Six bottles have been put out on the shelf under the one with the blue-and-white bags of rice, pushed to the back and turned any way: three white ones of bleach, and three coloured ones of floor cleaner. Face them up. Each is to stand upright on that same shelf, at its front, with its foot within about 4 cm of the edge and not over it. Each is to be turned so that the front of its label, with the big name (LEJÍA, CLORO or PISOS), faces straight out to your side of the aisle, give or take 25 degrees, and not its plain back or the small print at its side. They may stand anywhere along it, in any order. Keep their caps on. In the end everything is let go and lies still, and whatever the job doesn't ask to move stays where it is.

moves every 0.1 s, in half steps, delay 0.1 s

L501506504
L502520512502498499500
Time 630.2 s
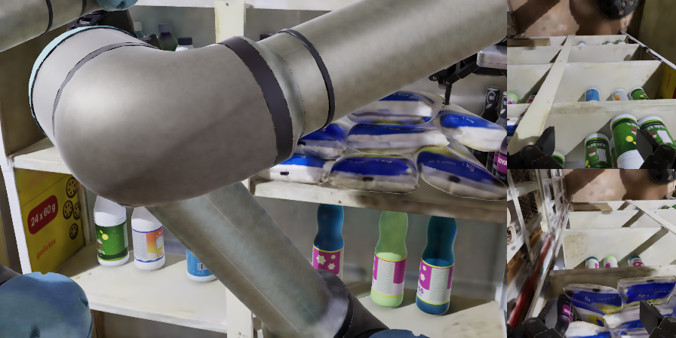C522 R582561459512588545405498530087 L449565499513590542405499531088

L502544527504496499500
L502566539506494498500
L499588547506492498500
L492602547508492497500
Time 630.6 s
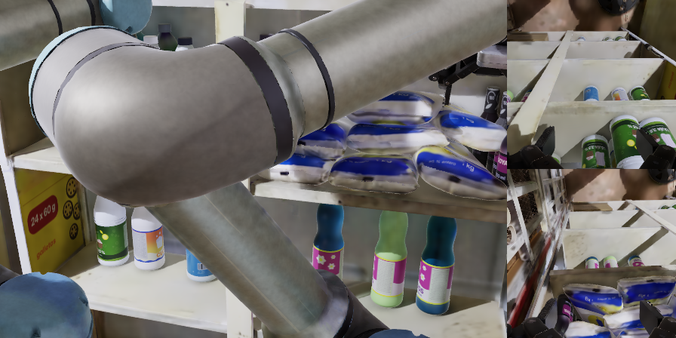C522 R582561459512588545405498530087 L450576505512588545404499528088

L485614543508490497500
L478620537509490497500
L471624527509490497500
L463622514509490497500
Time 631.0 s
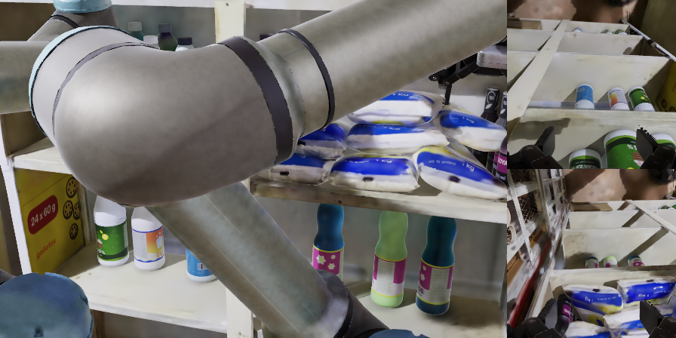C522 R582561459512588545405498530087 L446597512511586551403499522088

L457614504508490497500
L456602496508490497500
L458586489508492497500
L463570485506494500500
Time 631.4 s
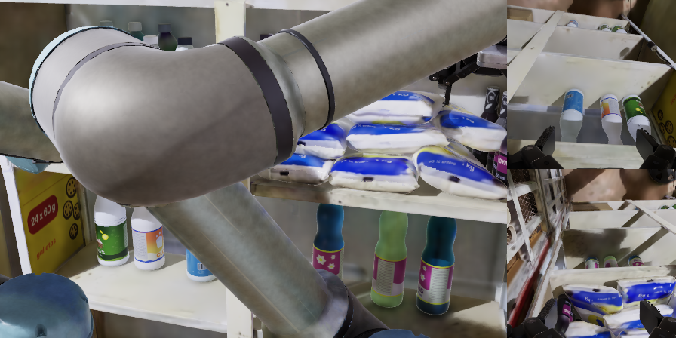C522 R582561459512588545405498530087 L439616511510583556401500517088

L470552485504494501500
L482532489
L492514494
L498504501
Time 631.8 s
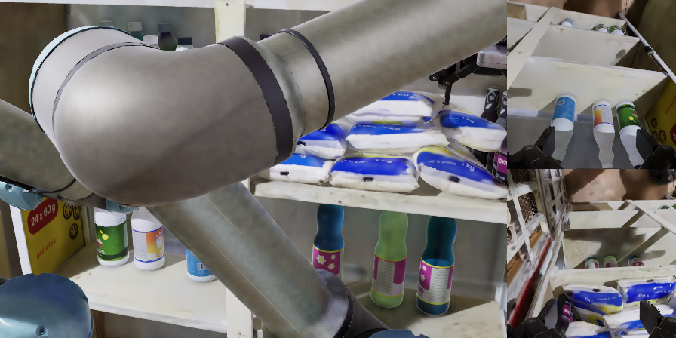C522 R582561459512588545405498530087 L435623509508582557401500514088

hold
hold
hold
L501500504
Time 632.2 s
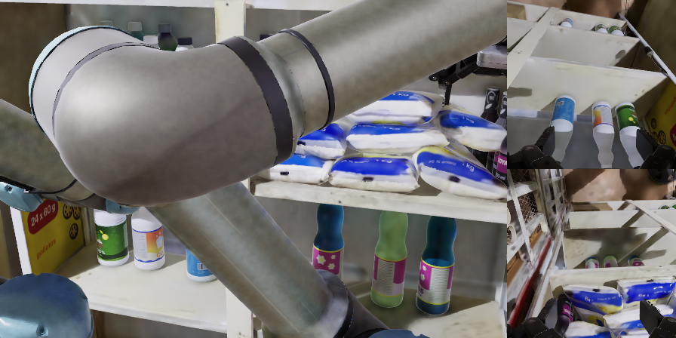C522 R582561459512588545405498530087 L435623509508582557401500514088

L504506511502500499500
L510512524504498499500
L514522535506498500500
L517532545506496500500
L519540551508496499500
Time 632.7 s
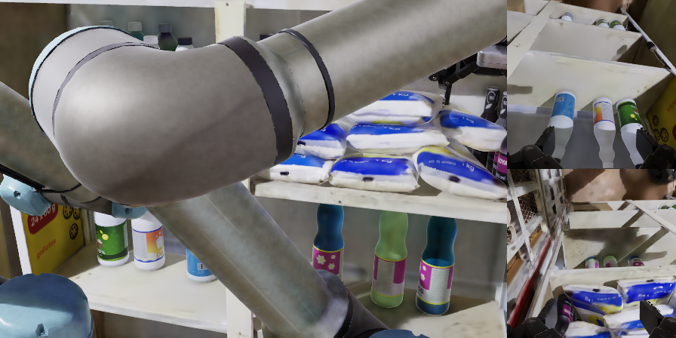C522 R582561459512588545405498530087 L437626514508580560401500513088

L520548554508496499500
L521554556511496501500
L520562553509496501500
L520564548510494499500
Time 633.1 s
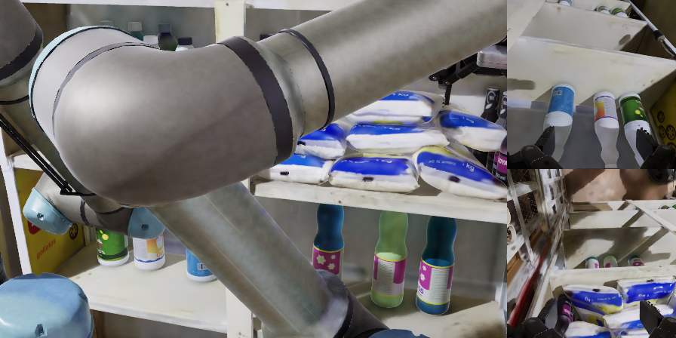C522 R582561459512588545405498530087 L440634524506576564401499511088

L515568539510494499500
L513568534510494499500
L508568525510496499500
L506564517510496499500
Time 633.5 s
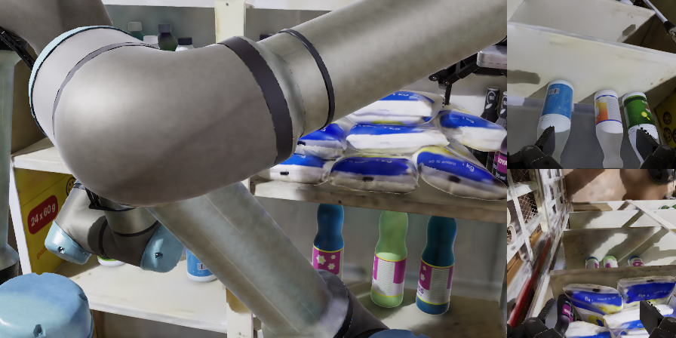C522 R582561459512588545405498530087 L443646531504572569400499507088

L504558511508496499500
L499552504506496500500
L499540503506496498500
L498530501506496498500
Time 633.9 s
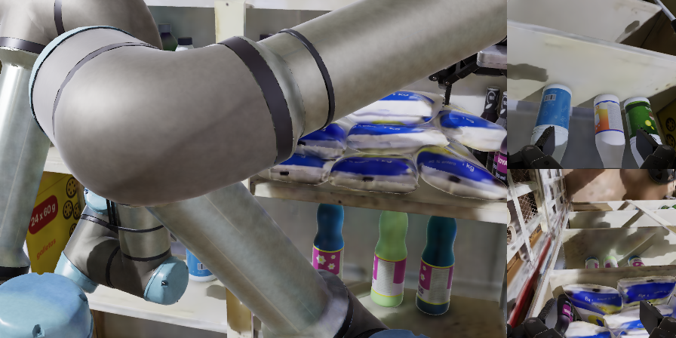C522 R582561459512588545405498530087 L443657533503568574400500505088

L499520498
L499510498
hold
hold
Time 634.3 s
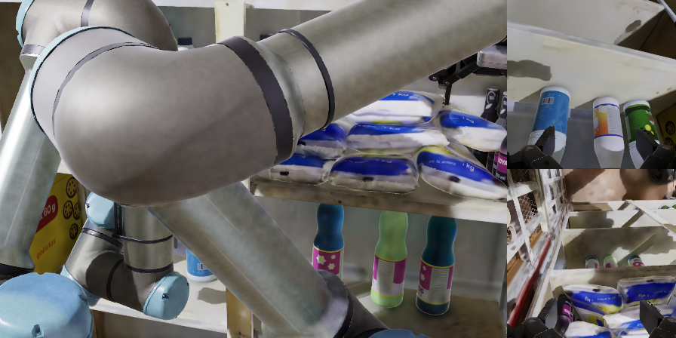C522 R582561459512588545405498530087 L443659533503567575400500503088

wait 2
L511494522507502502500
L545478573526504502500
L587460629547504503500
L615454649563502500500
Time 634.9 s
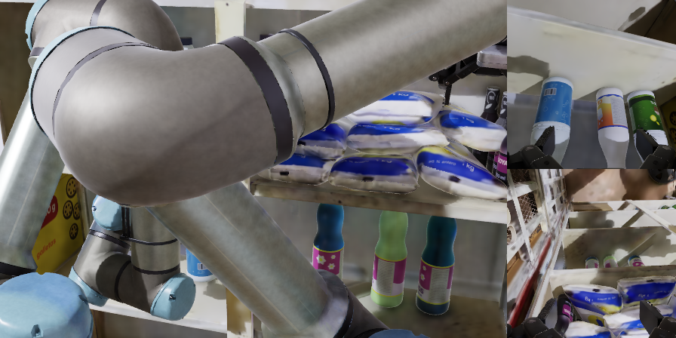C522 R582561459512588545405498530087 L448657541503559581400499505088

L615460630565498498500
L593476591557496494500
L559490550538496494500
L525500519518498498500
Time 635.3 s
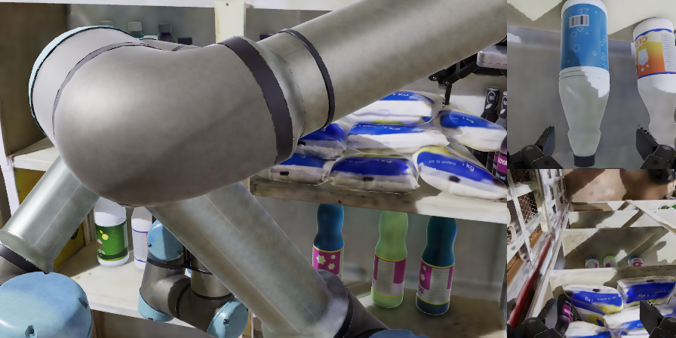C522 R582561459512588545405498530087 L468650563503523597400500503088

L508502504
hold
hold
hold
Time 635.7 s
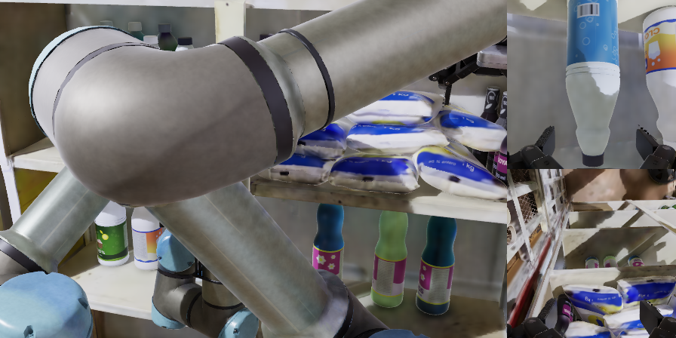C522 R582561459512588545405498530087 L469650564502521598400500503088

hold
L500500513
L501500523
L502500533
L504500530
L503500528
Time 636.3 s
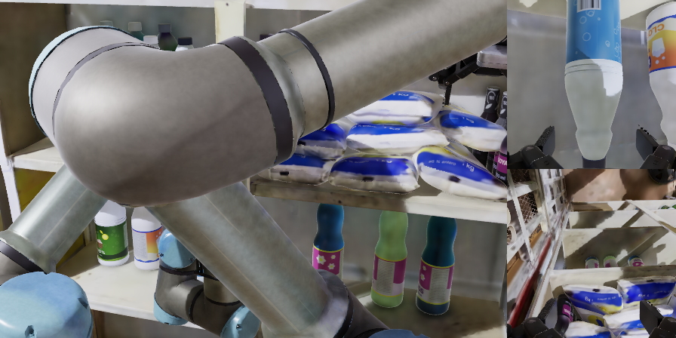C522 R582561459512588545405498530087 L469650568502521598400500502088

L504500524
L503500520
L502500518
L499500517
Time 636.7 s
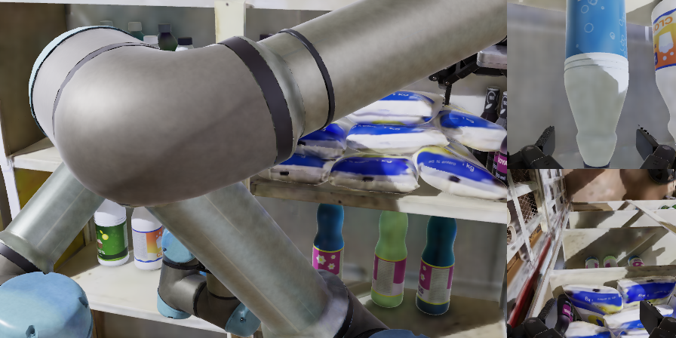C522 R582561459512588545405498530087 L470650572502520598400500503088

L499502517
L499502517
L501502515
L500500513
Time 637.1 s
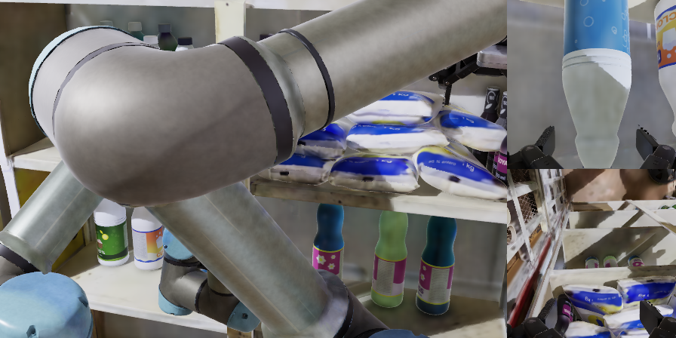C522 R582561459512588545405498530087 L470650575502520598400500502088

L499500511
L499500511
L499500511
L501502508
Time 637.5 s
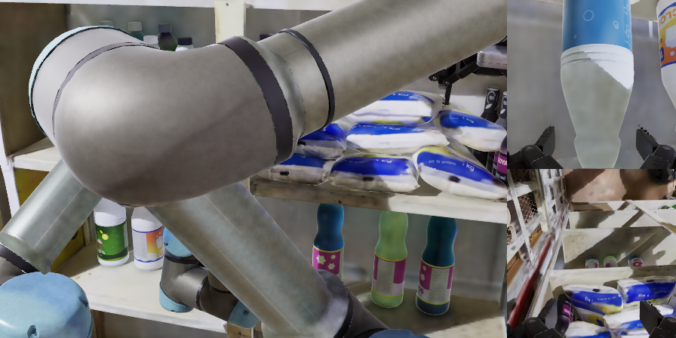C522 R582561459512588545405498530087 L470650577502520598400500503088

L501502508
L500502506
L498500507
L499500504
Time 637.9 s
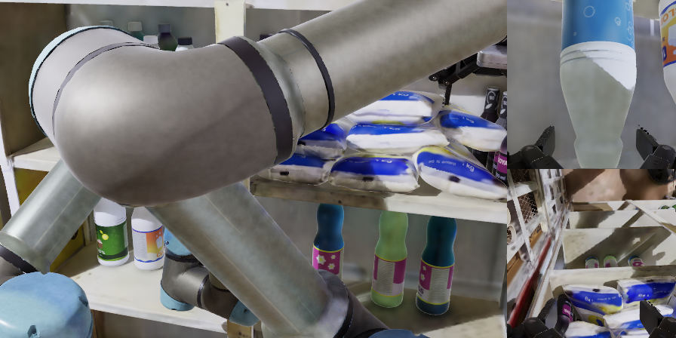C522 R582561459512588545405498530087 L470650578502520598400500502088

L499500504500500500460
L501500502500500500460
L500500500500500500460
L500502500498500501460
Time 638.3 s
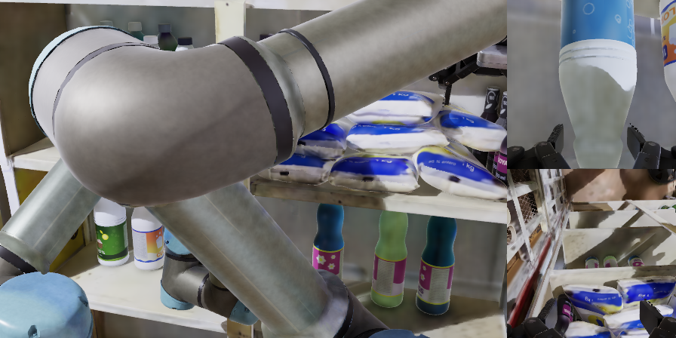C522 R582561459512588545405498530087 L470650579502520598400500502057

L500502500498500501460
L500502500498500501460
L500502500500500500460
L500502500500500500460
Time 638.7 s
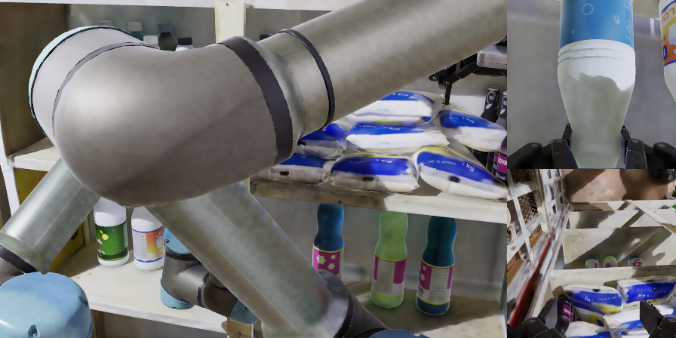C522 R582561459512588545405498530087 L470650579502521598400500502049

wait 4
L500494500
L500486500
L500486500
L500486500
L500492500
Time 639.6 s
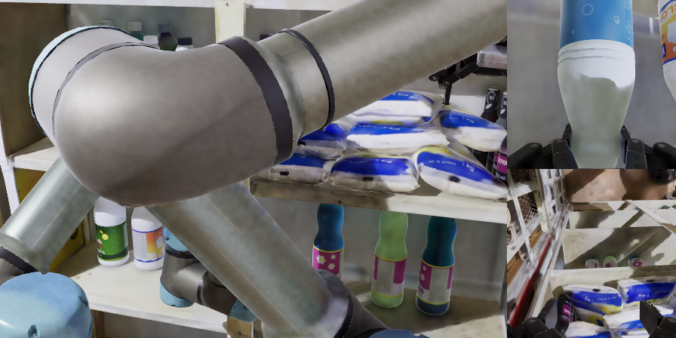C522 R582561459512588545405498530087 L470649579502521598400499502049

L500492500
L500492500
L500492500
L500494500
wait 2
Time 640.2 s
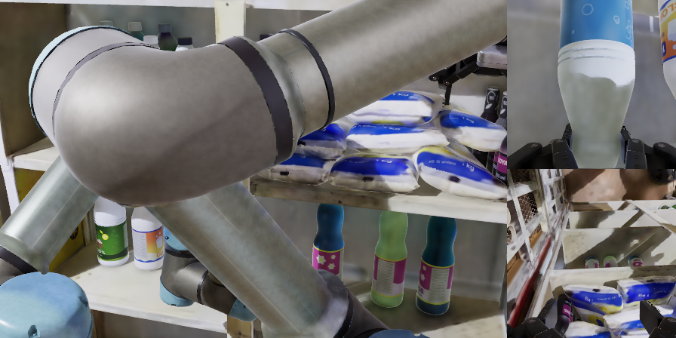C522 R582561459512588545405498530087 L470649579502521598400499502049

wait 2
L491500492500508500490
L482500485500516500490
L474502479500520500490
L476500478499520498490
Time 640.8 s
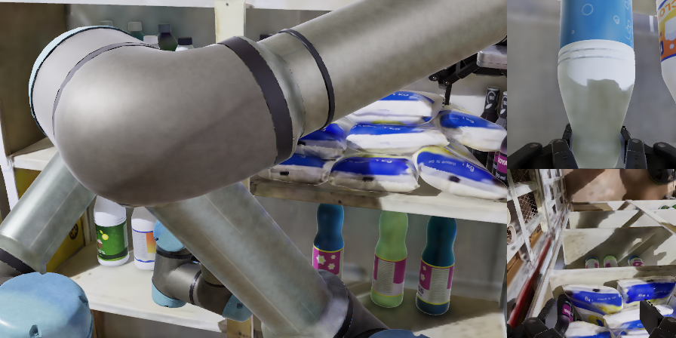C522 R582561459512588545405498530087 L468648577508521597400500508049

L482500485500514500490
L482500485500514500490
L482500485500514500490
L474504479500518500490
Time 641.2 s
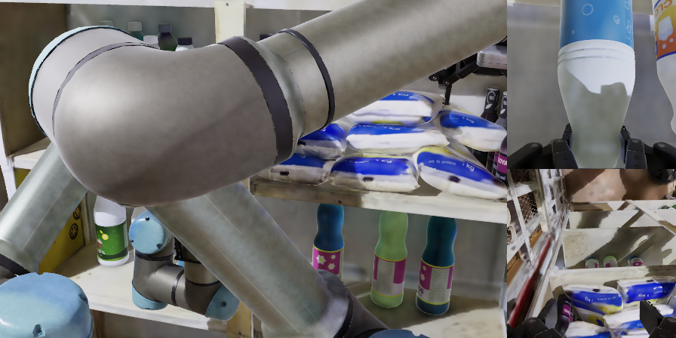C522 R582561459512588545405498530087 L464648574519521596402500519049

L476502478500520500490
L480502484500516500490
L479504482498516501490
L479502482500516500490
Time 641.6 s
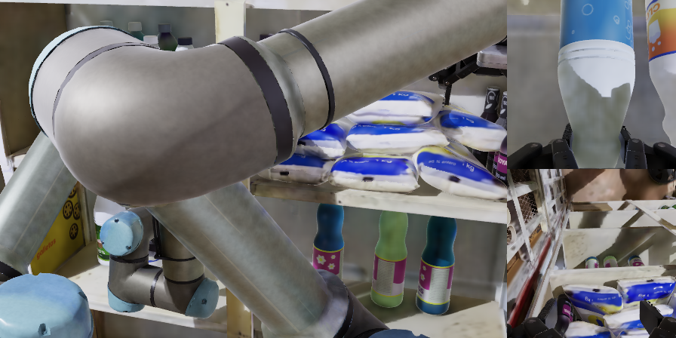C522 R582561459512588545405498530087 L461648571528521594404500529049

L473500477500520500490
L476500478500520500490
L481504481498516501490
L482504483500514500490
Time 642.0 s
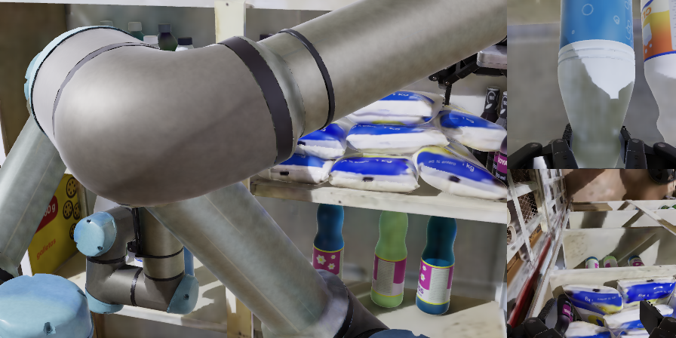C522 R582561459512588545405498530087 L457648567539521590408500540049

L481502481500516500490
L474502479500518500490
L476504478498520501490
L480502484500516500490
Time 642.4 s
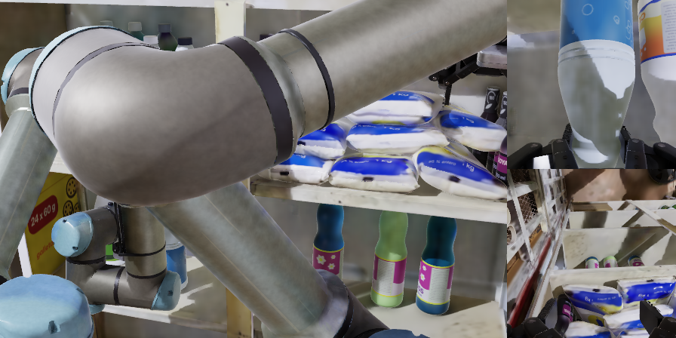C522 R582561459512588545405498530087 L453648563549521584414500550049

L482500483500516500490
L482500485500514500490
L480504484498514501490
L482502485500514500490
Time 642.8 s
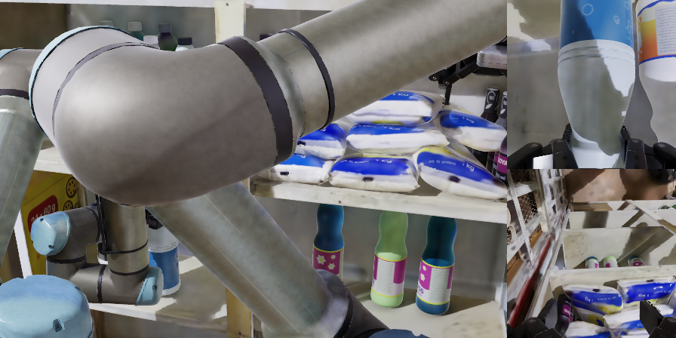C522 R582561459512588545405498530087 L449648560557521579419500558049

L484502484500514500490
L485502486500512500490
L491504490498508501490
L491504492500506500490
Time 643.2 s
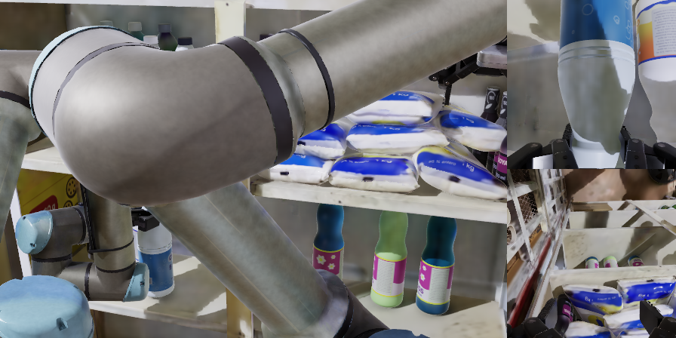C522 R582561459512588545405498530087 L447648558563521575423500564049

L491504492500508500490
L489504491500508500490
L491506490498508501490
L491506492498506501490
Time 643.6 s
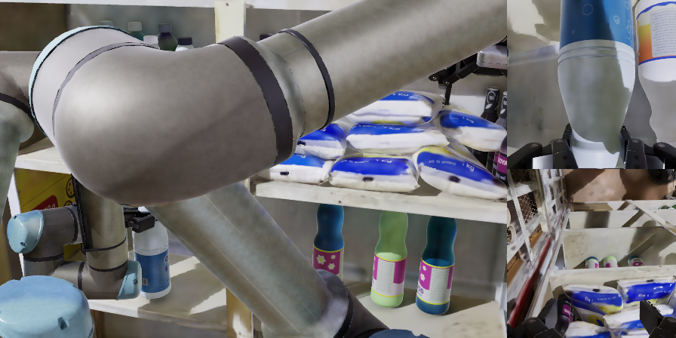C522 R582561459512588545405498530087 L445648556566521573426500567049

L492504494500506500490
L494504494500506500490
L494504494
L494506494497504499490
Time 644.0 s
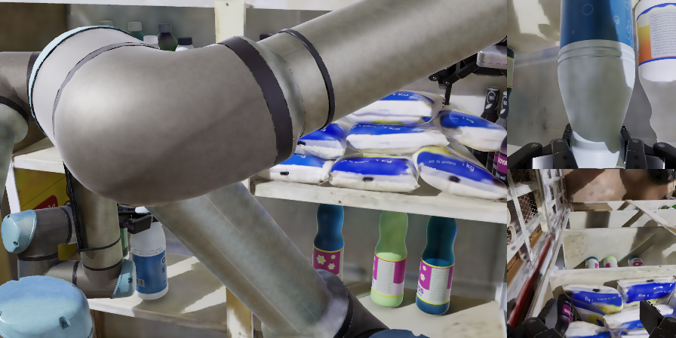C522 R582561459512588545405498530087 L444648555568521570429499570049

L494504496497504499490
L496506495
L496506495500504500490
L496504495
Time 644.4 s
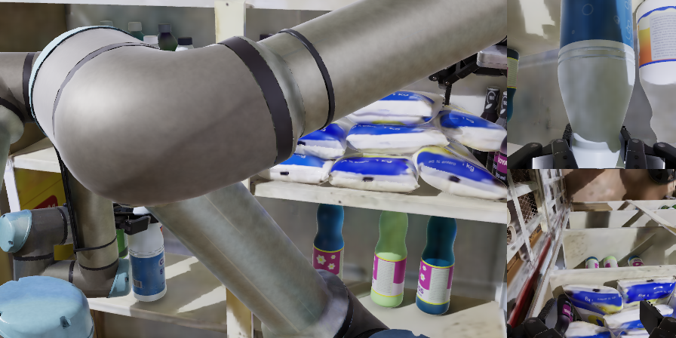C522 R582561459512588545405498530087 L443649554570521569430500571049

L494504496500504500490
L497506497
L499508498
L502510499
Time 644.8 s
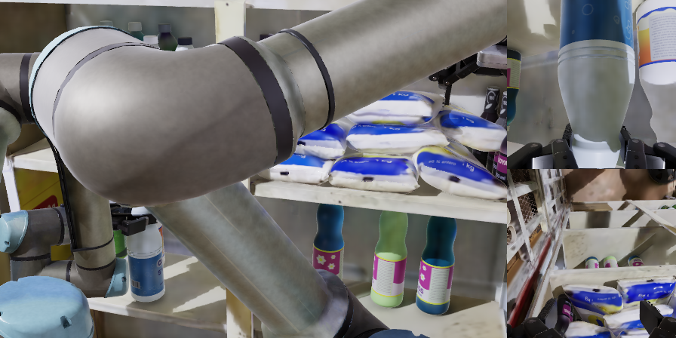C522 R582561459512588545405498530087 L443649554571521568431500572049

L500510500
L500508500
L499508498
L499508498
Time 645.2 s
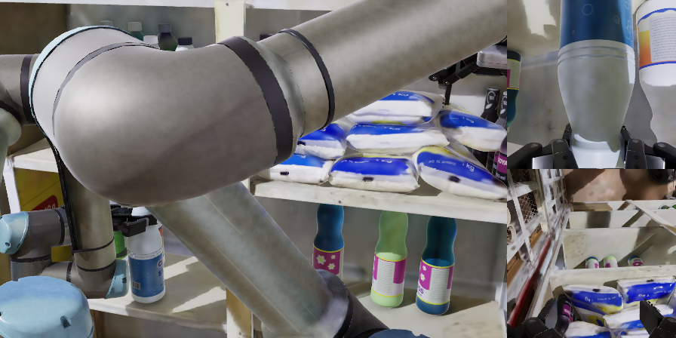C522 R582561459512588545405498530087 L443650554571521568431500572049

L499508498
L500504500
L499504498
L500504500
L499504498
L500504500
L499504498
L500504500
L500504500498500501539
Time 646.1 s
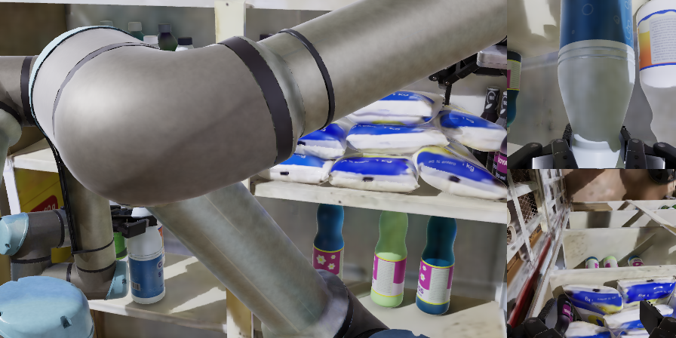C522 R582561459512588545405498530087 L443650554571520567431500573049

L500504500498500501539
L498504501497486503539
L496502501495470504532
L497500503492458507520
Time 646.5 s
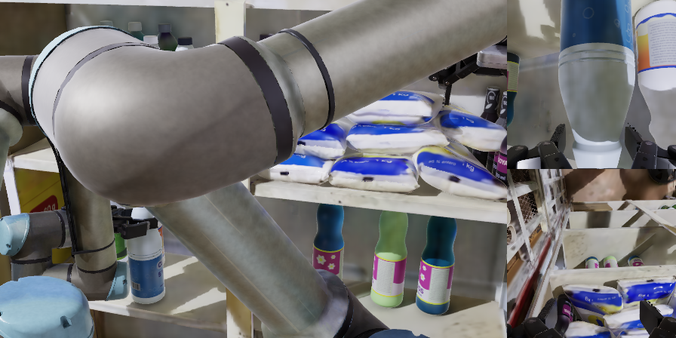C522 R582561459512588545405498530087 L442651554565523572426500567079

L495498504492458507508
L495498504491458505500
L494498502492458503500
L495498504496456501500
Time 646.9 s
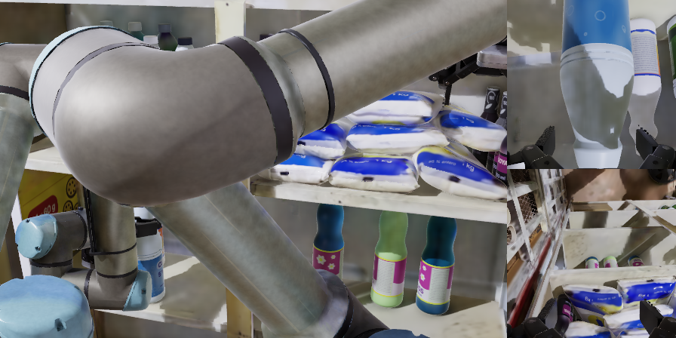C522 R582561459512588545405498530087 L441651555546528584412500548087

L494498502498456501500
L494500502500456500500
L494502500500456500500
L494502500500456500500
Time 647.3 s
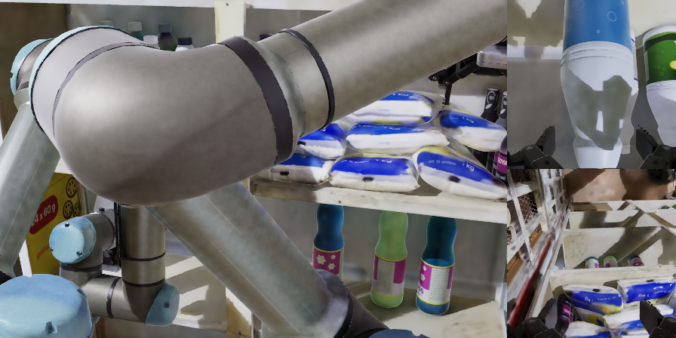C522 R582561459512588545405498530087 L440651555518529594402500518087

L496500499500456500500
L496502499500456500500
L494500500500456500500
L493500498500456500500
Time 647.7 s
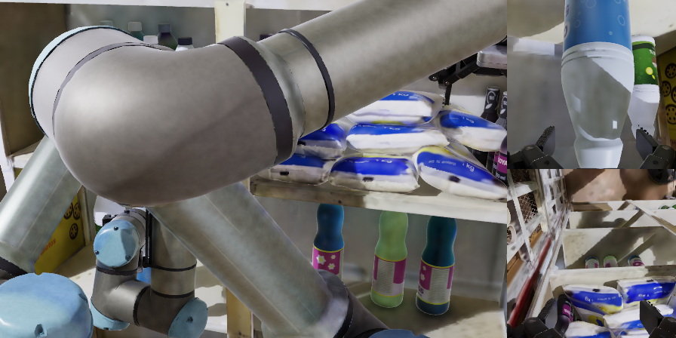C522 R582561459512588545405498530087 L439651555491529595400500490087

L493498498500456500500
L495498497500456500500
L495498497500456500500
L495498497500456500500
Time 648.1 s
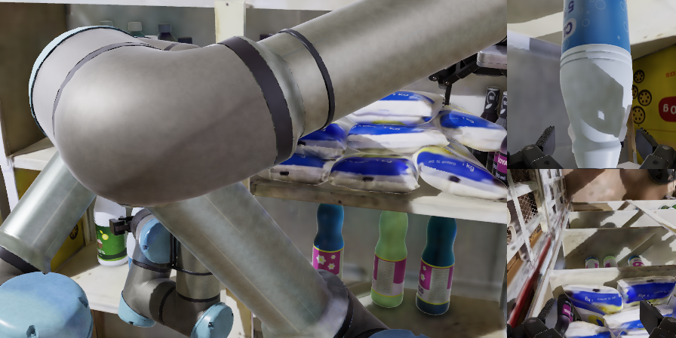C522 R582561459512588545405498530087 L438651555465530589407500463087

L495496497500456500500
L497496497502460499500
L497496499502466499500
L499498498502480499460
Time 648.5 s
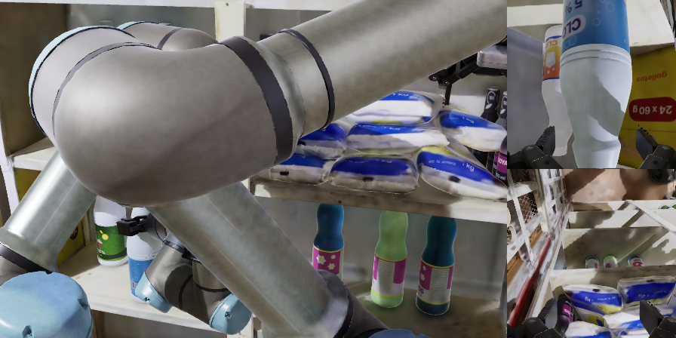C522 R582561459512588545405498530087 L437651554443529577419499441087

L500496500500492500460
L502498499500500500460
L500498500500500500460
L500498500500500500460
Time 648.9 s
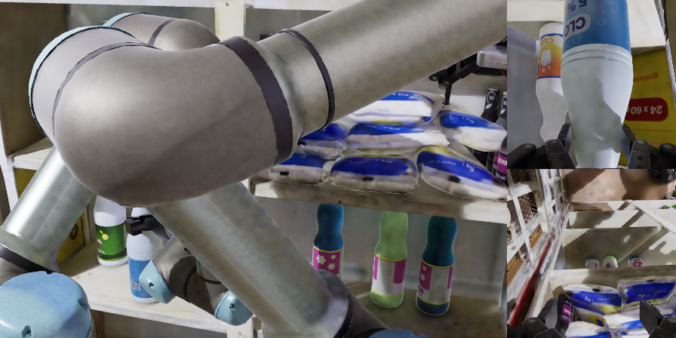C522 R582561459512588545405498530087 L437651554441529575421500438053

L500498500500500500460
L500498500500500500460
L500498500500500500460
hold
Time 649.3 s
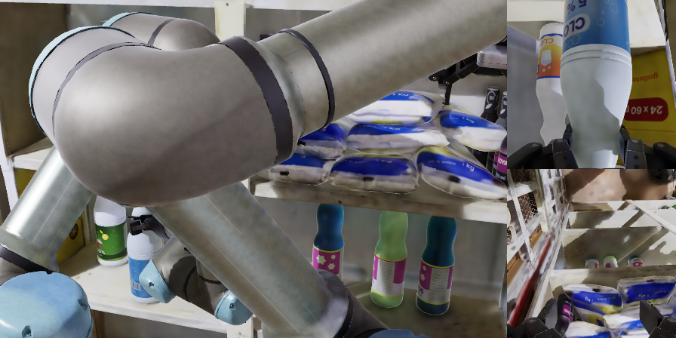C522 R582561459512588545405498530087 L437651554441530575421500438048

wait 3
L500492500
L500484500
L500486500
L498494501
hold
hold
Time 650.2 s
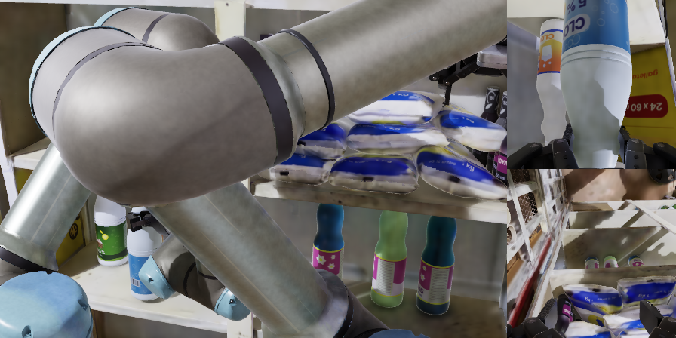C522 R582561459512588545405498530087 L437648554441529575421500438048

hold
hold
L512502498500514500490
L526500496500530500490
L535502492500544500490
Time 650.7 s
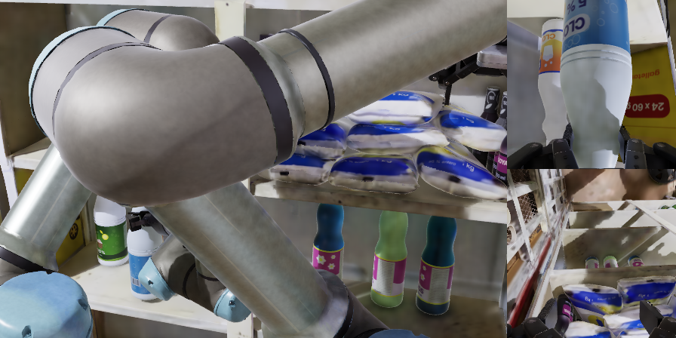C522 R582561459512588545405498530087 L438649554447529579417500444048

L535500492500544500490
L535502491500544500490
L533500491500544500490
L535502491500544500490
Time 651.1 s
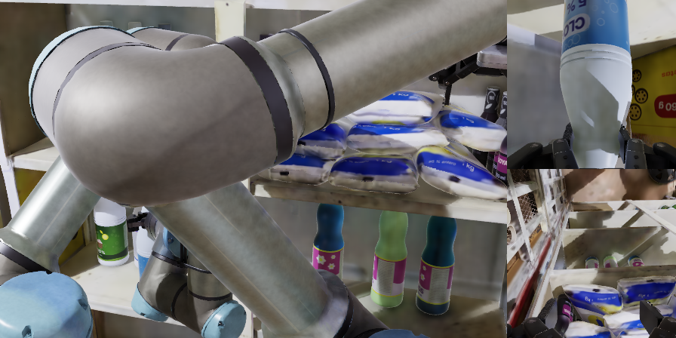C522 R582561459512588545405498530087 L445649552471529591405500470048

L535500492500544500490
L535502491499544503490
L535500491501544502490
L535502491500544500490
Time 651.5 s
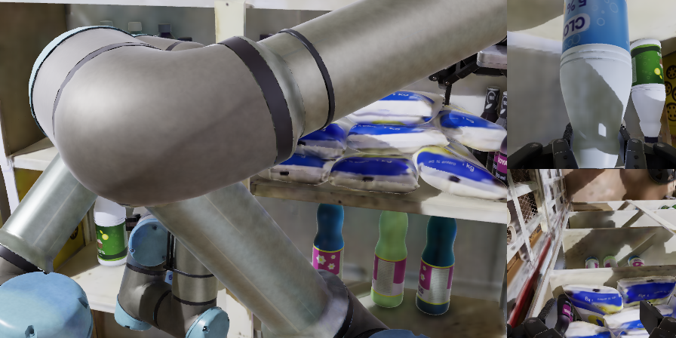C522 R582561459512588545405498530087 L450649551494529595400500493048

L537500490500544500490
L534500489500544500490
L536498488500544500490
L535498491500544500490
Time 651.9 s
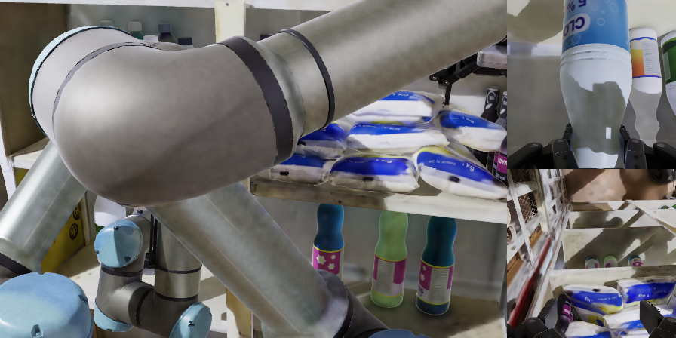C522 R582561459512588545405498530087 L457649549520530593402500521048

L535498491500546500490
L535496491502546499490
L536496488501544497490
L525496494500528500490
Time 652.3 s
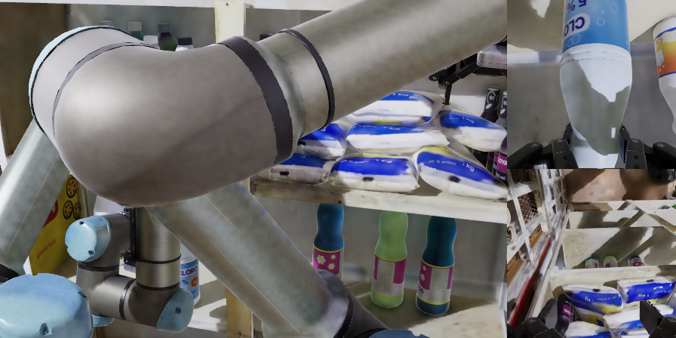C522 R582561459512588545405498530087 L463649548546530584412500548048

L521496493500526500490
L522496495500528500490
L523496492502528499490
L523496492502526499490
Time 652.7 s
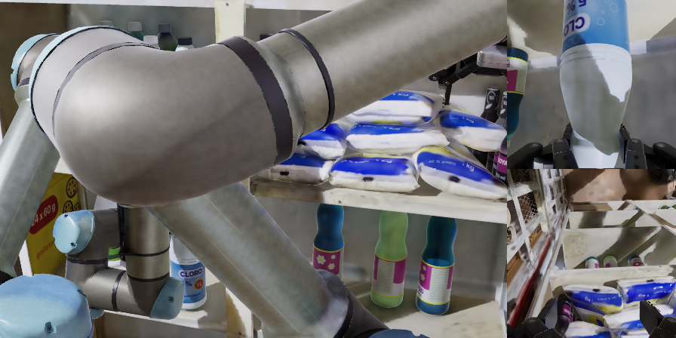C522 R582561459512588545405498530087 L468649546562530573424500565048

L521496493502524499490
L521498493500528500490
L515498495500520500490
L513496496500518500490
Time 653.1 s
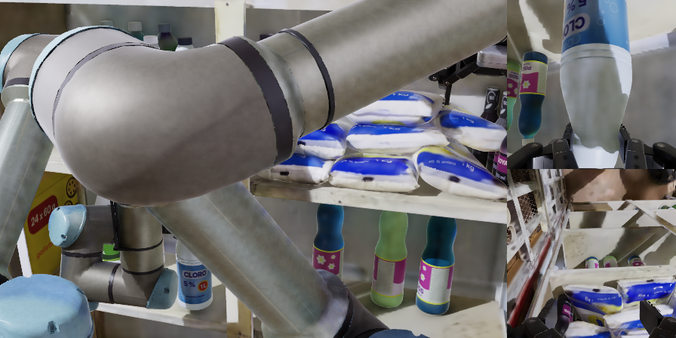C522 R582561459512588545405498530087 L471649545571530564433500574048

L513496496502516499490
L515496495500520500490
L515496495502518499490
L513498496500516500490
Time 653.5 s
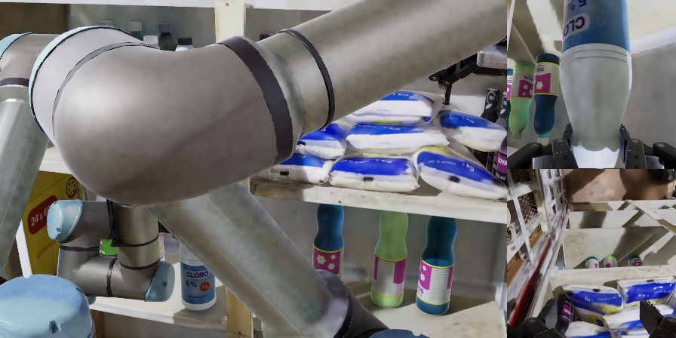C522 R582561459512588545405498530087 L473649544578530555442500582048

L509496497502510499490
L507500496500510500490
L508498497500510500490
L509500497500512500490
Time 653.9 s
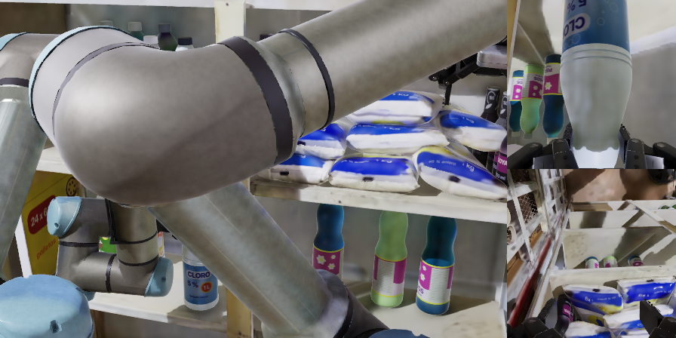C522 R582561459512588545405498530087 L475649544581530550448500585048

L509500497500510500490
L508498497502508499490
L507500496499508498490
L506500498499508498490
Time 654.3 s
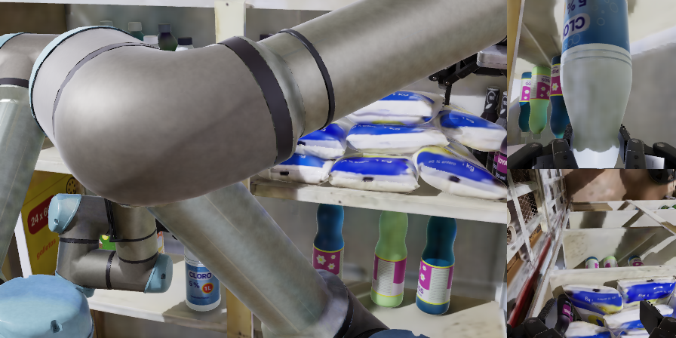C522 R582561459512588545405498530087 L476649543584530546452500588048

L505500496500508500490
L506500498500508500490
L503502497
L502500499
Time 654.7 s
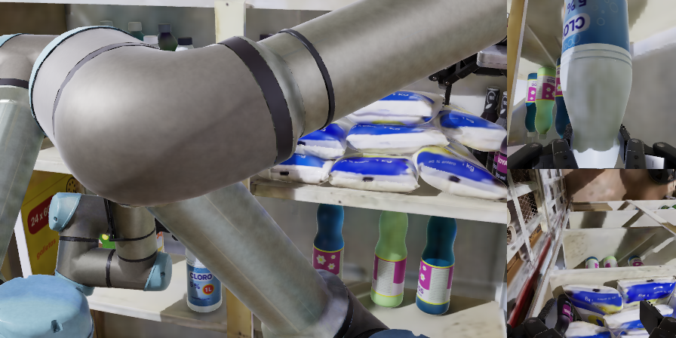C522 R582561459512588545405498530087 L477650543586530542456500590048

L501504497
L502504499
L502504499
L502504499
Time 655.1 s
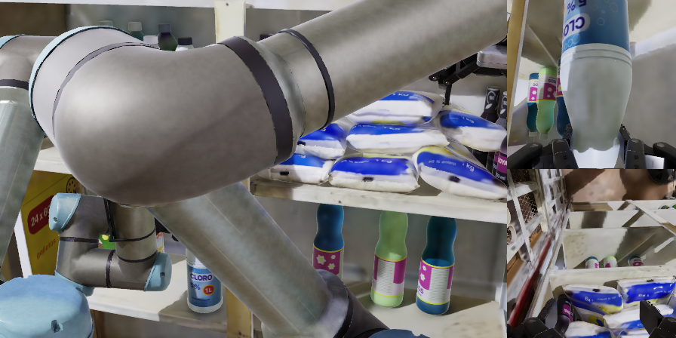C522 R582561459512588545405498530087 L477651543586530542456501590048

L501504497
hold
hold
hold
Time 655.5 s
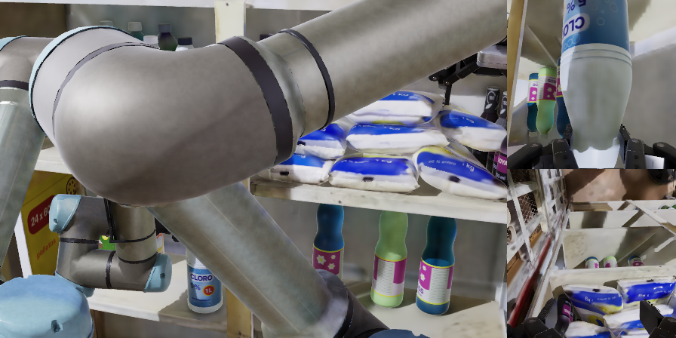C522 R582561459512588545405498530087 L477651543586529542456500590048

hold
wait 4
L502502499500500500539
L502502499500500500539
L502502499500500500539
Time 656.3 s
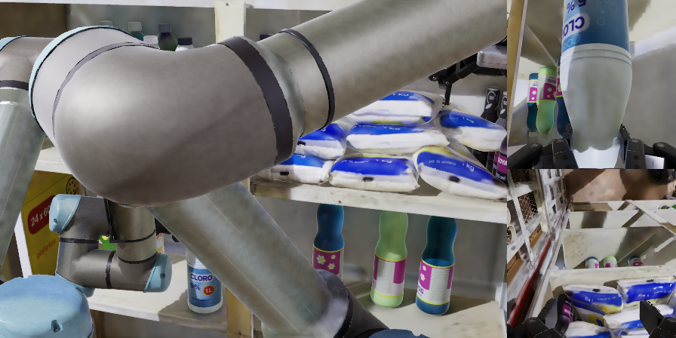C522 R582561459512588545405498530087 L477651543586529542456500590055

L501504497498500501532
L501502497498500501520
L499502498500500500509
hold
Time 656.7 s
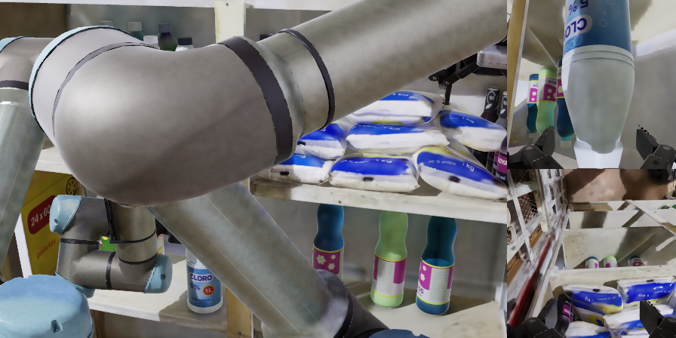C522 R582561459512588545405498530087 L477651543586530542456500590087

hold
hold
L489500497498494501500
L456494489497478505500
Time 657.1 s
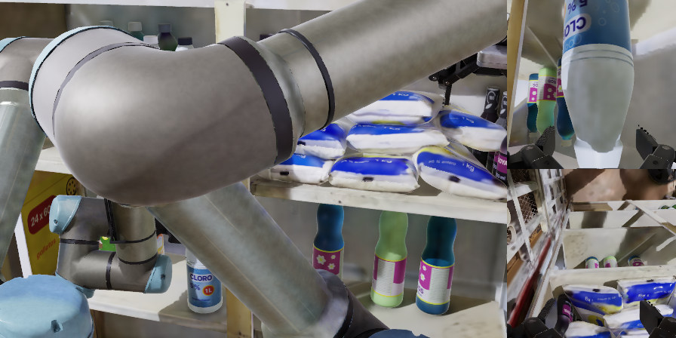C522 R582561459512588545405498530087 L477651543586529542456500590087

L417486477494460508500
L387476466494446508500
L386472462496448506500
L416474469499462503500
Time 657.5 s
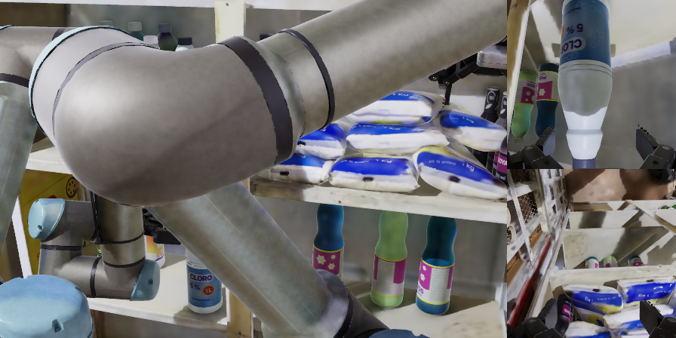C522 R582561459512588545405498530087 L462649538572534560436501576087

L457484485501482502500
L489494497
hold
hold
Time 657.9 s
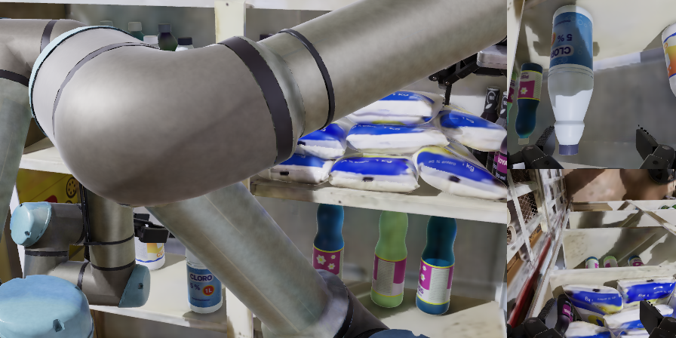C522 R582561459512588545405498530087 L454646536564535569427500568087

hold
L499500504
L494506521501492502500
L487514544501484502500
L480522566501474504500
L475524582503468503500
L469524590504462505500
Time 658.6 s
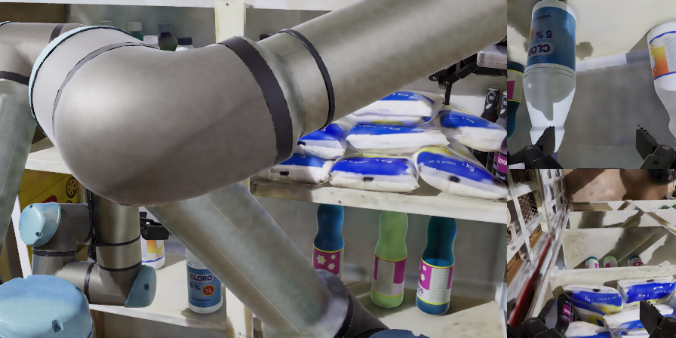C522 R582561459512588545405498530087 L451649546553536577418497557087

L466522595505458503500
L462518595506454500500
L460514589509454497500
L459510581511454496500
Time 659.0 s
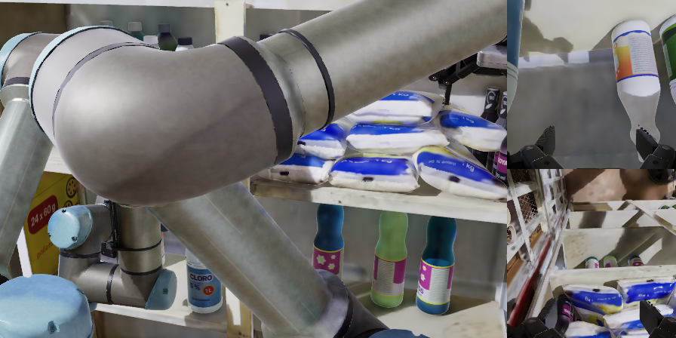C522 R582561459512588545405498530087 L444652563529533590405495532087

L461508568513456496500
L466504556513458494500
L470502542512462492500
L476500529510468492500
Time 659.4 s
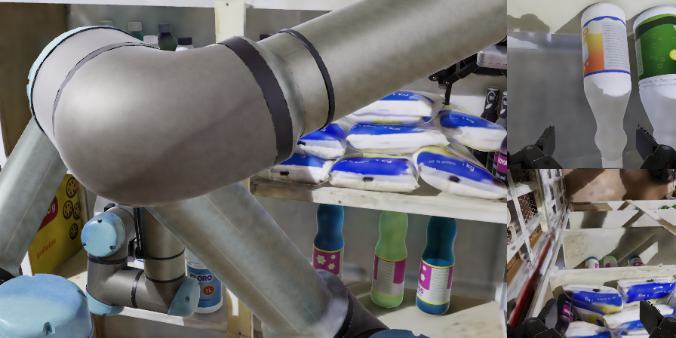C522 R582561459512588545405498530087 L437653574505524597400497505087

L483502518508476493500
L489502510505486496500
L495502504501494497500
hold
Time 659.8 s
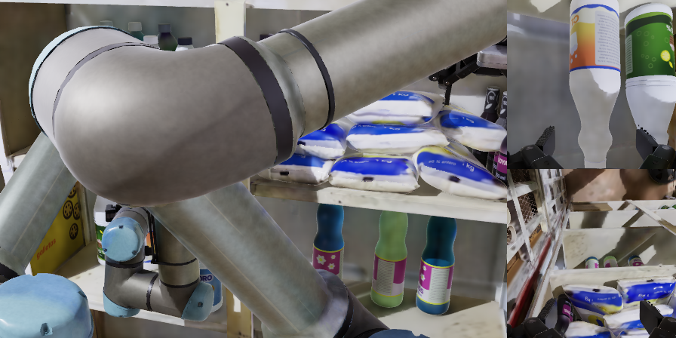C522 R582561459512588545405498530087 L435653577495521598400500494087

hold
hold
hold
L500500513500496500500
L500500525500490500500
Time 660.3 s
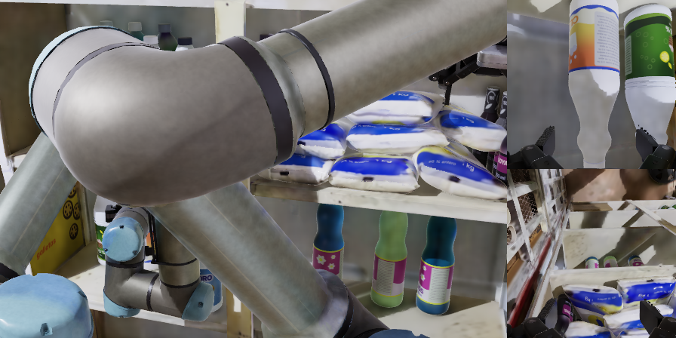C522 R582561459512588545405498530087 L435653577494521598400500494087

L501498534500488500500
L501500529500488500500
L498500526500494500500
L498500526
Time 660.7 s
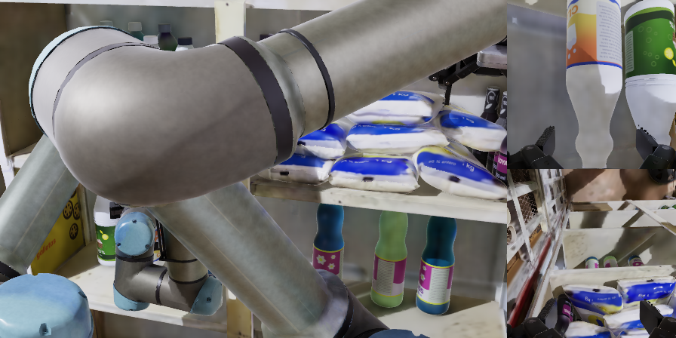C522 R582561459512588545405498530087 L435653583487521597401500487087

L495504523
L497504522500498500500
L497504518
L497504518
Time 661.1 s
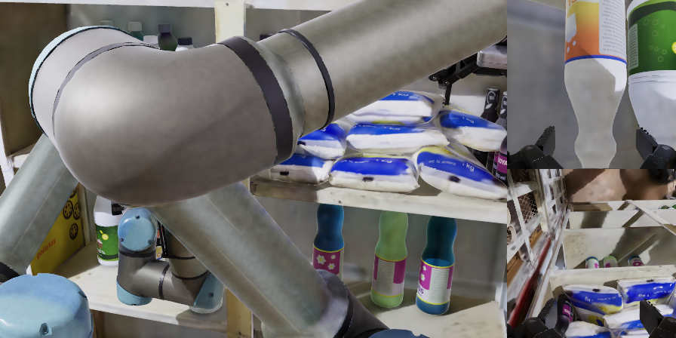C522 R582561459512588545405498530087 L435653587486521597401500486087

L499504511
L497504511
L497504509
L497504511
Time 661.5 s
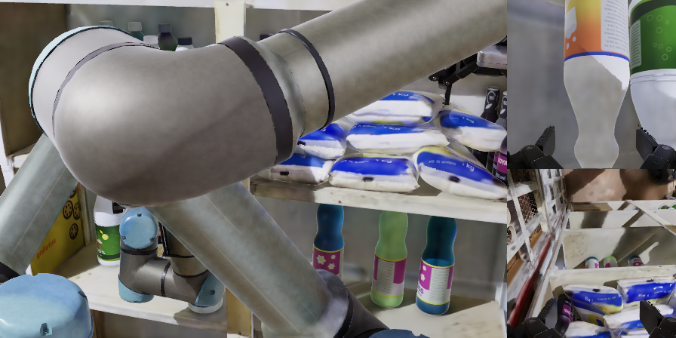C522 R582561459512588545405498530087 L434653589486521597401501486087

L497504511
L499504511
L497502509
L498504507
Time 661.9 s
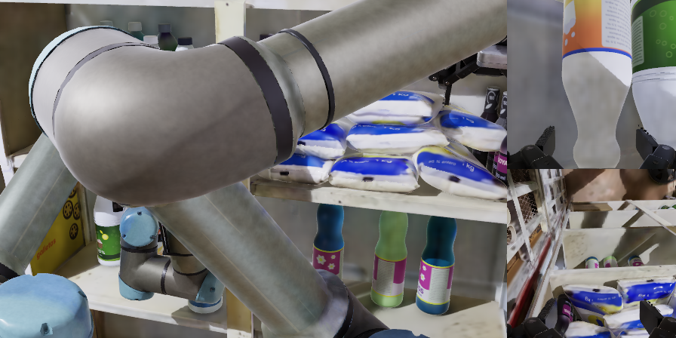C522 R582561459512588545405498530087 L434653590486521597401500486087

L498504507
L498502507
L497504505
L497504505
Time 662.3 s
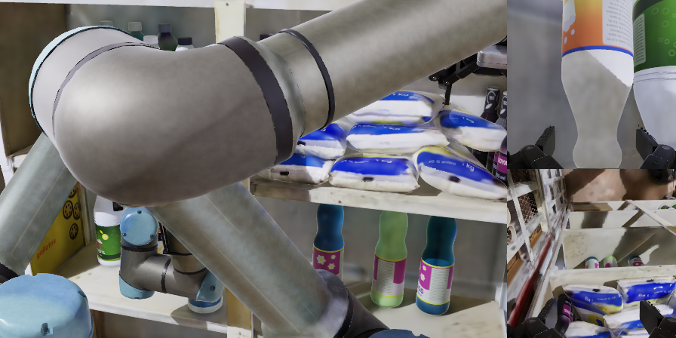C522 R582561459512588545405498530087 L434653591486521597401500486087

L499502503500500500460
L499502503498500501460
L500504500498500501460
L500502500500500500460
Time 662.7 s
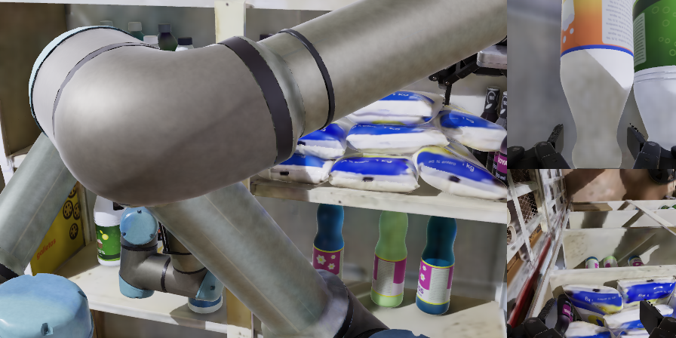C522 R582561459512588545405498530087 L434653592486521597401500486064

L500500500500500500460
L500500500500500500460
L500502500500500500460
L500502500500500500460
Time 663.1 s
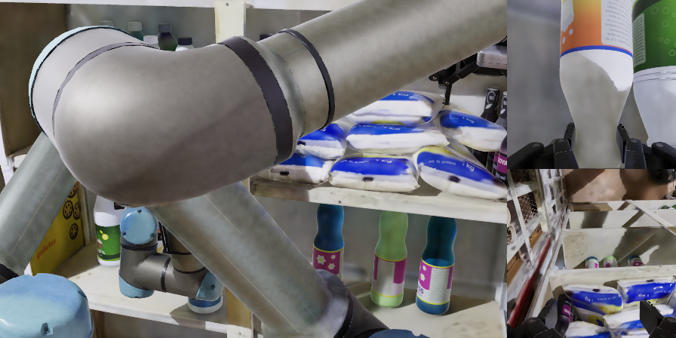C522 R582561459512588545405498530087 L434653592486521597401500486046

hold
hold
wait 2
L500492500
L500484500
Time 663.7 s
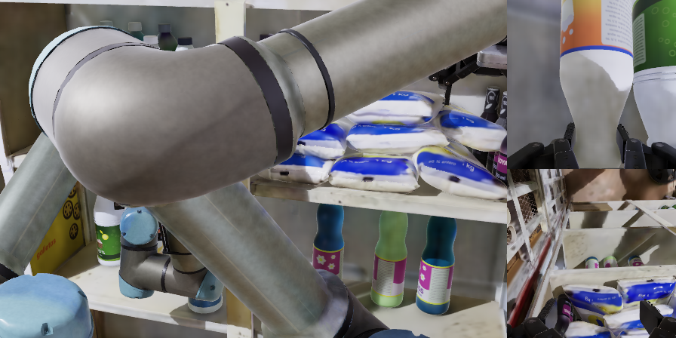C522 R582561459512588545405498530087 L434653592486521597401500486046

L500486500
L500488500
L500494500
L500494500
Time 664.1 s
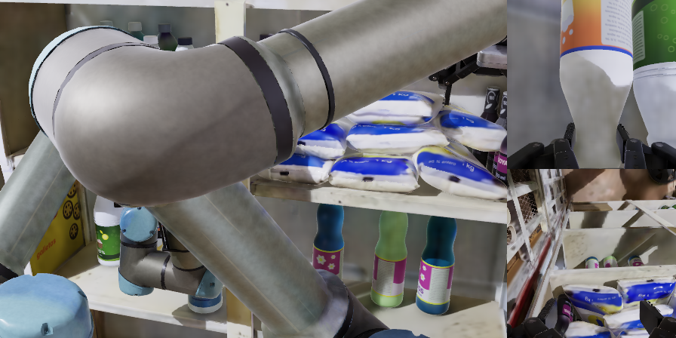C522 R582561459512588545405498530087 L434652592486522597401500486046

L500494500
L500494500
L500494500
L500496500
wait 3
L504500488501508502490
L507500477501516502490
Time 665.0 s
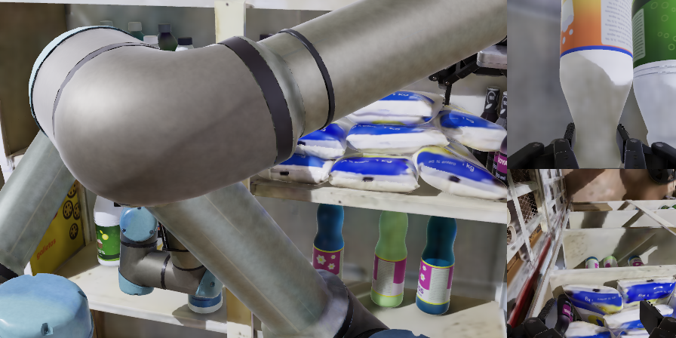C522 R582561459512588545405498530087 L434651592487521597401500486046

L511500469500522500490
L510500472500520500490
L510500472500520500490
L509500470500520500490
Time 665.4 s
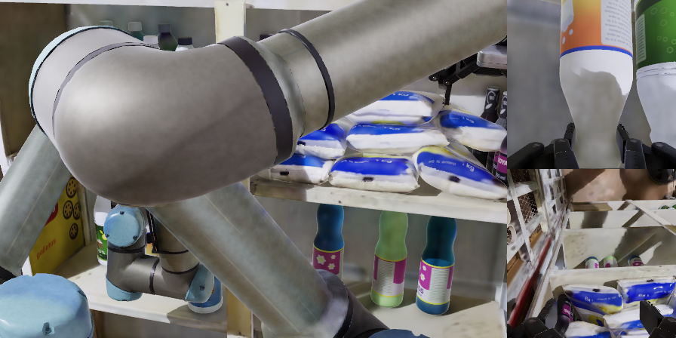C522 R582561459512588545405498530087 L436651587498521598400500498046

L510500467500522500490
L510500467500522500490
L506500479500514500490
L506500479500514500490
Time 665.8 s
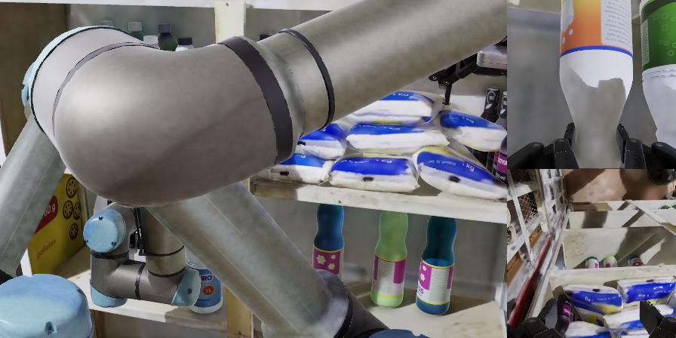C522 R582561459512588545405498530087 L438651581511521597401500511046

L509500476500516500490
L510500467500522500490
L511500469500522500490
L506500479500516500490
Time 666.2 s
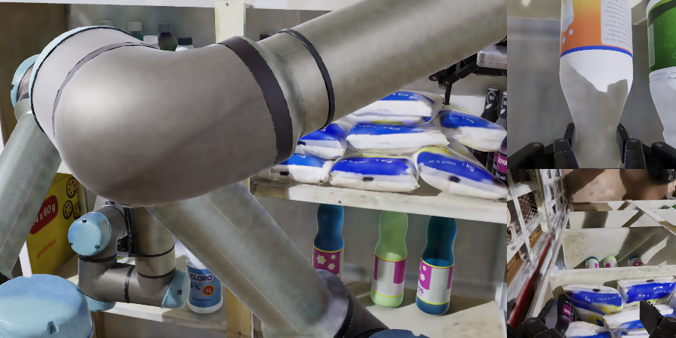C522 R582561459512588545405498530087 L439651576523521595403500524046

L506500479500516500490
L507500477500516500490
L508500468500522500490
L510500467500522500490
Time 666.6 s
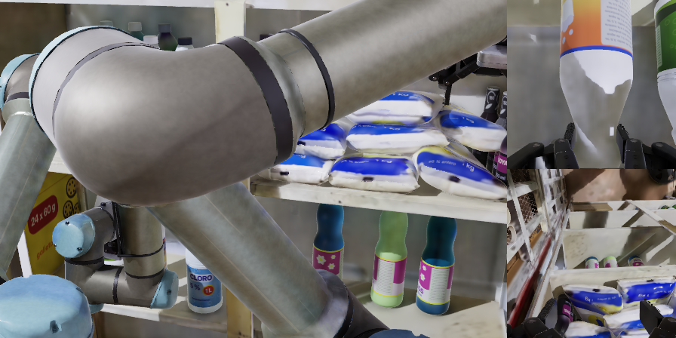C522 R582561459512588545405498530087 L441651572533521592406500534046

L506500479500514500490
L508500479500514500490
L509500476500516500490
L510500467500522500490
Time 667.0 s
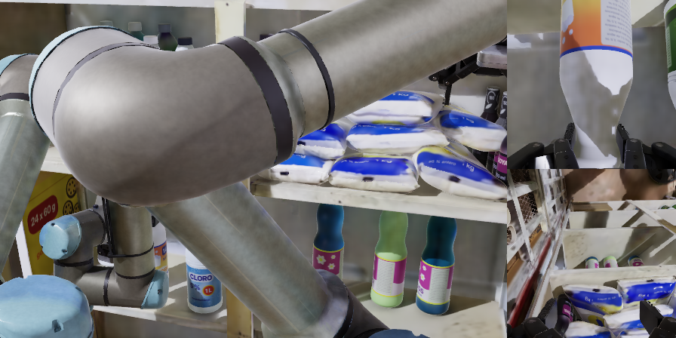C522 R582561459512588545405498530087 L442651568541521589409500542046

L510502467500522500490
L506502479500514500490
L506502479500514500490
L506502481500514500490
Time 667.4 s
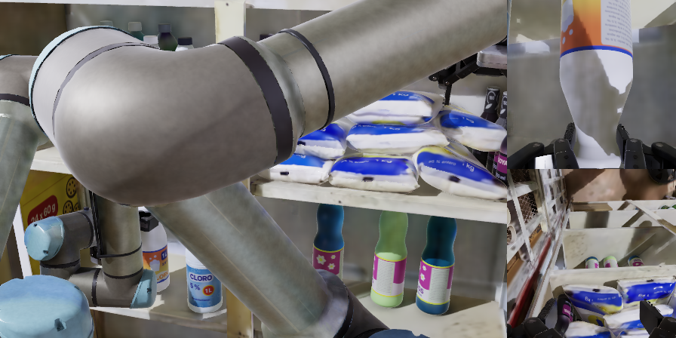C522 R582561459512588545405498530087 L444651563552521583415500553046

L506502475500518500490
L508502479498514501490
L506504479498512501490
L506502481500512500490
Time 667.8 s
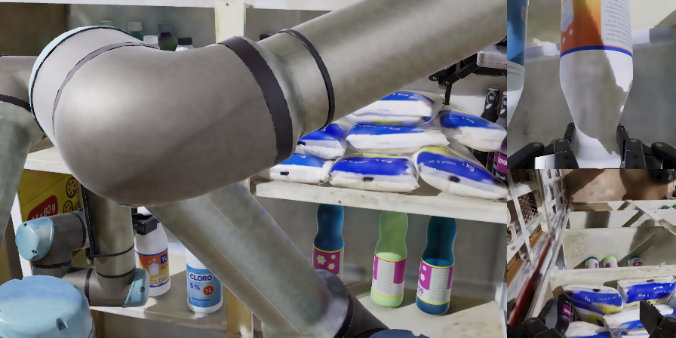C522 R582561459512588545405498530087 L445651558560521578421500561046

L503502489500508500490
L503506491500508500490
L503508489498508501490
L504504486500510500490
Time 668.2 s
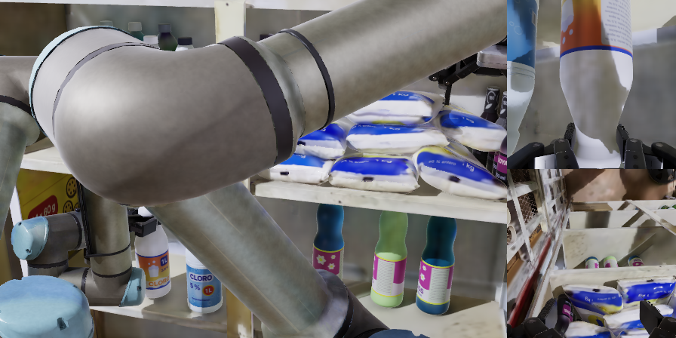C522 R582561459512588545405498530087 L446651556564520574424500565046

L504506488498508501490
L503504491500506500490
L503506491498506501490
L501504491500506500490
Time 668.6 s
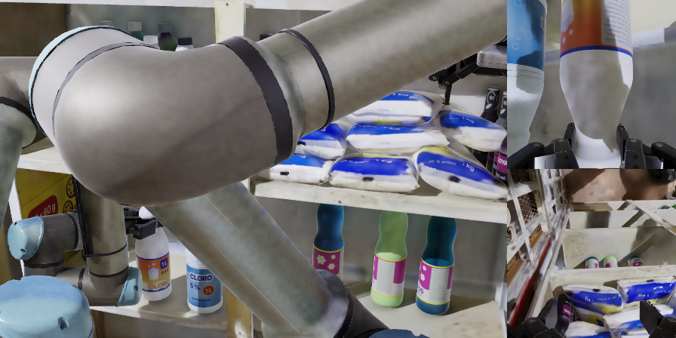C522 R582561459512588545405498530087 L447651554567521571427500568046

L501506491498506501490
L502502493
L502504493498504501490
L502502493
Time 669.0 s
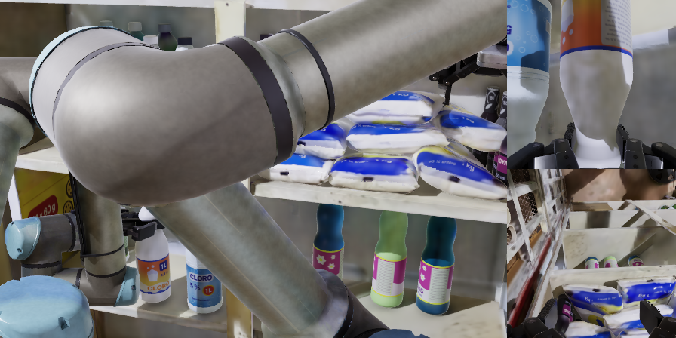C522 R582561459512588545405498530087 L447652553569521570429500570046

L502502493500506500490
L503502495
L501504496
L501506497
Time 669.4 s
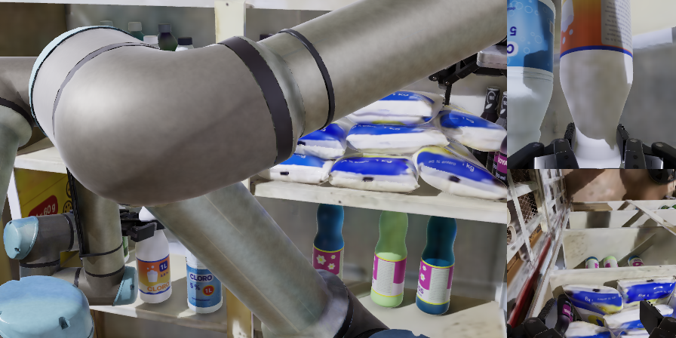C522 R582561459512588545405498530087 L447651552570521568431500572046

L499508498
L499510498
L499510498
L500508500
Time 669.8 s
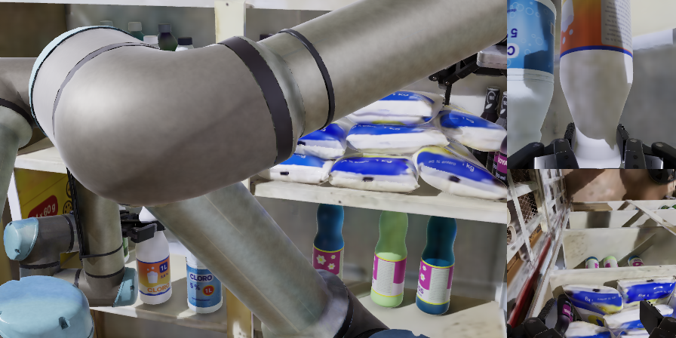C522 R582561459512588545405498530087 L447652552570521568431500572046

L500508500
L500508500
L499506498
L500504500
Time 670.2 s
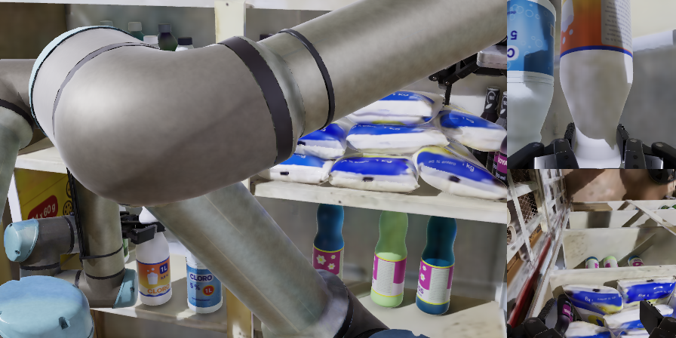C522 R582561459512588545405498530087 L447653552570521568431500572046

L500504500
L500504500
L499504498
L499504498
L499504498
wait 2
L500504500500502500540
L500504500500502500540
L498504501496486501540
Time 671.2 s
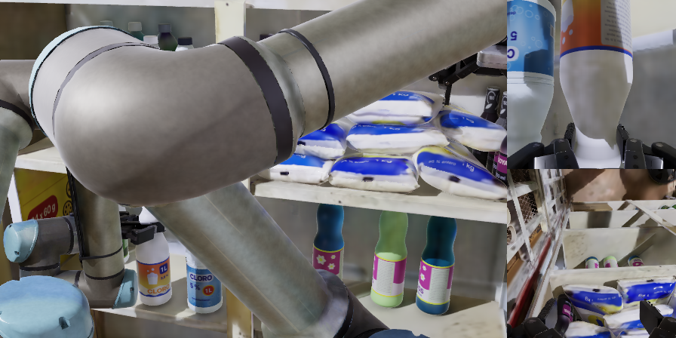C522 R582561459512588545405498530087 L447653552571521567431499573049

L497502503493470504534
L497498503492458507523
L496496506492458507511
L495496504493458504500
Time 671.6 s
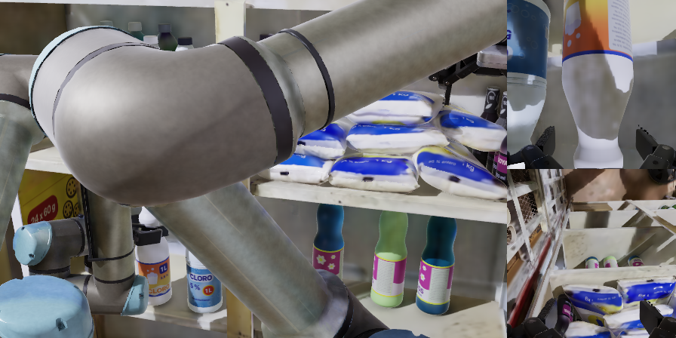C522 R582561459512588545405498530087 L447654552557526578419500559087

L495498504494458502500
L495498504498458501500
L495498504498456501500
L494498502500456500500
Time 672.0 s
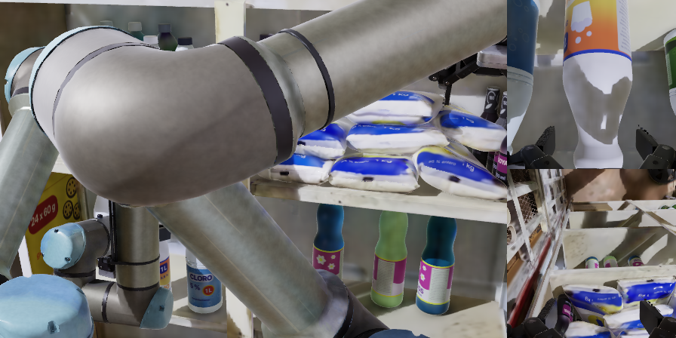C522 R582561459512588545405498530087 L445654553530529591405500532087

L496500499500456500500
L496500499500460500500
L496500501500464500500
L498500501500480500460
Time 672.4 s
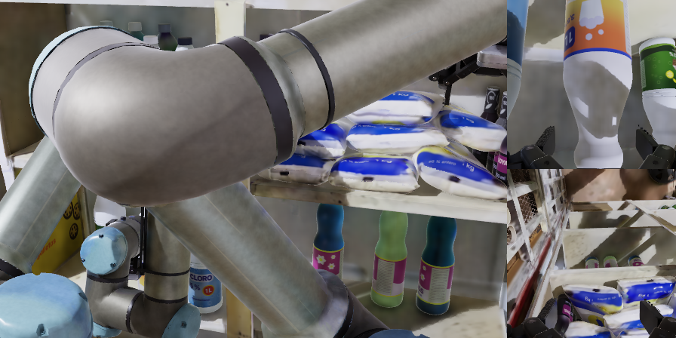C522 R582561459512588545405498530087 L444654553508530595400500509087

L501498502500492500460
L500500500500502500460
L501500502500500500460
L500498500500500500460
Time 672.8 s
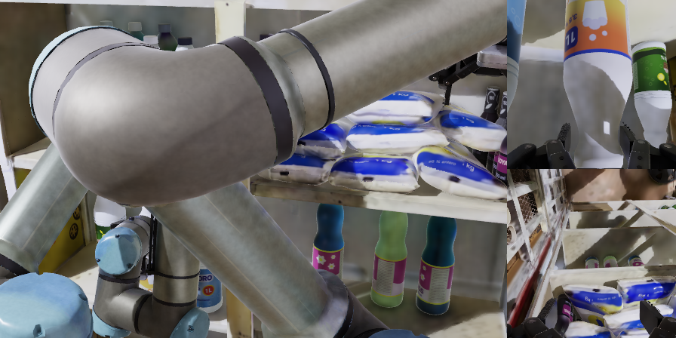C522 R582561459512588545405498530087 L444654553503530596400500503052

L501500502500500500460
L500500500500502500460
L500500500500502500460
L502500499
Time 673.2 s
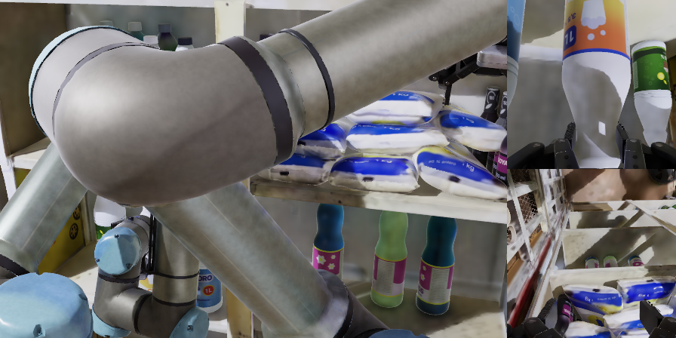C522 R582561459512588545405498530087 L444653553503529596400500503045

hold
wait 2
L500492500
L500484500
L500484500
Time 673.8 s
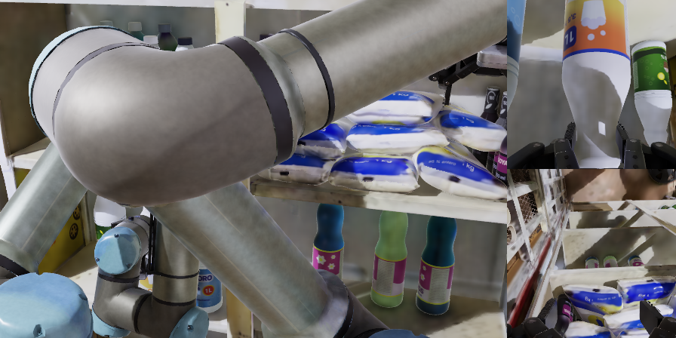C522 R582561459512588545405498530087 L444653553503530595400500503045

L501488502
L501496502
L501496502
L501496502
L501496502
L498496501
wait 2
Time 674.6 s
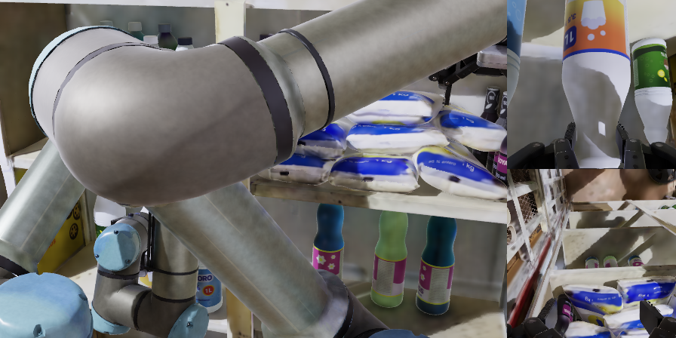C522 R582561459512588545405498530087 L444652553503530595400500503045

hold
L504498499500514500490
L506498498500530500490
L504498499500540500490
L506500500500542500490
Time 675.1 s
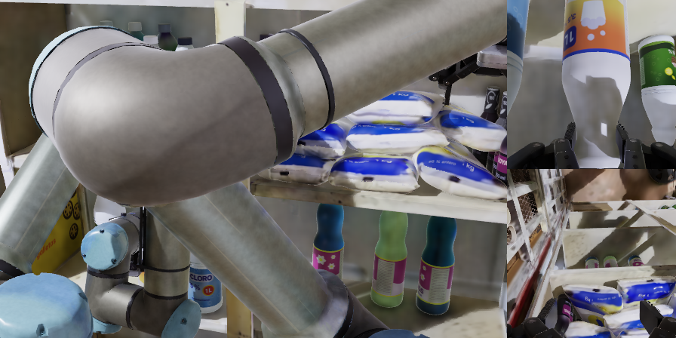C522 R582561459512588545405498530087 L445652553517530594402500518045

L506500498500542500490
L506500498500544500490
L505500496500542500490
L504500499500542500490
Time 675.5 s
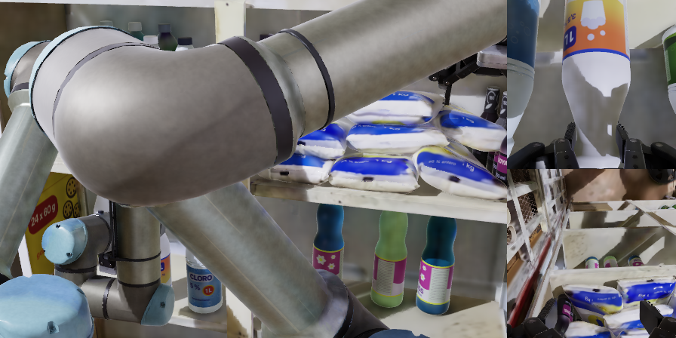C522 R582561459512588545405498530087 L446652552541530586410500543045

L505500496500542500490
L504498499500544500490
L505502496500538500490
L502504499500530500490
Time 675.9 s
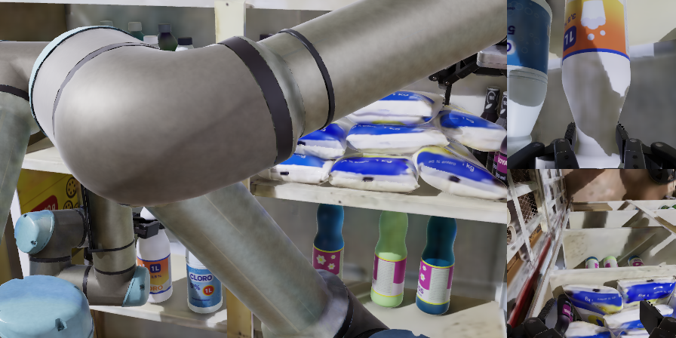C522 R582561459512588545405498530087 L447651552563530572424500566045

L503506497500524500490
L501508497500514500490
L501508497500506500490
L500510500
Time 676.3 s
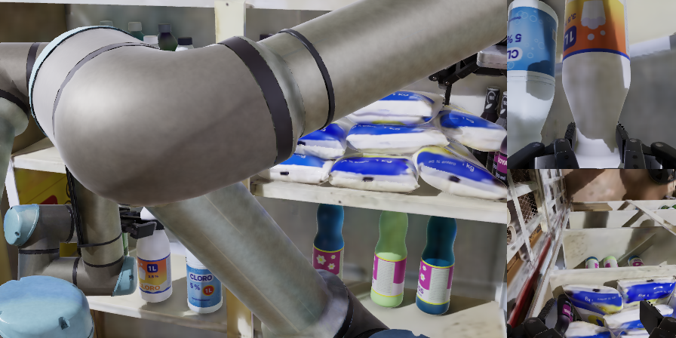C522 R582561459512588545405498530087 L447652552570529566432499573045

L500508500
L500508500
L501508497
L502506499
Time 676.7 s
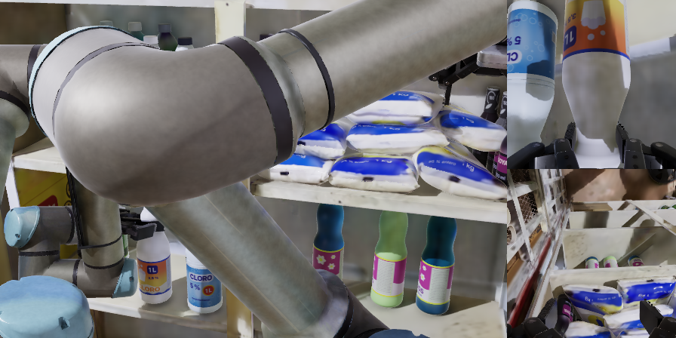C522 R582561459512588545405498530087 L447653552569529566431499573045

L502504499
hold
hold
hold
L500502500497500499540
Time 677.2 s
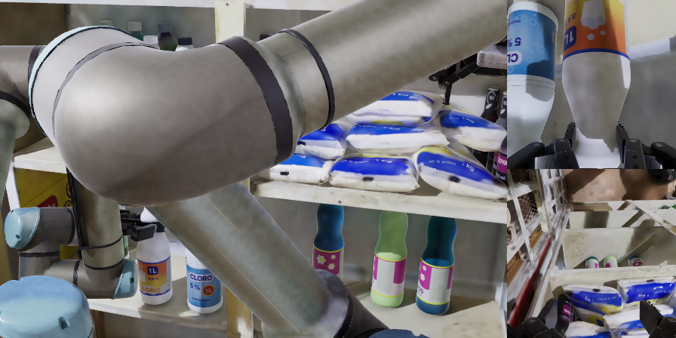C522 R582561459512588545405498530087 L447653552569529566431499573045

L500502500497500499540
L499502498499500498540
L497500499500500500535
L498502501500500500524
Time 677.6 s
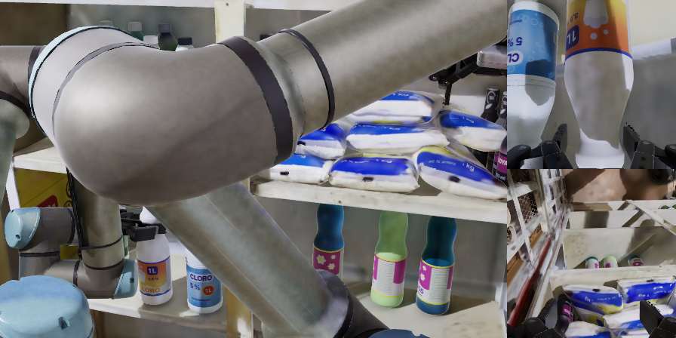C522 R582561459512588545405498530087 L447653552570529566432500573075

L500502500498500501512
hold
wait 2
L458498482500492500500
L386496441500476500500
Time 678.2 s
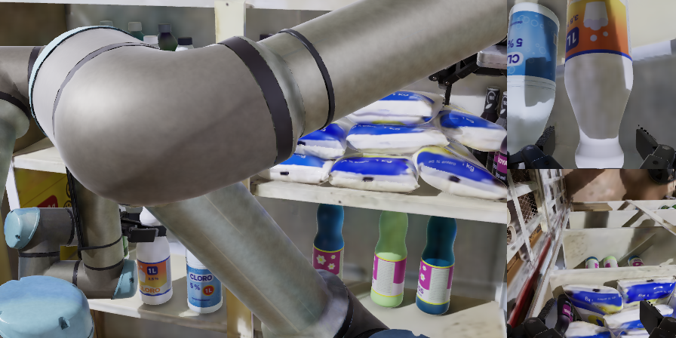C522 R582561459512588545405498530087 L447654551569530566431500573087

L358494423500468500500
L408496446500478500500
L473498484500492500500
hold
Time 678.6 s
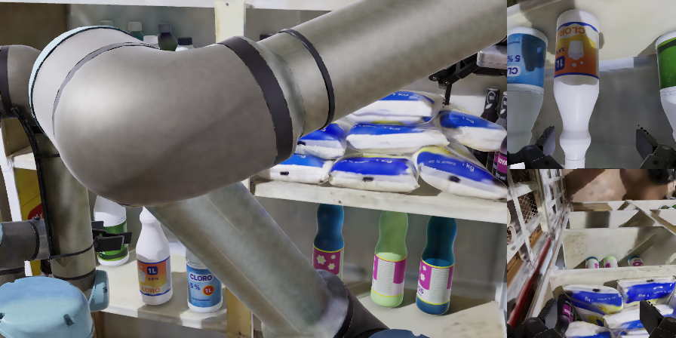C522 R582561459512588545405498530087 L428653541559530575422500562087

hold
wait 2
L494502513501498502500
L479506545501488502500
L459508592503474503500
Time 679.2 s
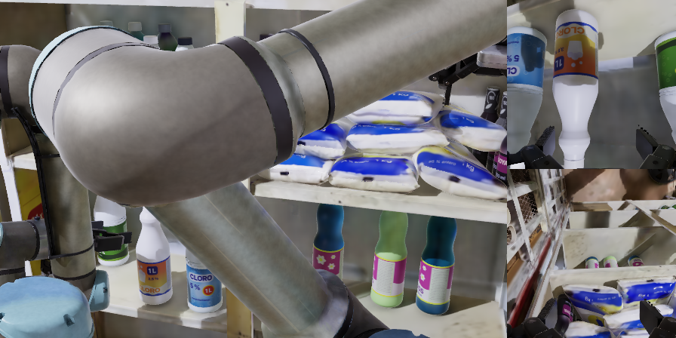C522 R582561459512588545405498530087 L427653544557530576420499560087

L441508627504462501500
L432500645506454498500
L430492643509452495500
L435486629510454492500
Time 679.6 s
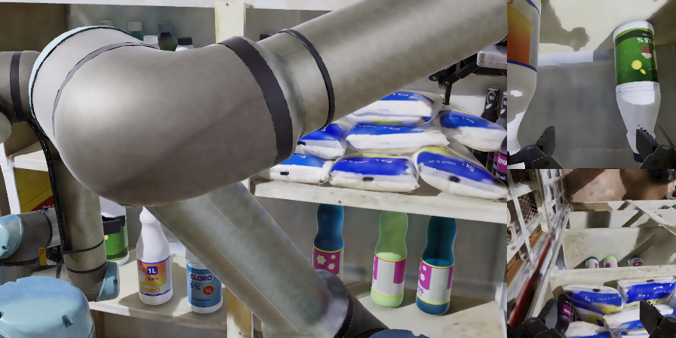C522 R582561459512588545405498530087 L416653568535526590407498537087

L445484600511464494500
L464488563507476496500
L484496527503490497500
L496502508
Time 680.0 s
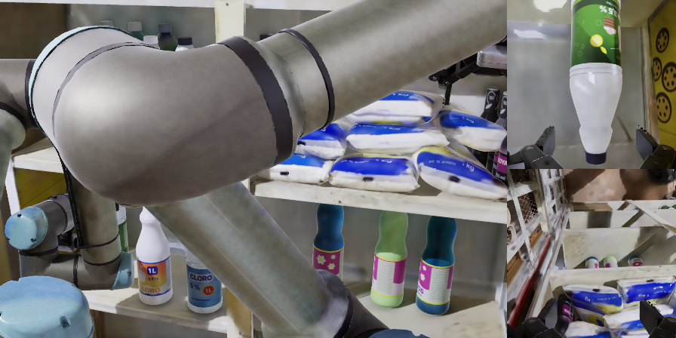C522 R582561459512588545405498530087 L408650582520521596402499521087

hold
hold
hold
hold
hold
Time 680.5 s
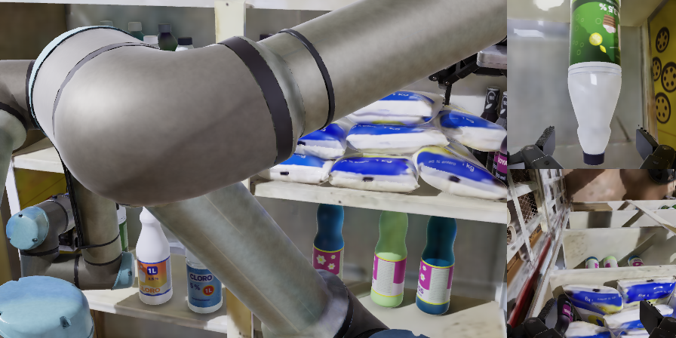C522 R582561459512588545405498530087 L408650582520520596402500520087

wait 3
L504500511
L506500523
L506500532
L506500530
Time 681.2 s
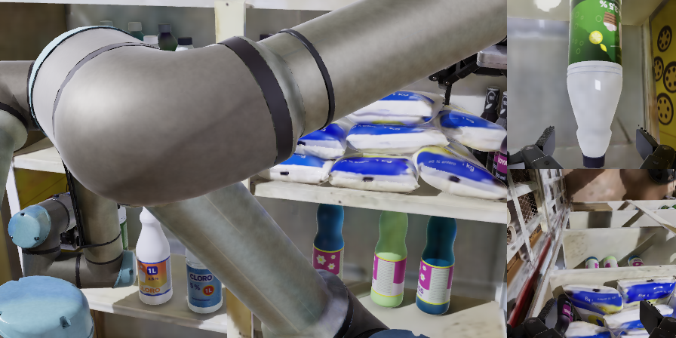C522 R582561459512588545405498530087 L409650585520521596402500520087

L507500527
L506500525
L506500523
L504500520
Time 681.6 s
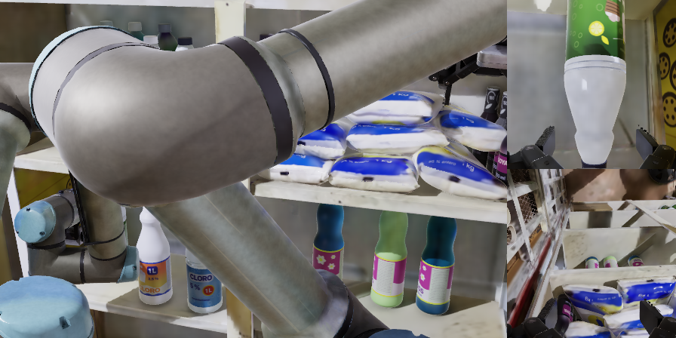C522 R582561459512588545405498530087 L410650590520521596402500520087

L506500517
L503500516
L504500511
L504500511
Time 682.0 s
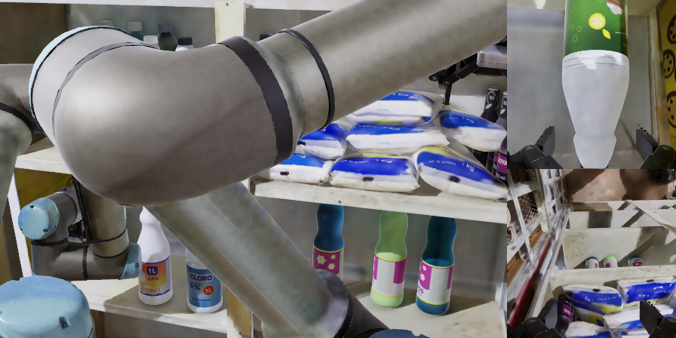C522 R582561459512588545405498530087 L410650593520521596402500520087

L504502511
L503500514
L501500510
L503500509
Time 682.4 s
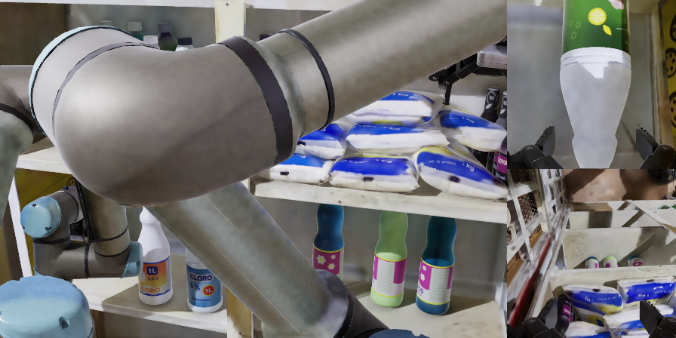C522 R582561459512588545405498530087 L411650595520521596402500520087

L503500508
L503500509
L503500508
L503500508
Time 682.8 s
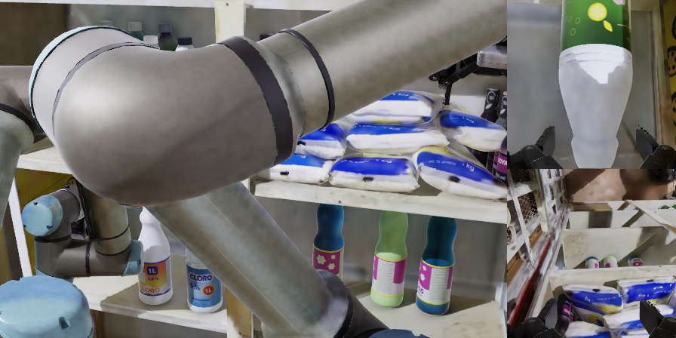C522 R582561459512588545405498530087 L411650596520521596402500520087

L502500506
L501500504
L503500501498500501460
L503500501498500501460
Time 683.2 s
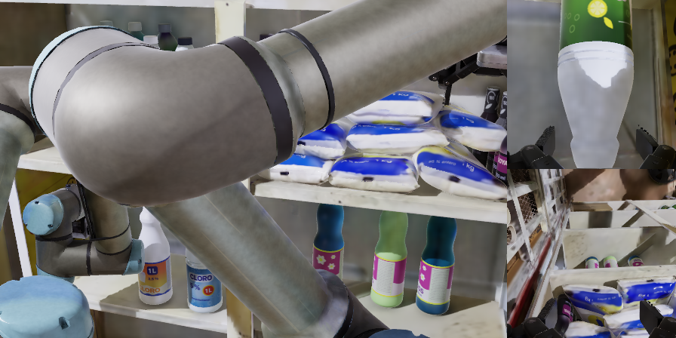C522 R582561459512588545405498530087 L411651597520521596402500520086

L503500501500500500460
L501496502503500501460
L500498500500500500460
L500500500498500501460
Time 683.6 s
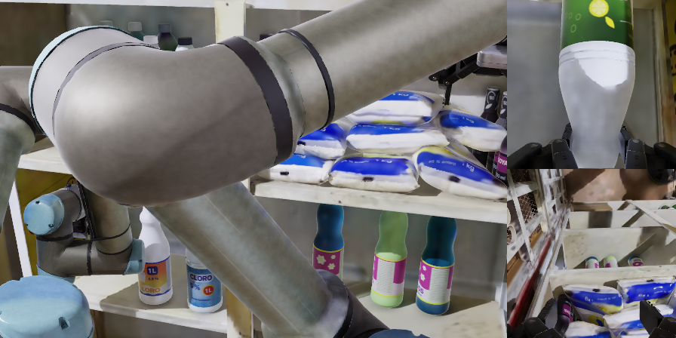C522 R582561459512588545405498530087 L411650597520521596402500520049

L500502500500500500460
L500500500500500500460
hold
hold
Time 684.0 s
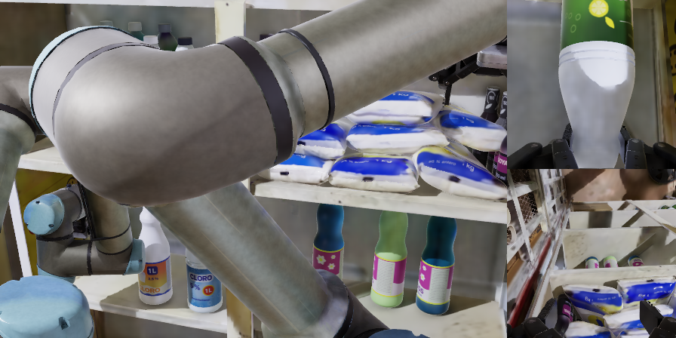C522 R582561459512588545405498530087 L411650597520521596402500520049

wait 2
L500492500
L500484500
L500484500
L500486500
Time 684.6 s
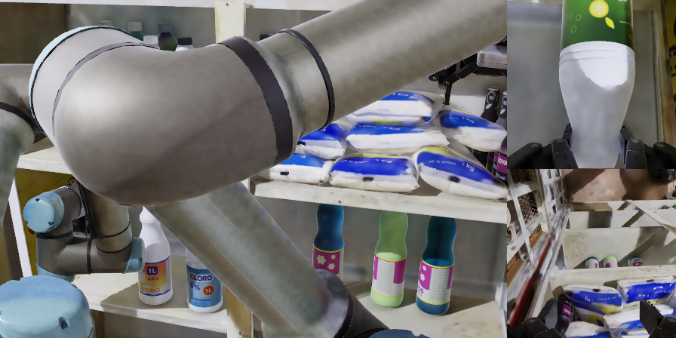C522 R582561459512588545405498530087 L411650597520522596402500520048

L500492500
L500492500
L501492502
L501492502
L499492503
L500494500
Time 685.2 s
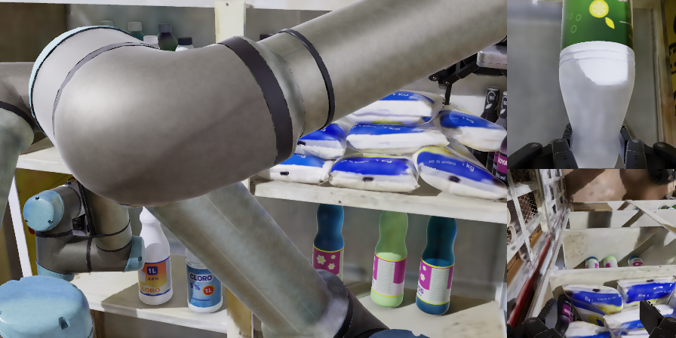C522 R582561459512588545405498530087 L411649597520522596402500520048

hold
hold
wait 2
L492500490500490500490
L487500479500482500490
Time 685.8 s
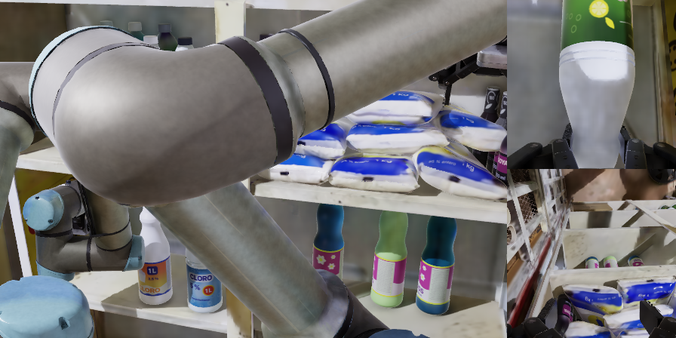C522 R582561459512588545405498530087 L411649597519521596402500519048

L482500472500474500490
L489500478500482500490
L489500478500482500490
L486500477500480500490
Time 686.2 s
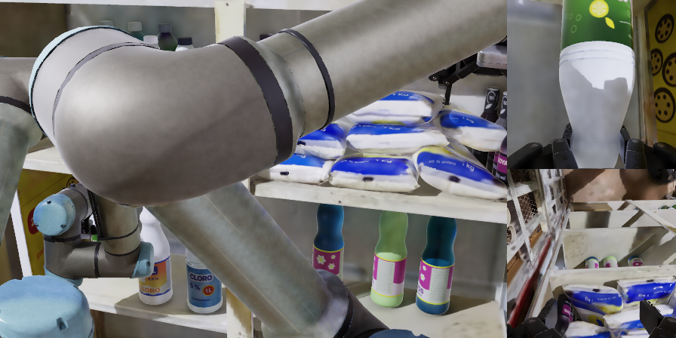C522 R582561459512588545405498530087 L409649593507521597400500507048

L484500472500474500490
L486500477500480500490
L486500477500482500490
L485500475500480500490
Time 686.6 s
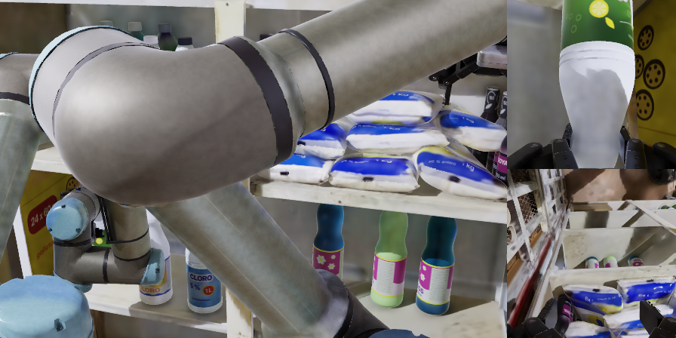C522 R582561459512588545405498530087 L406649588494521597400500494048

L484500472500474500490
L488498477502480499490
L486498477502480499490
L485500475500480500490
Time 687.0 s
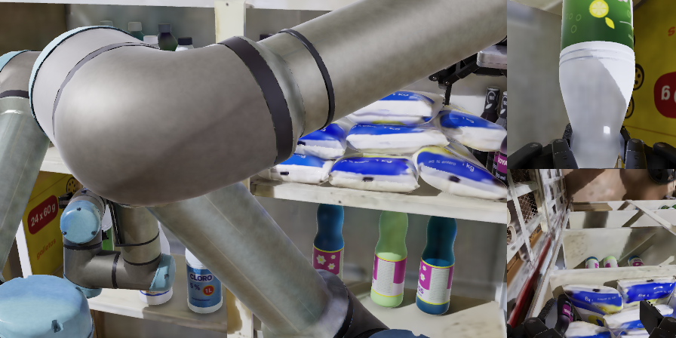C522 R582561459512588545405498530087 L403648584481521596402500480048

L484504470498476501490
L486500477500480500490
L488500477500480500490
L485500475500478500490
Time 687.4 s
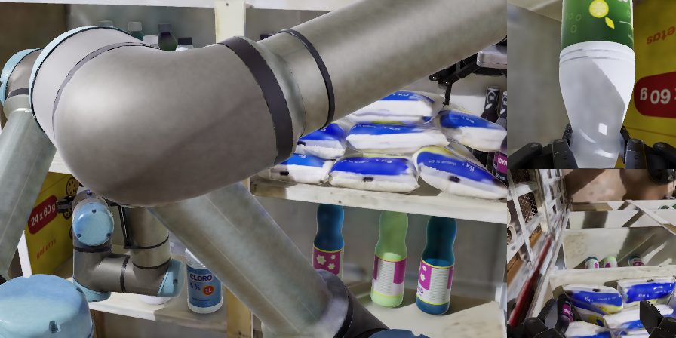C522 R582561459512588545405498530087 L400648579467521592406500466048

L484502472500478500490
L486502477500480500490
L489502478500482500490
L489502478498484501490
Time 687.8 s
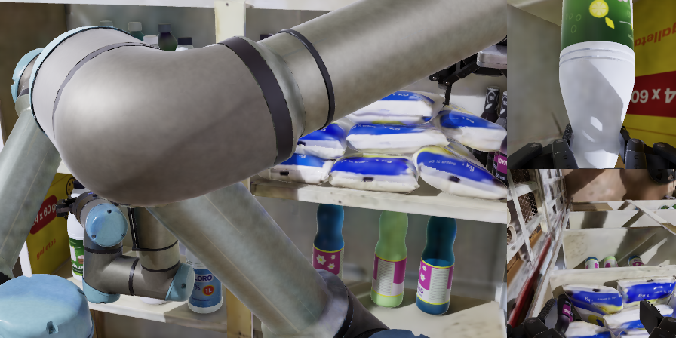C522 R582561459512588545405498530087 L398648575457521588410500456048

L489502478500484500490
L490502482500486500490
L492502484500486500490
L491506486498488501490
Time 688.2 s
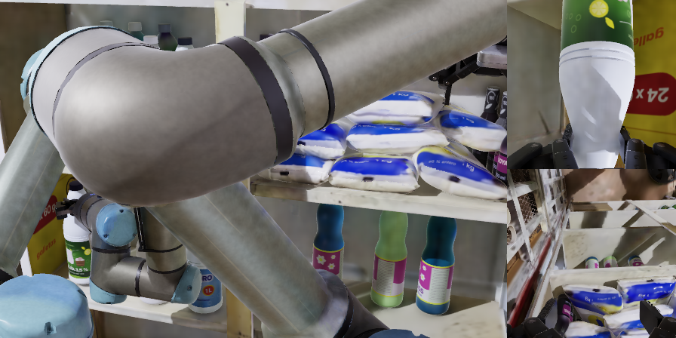C522 R582561459512588545405498530087 L396648572448520583415500447048

L493504485498490501490
L494504487500490500490
L494504489500492500490
L495504491500492500490
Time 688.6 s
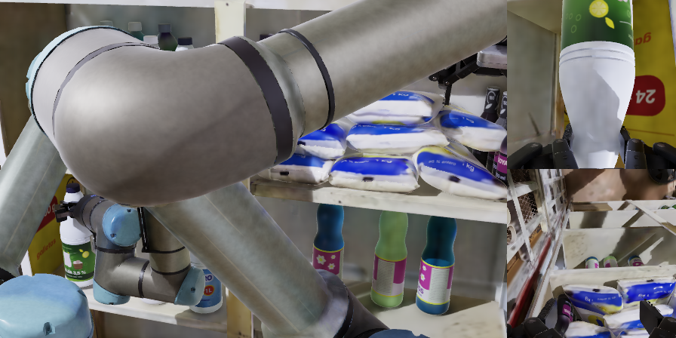C522 R582561459512588545405498530087 L395648569443521580419500442048

L495506491498494501490
L495506491498492501490
L495506491498494501490
L496504493498494501490
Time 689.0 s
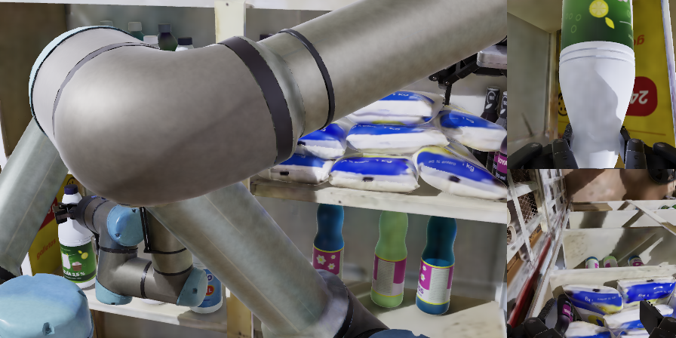C522 R582561459512588545405498530087 L394649568440521577421500438048

L498504494
L498504494500496500490
L498502494500496500490
L496502495500494500490
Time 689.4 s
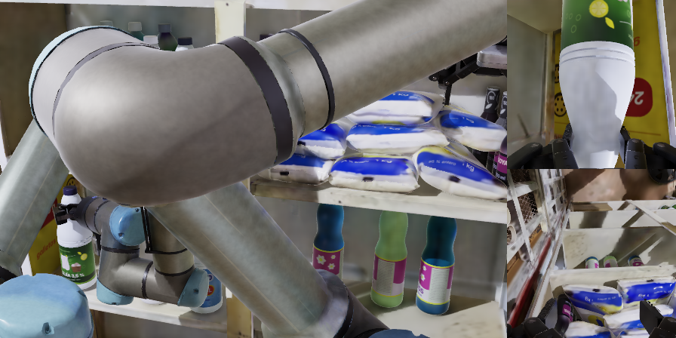C522 R582561459512588545405498530087 L394649567438521575423500436048

L497506497
L499506498
L500508500
L499510498
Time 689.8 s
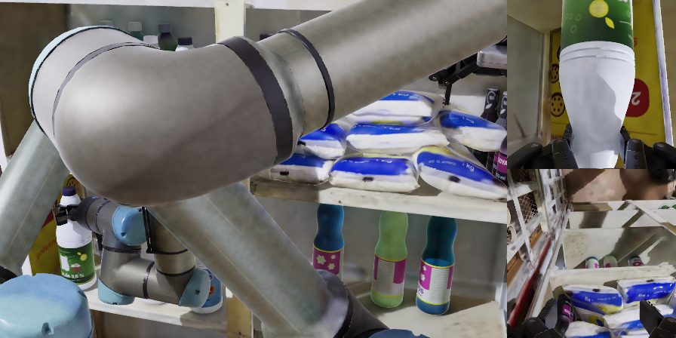C522 R582561459512588545405498530087 L393649566436521574424500435048

L499510498
L499510498
L499508498
L500506500
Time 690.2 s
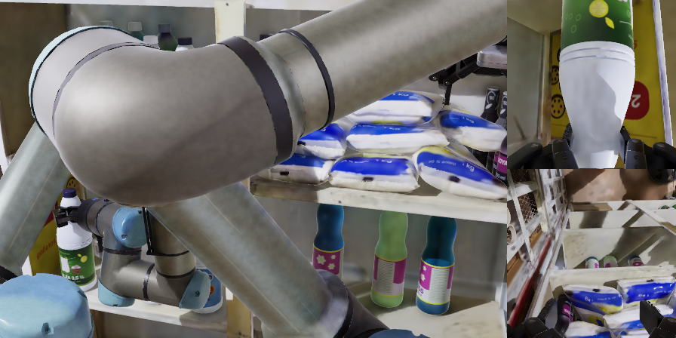C522 R582561459512588545405498530087 L393650566436521574424500435048

L500504500
L500504500
L499504498
L499504498
L500504500
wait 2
L500504500498500501539
L500504500498500501539
L500504500498500501539
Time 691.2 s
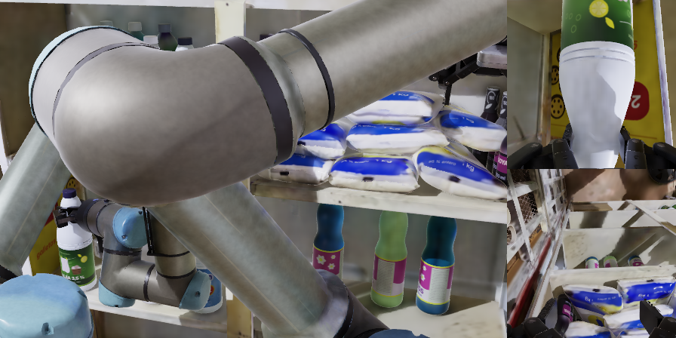C522 R582561459512588545405498530087 L393650566436521574424500434052

L500502500500500500532
L500502500500500500520
L500500500500500500508
hold
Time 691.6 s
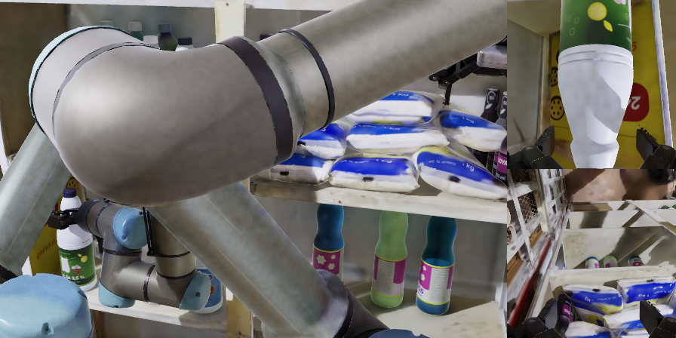C522 R582561459512588545405498530087 L393651566436521574424500434087

hold
L504502494497506499500
L515506480493516498500
L532512458488532496500
L549512433483546493500
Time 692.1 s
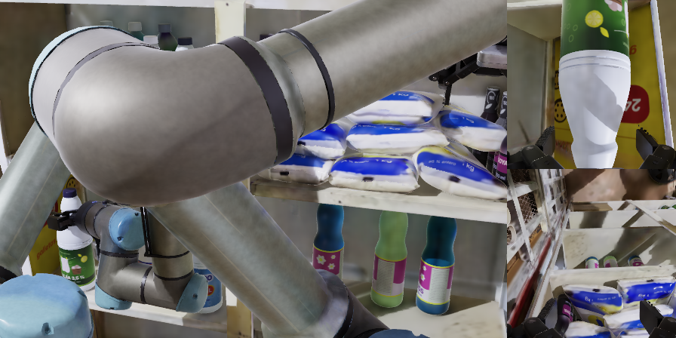C522 R582561459512588545405498530087 L396652563443524578419498441087

L565506411480556492500
L573498396482558491500
L572490394484552490500
L563486403487544492500
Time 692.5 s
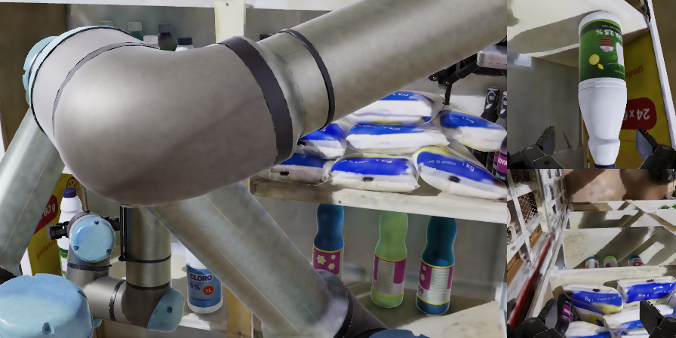C522 R582561459512588545405498530087 L407653548470535589405498469087

L541484434490528495500
L519492468497514499500
L504496492
hold
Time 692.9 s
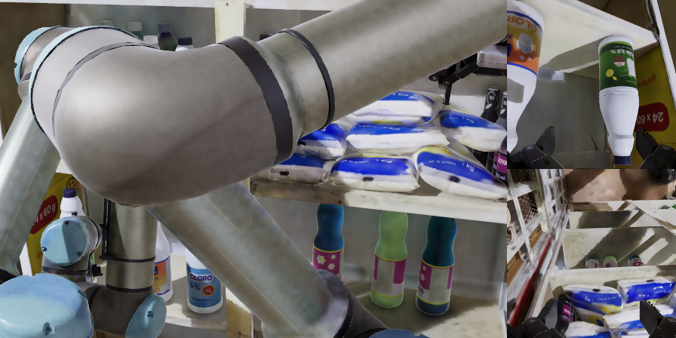C522 R582561459512588545405498530087 L413651537486541590401500485087

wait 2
R501506502
R501520510502500499500
R502540518503500497500
R499562528507500496500
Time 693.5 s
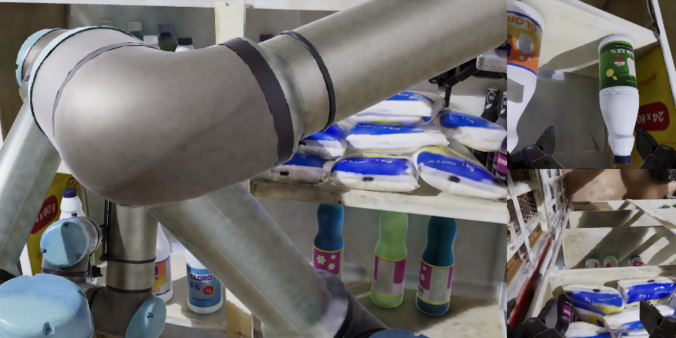C522 R582564460513588546405498530087 L413651537487540591401500485087

R494580534509498495500
R485594539511498494500
R477602539513498494500
R465608535513500494500
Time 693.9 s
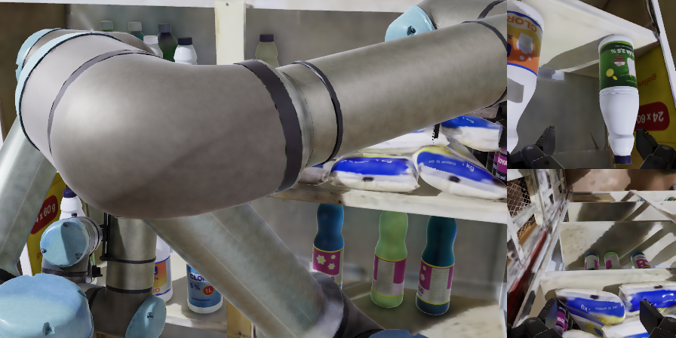C522 R581578466515585551404499529087 L413651537487540591401500485087

R458608527513498494500
R450604521513498496500
R448596515513498496500
R446584509512498498500
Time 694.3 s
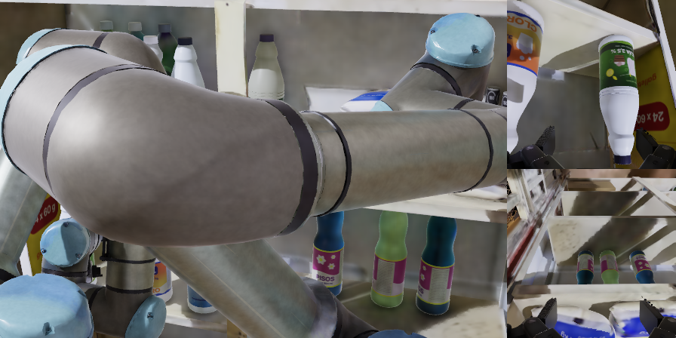C522 R572599471518579559404500528087 L413651537487540591401500486087

R451570504509498497500
R460554499508498497500
R472532499
R489514497
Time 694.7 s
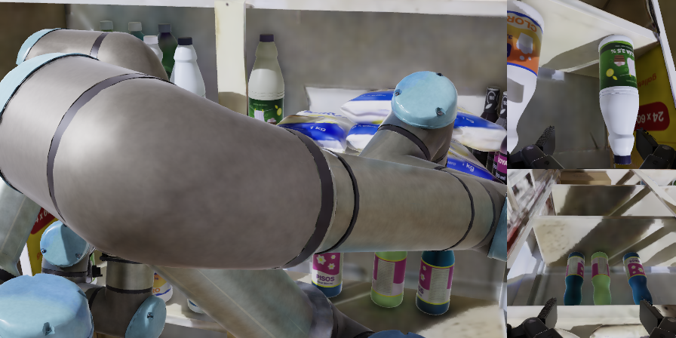C522 R565609472518576562404500527087 L413651537487540591401500486087

hold
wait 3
R501502502
R501508510501502502500
R503518522499504503500
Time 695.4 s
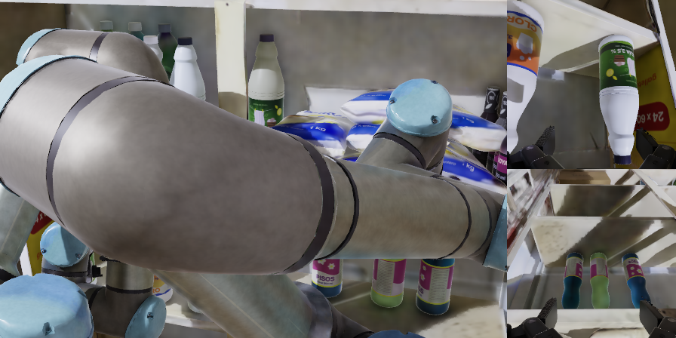C522 R564610472518576563404500527087 L413651537487540591401500486087

R502532533494506502500
R500542544494508500500
R497552554494508500500
R487564563496510501500
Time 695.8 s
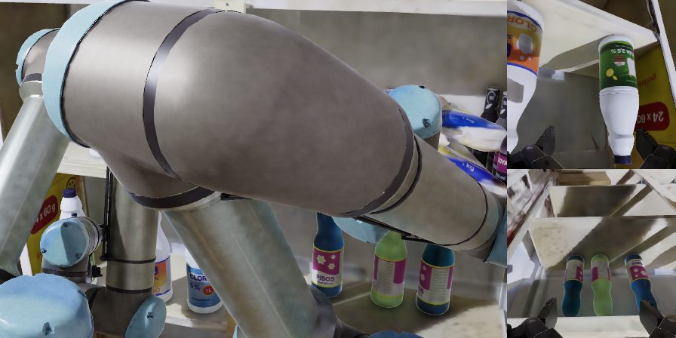C522 R565616478520577560405500531087 L413651537487540591401500486087

R478576566498512501500
R465586566499514498500
R453592562501512497500
R442596555503512497500
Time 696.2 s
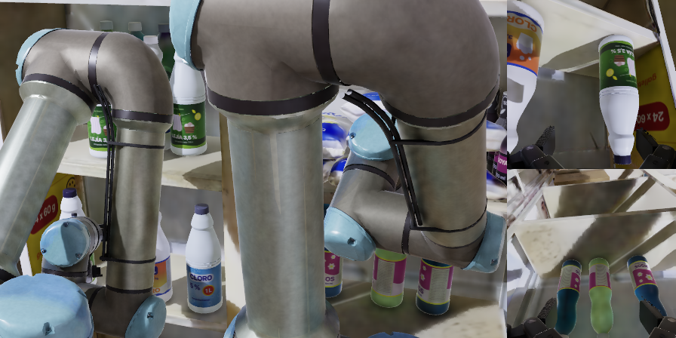C522 R559632491525578557408501539087 L413651537487540591401500486087

R435598545506512498500
R431596533506512498500
R432588523506510498500
R436578511508508497500
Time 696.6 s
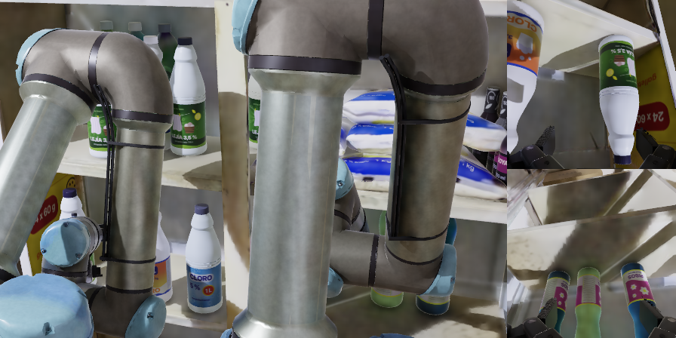C522 R549648497530576558411501545087 L413651537487540591401500486087

R446566503508508497500
R459550497506506498500
R474530498
R489514499
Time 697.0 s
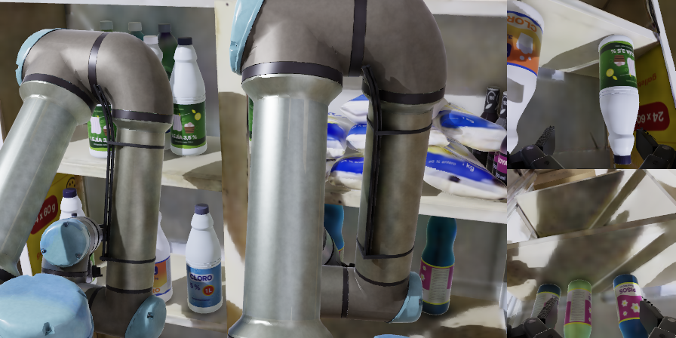C522 R539659497534573559413501549087 L413651537487540591401500486087

R496504501
hold
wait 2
R503498520506500498500
R507492565512500492500
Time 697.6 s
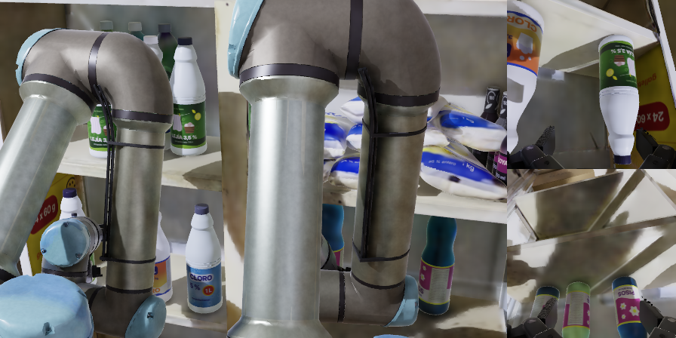C522 R539660498534573560413501549087 L413651537487540591401500486087

R514488624524500484500
R513488666533500479500
R507494681539502477500
R499502669541504476500
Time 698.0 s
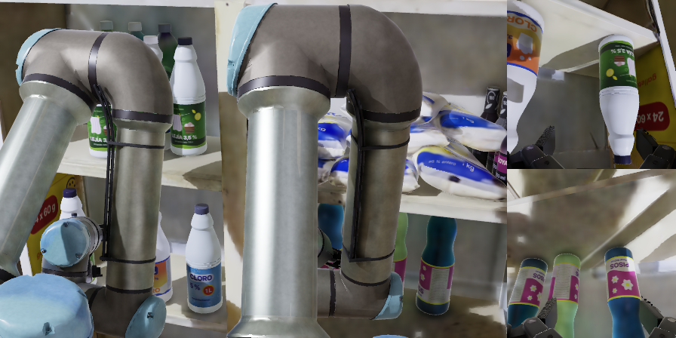C522 R541658524542556572413501549087 L413651537487540591401500486087

R493508639537506479500
R490514602530504484500
R491512562520504491500
R496510525509502495500
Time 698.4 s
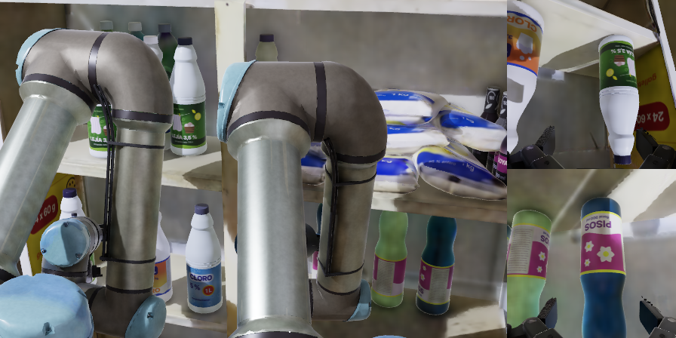C522 R539659545549535580415500552087 L413651537487540591401500486087

R500504506
hold
hold
hold
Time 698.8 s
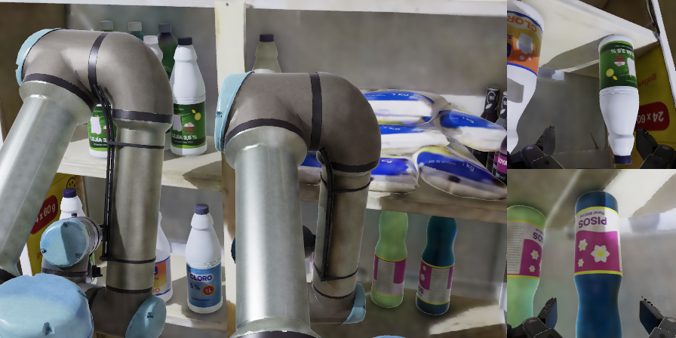C522 R539659546550534580415500553087 L413651537487540591401500486087

R506500511
R511500522
R516500528
R515502527
R515500525
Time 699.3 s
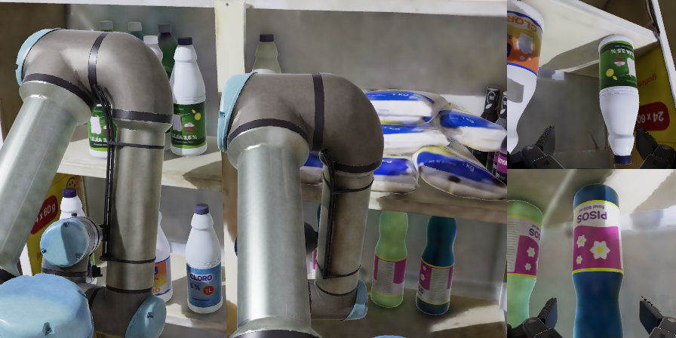C522 R541659550550534580415500553087 L413651537487540591401500486087

R512500523
R510500518
R509502516
R511502515
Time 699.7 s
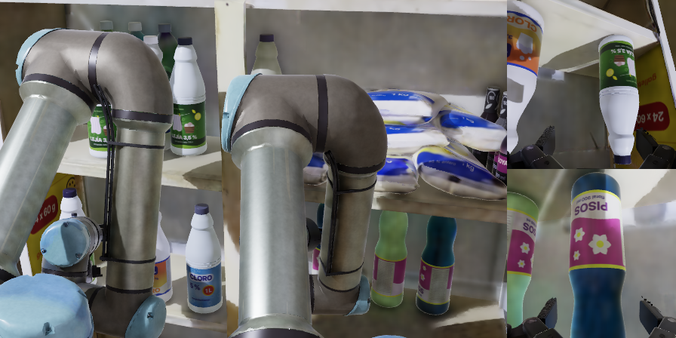C522 R543659553550534580415500553087 L413651537487540591401500486087

R509502516
R509502514
R508502512
R508500512
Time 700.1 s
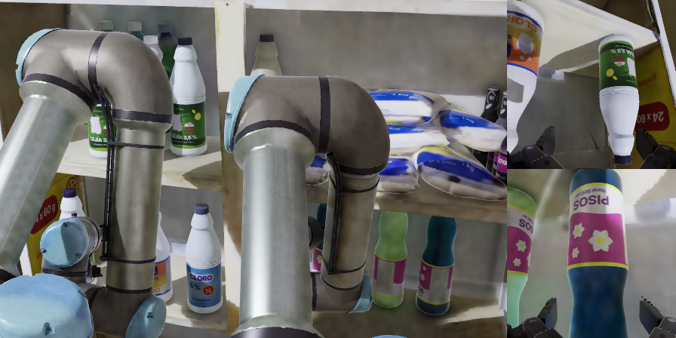C522 R545659556550534580415500553087 L413651537487540591401500486087

R508500510
R505502509
R506502506
R504502507
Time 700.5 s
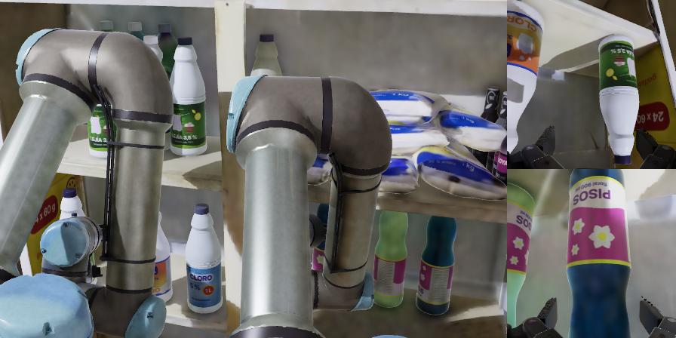C522 R546659558550534580415500553087 L413651537487540591401500486087

R504500507
R504500507
R504502505
R504502505
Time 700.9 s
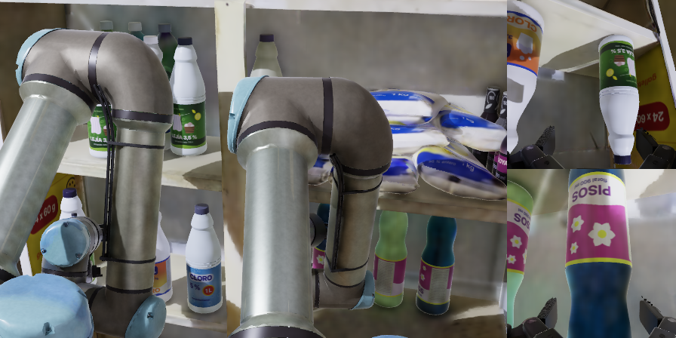C522 R547659559550534580415500553087 L413651537487540591401500486087

R503502503500500500460
R503502501500500500460
R502502499500500500460
R500500500500498500460
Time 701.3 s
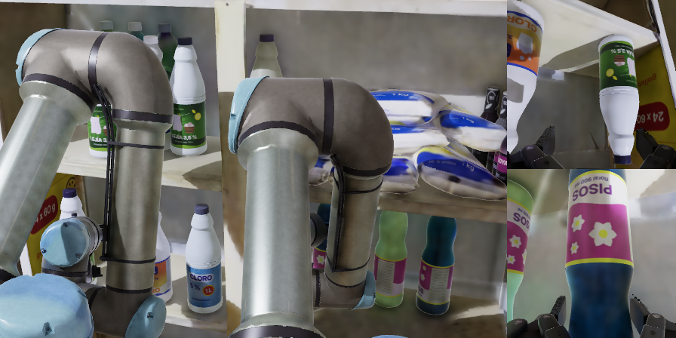C522 R547659559550534580415500553068 L413651537487540591401500486087

R500500500500500500460
R500500500500500500460
R500500500500500500460
hold
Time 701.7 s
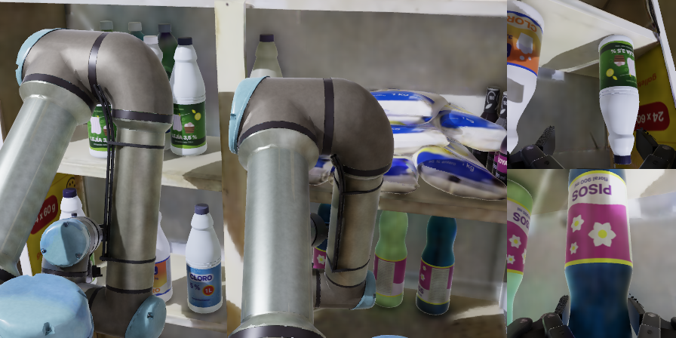C522 R547659559549534580415500552065 L413651537487540591401500486087

hold
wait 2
R500492500
R500484500
R500486500
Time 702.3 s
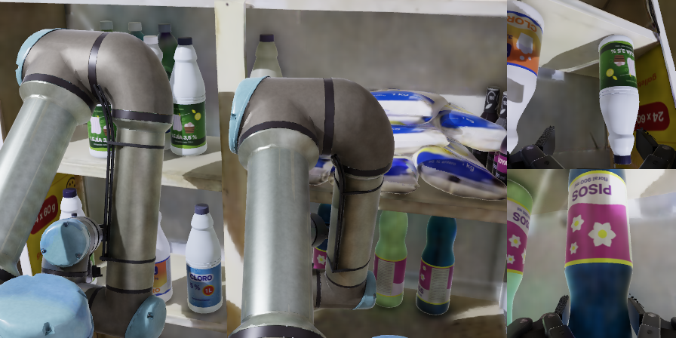C522 R547659559549535580415501552065 L413651537487540591401500486087

R501486502
R501492502
R501492502
R501492502
R501492502
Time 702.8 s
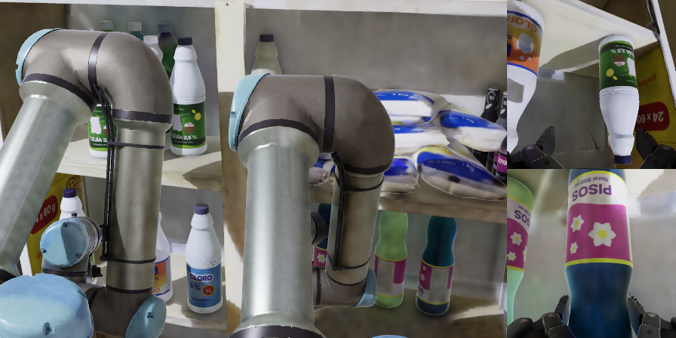C522 R547658559549534580415501552065 L413651537487540591401500486087

R501494502
hold
hold
hold
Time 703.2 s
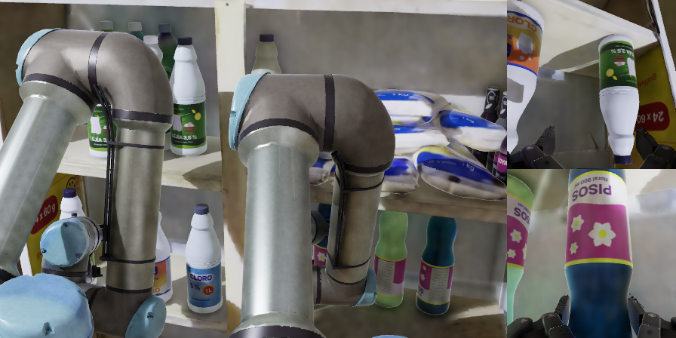C522 R547657559549534580415500552065 L413651537487540591401500486087

R505500490
R512500479
R517500469
R518500471
R516500472
R516500472501502502490
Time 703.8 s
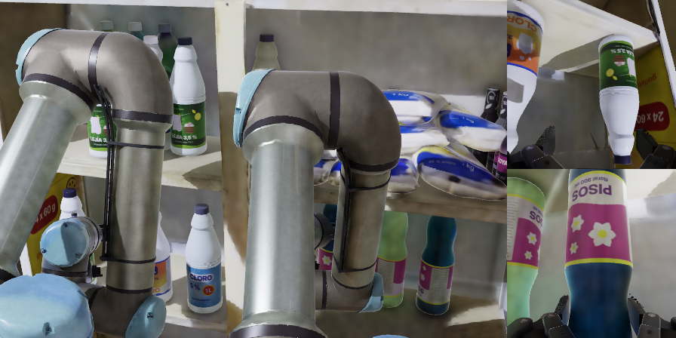C522 R550657554549534580415500552065 L413651537487540591401500486087

R515500470
R511500477
R512500479
R513500477
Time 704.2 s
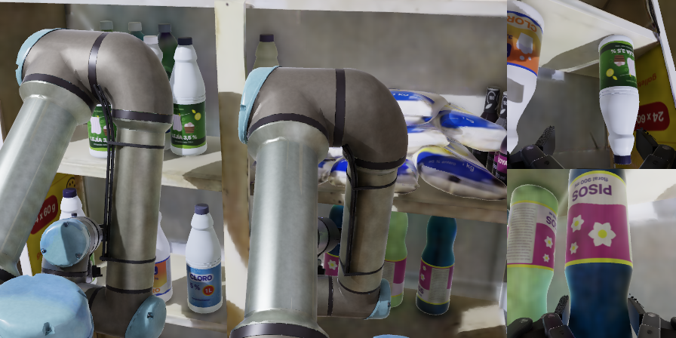C522 R552657550550534580415499553065 L413651537487540591401500486087

R518502471
R518502471
R518500471
R518500471
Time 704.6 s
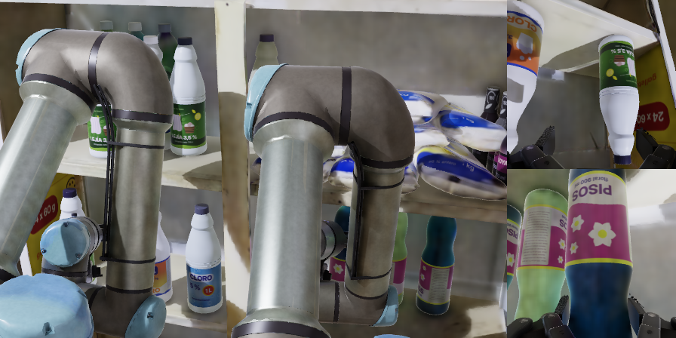C522 R555657545550534580415499553065 L413651537487540591401500486087

R518500471
R513500477
R515500476
R518500477
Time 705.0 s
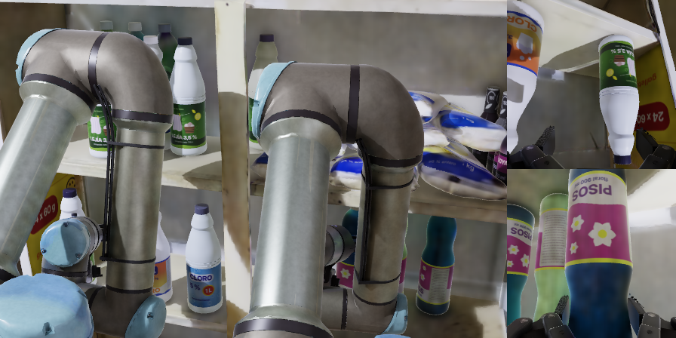C522 R558657540550534580415499553065 L413651537487540591401500486087

R523502473499502498490
R521500474
R520500472
R522502472
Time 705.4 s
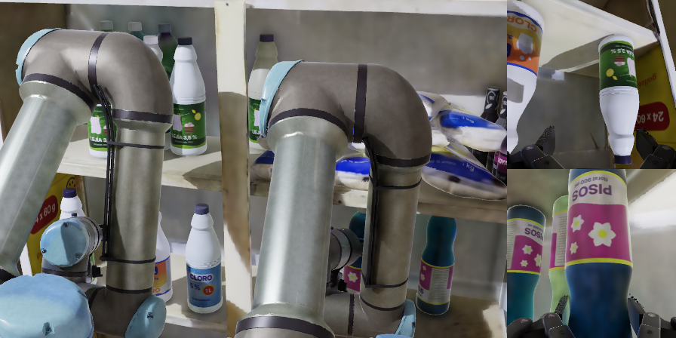C522 R562657536550534579416500554065 L413651537487540591401500486087

R521502474
R516502480
R518500479
R520502479
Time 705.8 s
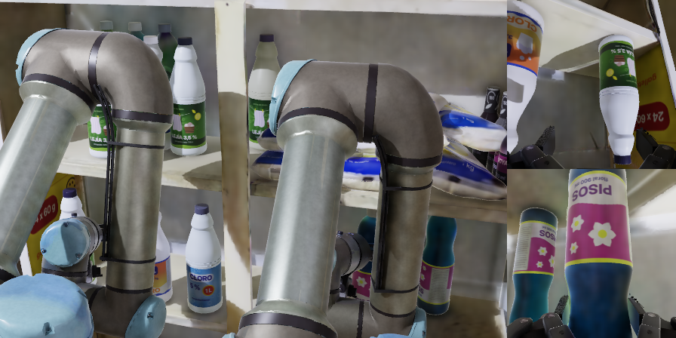C522 R566657532550534579416500554065 L413651537487540591401500486087

R526500477
R525502479
R527502479
R525502479498502501490
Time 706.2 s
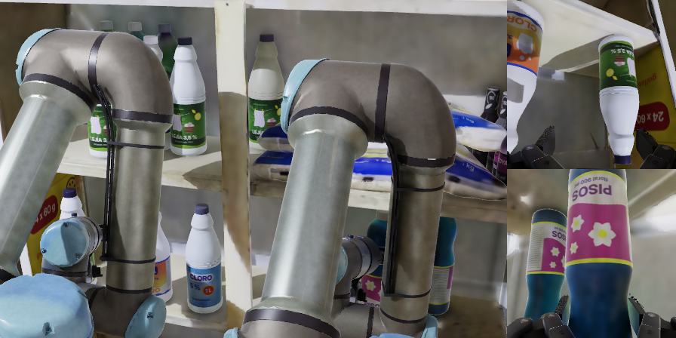C522 R570657528551534579416500554065 L413651537487540591401500486087

R526502477
R519502481
R522502482
R522502484
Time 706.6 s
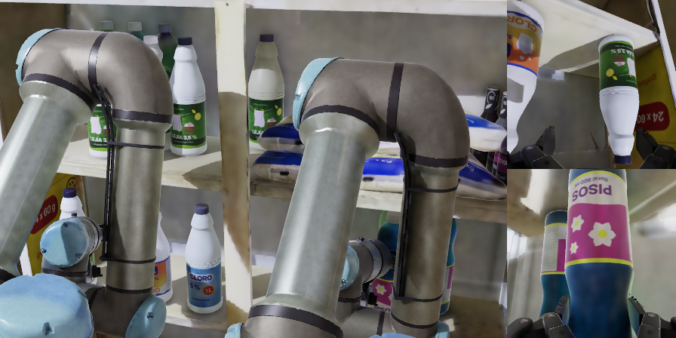C522 R574657525551534579416500554065 L413651537487540591401500486087

R529502480
R527504480
R527504479
R527504480
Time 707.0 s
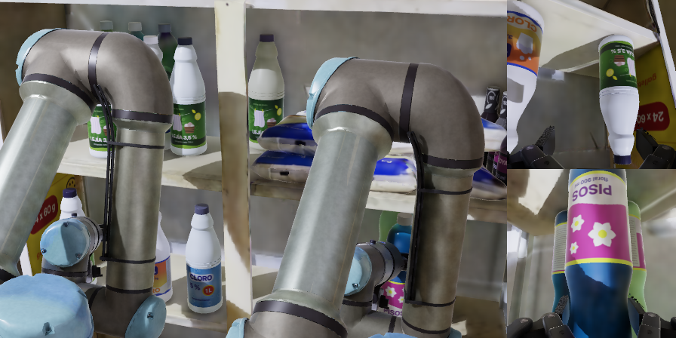C522 R580657522551534579416500554065 L413651537487540591401500486087

R527506479
R522506484
R522506482
R524504484
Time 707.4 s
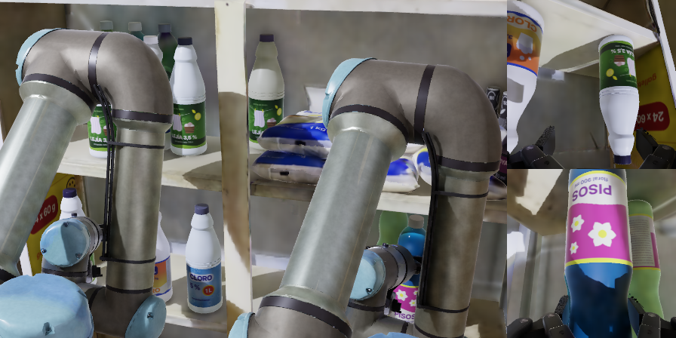C522 R584657519551534579416500554065 L413651537487540591401500486087

R527506480500502500490
R526504483
R525506481
R527504480
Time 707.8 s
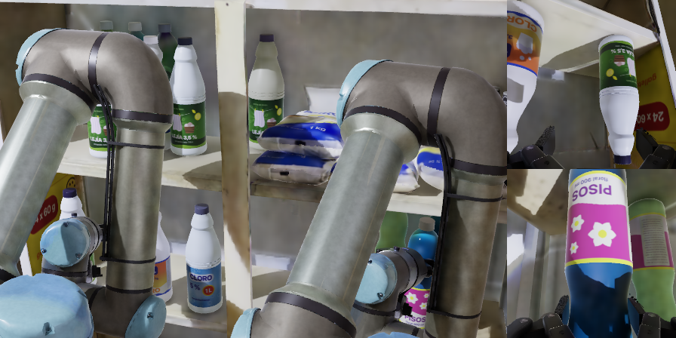C522 R589657516552534578417500555065 L413651537487540591401500486087

R527504480
R522506484
R522506484
R522506484
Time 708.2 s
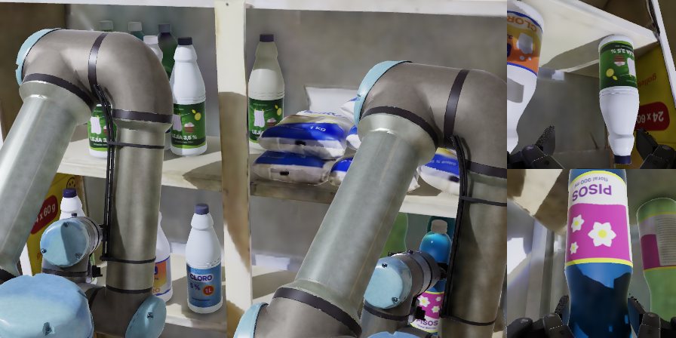C522 R594657513552534579417500555064 L413651537487540591401500486087

R528504482
R528504482
R528506482
R527506480
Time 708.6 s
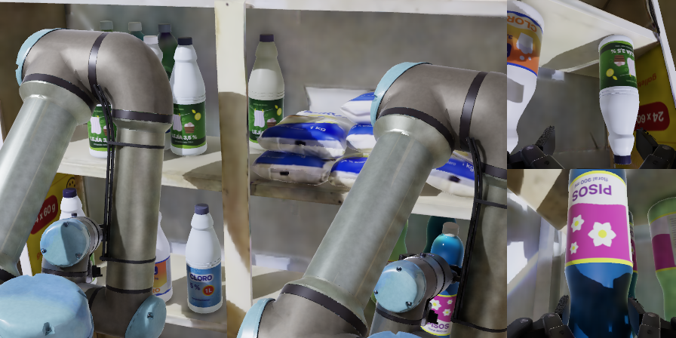C522 R599657510552534578417500555065 L413651537487540591401500486087

R524506484
R522504484
R519506487
R518506485
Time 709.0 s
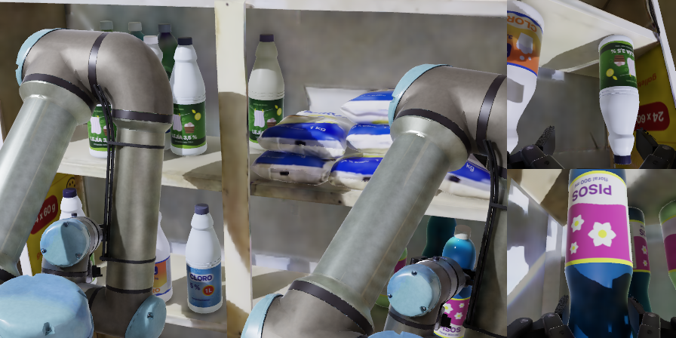C522 R604657507552534578417500555064 L413651537487540591401500486087

R517506488499502503490
R515506489
R512506492
R511504490
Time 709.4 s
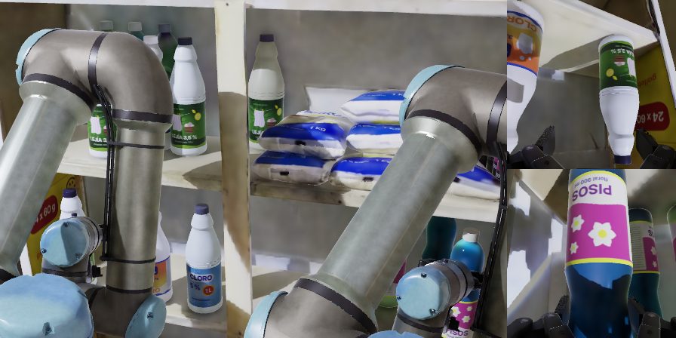C522 R607657506553534578417500556064 L413651537487540591401500486087

R510504492
R510504492
R508506493
R506506494
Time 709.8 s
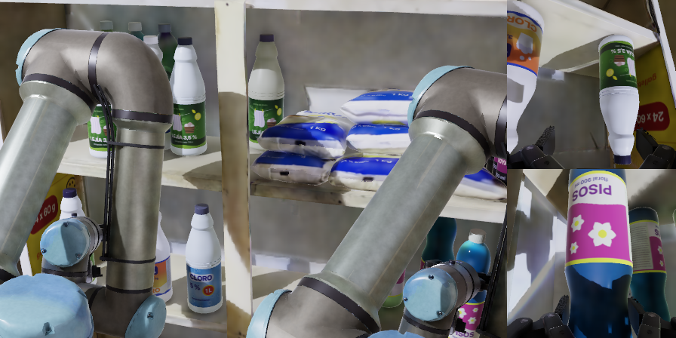C522 R609657505553534578417500556064 L413651537487540591401500486087

R506506494
R504506494
R504506494
R503506495
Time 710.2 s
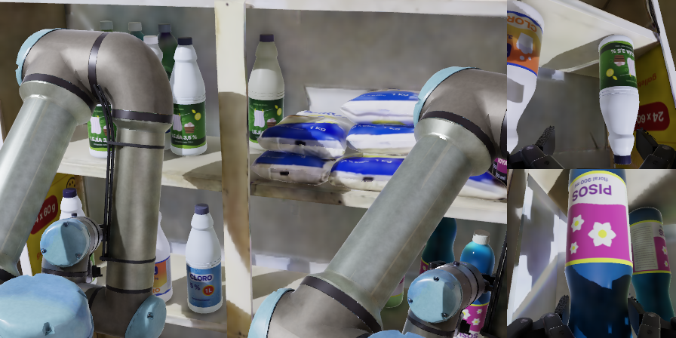C522 R610657504553534578417500556064 L413651537487540591401500486087

R503506495
R503506495
R503506495
R503504497
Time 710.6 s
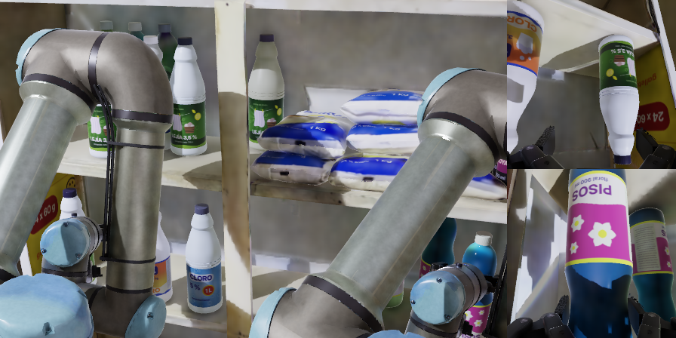C522 R612657503553534578417500556064 L413651537487540591401500486087

R501506497
R499508498
R497510499
R497510499
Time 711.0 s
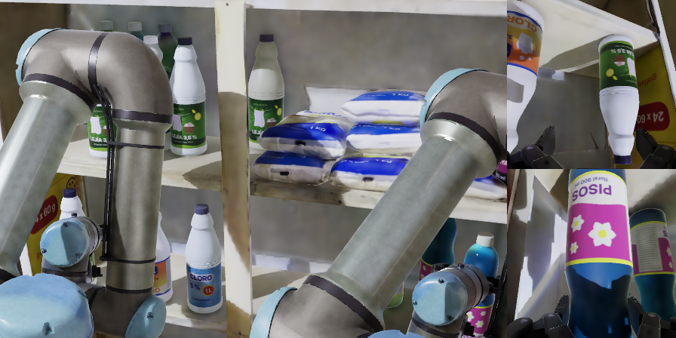C522 R612658503553534578417500556064 L413651537487540591401500486087

R497510499
R497510499
R498508501
R498506501
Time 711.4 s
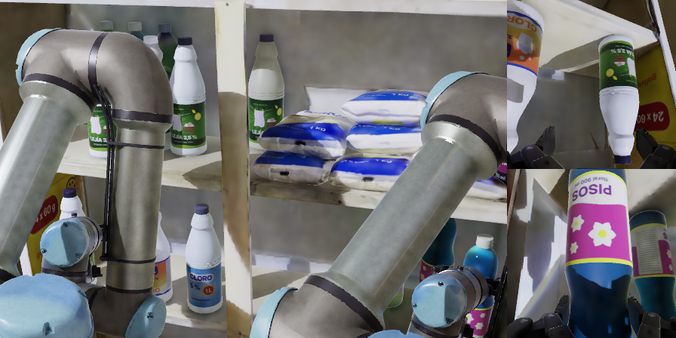C522 R612659503553534578417500556064 L413651537487540591401500486087

R497506499
R497506499
R497506499
R497506499
R497506499
R497506499
R498506501
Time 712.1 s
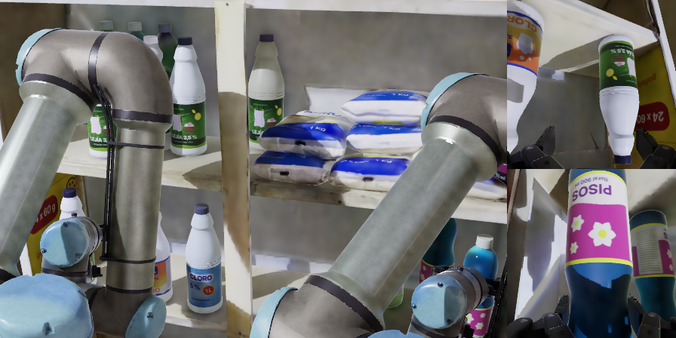C522 R612659503553534578417500556064 L413651537487540591401500486087

R500506500500500500523
R500506500500500500523
R491506490498502501523
R482502483498502501517
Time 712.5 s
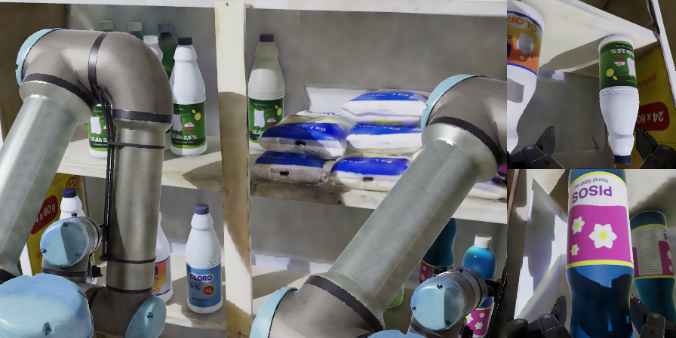C522 R612659503553534578417500556083 L413651537487540591401500486087

R473500477498502501505
R474498479500502500500
R474500479
R474500479500504500500
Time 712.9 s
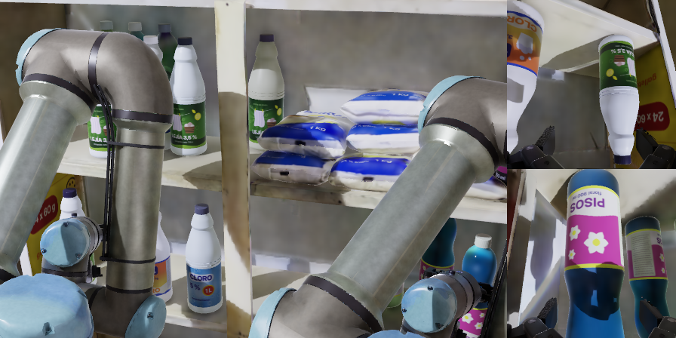C522 R607659499554534577418500557087 L413651537487540591401500486087

R473502477
R482502485
R481502494501502502500
R475500500501504502500
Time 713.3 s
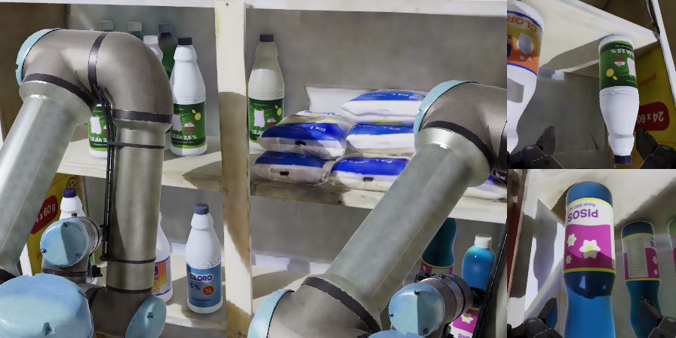C522 R604659496555534576419500558087 L413651537487540591401500486087

R466500501500506500500
R466500501500506500500
R466502501500506500500
R466500501
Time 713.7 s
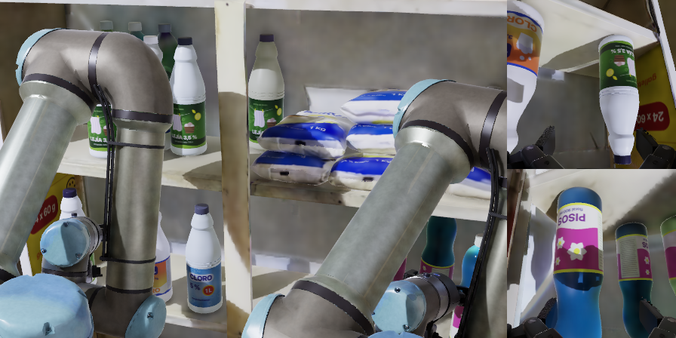C522 R598659496557534575421500561087 L413651537487540591401500486087

R466500501500506500500
R475500500
R477500508
R479500513500504500500
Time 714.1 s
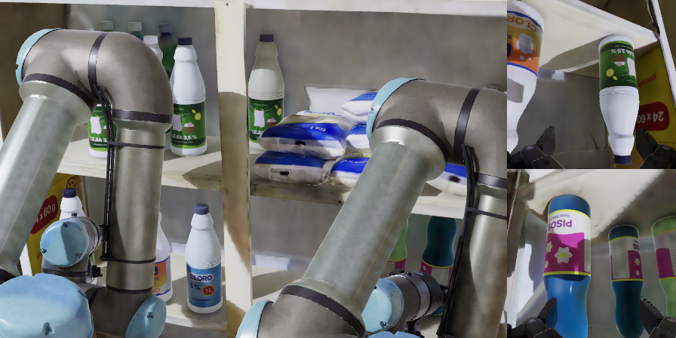C522 R593659497559534573422500563087 L413651537487540591401500486087

R473500520502506499500
R475500519502506499500
R475498519502504499500
R475500519500504500500
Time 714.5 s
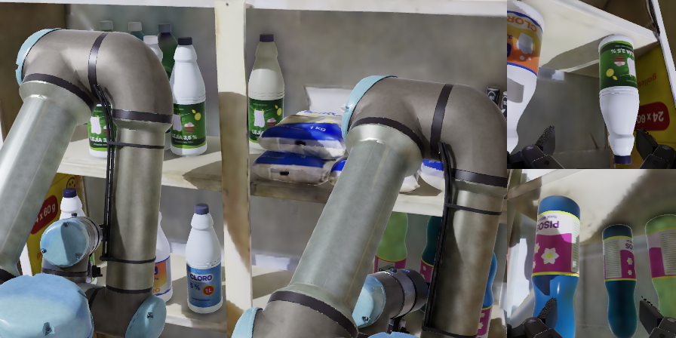C522 R588659500562533571424500565087 L413651537487540591401500486087

R473498520500506500500
R480500515
R480498517502504499500
R482498521
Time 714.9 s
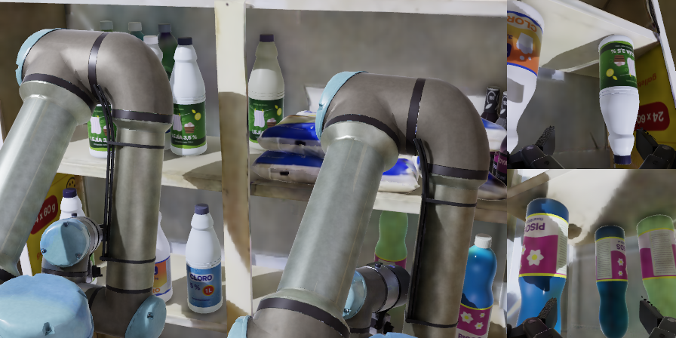C522 R584659503564533570426500568087 L413651537487540591401500486087

R477498527501504497500
R478500524
R477498525500506500500
R478498524
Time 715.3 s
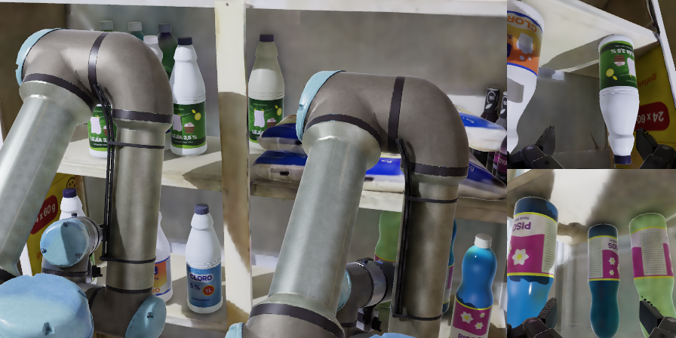C522 R579660507565533568428500569087 L413651537487540591401500486087

R477498525502506499500
R483500518
R482500521
R484502522500504500500
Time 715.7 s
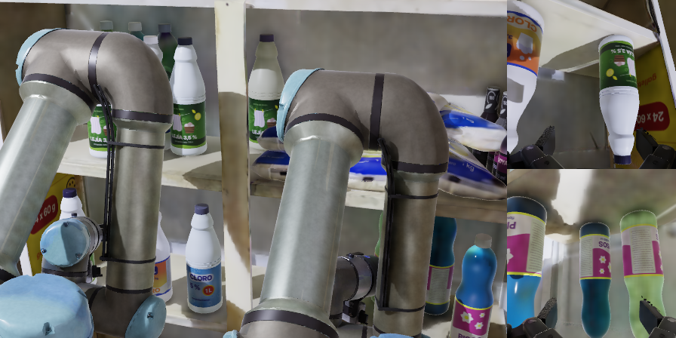C522 R576659511567532567430500571087 L413651537487540591401500486087

R480500528
R482498527500506500500
R481498525
R482498527502504499500
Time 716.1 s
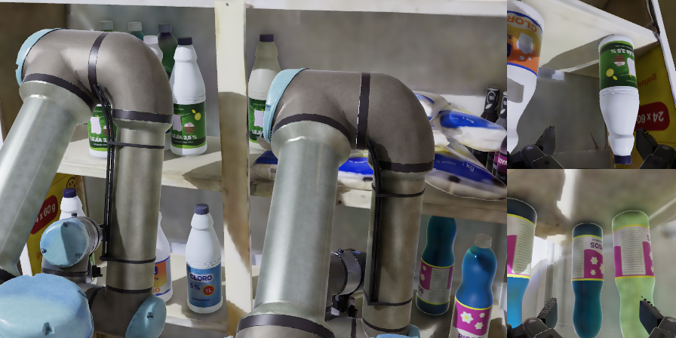C522 R572660516569532565432500573087 L413651537487540591401500486087

R479498526502504499500
R482500523
R486502521500504500500
R490500527
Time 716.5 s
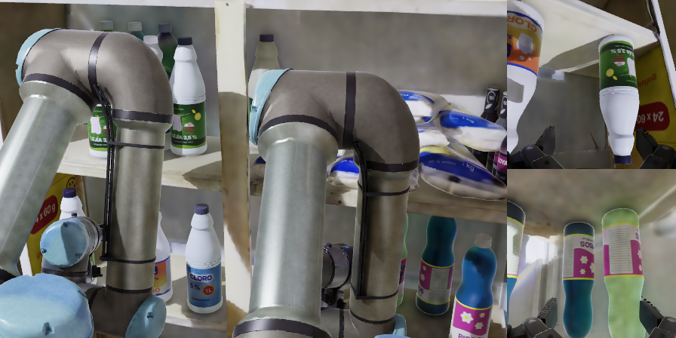C522 R569659520570531564433500574087 L413651537487540591401500486087

R489500531499504498500
R489504529499504498500
R489502529500506500500
R488504527
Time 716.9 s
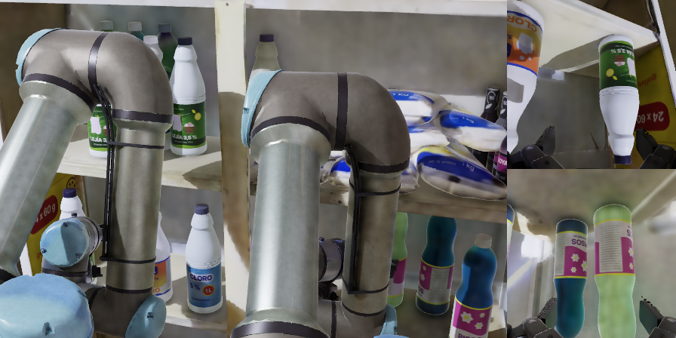C522 R567659525572530562435500576087 L413651537487540591401500486087

R488502527500504500500
R489498525
R494502515
R502502512
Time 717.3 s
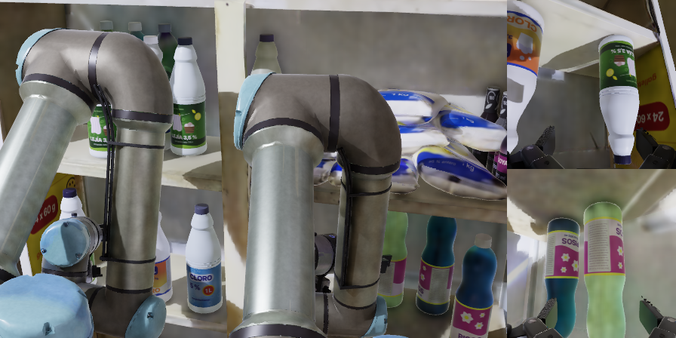C522 R565659530573530561436500577087 L413651537487540591401500486087

R506502513500502500500
R510502518
R509504514
R510504511
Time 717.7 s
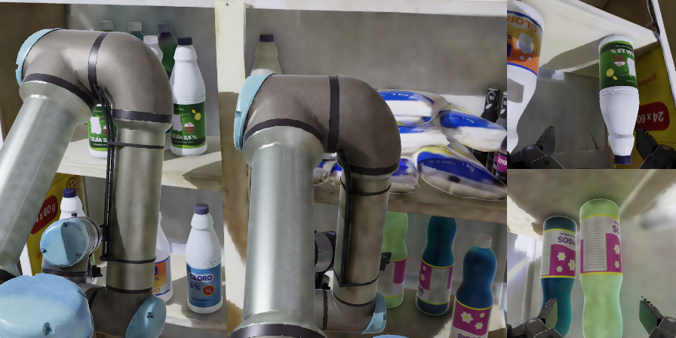C522 R566659532574530560437500577087 L413651537487540591401500486087

R508502512
R508502510
R508502510
R507502508
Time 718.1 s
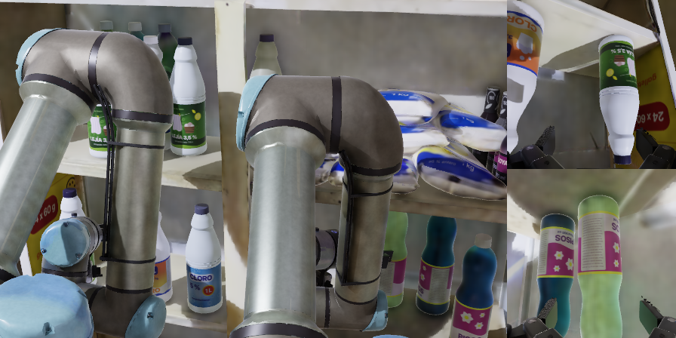C522 R568659534574530560437500577087 L413651537487540591401500486087

R507502508500502500500
R504504507
R504504505
R504504505
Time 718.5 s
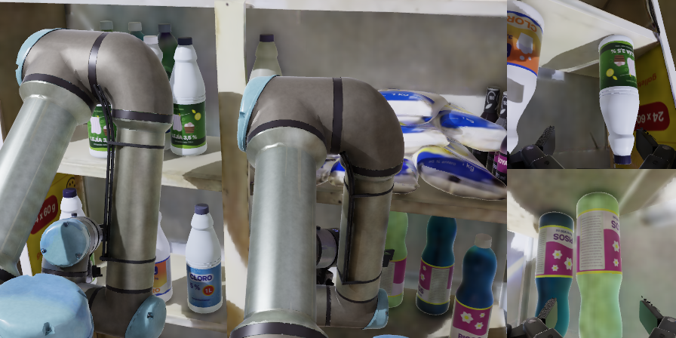C522 R569659536574530560437500578087 L413651537487540591401500486087

R504502505
R504502505
R504502505
R504502505
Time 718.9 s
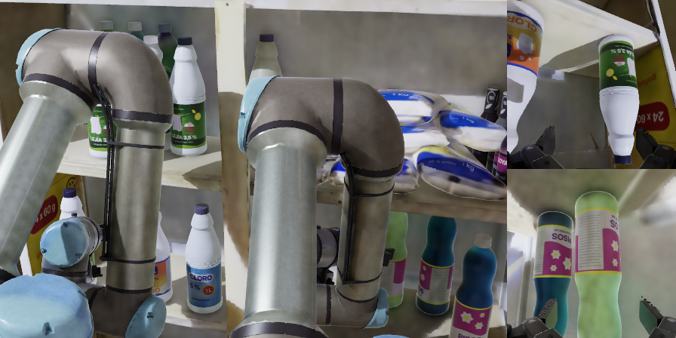C522 R569659537574530560437500578087 L413651537487540591401500486087

R504502505
R504502505
R504504505
R504504505
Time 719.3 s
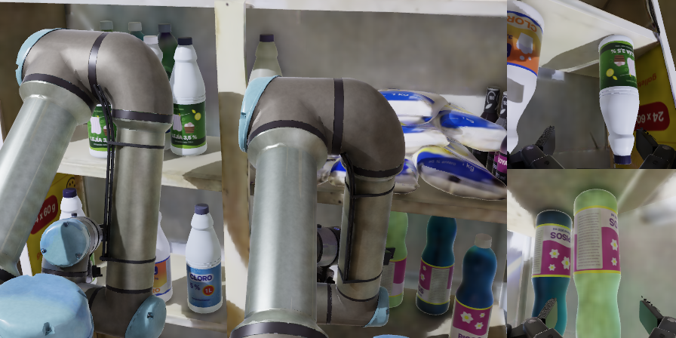C522 R569659538574530560437500578087 L413651537487540591401500486087

R504504505
R503502503
R503502501
hold
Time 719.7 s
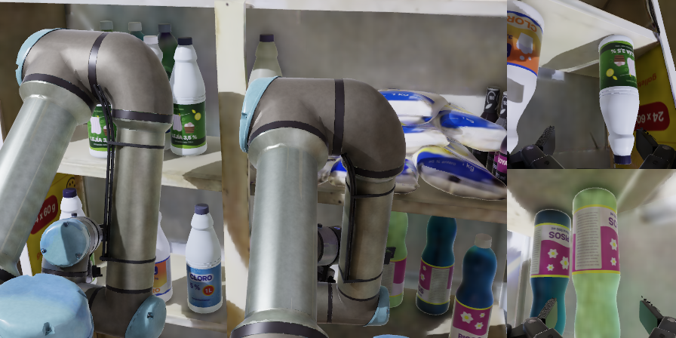C522 R570659538574530560437500578087 L413651537487540591401500486087

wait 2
R511502507
R520500515499502498500
R527500523
R524498522
R523500518
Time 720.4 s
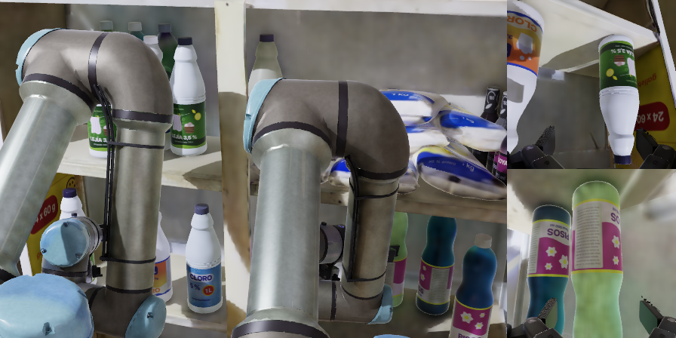C522 R574660541575529559438500579087 L413651537487540591401500486087

R520498516
R518500515
R515500514
R515500512
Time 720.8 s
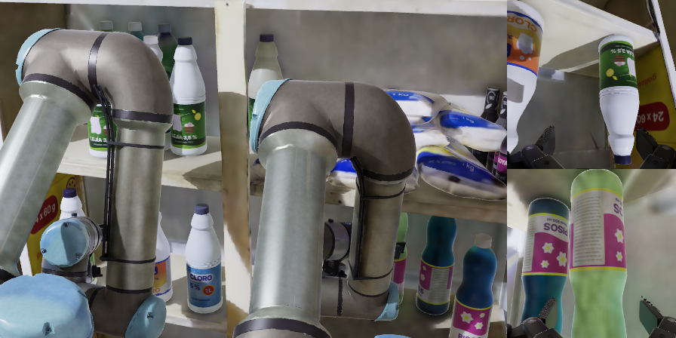C522 R577659544575529559438500579087 L413651537487540591401500486087

R515500512
R509500508
R509500508
R508500506
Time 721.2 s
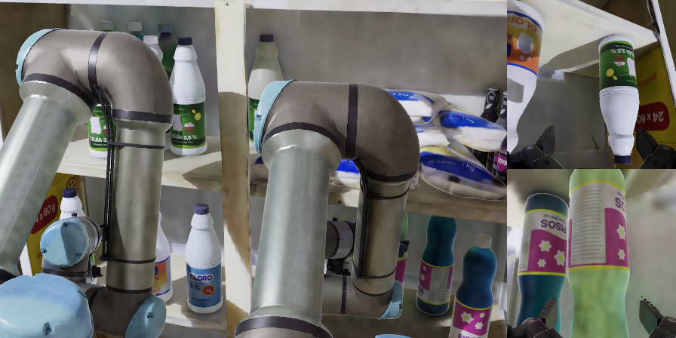C522 R579659546575529559438500579087 L413651537487540591401500486087

R511500509
R509500508
R507498508
R506500506
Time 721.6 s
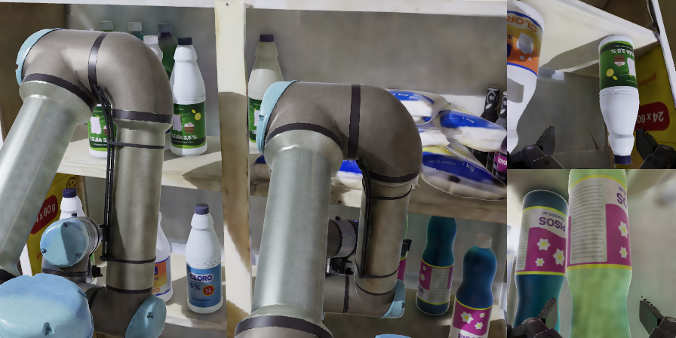C522 R581659547575529559438500579087 L413651537487540591401500486087

R506500504
R506500504
R506498504
R506498504
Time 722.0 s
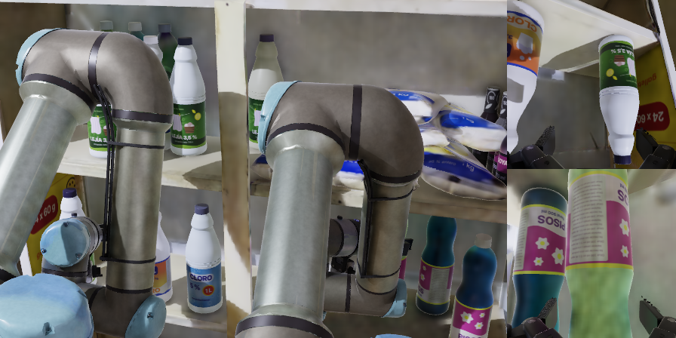C522 R581659548575529559438500579087 L413651537487540591401500486087

R505500503
R501500502500500500460
R501500502500500500460
R501500502500500500460
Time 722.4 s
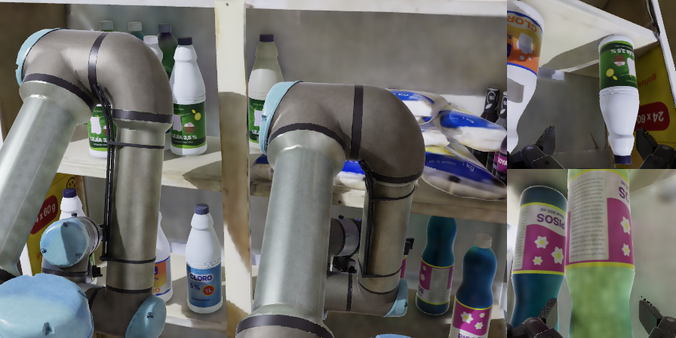C522 R582660548575530559438501579071 L413651537487540591401500486087

R501498502500500500460
R500500500500500500460
R500500500500500500460
R500500500500500500460
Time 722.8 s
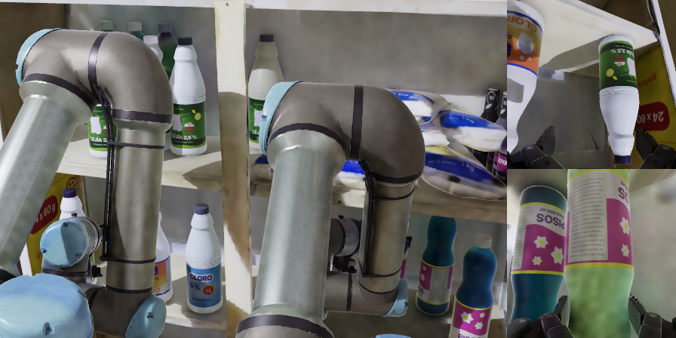C522 R582659548575529559438501579066 L413651537487540591401500486087

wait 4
R500490500
R500482500
R500484500
R501486502
R501494502
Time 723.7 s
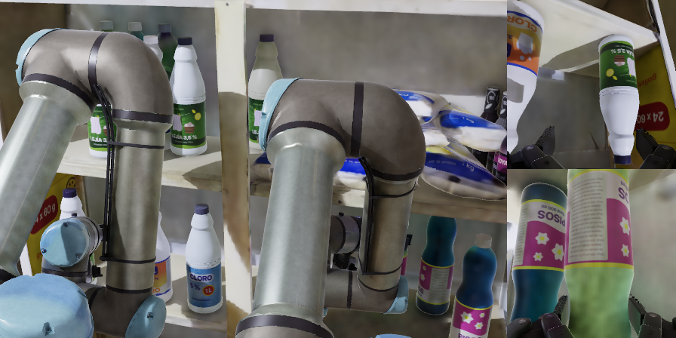C522 R582658548575530559438501579066 L413651537487540591401500486087

R500494500
R500494500
R500494500
R501494502
R501494502
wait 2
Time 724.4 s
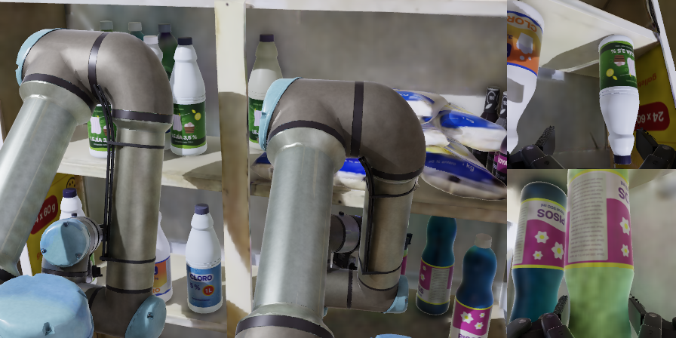C522 R582657548575530559438501579066 L413651537487540591401500486087

hold
hold
R488500496500490500490
R477500493500480500490
R467500490500472500490
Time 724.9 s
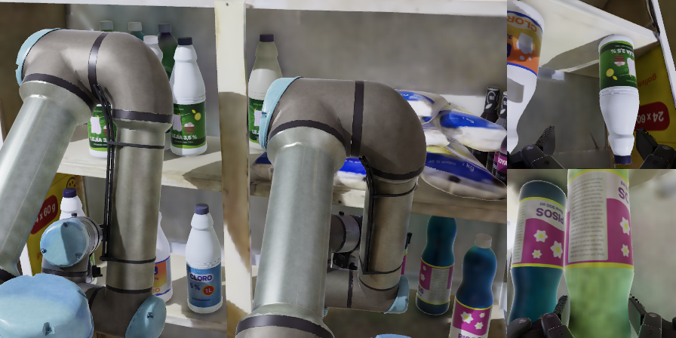C522 R581657548573529561436501577066 L413651537487540591401500486087

R477500493500482500490
R477500493500482500490
R474500492500480500490
R467500490500472500490
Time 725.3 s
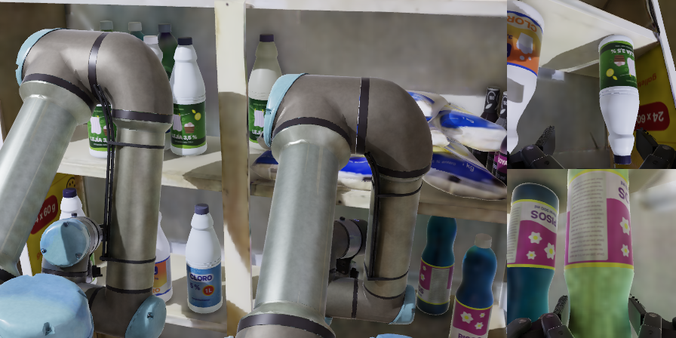C522 R575657546563529572425500566066 L413651537487540591401500486087

R476500491500480500490
R476500491500480500490
R474500492500478500490
R467502490500472500490
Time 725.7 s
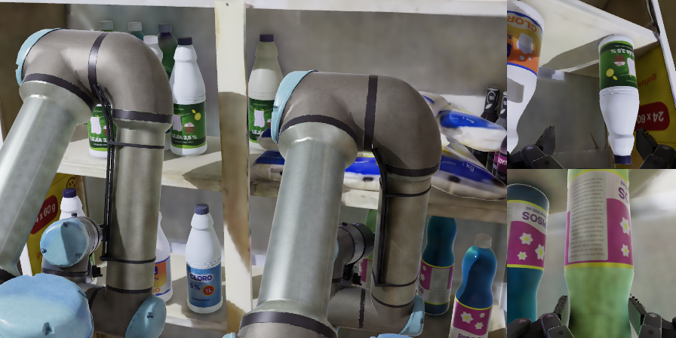C522 R571657545554529579417500556066 L413651537487540591401500486087

R475500494500480500490
R474500492500480500490
R473500490500478500490
R468502487500472500490
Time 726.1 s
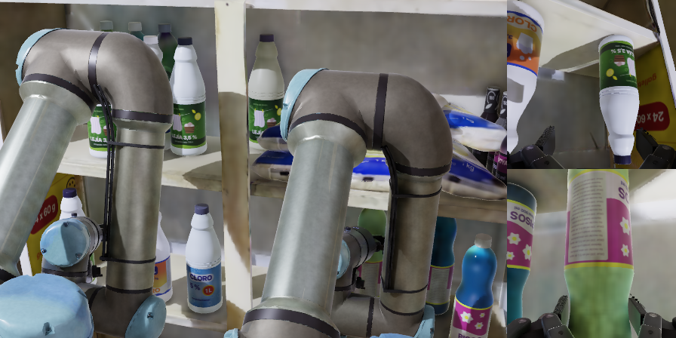C522 R566657543540529587409500542066 L413651537487540591401500486087

R476500491500480500490
R476500491500480500490
R472500490500480500490
R466500488500474500490
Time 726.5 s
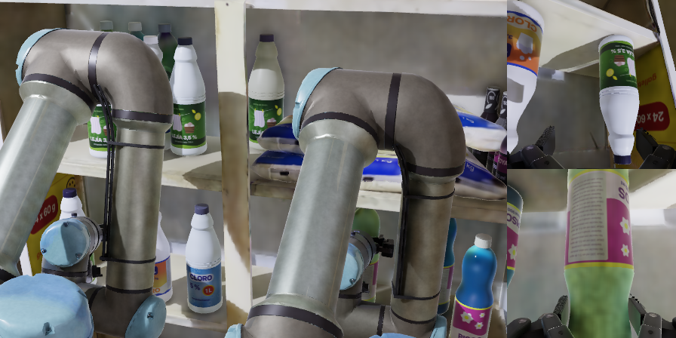C522 R561657542528529592404500529066 L413651537487540591401500486087

R474500492500480500490
R476500491500480500490
R472500492500478500490
R466500488500472500490
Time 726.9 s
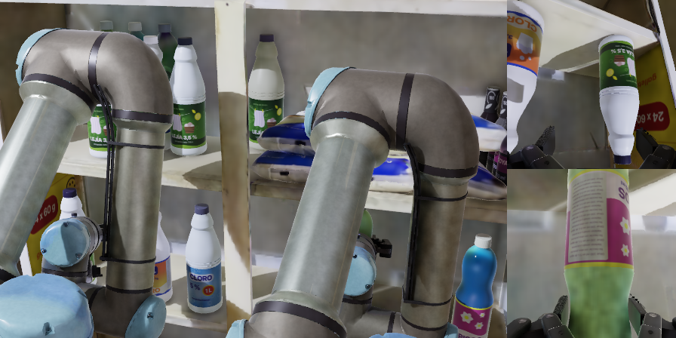C522 R556657540515529594401500516066 L413651537487540591401500486087

R474500492500480500490
R476500491500480500490
R472500490500478500490
R466502486500472500490
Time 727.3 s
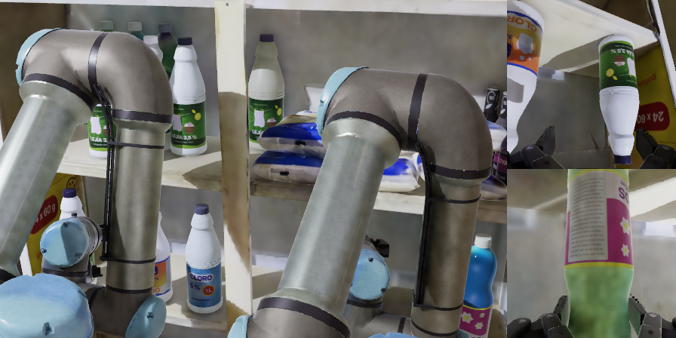C522 R552657539504529596400500504066 L413651537487540591401500486087

R473502490500480500490
R474502492500480500490
R472504490498478501490
R466504486498474501490
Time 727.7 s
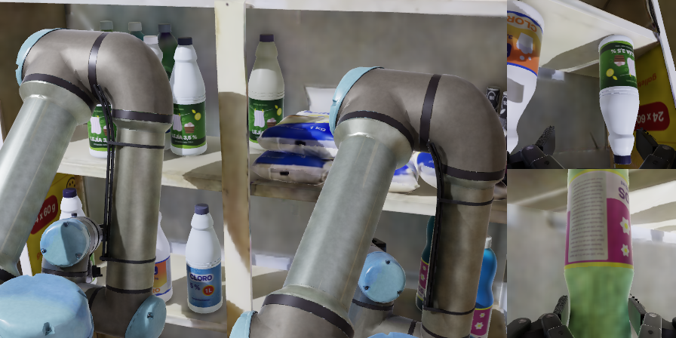C522 R546657537488529595401500487066 L413651537487540591401500486087

R475502489498480501490
R473500490500480500490
R472500490500478500490
R465502489500472500490
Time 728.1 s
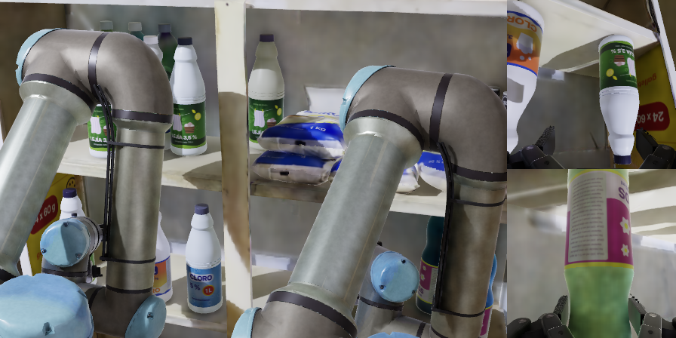C522 R542657536477529593403500476066 L413651537487540591401500486087

R476502491500480500490
R475502489500480500490
R473500488500478500490
R464502487498472501490
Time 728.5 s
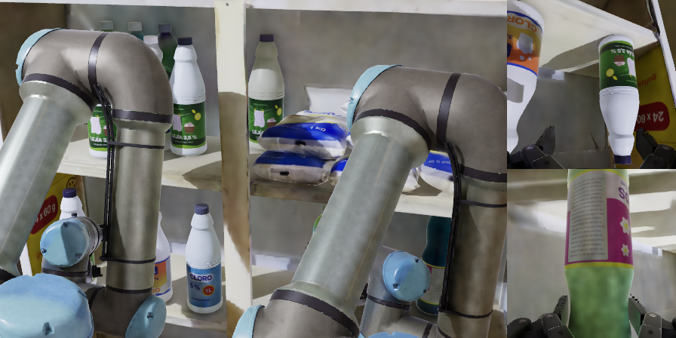C522 R536657534463529588408500461066 L413651537487540591401500486087

R473500490498480501490
R473502490498480501490
R473502490500478500490
R468502487500474500490
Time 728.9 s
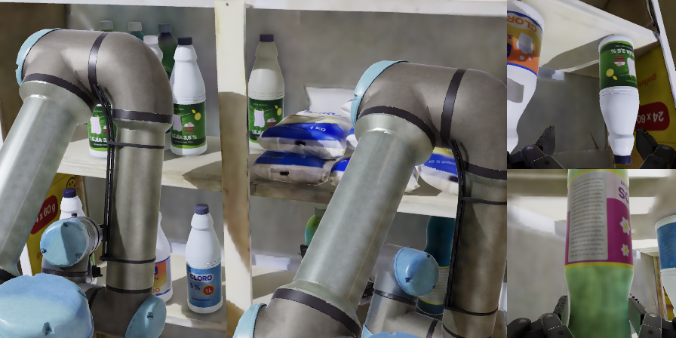C522 R532657532453530583413500450066 L413651537487540591401500486087

R473500490500480500490
R478500490500482500490
R478500490501482502490
R478500490501482502490
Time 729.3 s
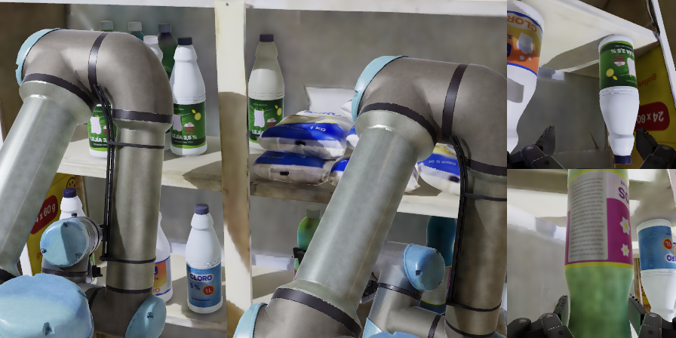C522 R527657530441529575421501438066 L413651537487540591401500486087

R480500492500484500490
R481500494500486500490
R480500492498488501490
R483500493499488503490
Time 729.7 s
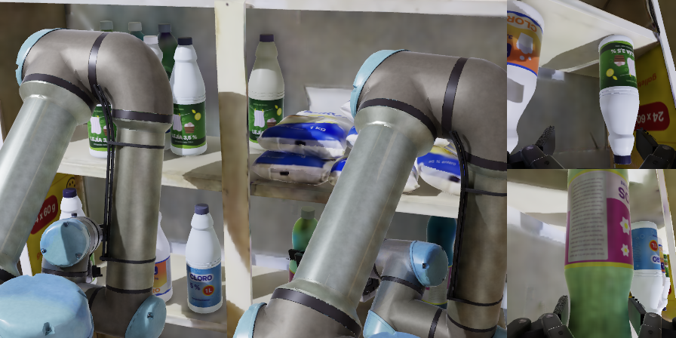C522 R525657529435529570427501432066 L413651537487540591401500486087

R485500492500490500490
R485502494500490500490
R487502494500492500490
R488502496499492503490
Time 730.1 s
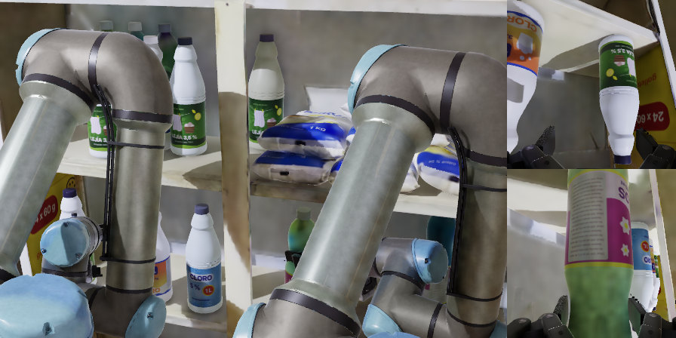C522 R522658528431530566431501428066 L413651537487540591401500486087

R488500496501492502490
R488500496501494502490
R490500495500494500490
R491502497498494501490
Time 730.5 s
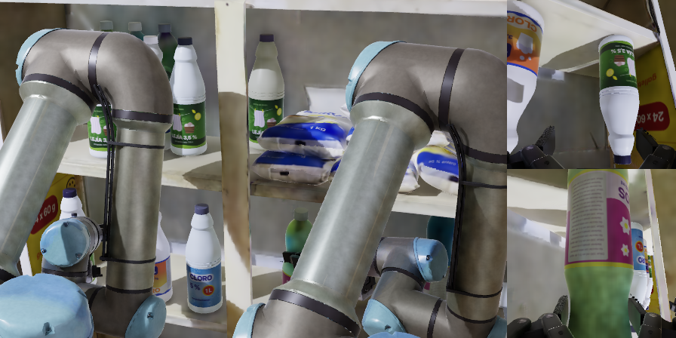C522 R521658528429529564434501425066 L413651537487540591401500486087

R491502497498494501490
R491500497501494502490
R492500496
R494502496
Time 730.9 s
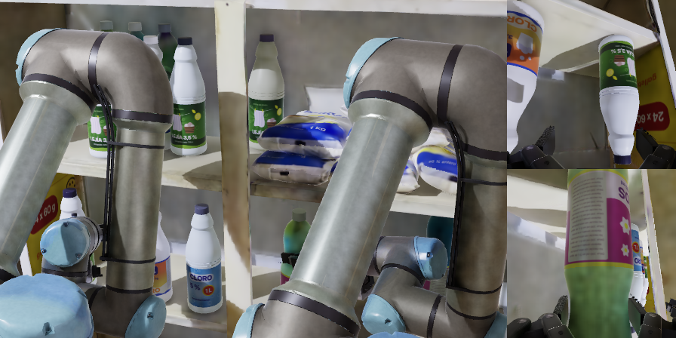C522 R520658528427530561436500423066 L413651537487540591401500486087

R497504497
R497506497
R495506497
R497506499
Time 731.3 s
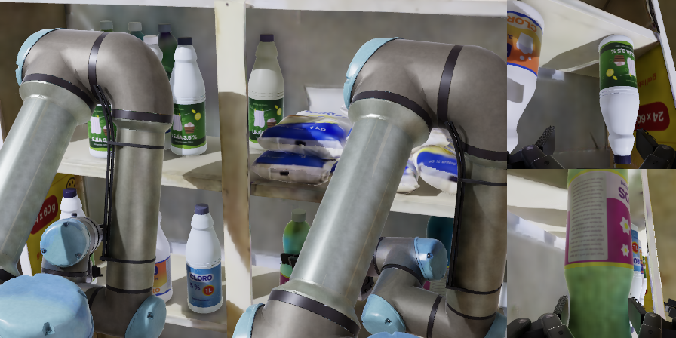C522 R520658527426529561436501423066 L413651537487540591401500486087

R497508499
R497508499
R497506497
R497502499
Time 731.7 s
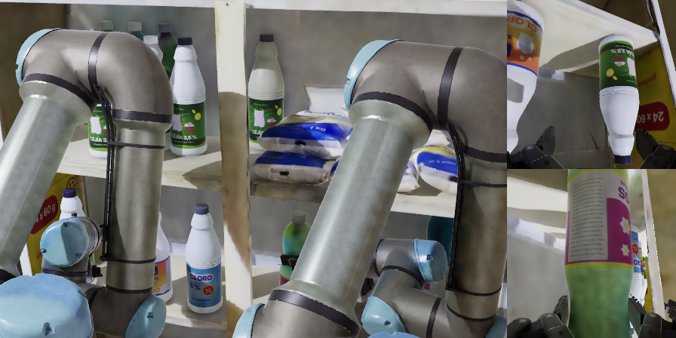C522 R520659527426529561436501423066 L413651537487540591401500486087

R497502497
R497502497
R497502497
R497502499
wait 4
R500502500500498500521
R500500500500500500521
R510500492500500500521
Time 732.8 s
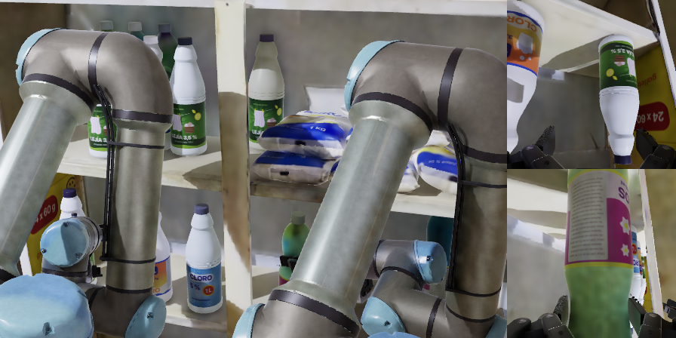C522 R519659527426529560437500422069 L413651537487540591401500486087

R521500487499504498516
R529502480
R528500482
R530500482500502500500
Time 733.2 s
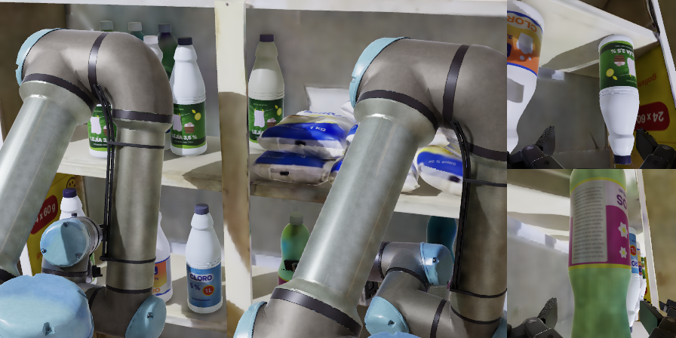C522 R523659524427529561436500423087 L413651537487540591401500486087

R527500480
R529500480500504500500
R524500484
R527500487500508500500
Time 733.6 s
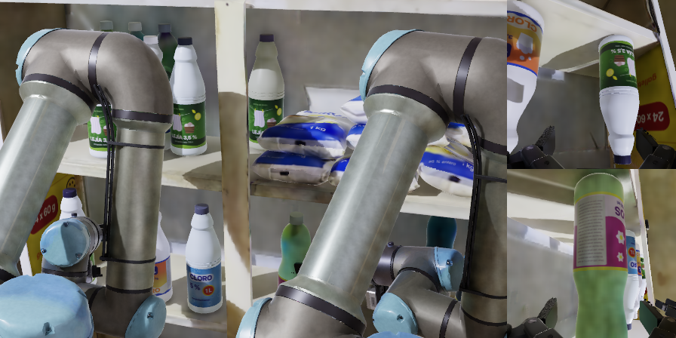C522 R528659521428529563434500425087 L413651537487540591401500486087

R528500491500512500500
R533500491500518500500
R533504491498518501500
R534504489498518501500
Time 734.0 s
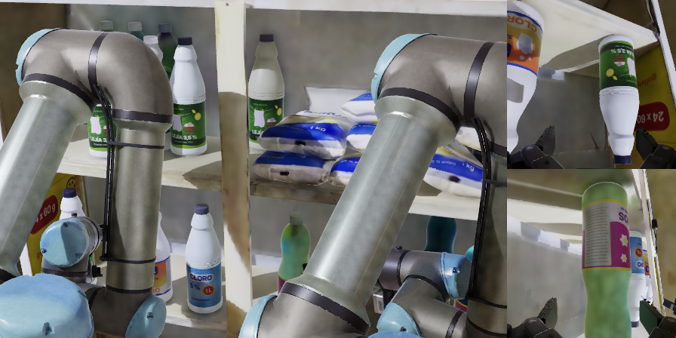C522 R532659520433529568429501430087 L413651537487540591401500486087

R527506491498512501500
R527504493500516500500
R531504498500520500500
R537504496498528501500
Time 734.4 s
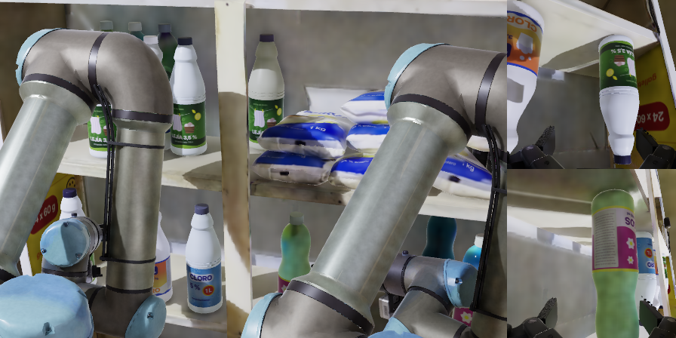C522 R538659518441528576421501439087 L413651537487540591401500486087

R529506499498522501500
R529504499498524501500
R532504502500526500500
R539504502498530501500
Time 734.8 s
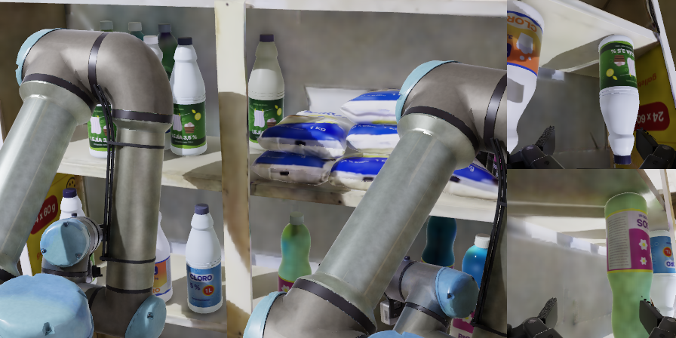C522 R544659518454529584412500452087 L413651537487540591401500486087

R526504502498520501500
R526504502497520499500
R528504501499524498500
R534504501500530500500
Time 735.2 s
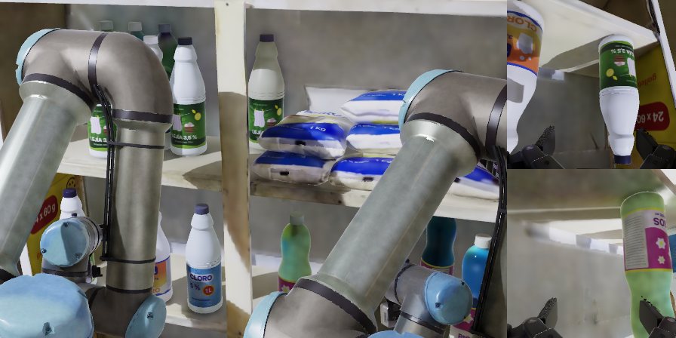C522 R548659519464529589407500463087 L413651537487540591401500486087

R535504503498530501500
R535504503498532501500
R533504504498532501500
R535504503500530500500
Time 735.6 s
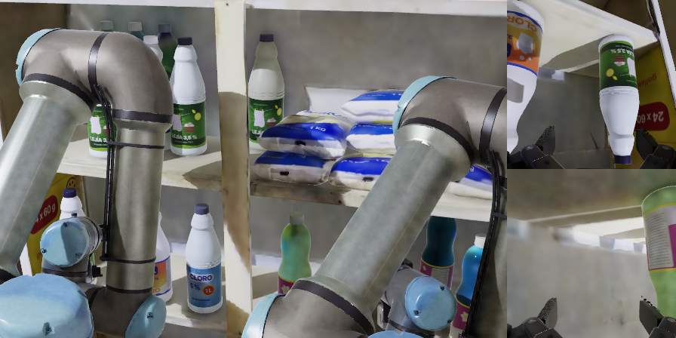C522 R554659519482529594402500482087 L413651537487540591401500486087

R535504503498530501500
R535504503498530501500
R533504504498532501500
R535504503499530498500
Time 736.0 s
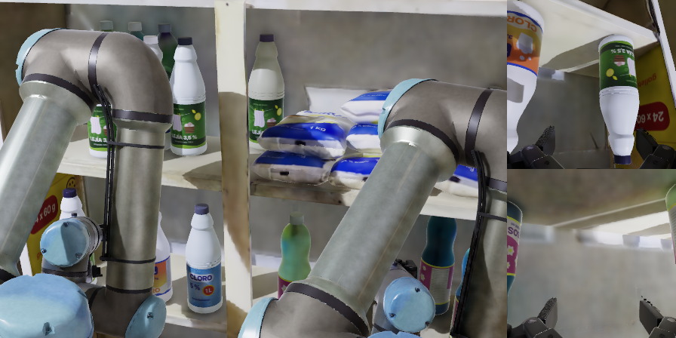C522 R561659520503529596400499503087 L413651537487540591401500486087

R535504503499530498500
R537504503499530498500
R535504503498532501500
R535504503498530501500
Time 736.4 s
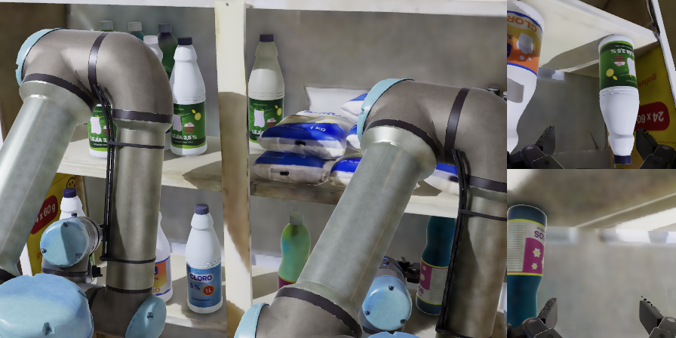C522 R566659521519529594402500520087 L413651537487540591401500486087

R535502503498530501500
R537502504499530498500
R535500505499530498500
R535502505498530501500
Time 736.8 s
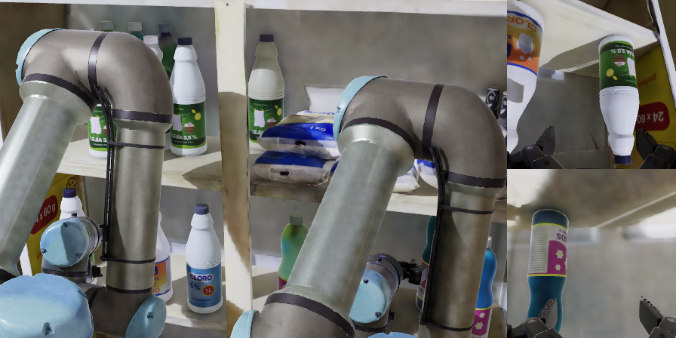C522 R573659521539529588408500540087 L413651537487540591401500486087

R535502505498528501500
R536502507498528501500
R527502506499520498500
R525500506497518499500
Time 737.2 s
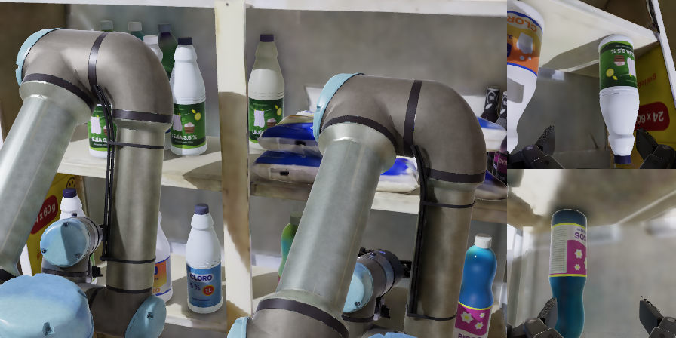C522 R579659522551529581416499554087 L413651537487540591401500486087

R528500508497518499500
R533504510498520501500
R531502511500520500500
R528502510499516498500
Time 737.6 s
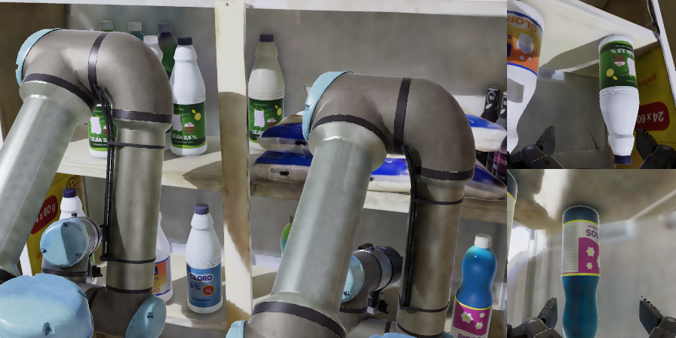C522 R584659524561529574423499564087 L413651537487540591401500486087

R522504510497512499500
R520504510497508499500
R516504511
R516502511
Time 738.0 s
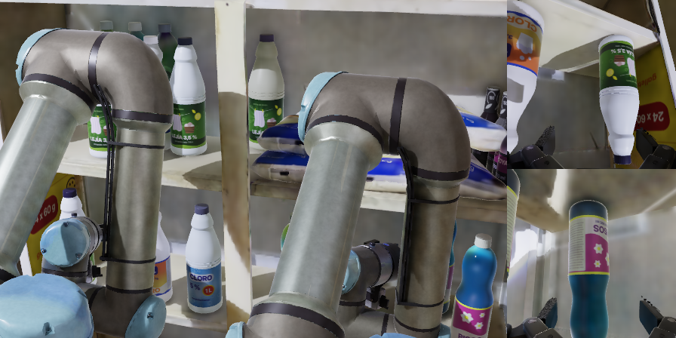C522 R588659526566528570427499569087 L413651537487540591401500486087

R515504508498502501500
R515504508498504501500
R513504506
R513502506
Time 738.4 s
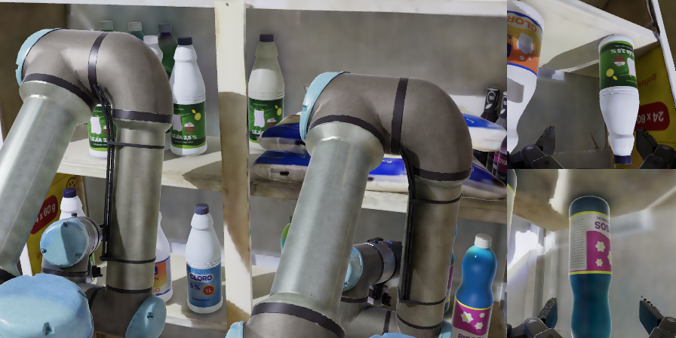C522 R590659528567529569429499570087 L413651537487540591401500486087

R510502505497502499500
R513502506
R510502505
R508504504496502499500
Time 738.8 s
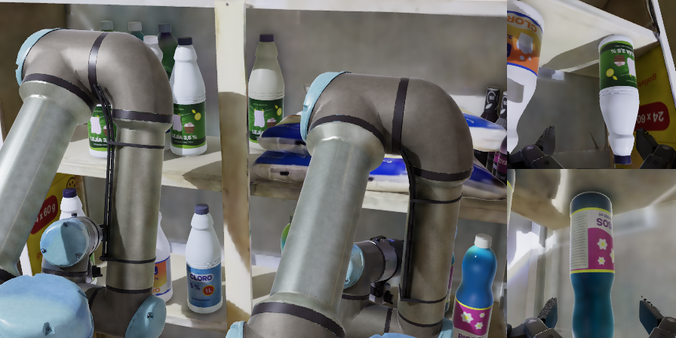C522 R592659529567528568429499570087 L413651537487540591401500486087

R508504504
R509504503
R508500504
R507502502500502500500
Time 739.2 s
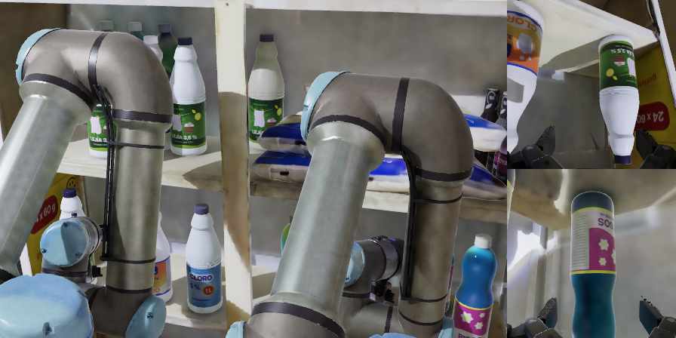C522 R593659529568529567430500571087 L413651537487540591401500486087

R505502503
R507502502
R505504503
R508504504496502499500
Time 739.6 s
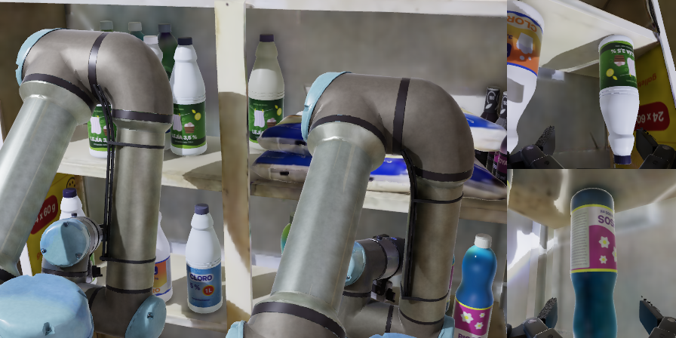C522 R593659530568528567430499572087 L413651537487540591401500486087

R508504504
R507504502
R505500503
R505500503
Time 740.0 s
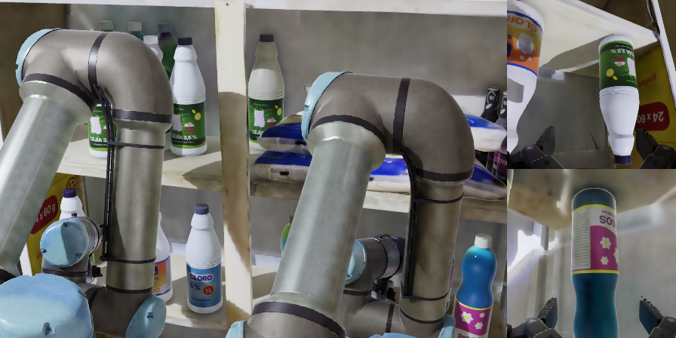C522 R594659530569529566431500572087 L413651537487540591401500486087

R505502503
hold
hold
hold
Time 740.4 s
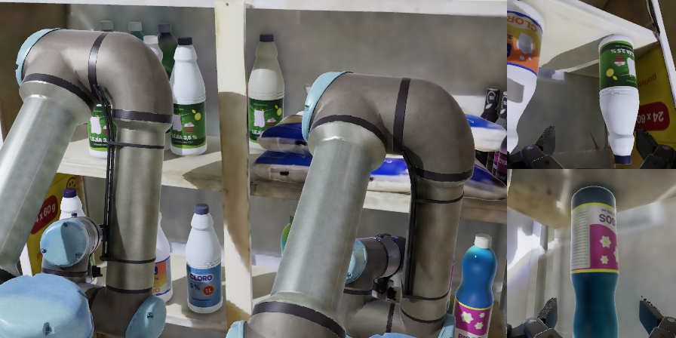C522 R594659531569529566431500572087 L413651537487540591401500486087

hold
hold
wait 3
R509498508
R518498515
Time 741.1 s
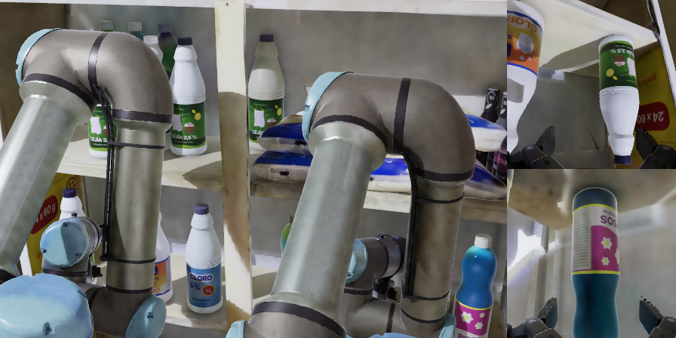C522 R595659531569530566431500572087 L413651537487540591401500486087

R524498522
R521500520
R519502519
R518504517
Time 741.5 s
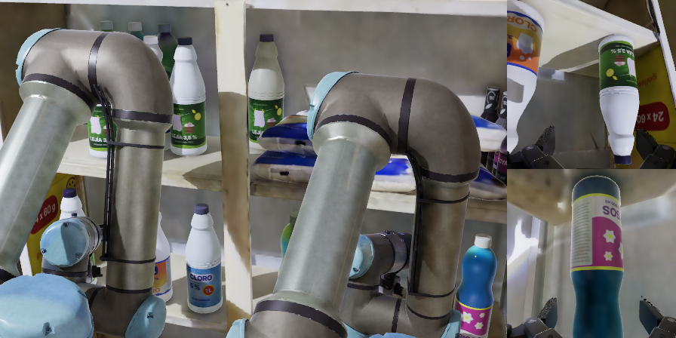C522 R599659535569529566431500572087 L413651537487540591401500486087

R516504516
R515504514
R513504513
R512506511
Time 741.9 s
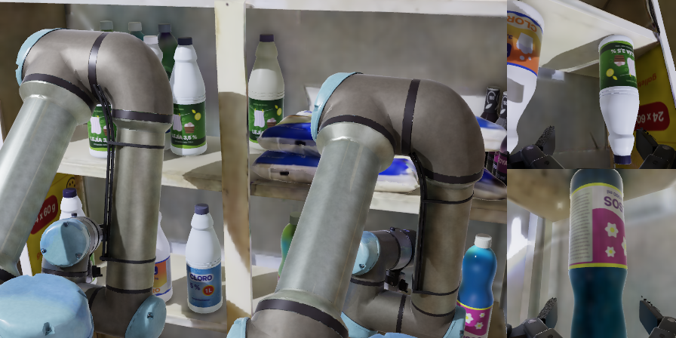C522 R602659537569529566431500572087 L413651537487540591401500486087

R506506506
R506504506
R506504506
R507504508
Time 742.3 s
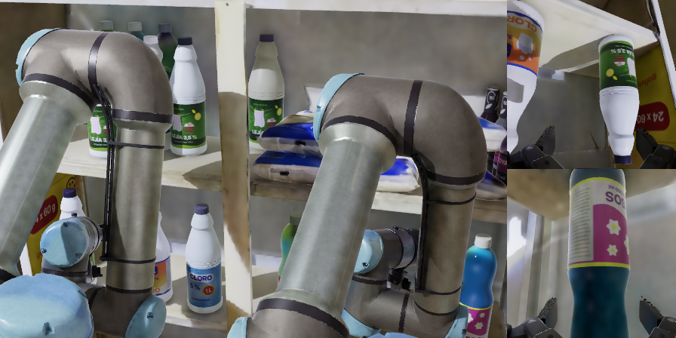C522 R604659539569529566431500572087 L413651537487540591401500486087

R506504506
R506504506
R506504506
R504506507
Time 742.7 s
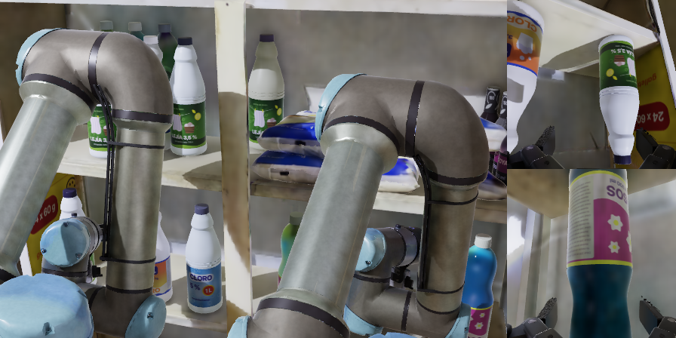C522 R605659540569529566431500572087 L413651537487540591401500486087

R504506505
R503506503
R503504503
R501504504
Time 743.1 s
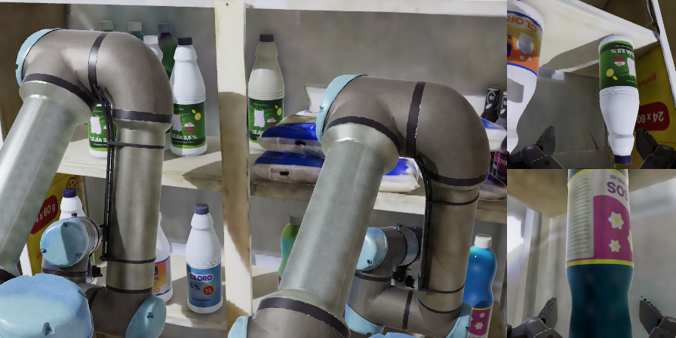C522 R606659541569529566431500572087 L413651537487540591401500486087

R501504502500502500460
R500504500500502500460
R499504498500502500460
R497506499500500500460
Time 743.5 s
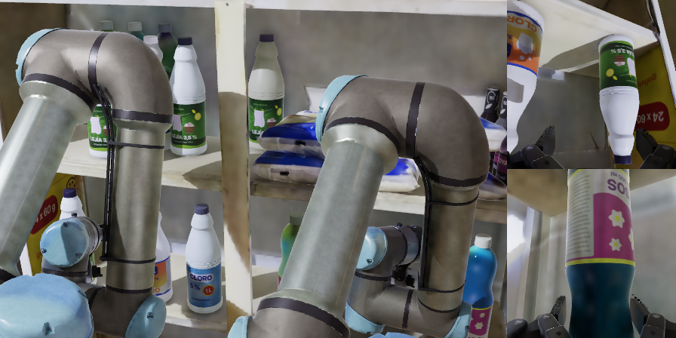C522 R606659541570529565432500573065 L413651537487540591401500486087

R497506499500500500460
R498506501498500501460
R498506501498498501460
R498506501
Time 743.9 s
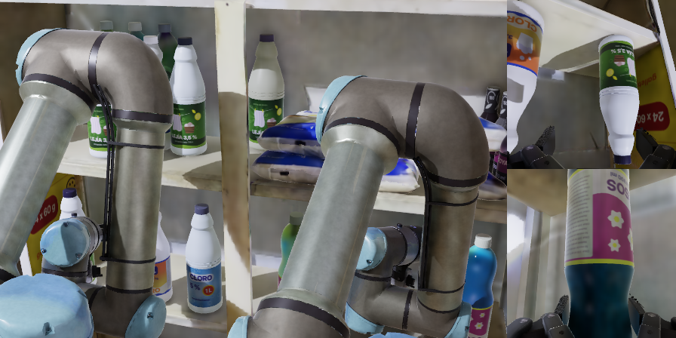C522 R606659541570529565432500573065 L413651537487540591401500486087

R497506499
R497506499
R497506499
R497498499
R497490499
R497490499
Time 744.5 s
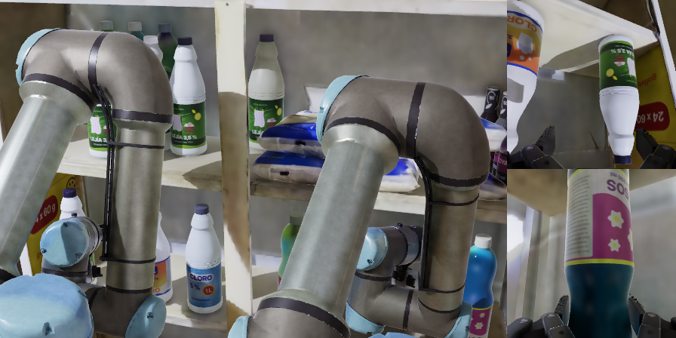C522 R606659541569530566431501572065 L413651537487540591401500486087

R498490501
R501492502
R501492502
R500494500
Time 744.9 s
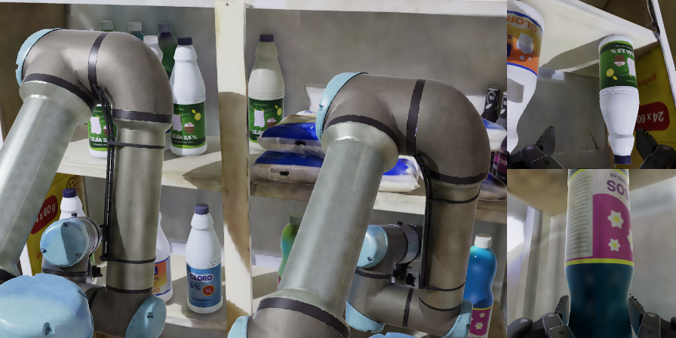C522 R606658541569530566431501572065 L413651537487540591401500486087

hold
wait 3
R489500497500494500490
R477500493501486502490
R467500490500480500490
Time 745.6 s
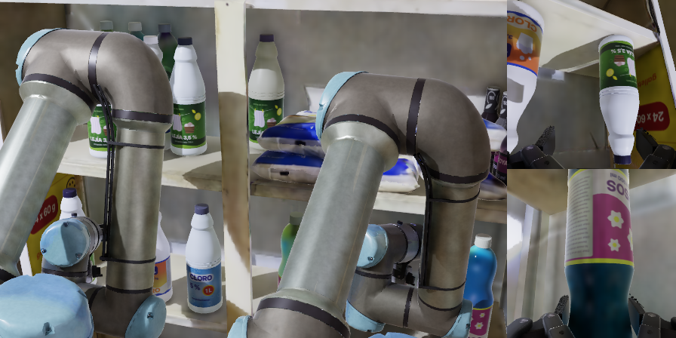C522 R604657541567530568428500570065 L413651537487540591401500486087

R469500489500480500490
R479500494500486500490
R481500494500486500490
R477500493500484500490
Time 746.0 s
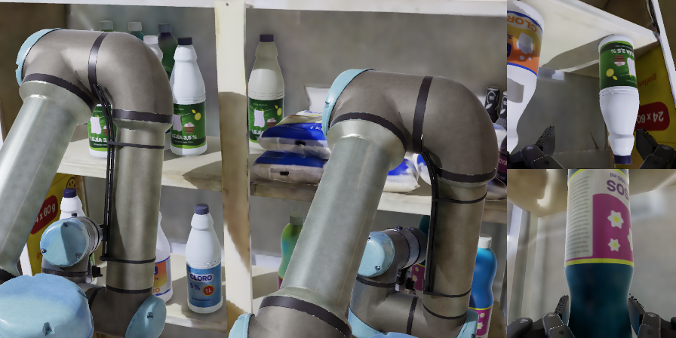C522 R600657539560530574422500563065 L413651537487540591401500486087

R469500489500480500490
R467500490500480500490
R479500492500486500490
R479502492500486500490
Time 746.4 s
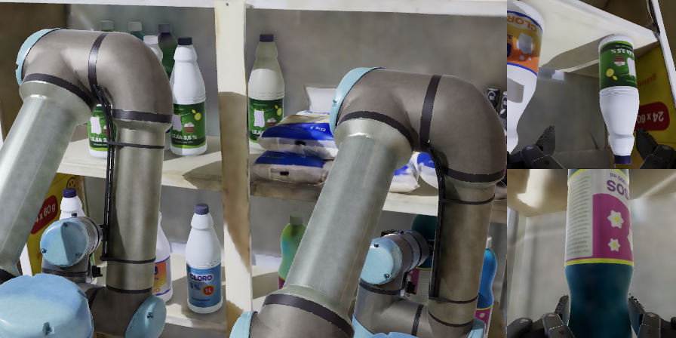C522 R594657538550529582415500552065 L413651537487540591401500486087

R476500491500484500490
R467500490499480498490
R467500490499478498490
R479500492500486500490
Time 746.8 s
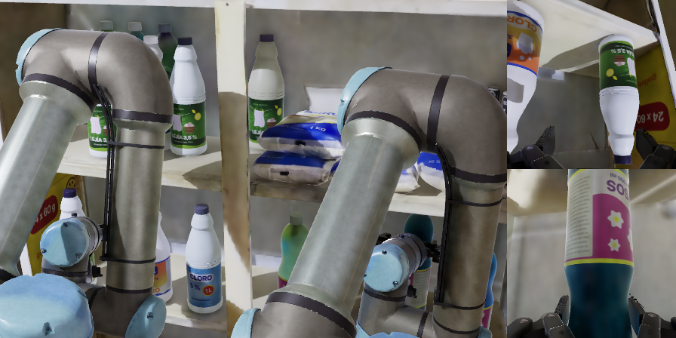C522 R589657536542529586410500544065 L413651537487540591401500486087

R478502490500486500490
R474500492500484500490
R467502490500478500490
R469502489500478500490
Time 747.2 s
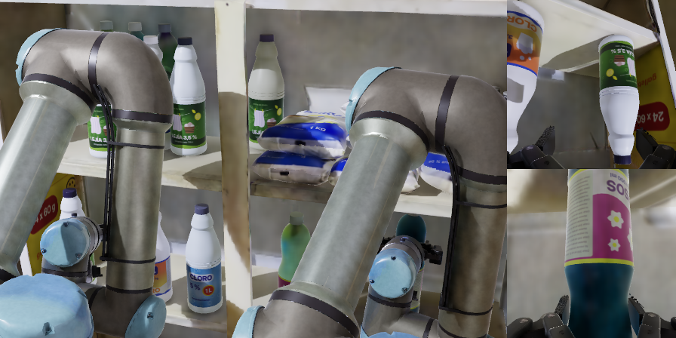C522 R584657535531529590405500532065 L413651537487540591401500486087

R478500490500486500490
R476502491498486501490
R474504492498484501490
R467502490500480500490
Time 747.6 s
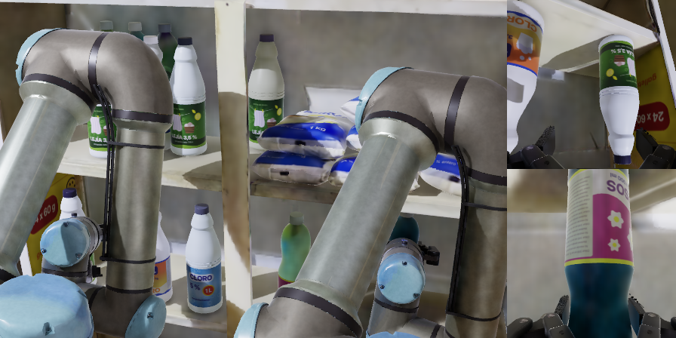C522 R580657533523529593403500524065 L413651537487540591401500486087

R468502487500480500490
R476504491500486500490
R478506490498484501490
R474504492500484500490
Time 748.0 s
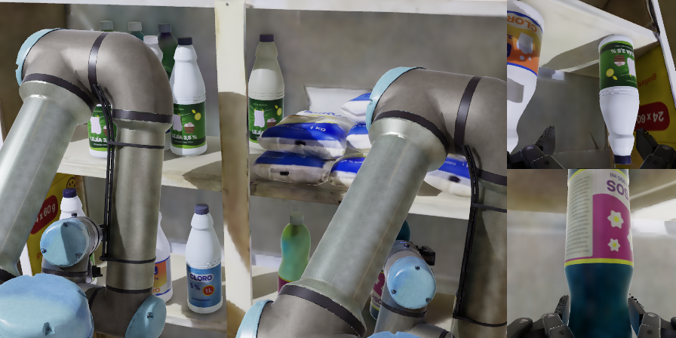C522 R575657532512529595401500513065 L413651537487540591401500486087

R468504487498478501490
R466502488500480500490
R476506491498484501490
R476504491500486500490
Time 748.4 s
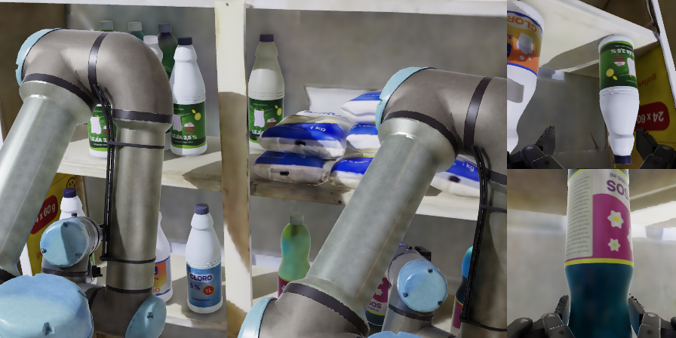C522 R569656530500529596400500500065 L413651537487540591401500486087

R473506490500484500490
R466504488500480500490
R466506488498478501490
R476506491498484501490
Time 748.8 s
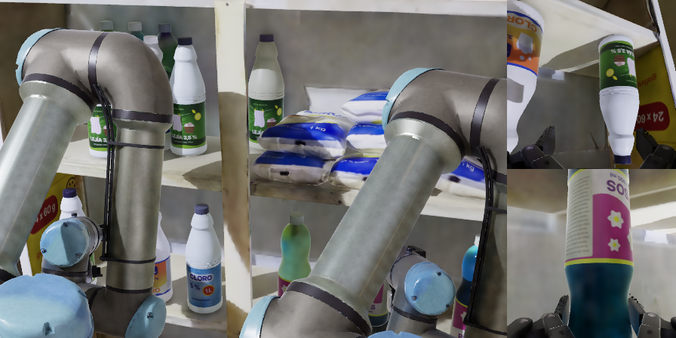C522 R564657528491529595400500490065 L413651537487540591401500486087

R478502490498486501490
R474502492500484500490
R466504488500480500490
R466502488500478500490
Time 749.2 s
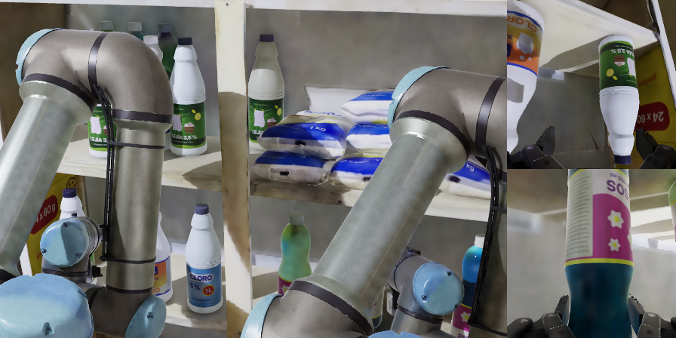C522 R560657527481529594402500480065 L413651537487540591401500486087

R476504491498486501490
R478504490498486501490
R479502492500486500490
R473502490500482500490
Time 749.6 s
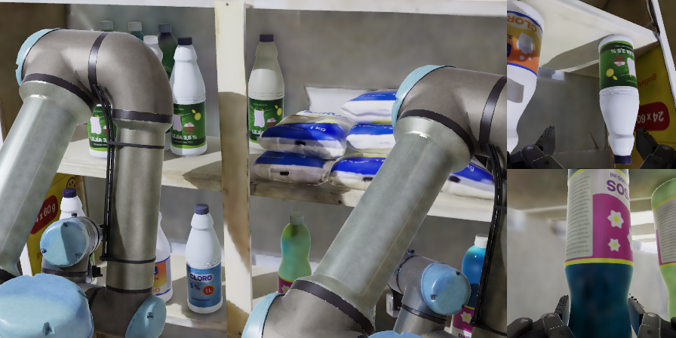C522 R554657525470529591405500469065 L413651537487540591401500486087

R476500491500486500490
R479502492498488501490
R480502492499488503490
R485502494500490500490
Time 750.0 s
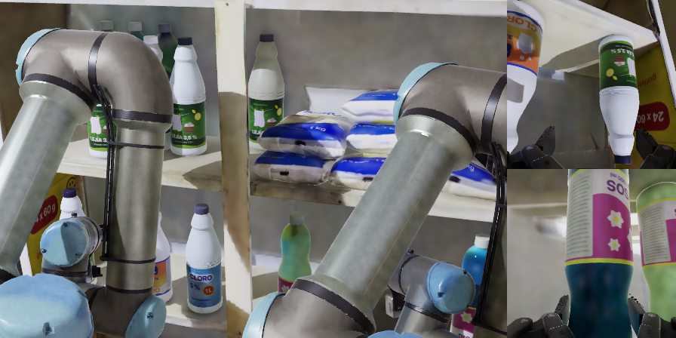C522 R551657524464529588408500462065 L413651537487540591401500486087

R487502494500492500490
R488504496500494500490
R485504494499492503490
R486504496501492502490
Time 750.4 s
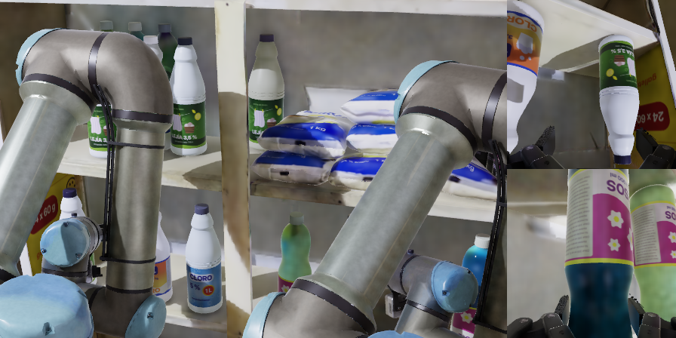C522 R548657523459529586410501457065 L413651537487540591401500486087

R488504496498492501490
R491502497500494500490
R490504495498494501490
R491504497
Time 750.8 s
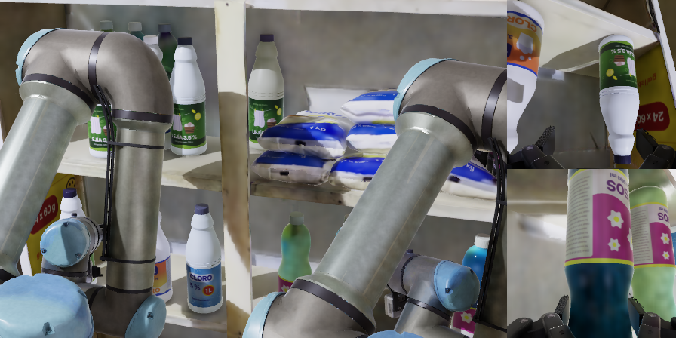C522 R547657522455529585412501453065 L413651537487540591401500486087

R492504496498494501490
R492502496
R492502496
R492502496501496502490
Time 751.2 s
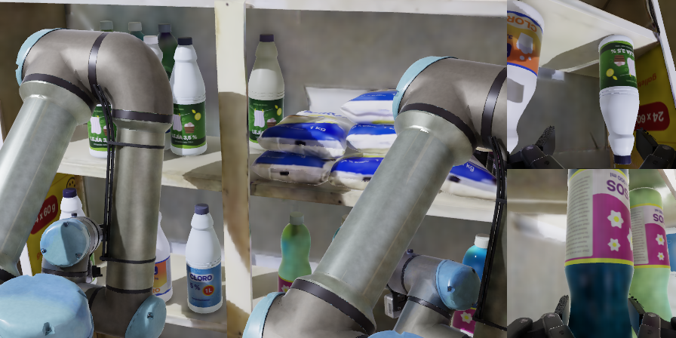C522 R546657522453530583413501451065 L413651537487540591401500486087

R492504496
R491504497
R497508499
R497508499
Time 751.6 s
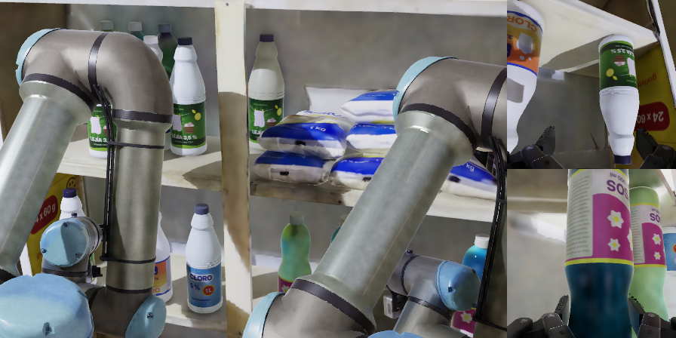C522 R545657521452529583414500449065 L413651537487540591401500486087

R499510498
R499510498
R499510498
R500508500
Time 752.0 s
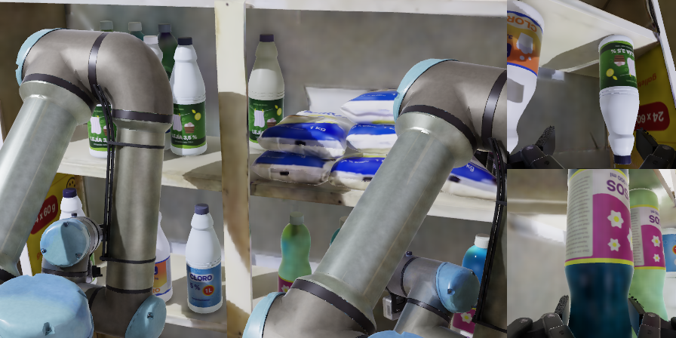C522 R544658521452529583414500449065 L413651537487540591401500486087

R500506500
R500506500
R497506499
R497504499
R497504499
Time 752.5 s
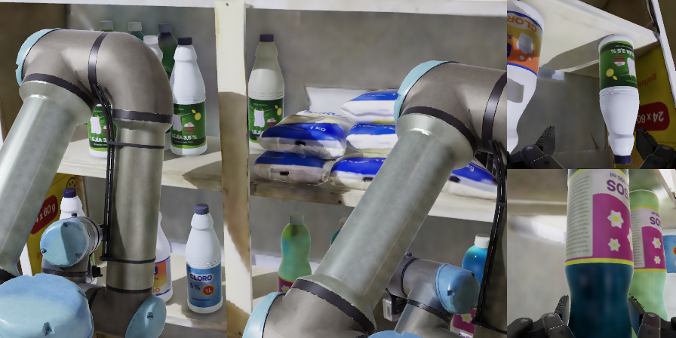C522 R544659521452529583414501449065 L413651537487540591401500486087

hold
hold
hold
R500504500498498501523
R500504500498498501523
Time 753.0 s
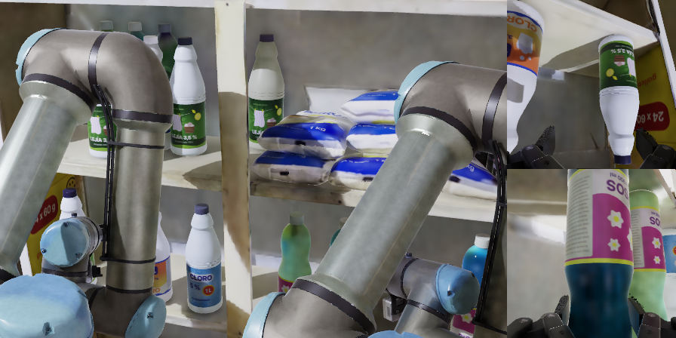C522 R544659521451529583414501449065 L413651537487540591401500486087

R507504489497500499523
R514500479497502499517
R518498471497500497505
R518498473
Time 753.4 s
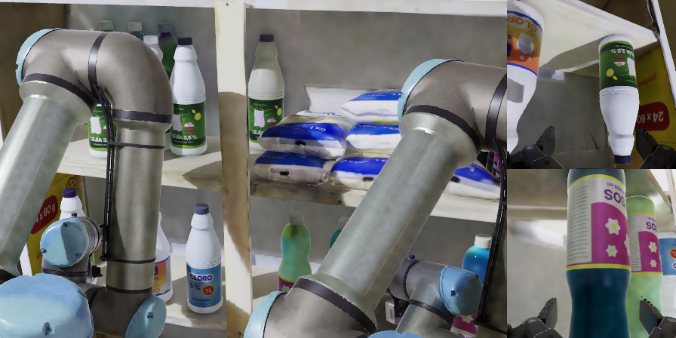C522 R546660518451531582414499449087 L413651537487540591401500486087

R518496471497500497500
R518498473
R516496473
R516500478497500499500
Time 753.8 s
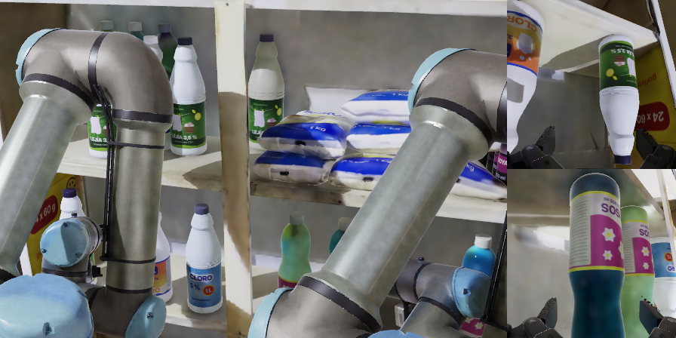C522 R549659514451532581414499449087 L413651537487540591401500486087

R512498479
R511498482497500497500
R511498484
R510498484
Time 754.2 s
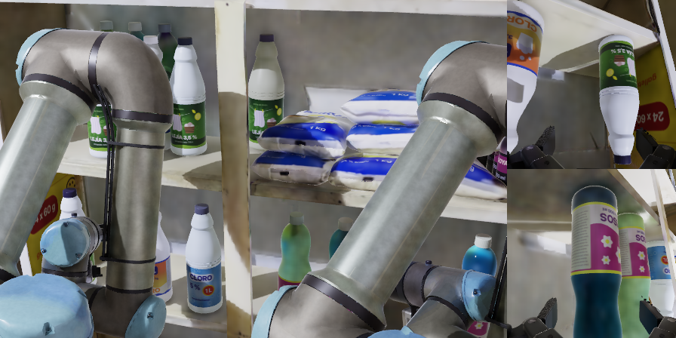C522 R551660510452534581414499449087 L413651537487540591401500486087

R510498486
R508498487499500498500
R509496489
R507498489
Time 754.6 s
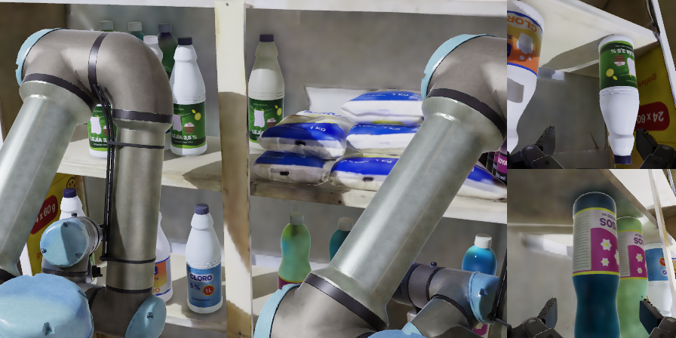C522 R552659508452535580414500449087 L413651537487540591401500486087

R508498491
R506498492497500499500
R506498494
R504500492
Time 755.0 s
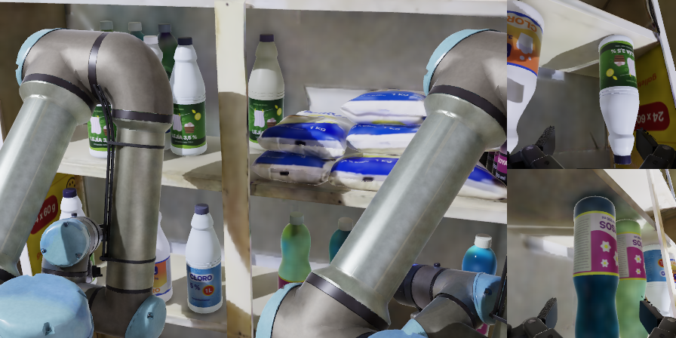C522 R553659506452536580414499449087 L413651537487540591401500486087

R504500494
R504498494
R504498494
R503498495
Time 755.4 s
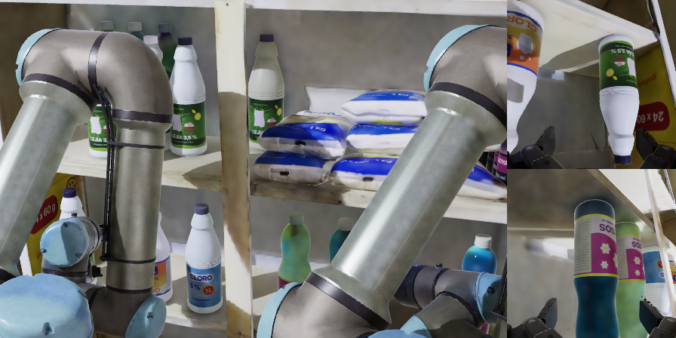C522 R554660505452537580414499449087 L413651537487540591401500486087

R503498495
R503498497
R504498494
R504498494
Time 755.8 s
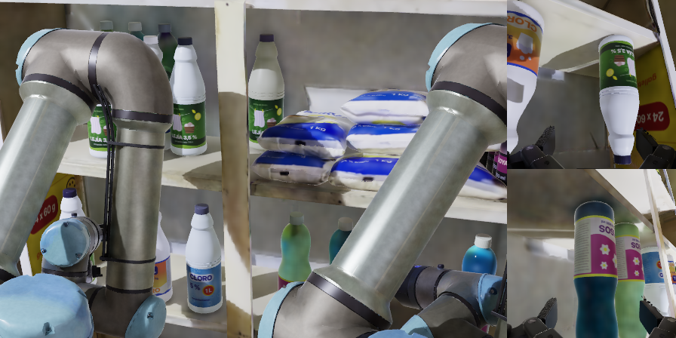C522 R554660504452537580414499449087 L413651537487540591401500486087

R504498494499500498500
R503498495
R503498495
R503498497
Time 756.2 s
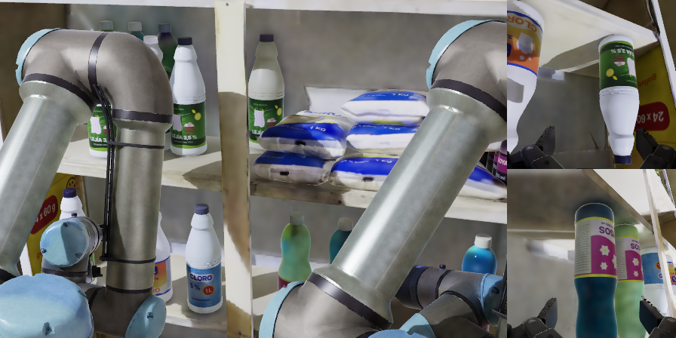C522 R555660503452537580414500449087 L413651537487540591401500486087

hold
hold
hold
hold
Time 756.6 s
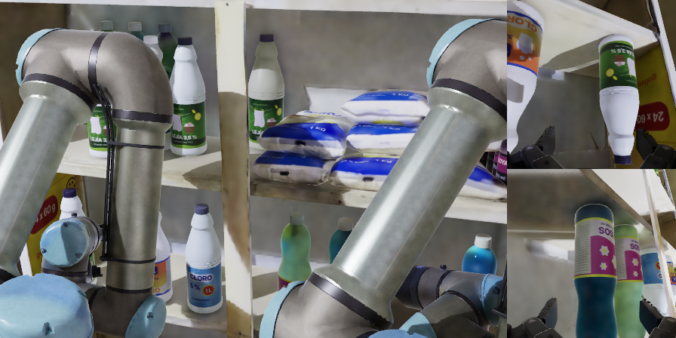C522 R555659503452537580414500449087 L413651537487540591401500486087

hold
hold
hold
hold
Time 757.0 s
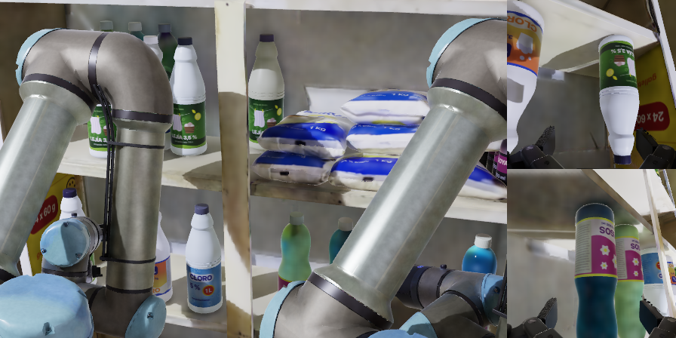C522 R555659503452537580414500449087 L413651537487540591401500486087

hold
hold
hold
hold
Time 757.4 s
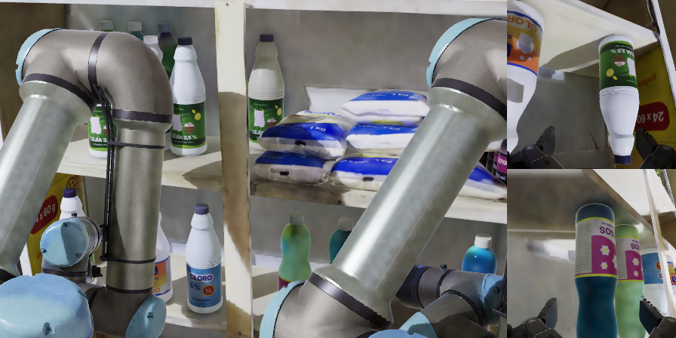C522 R555659503452537580414500449087 L413651537487540591401500486087

hold
hold
hold
hold
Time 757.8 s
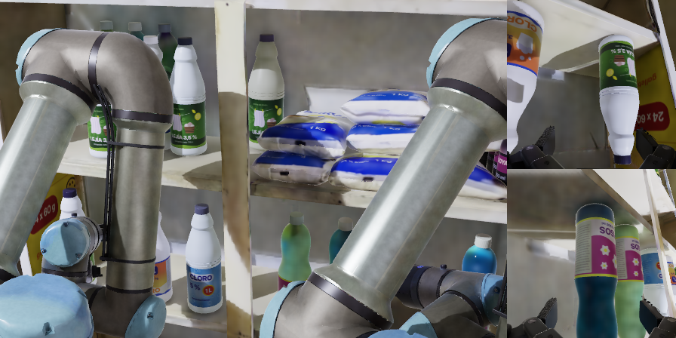C522 R555659503452537580414500449087 L413651537487540591401500486087

done
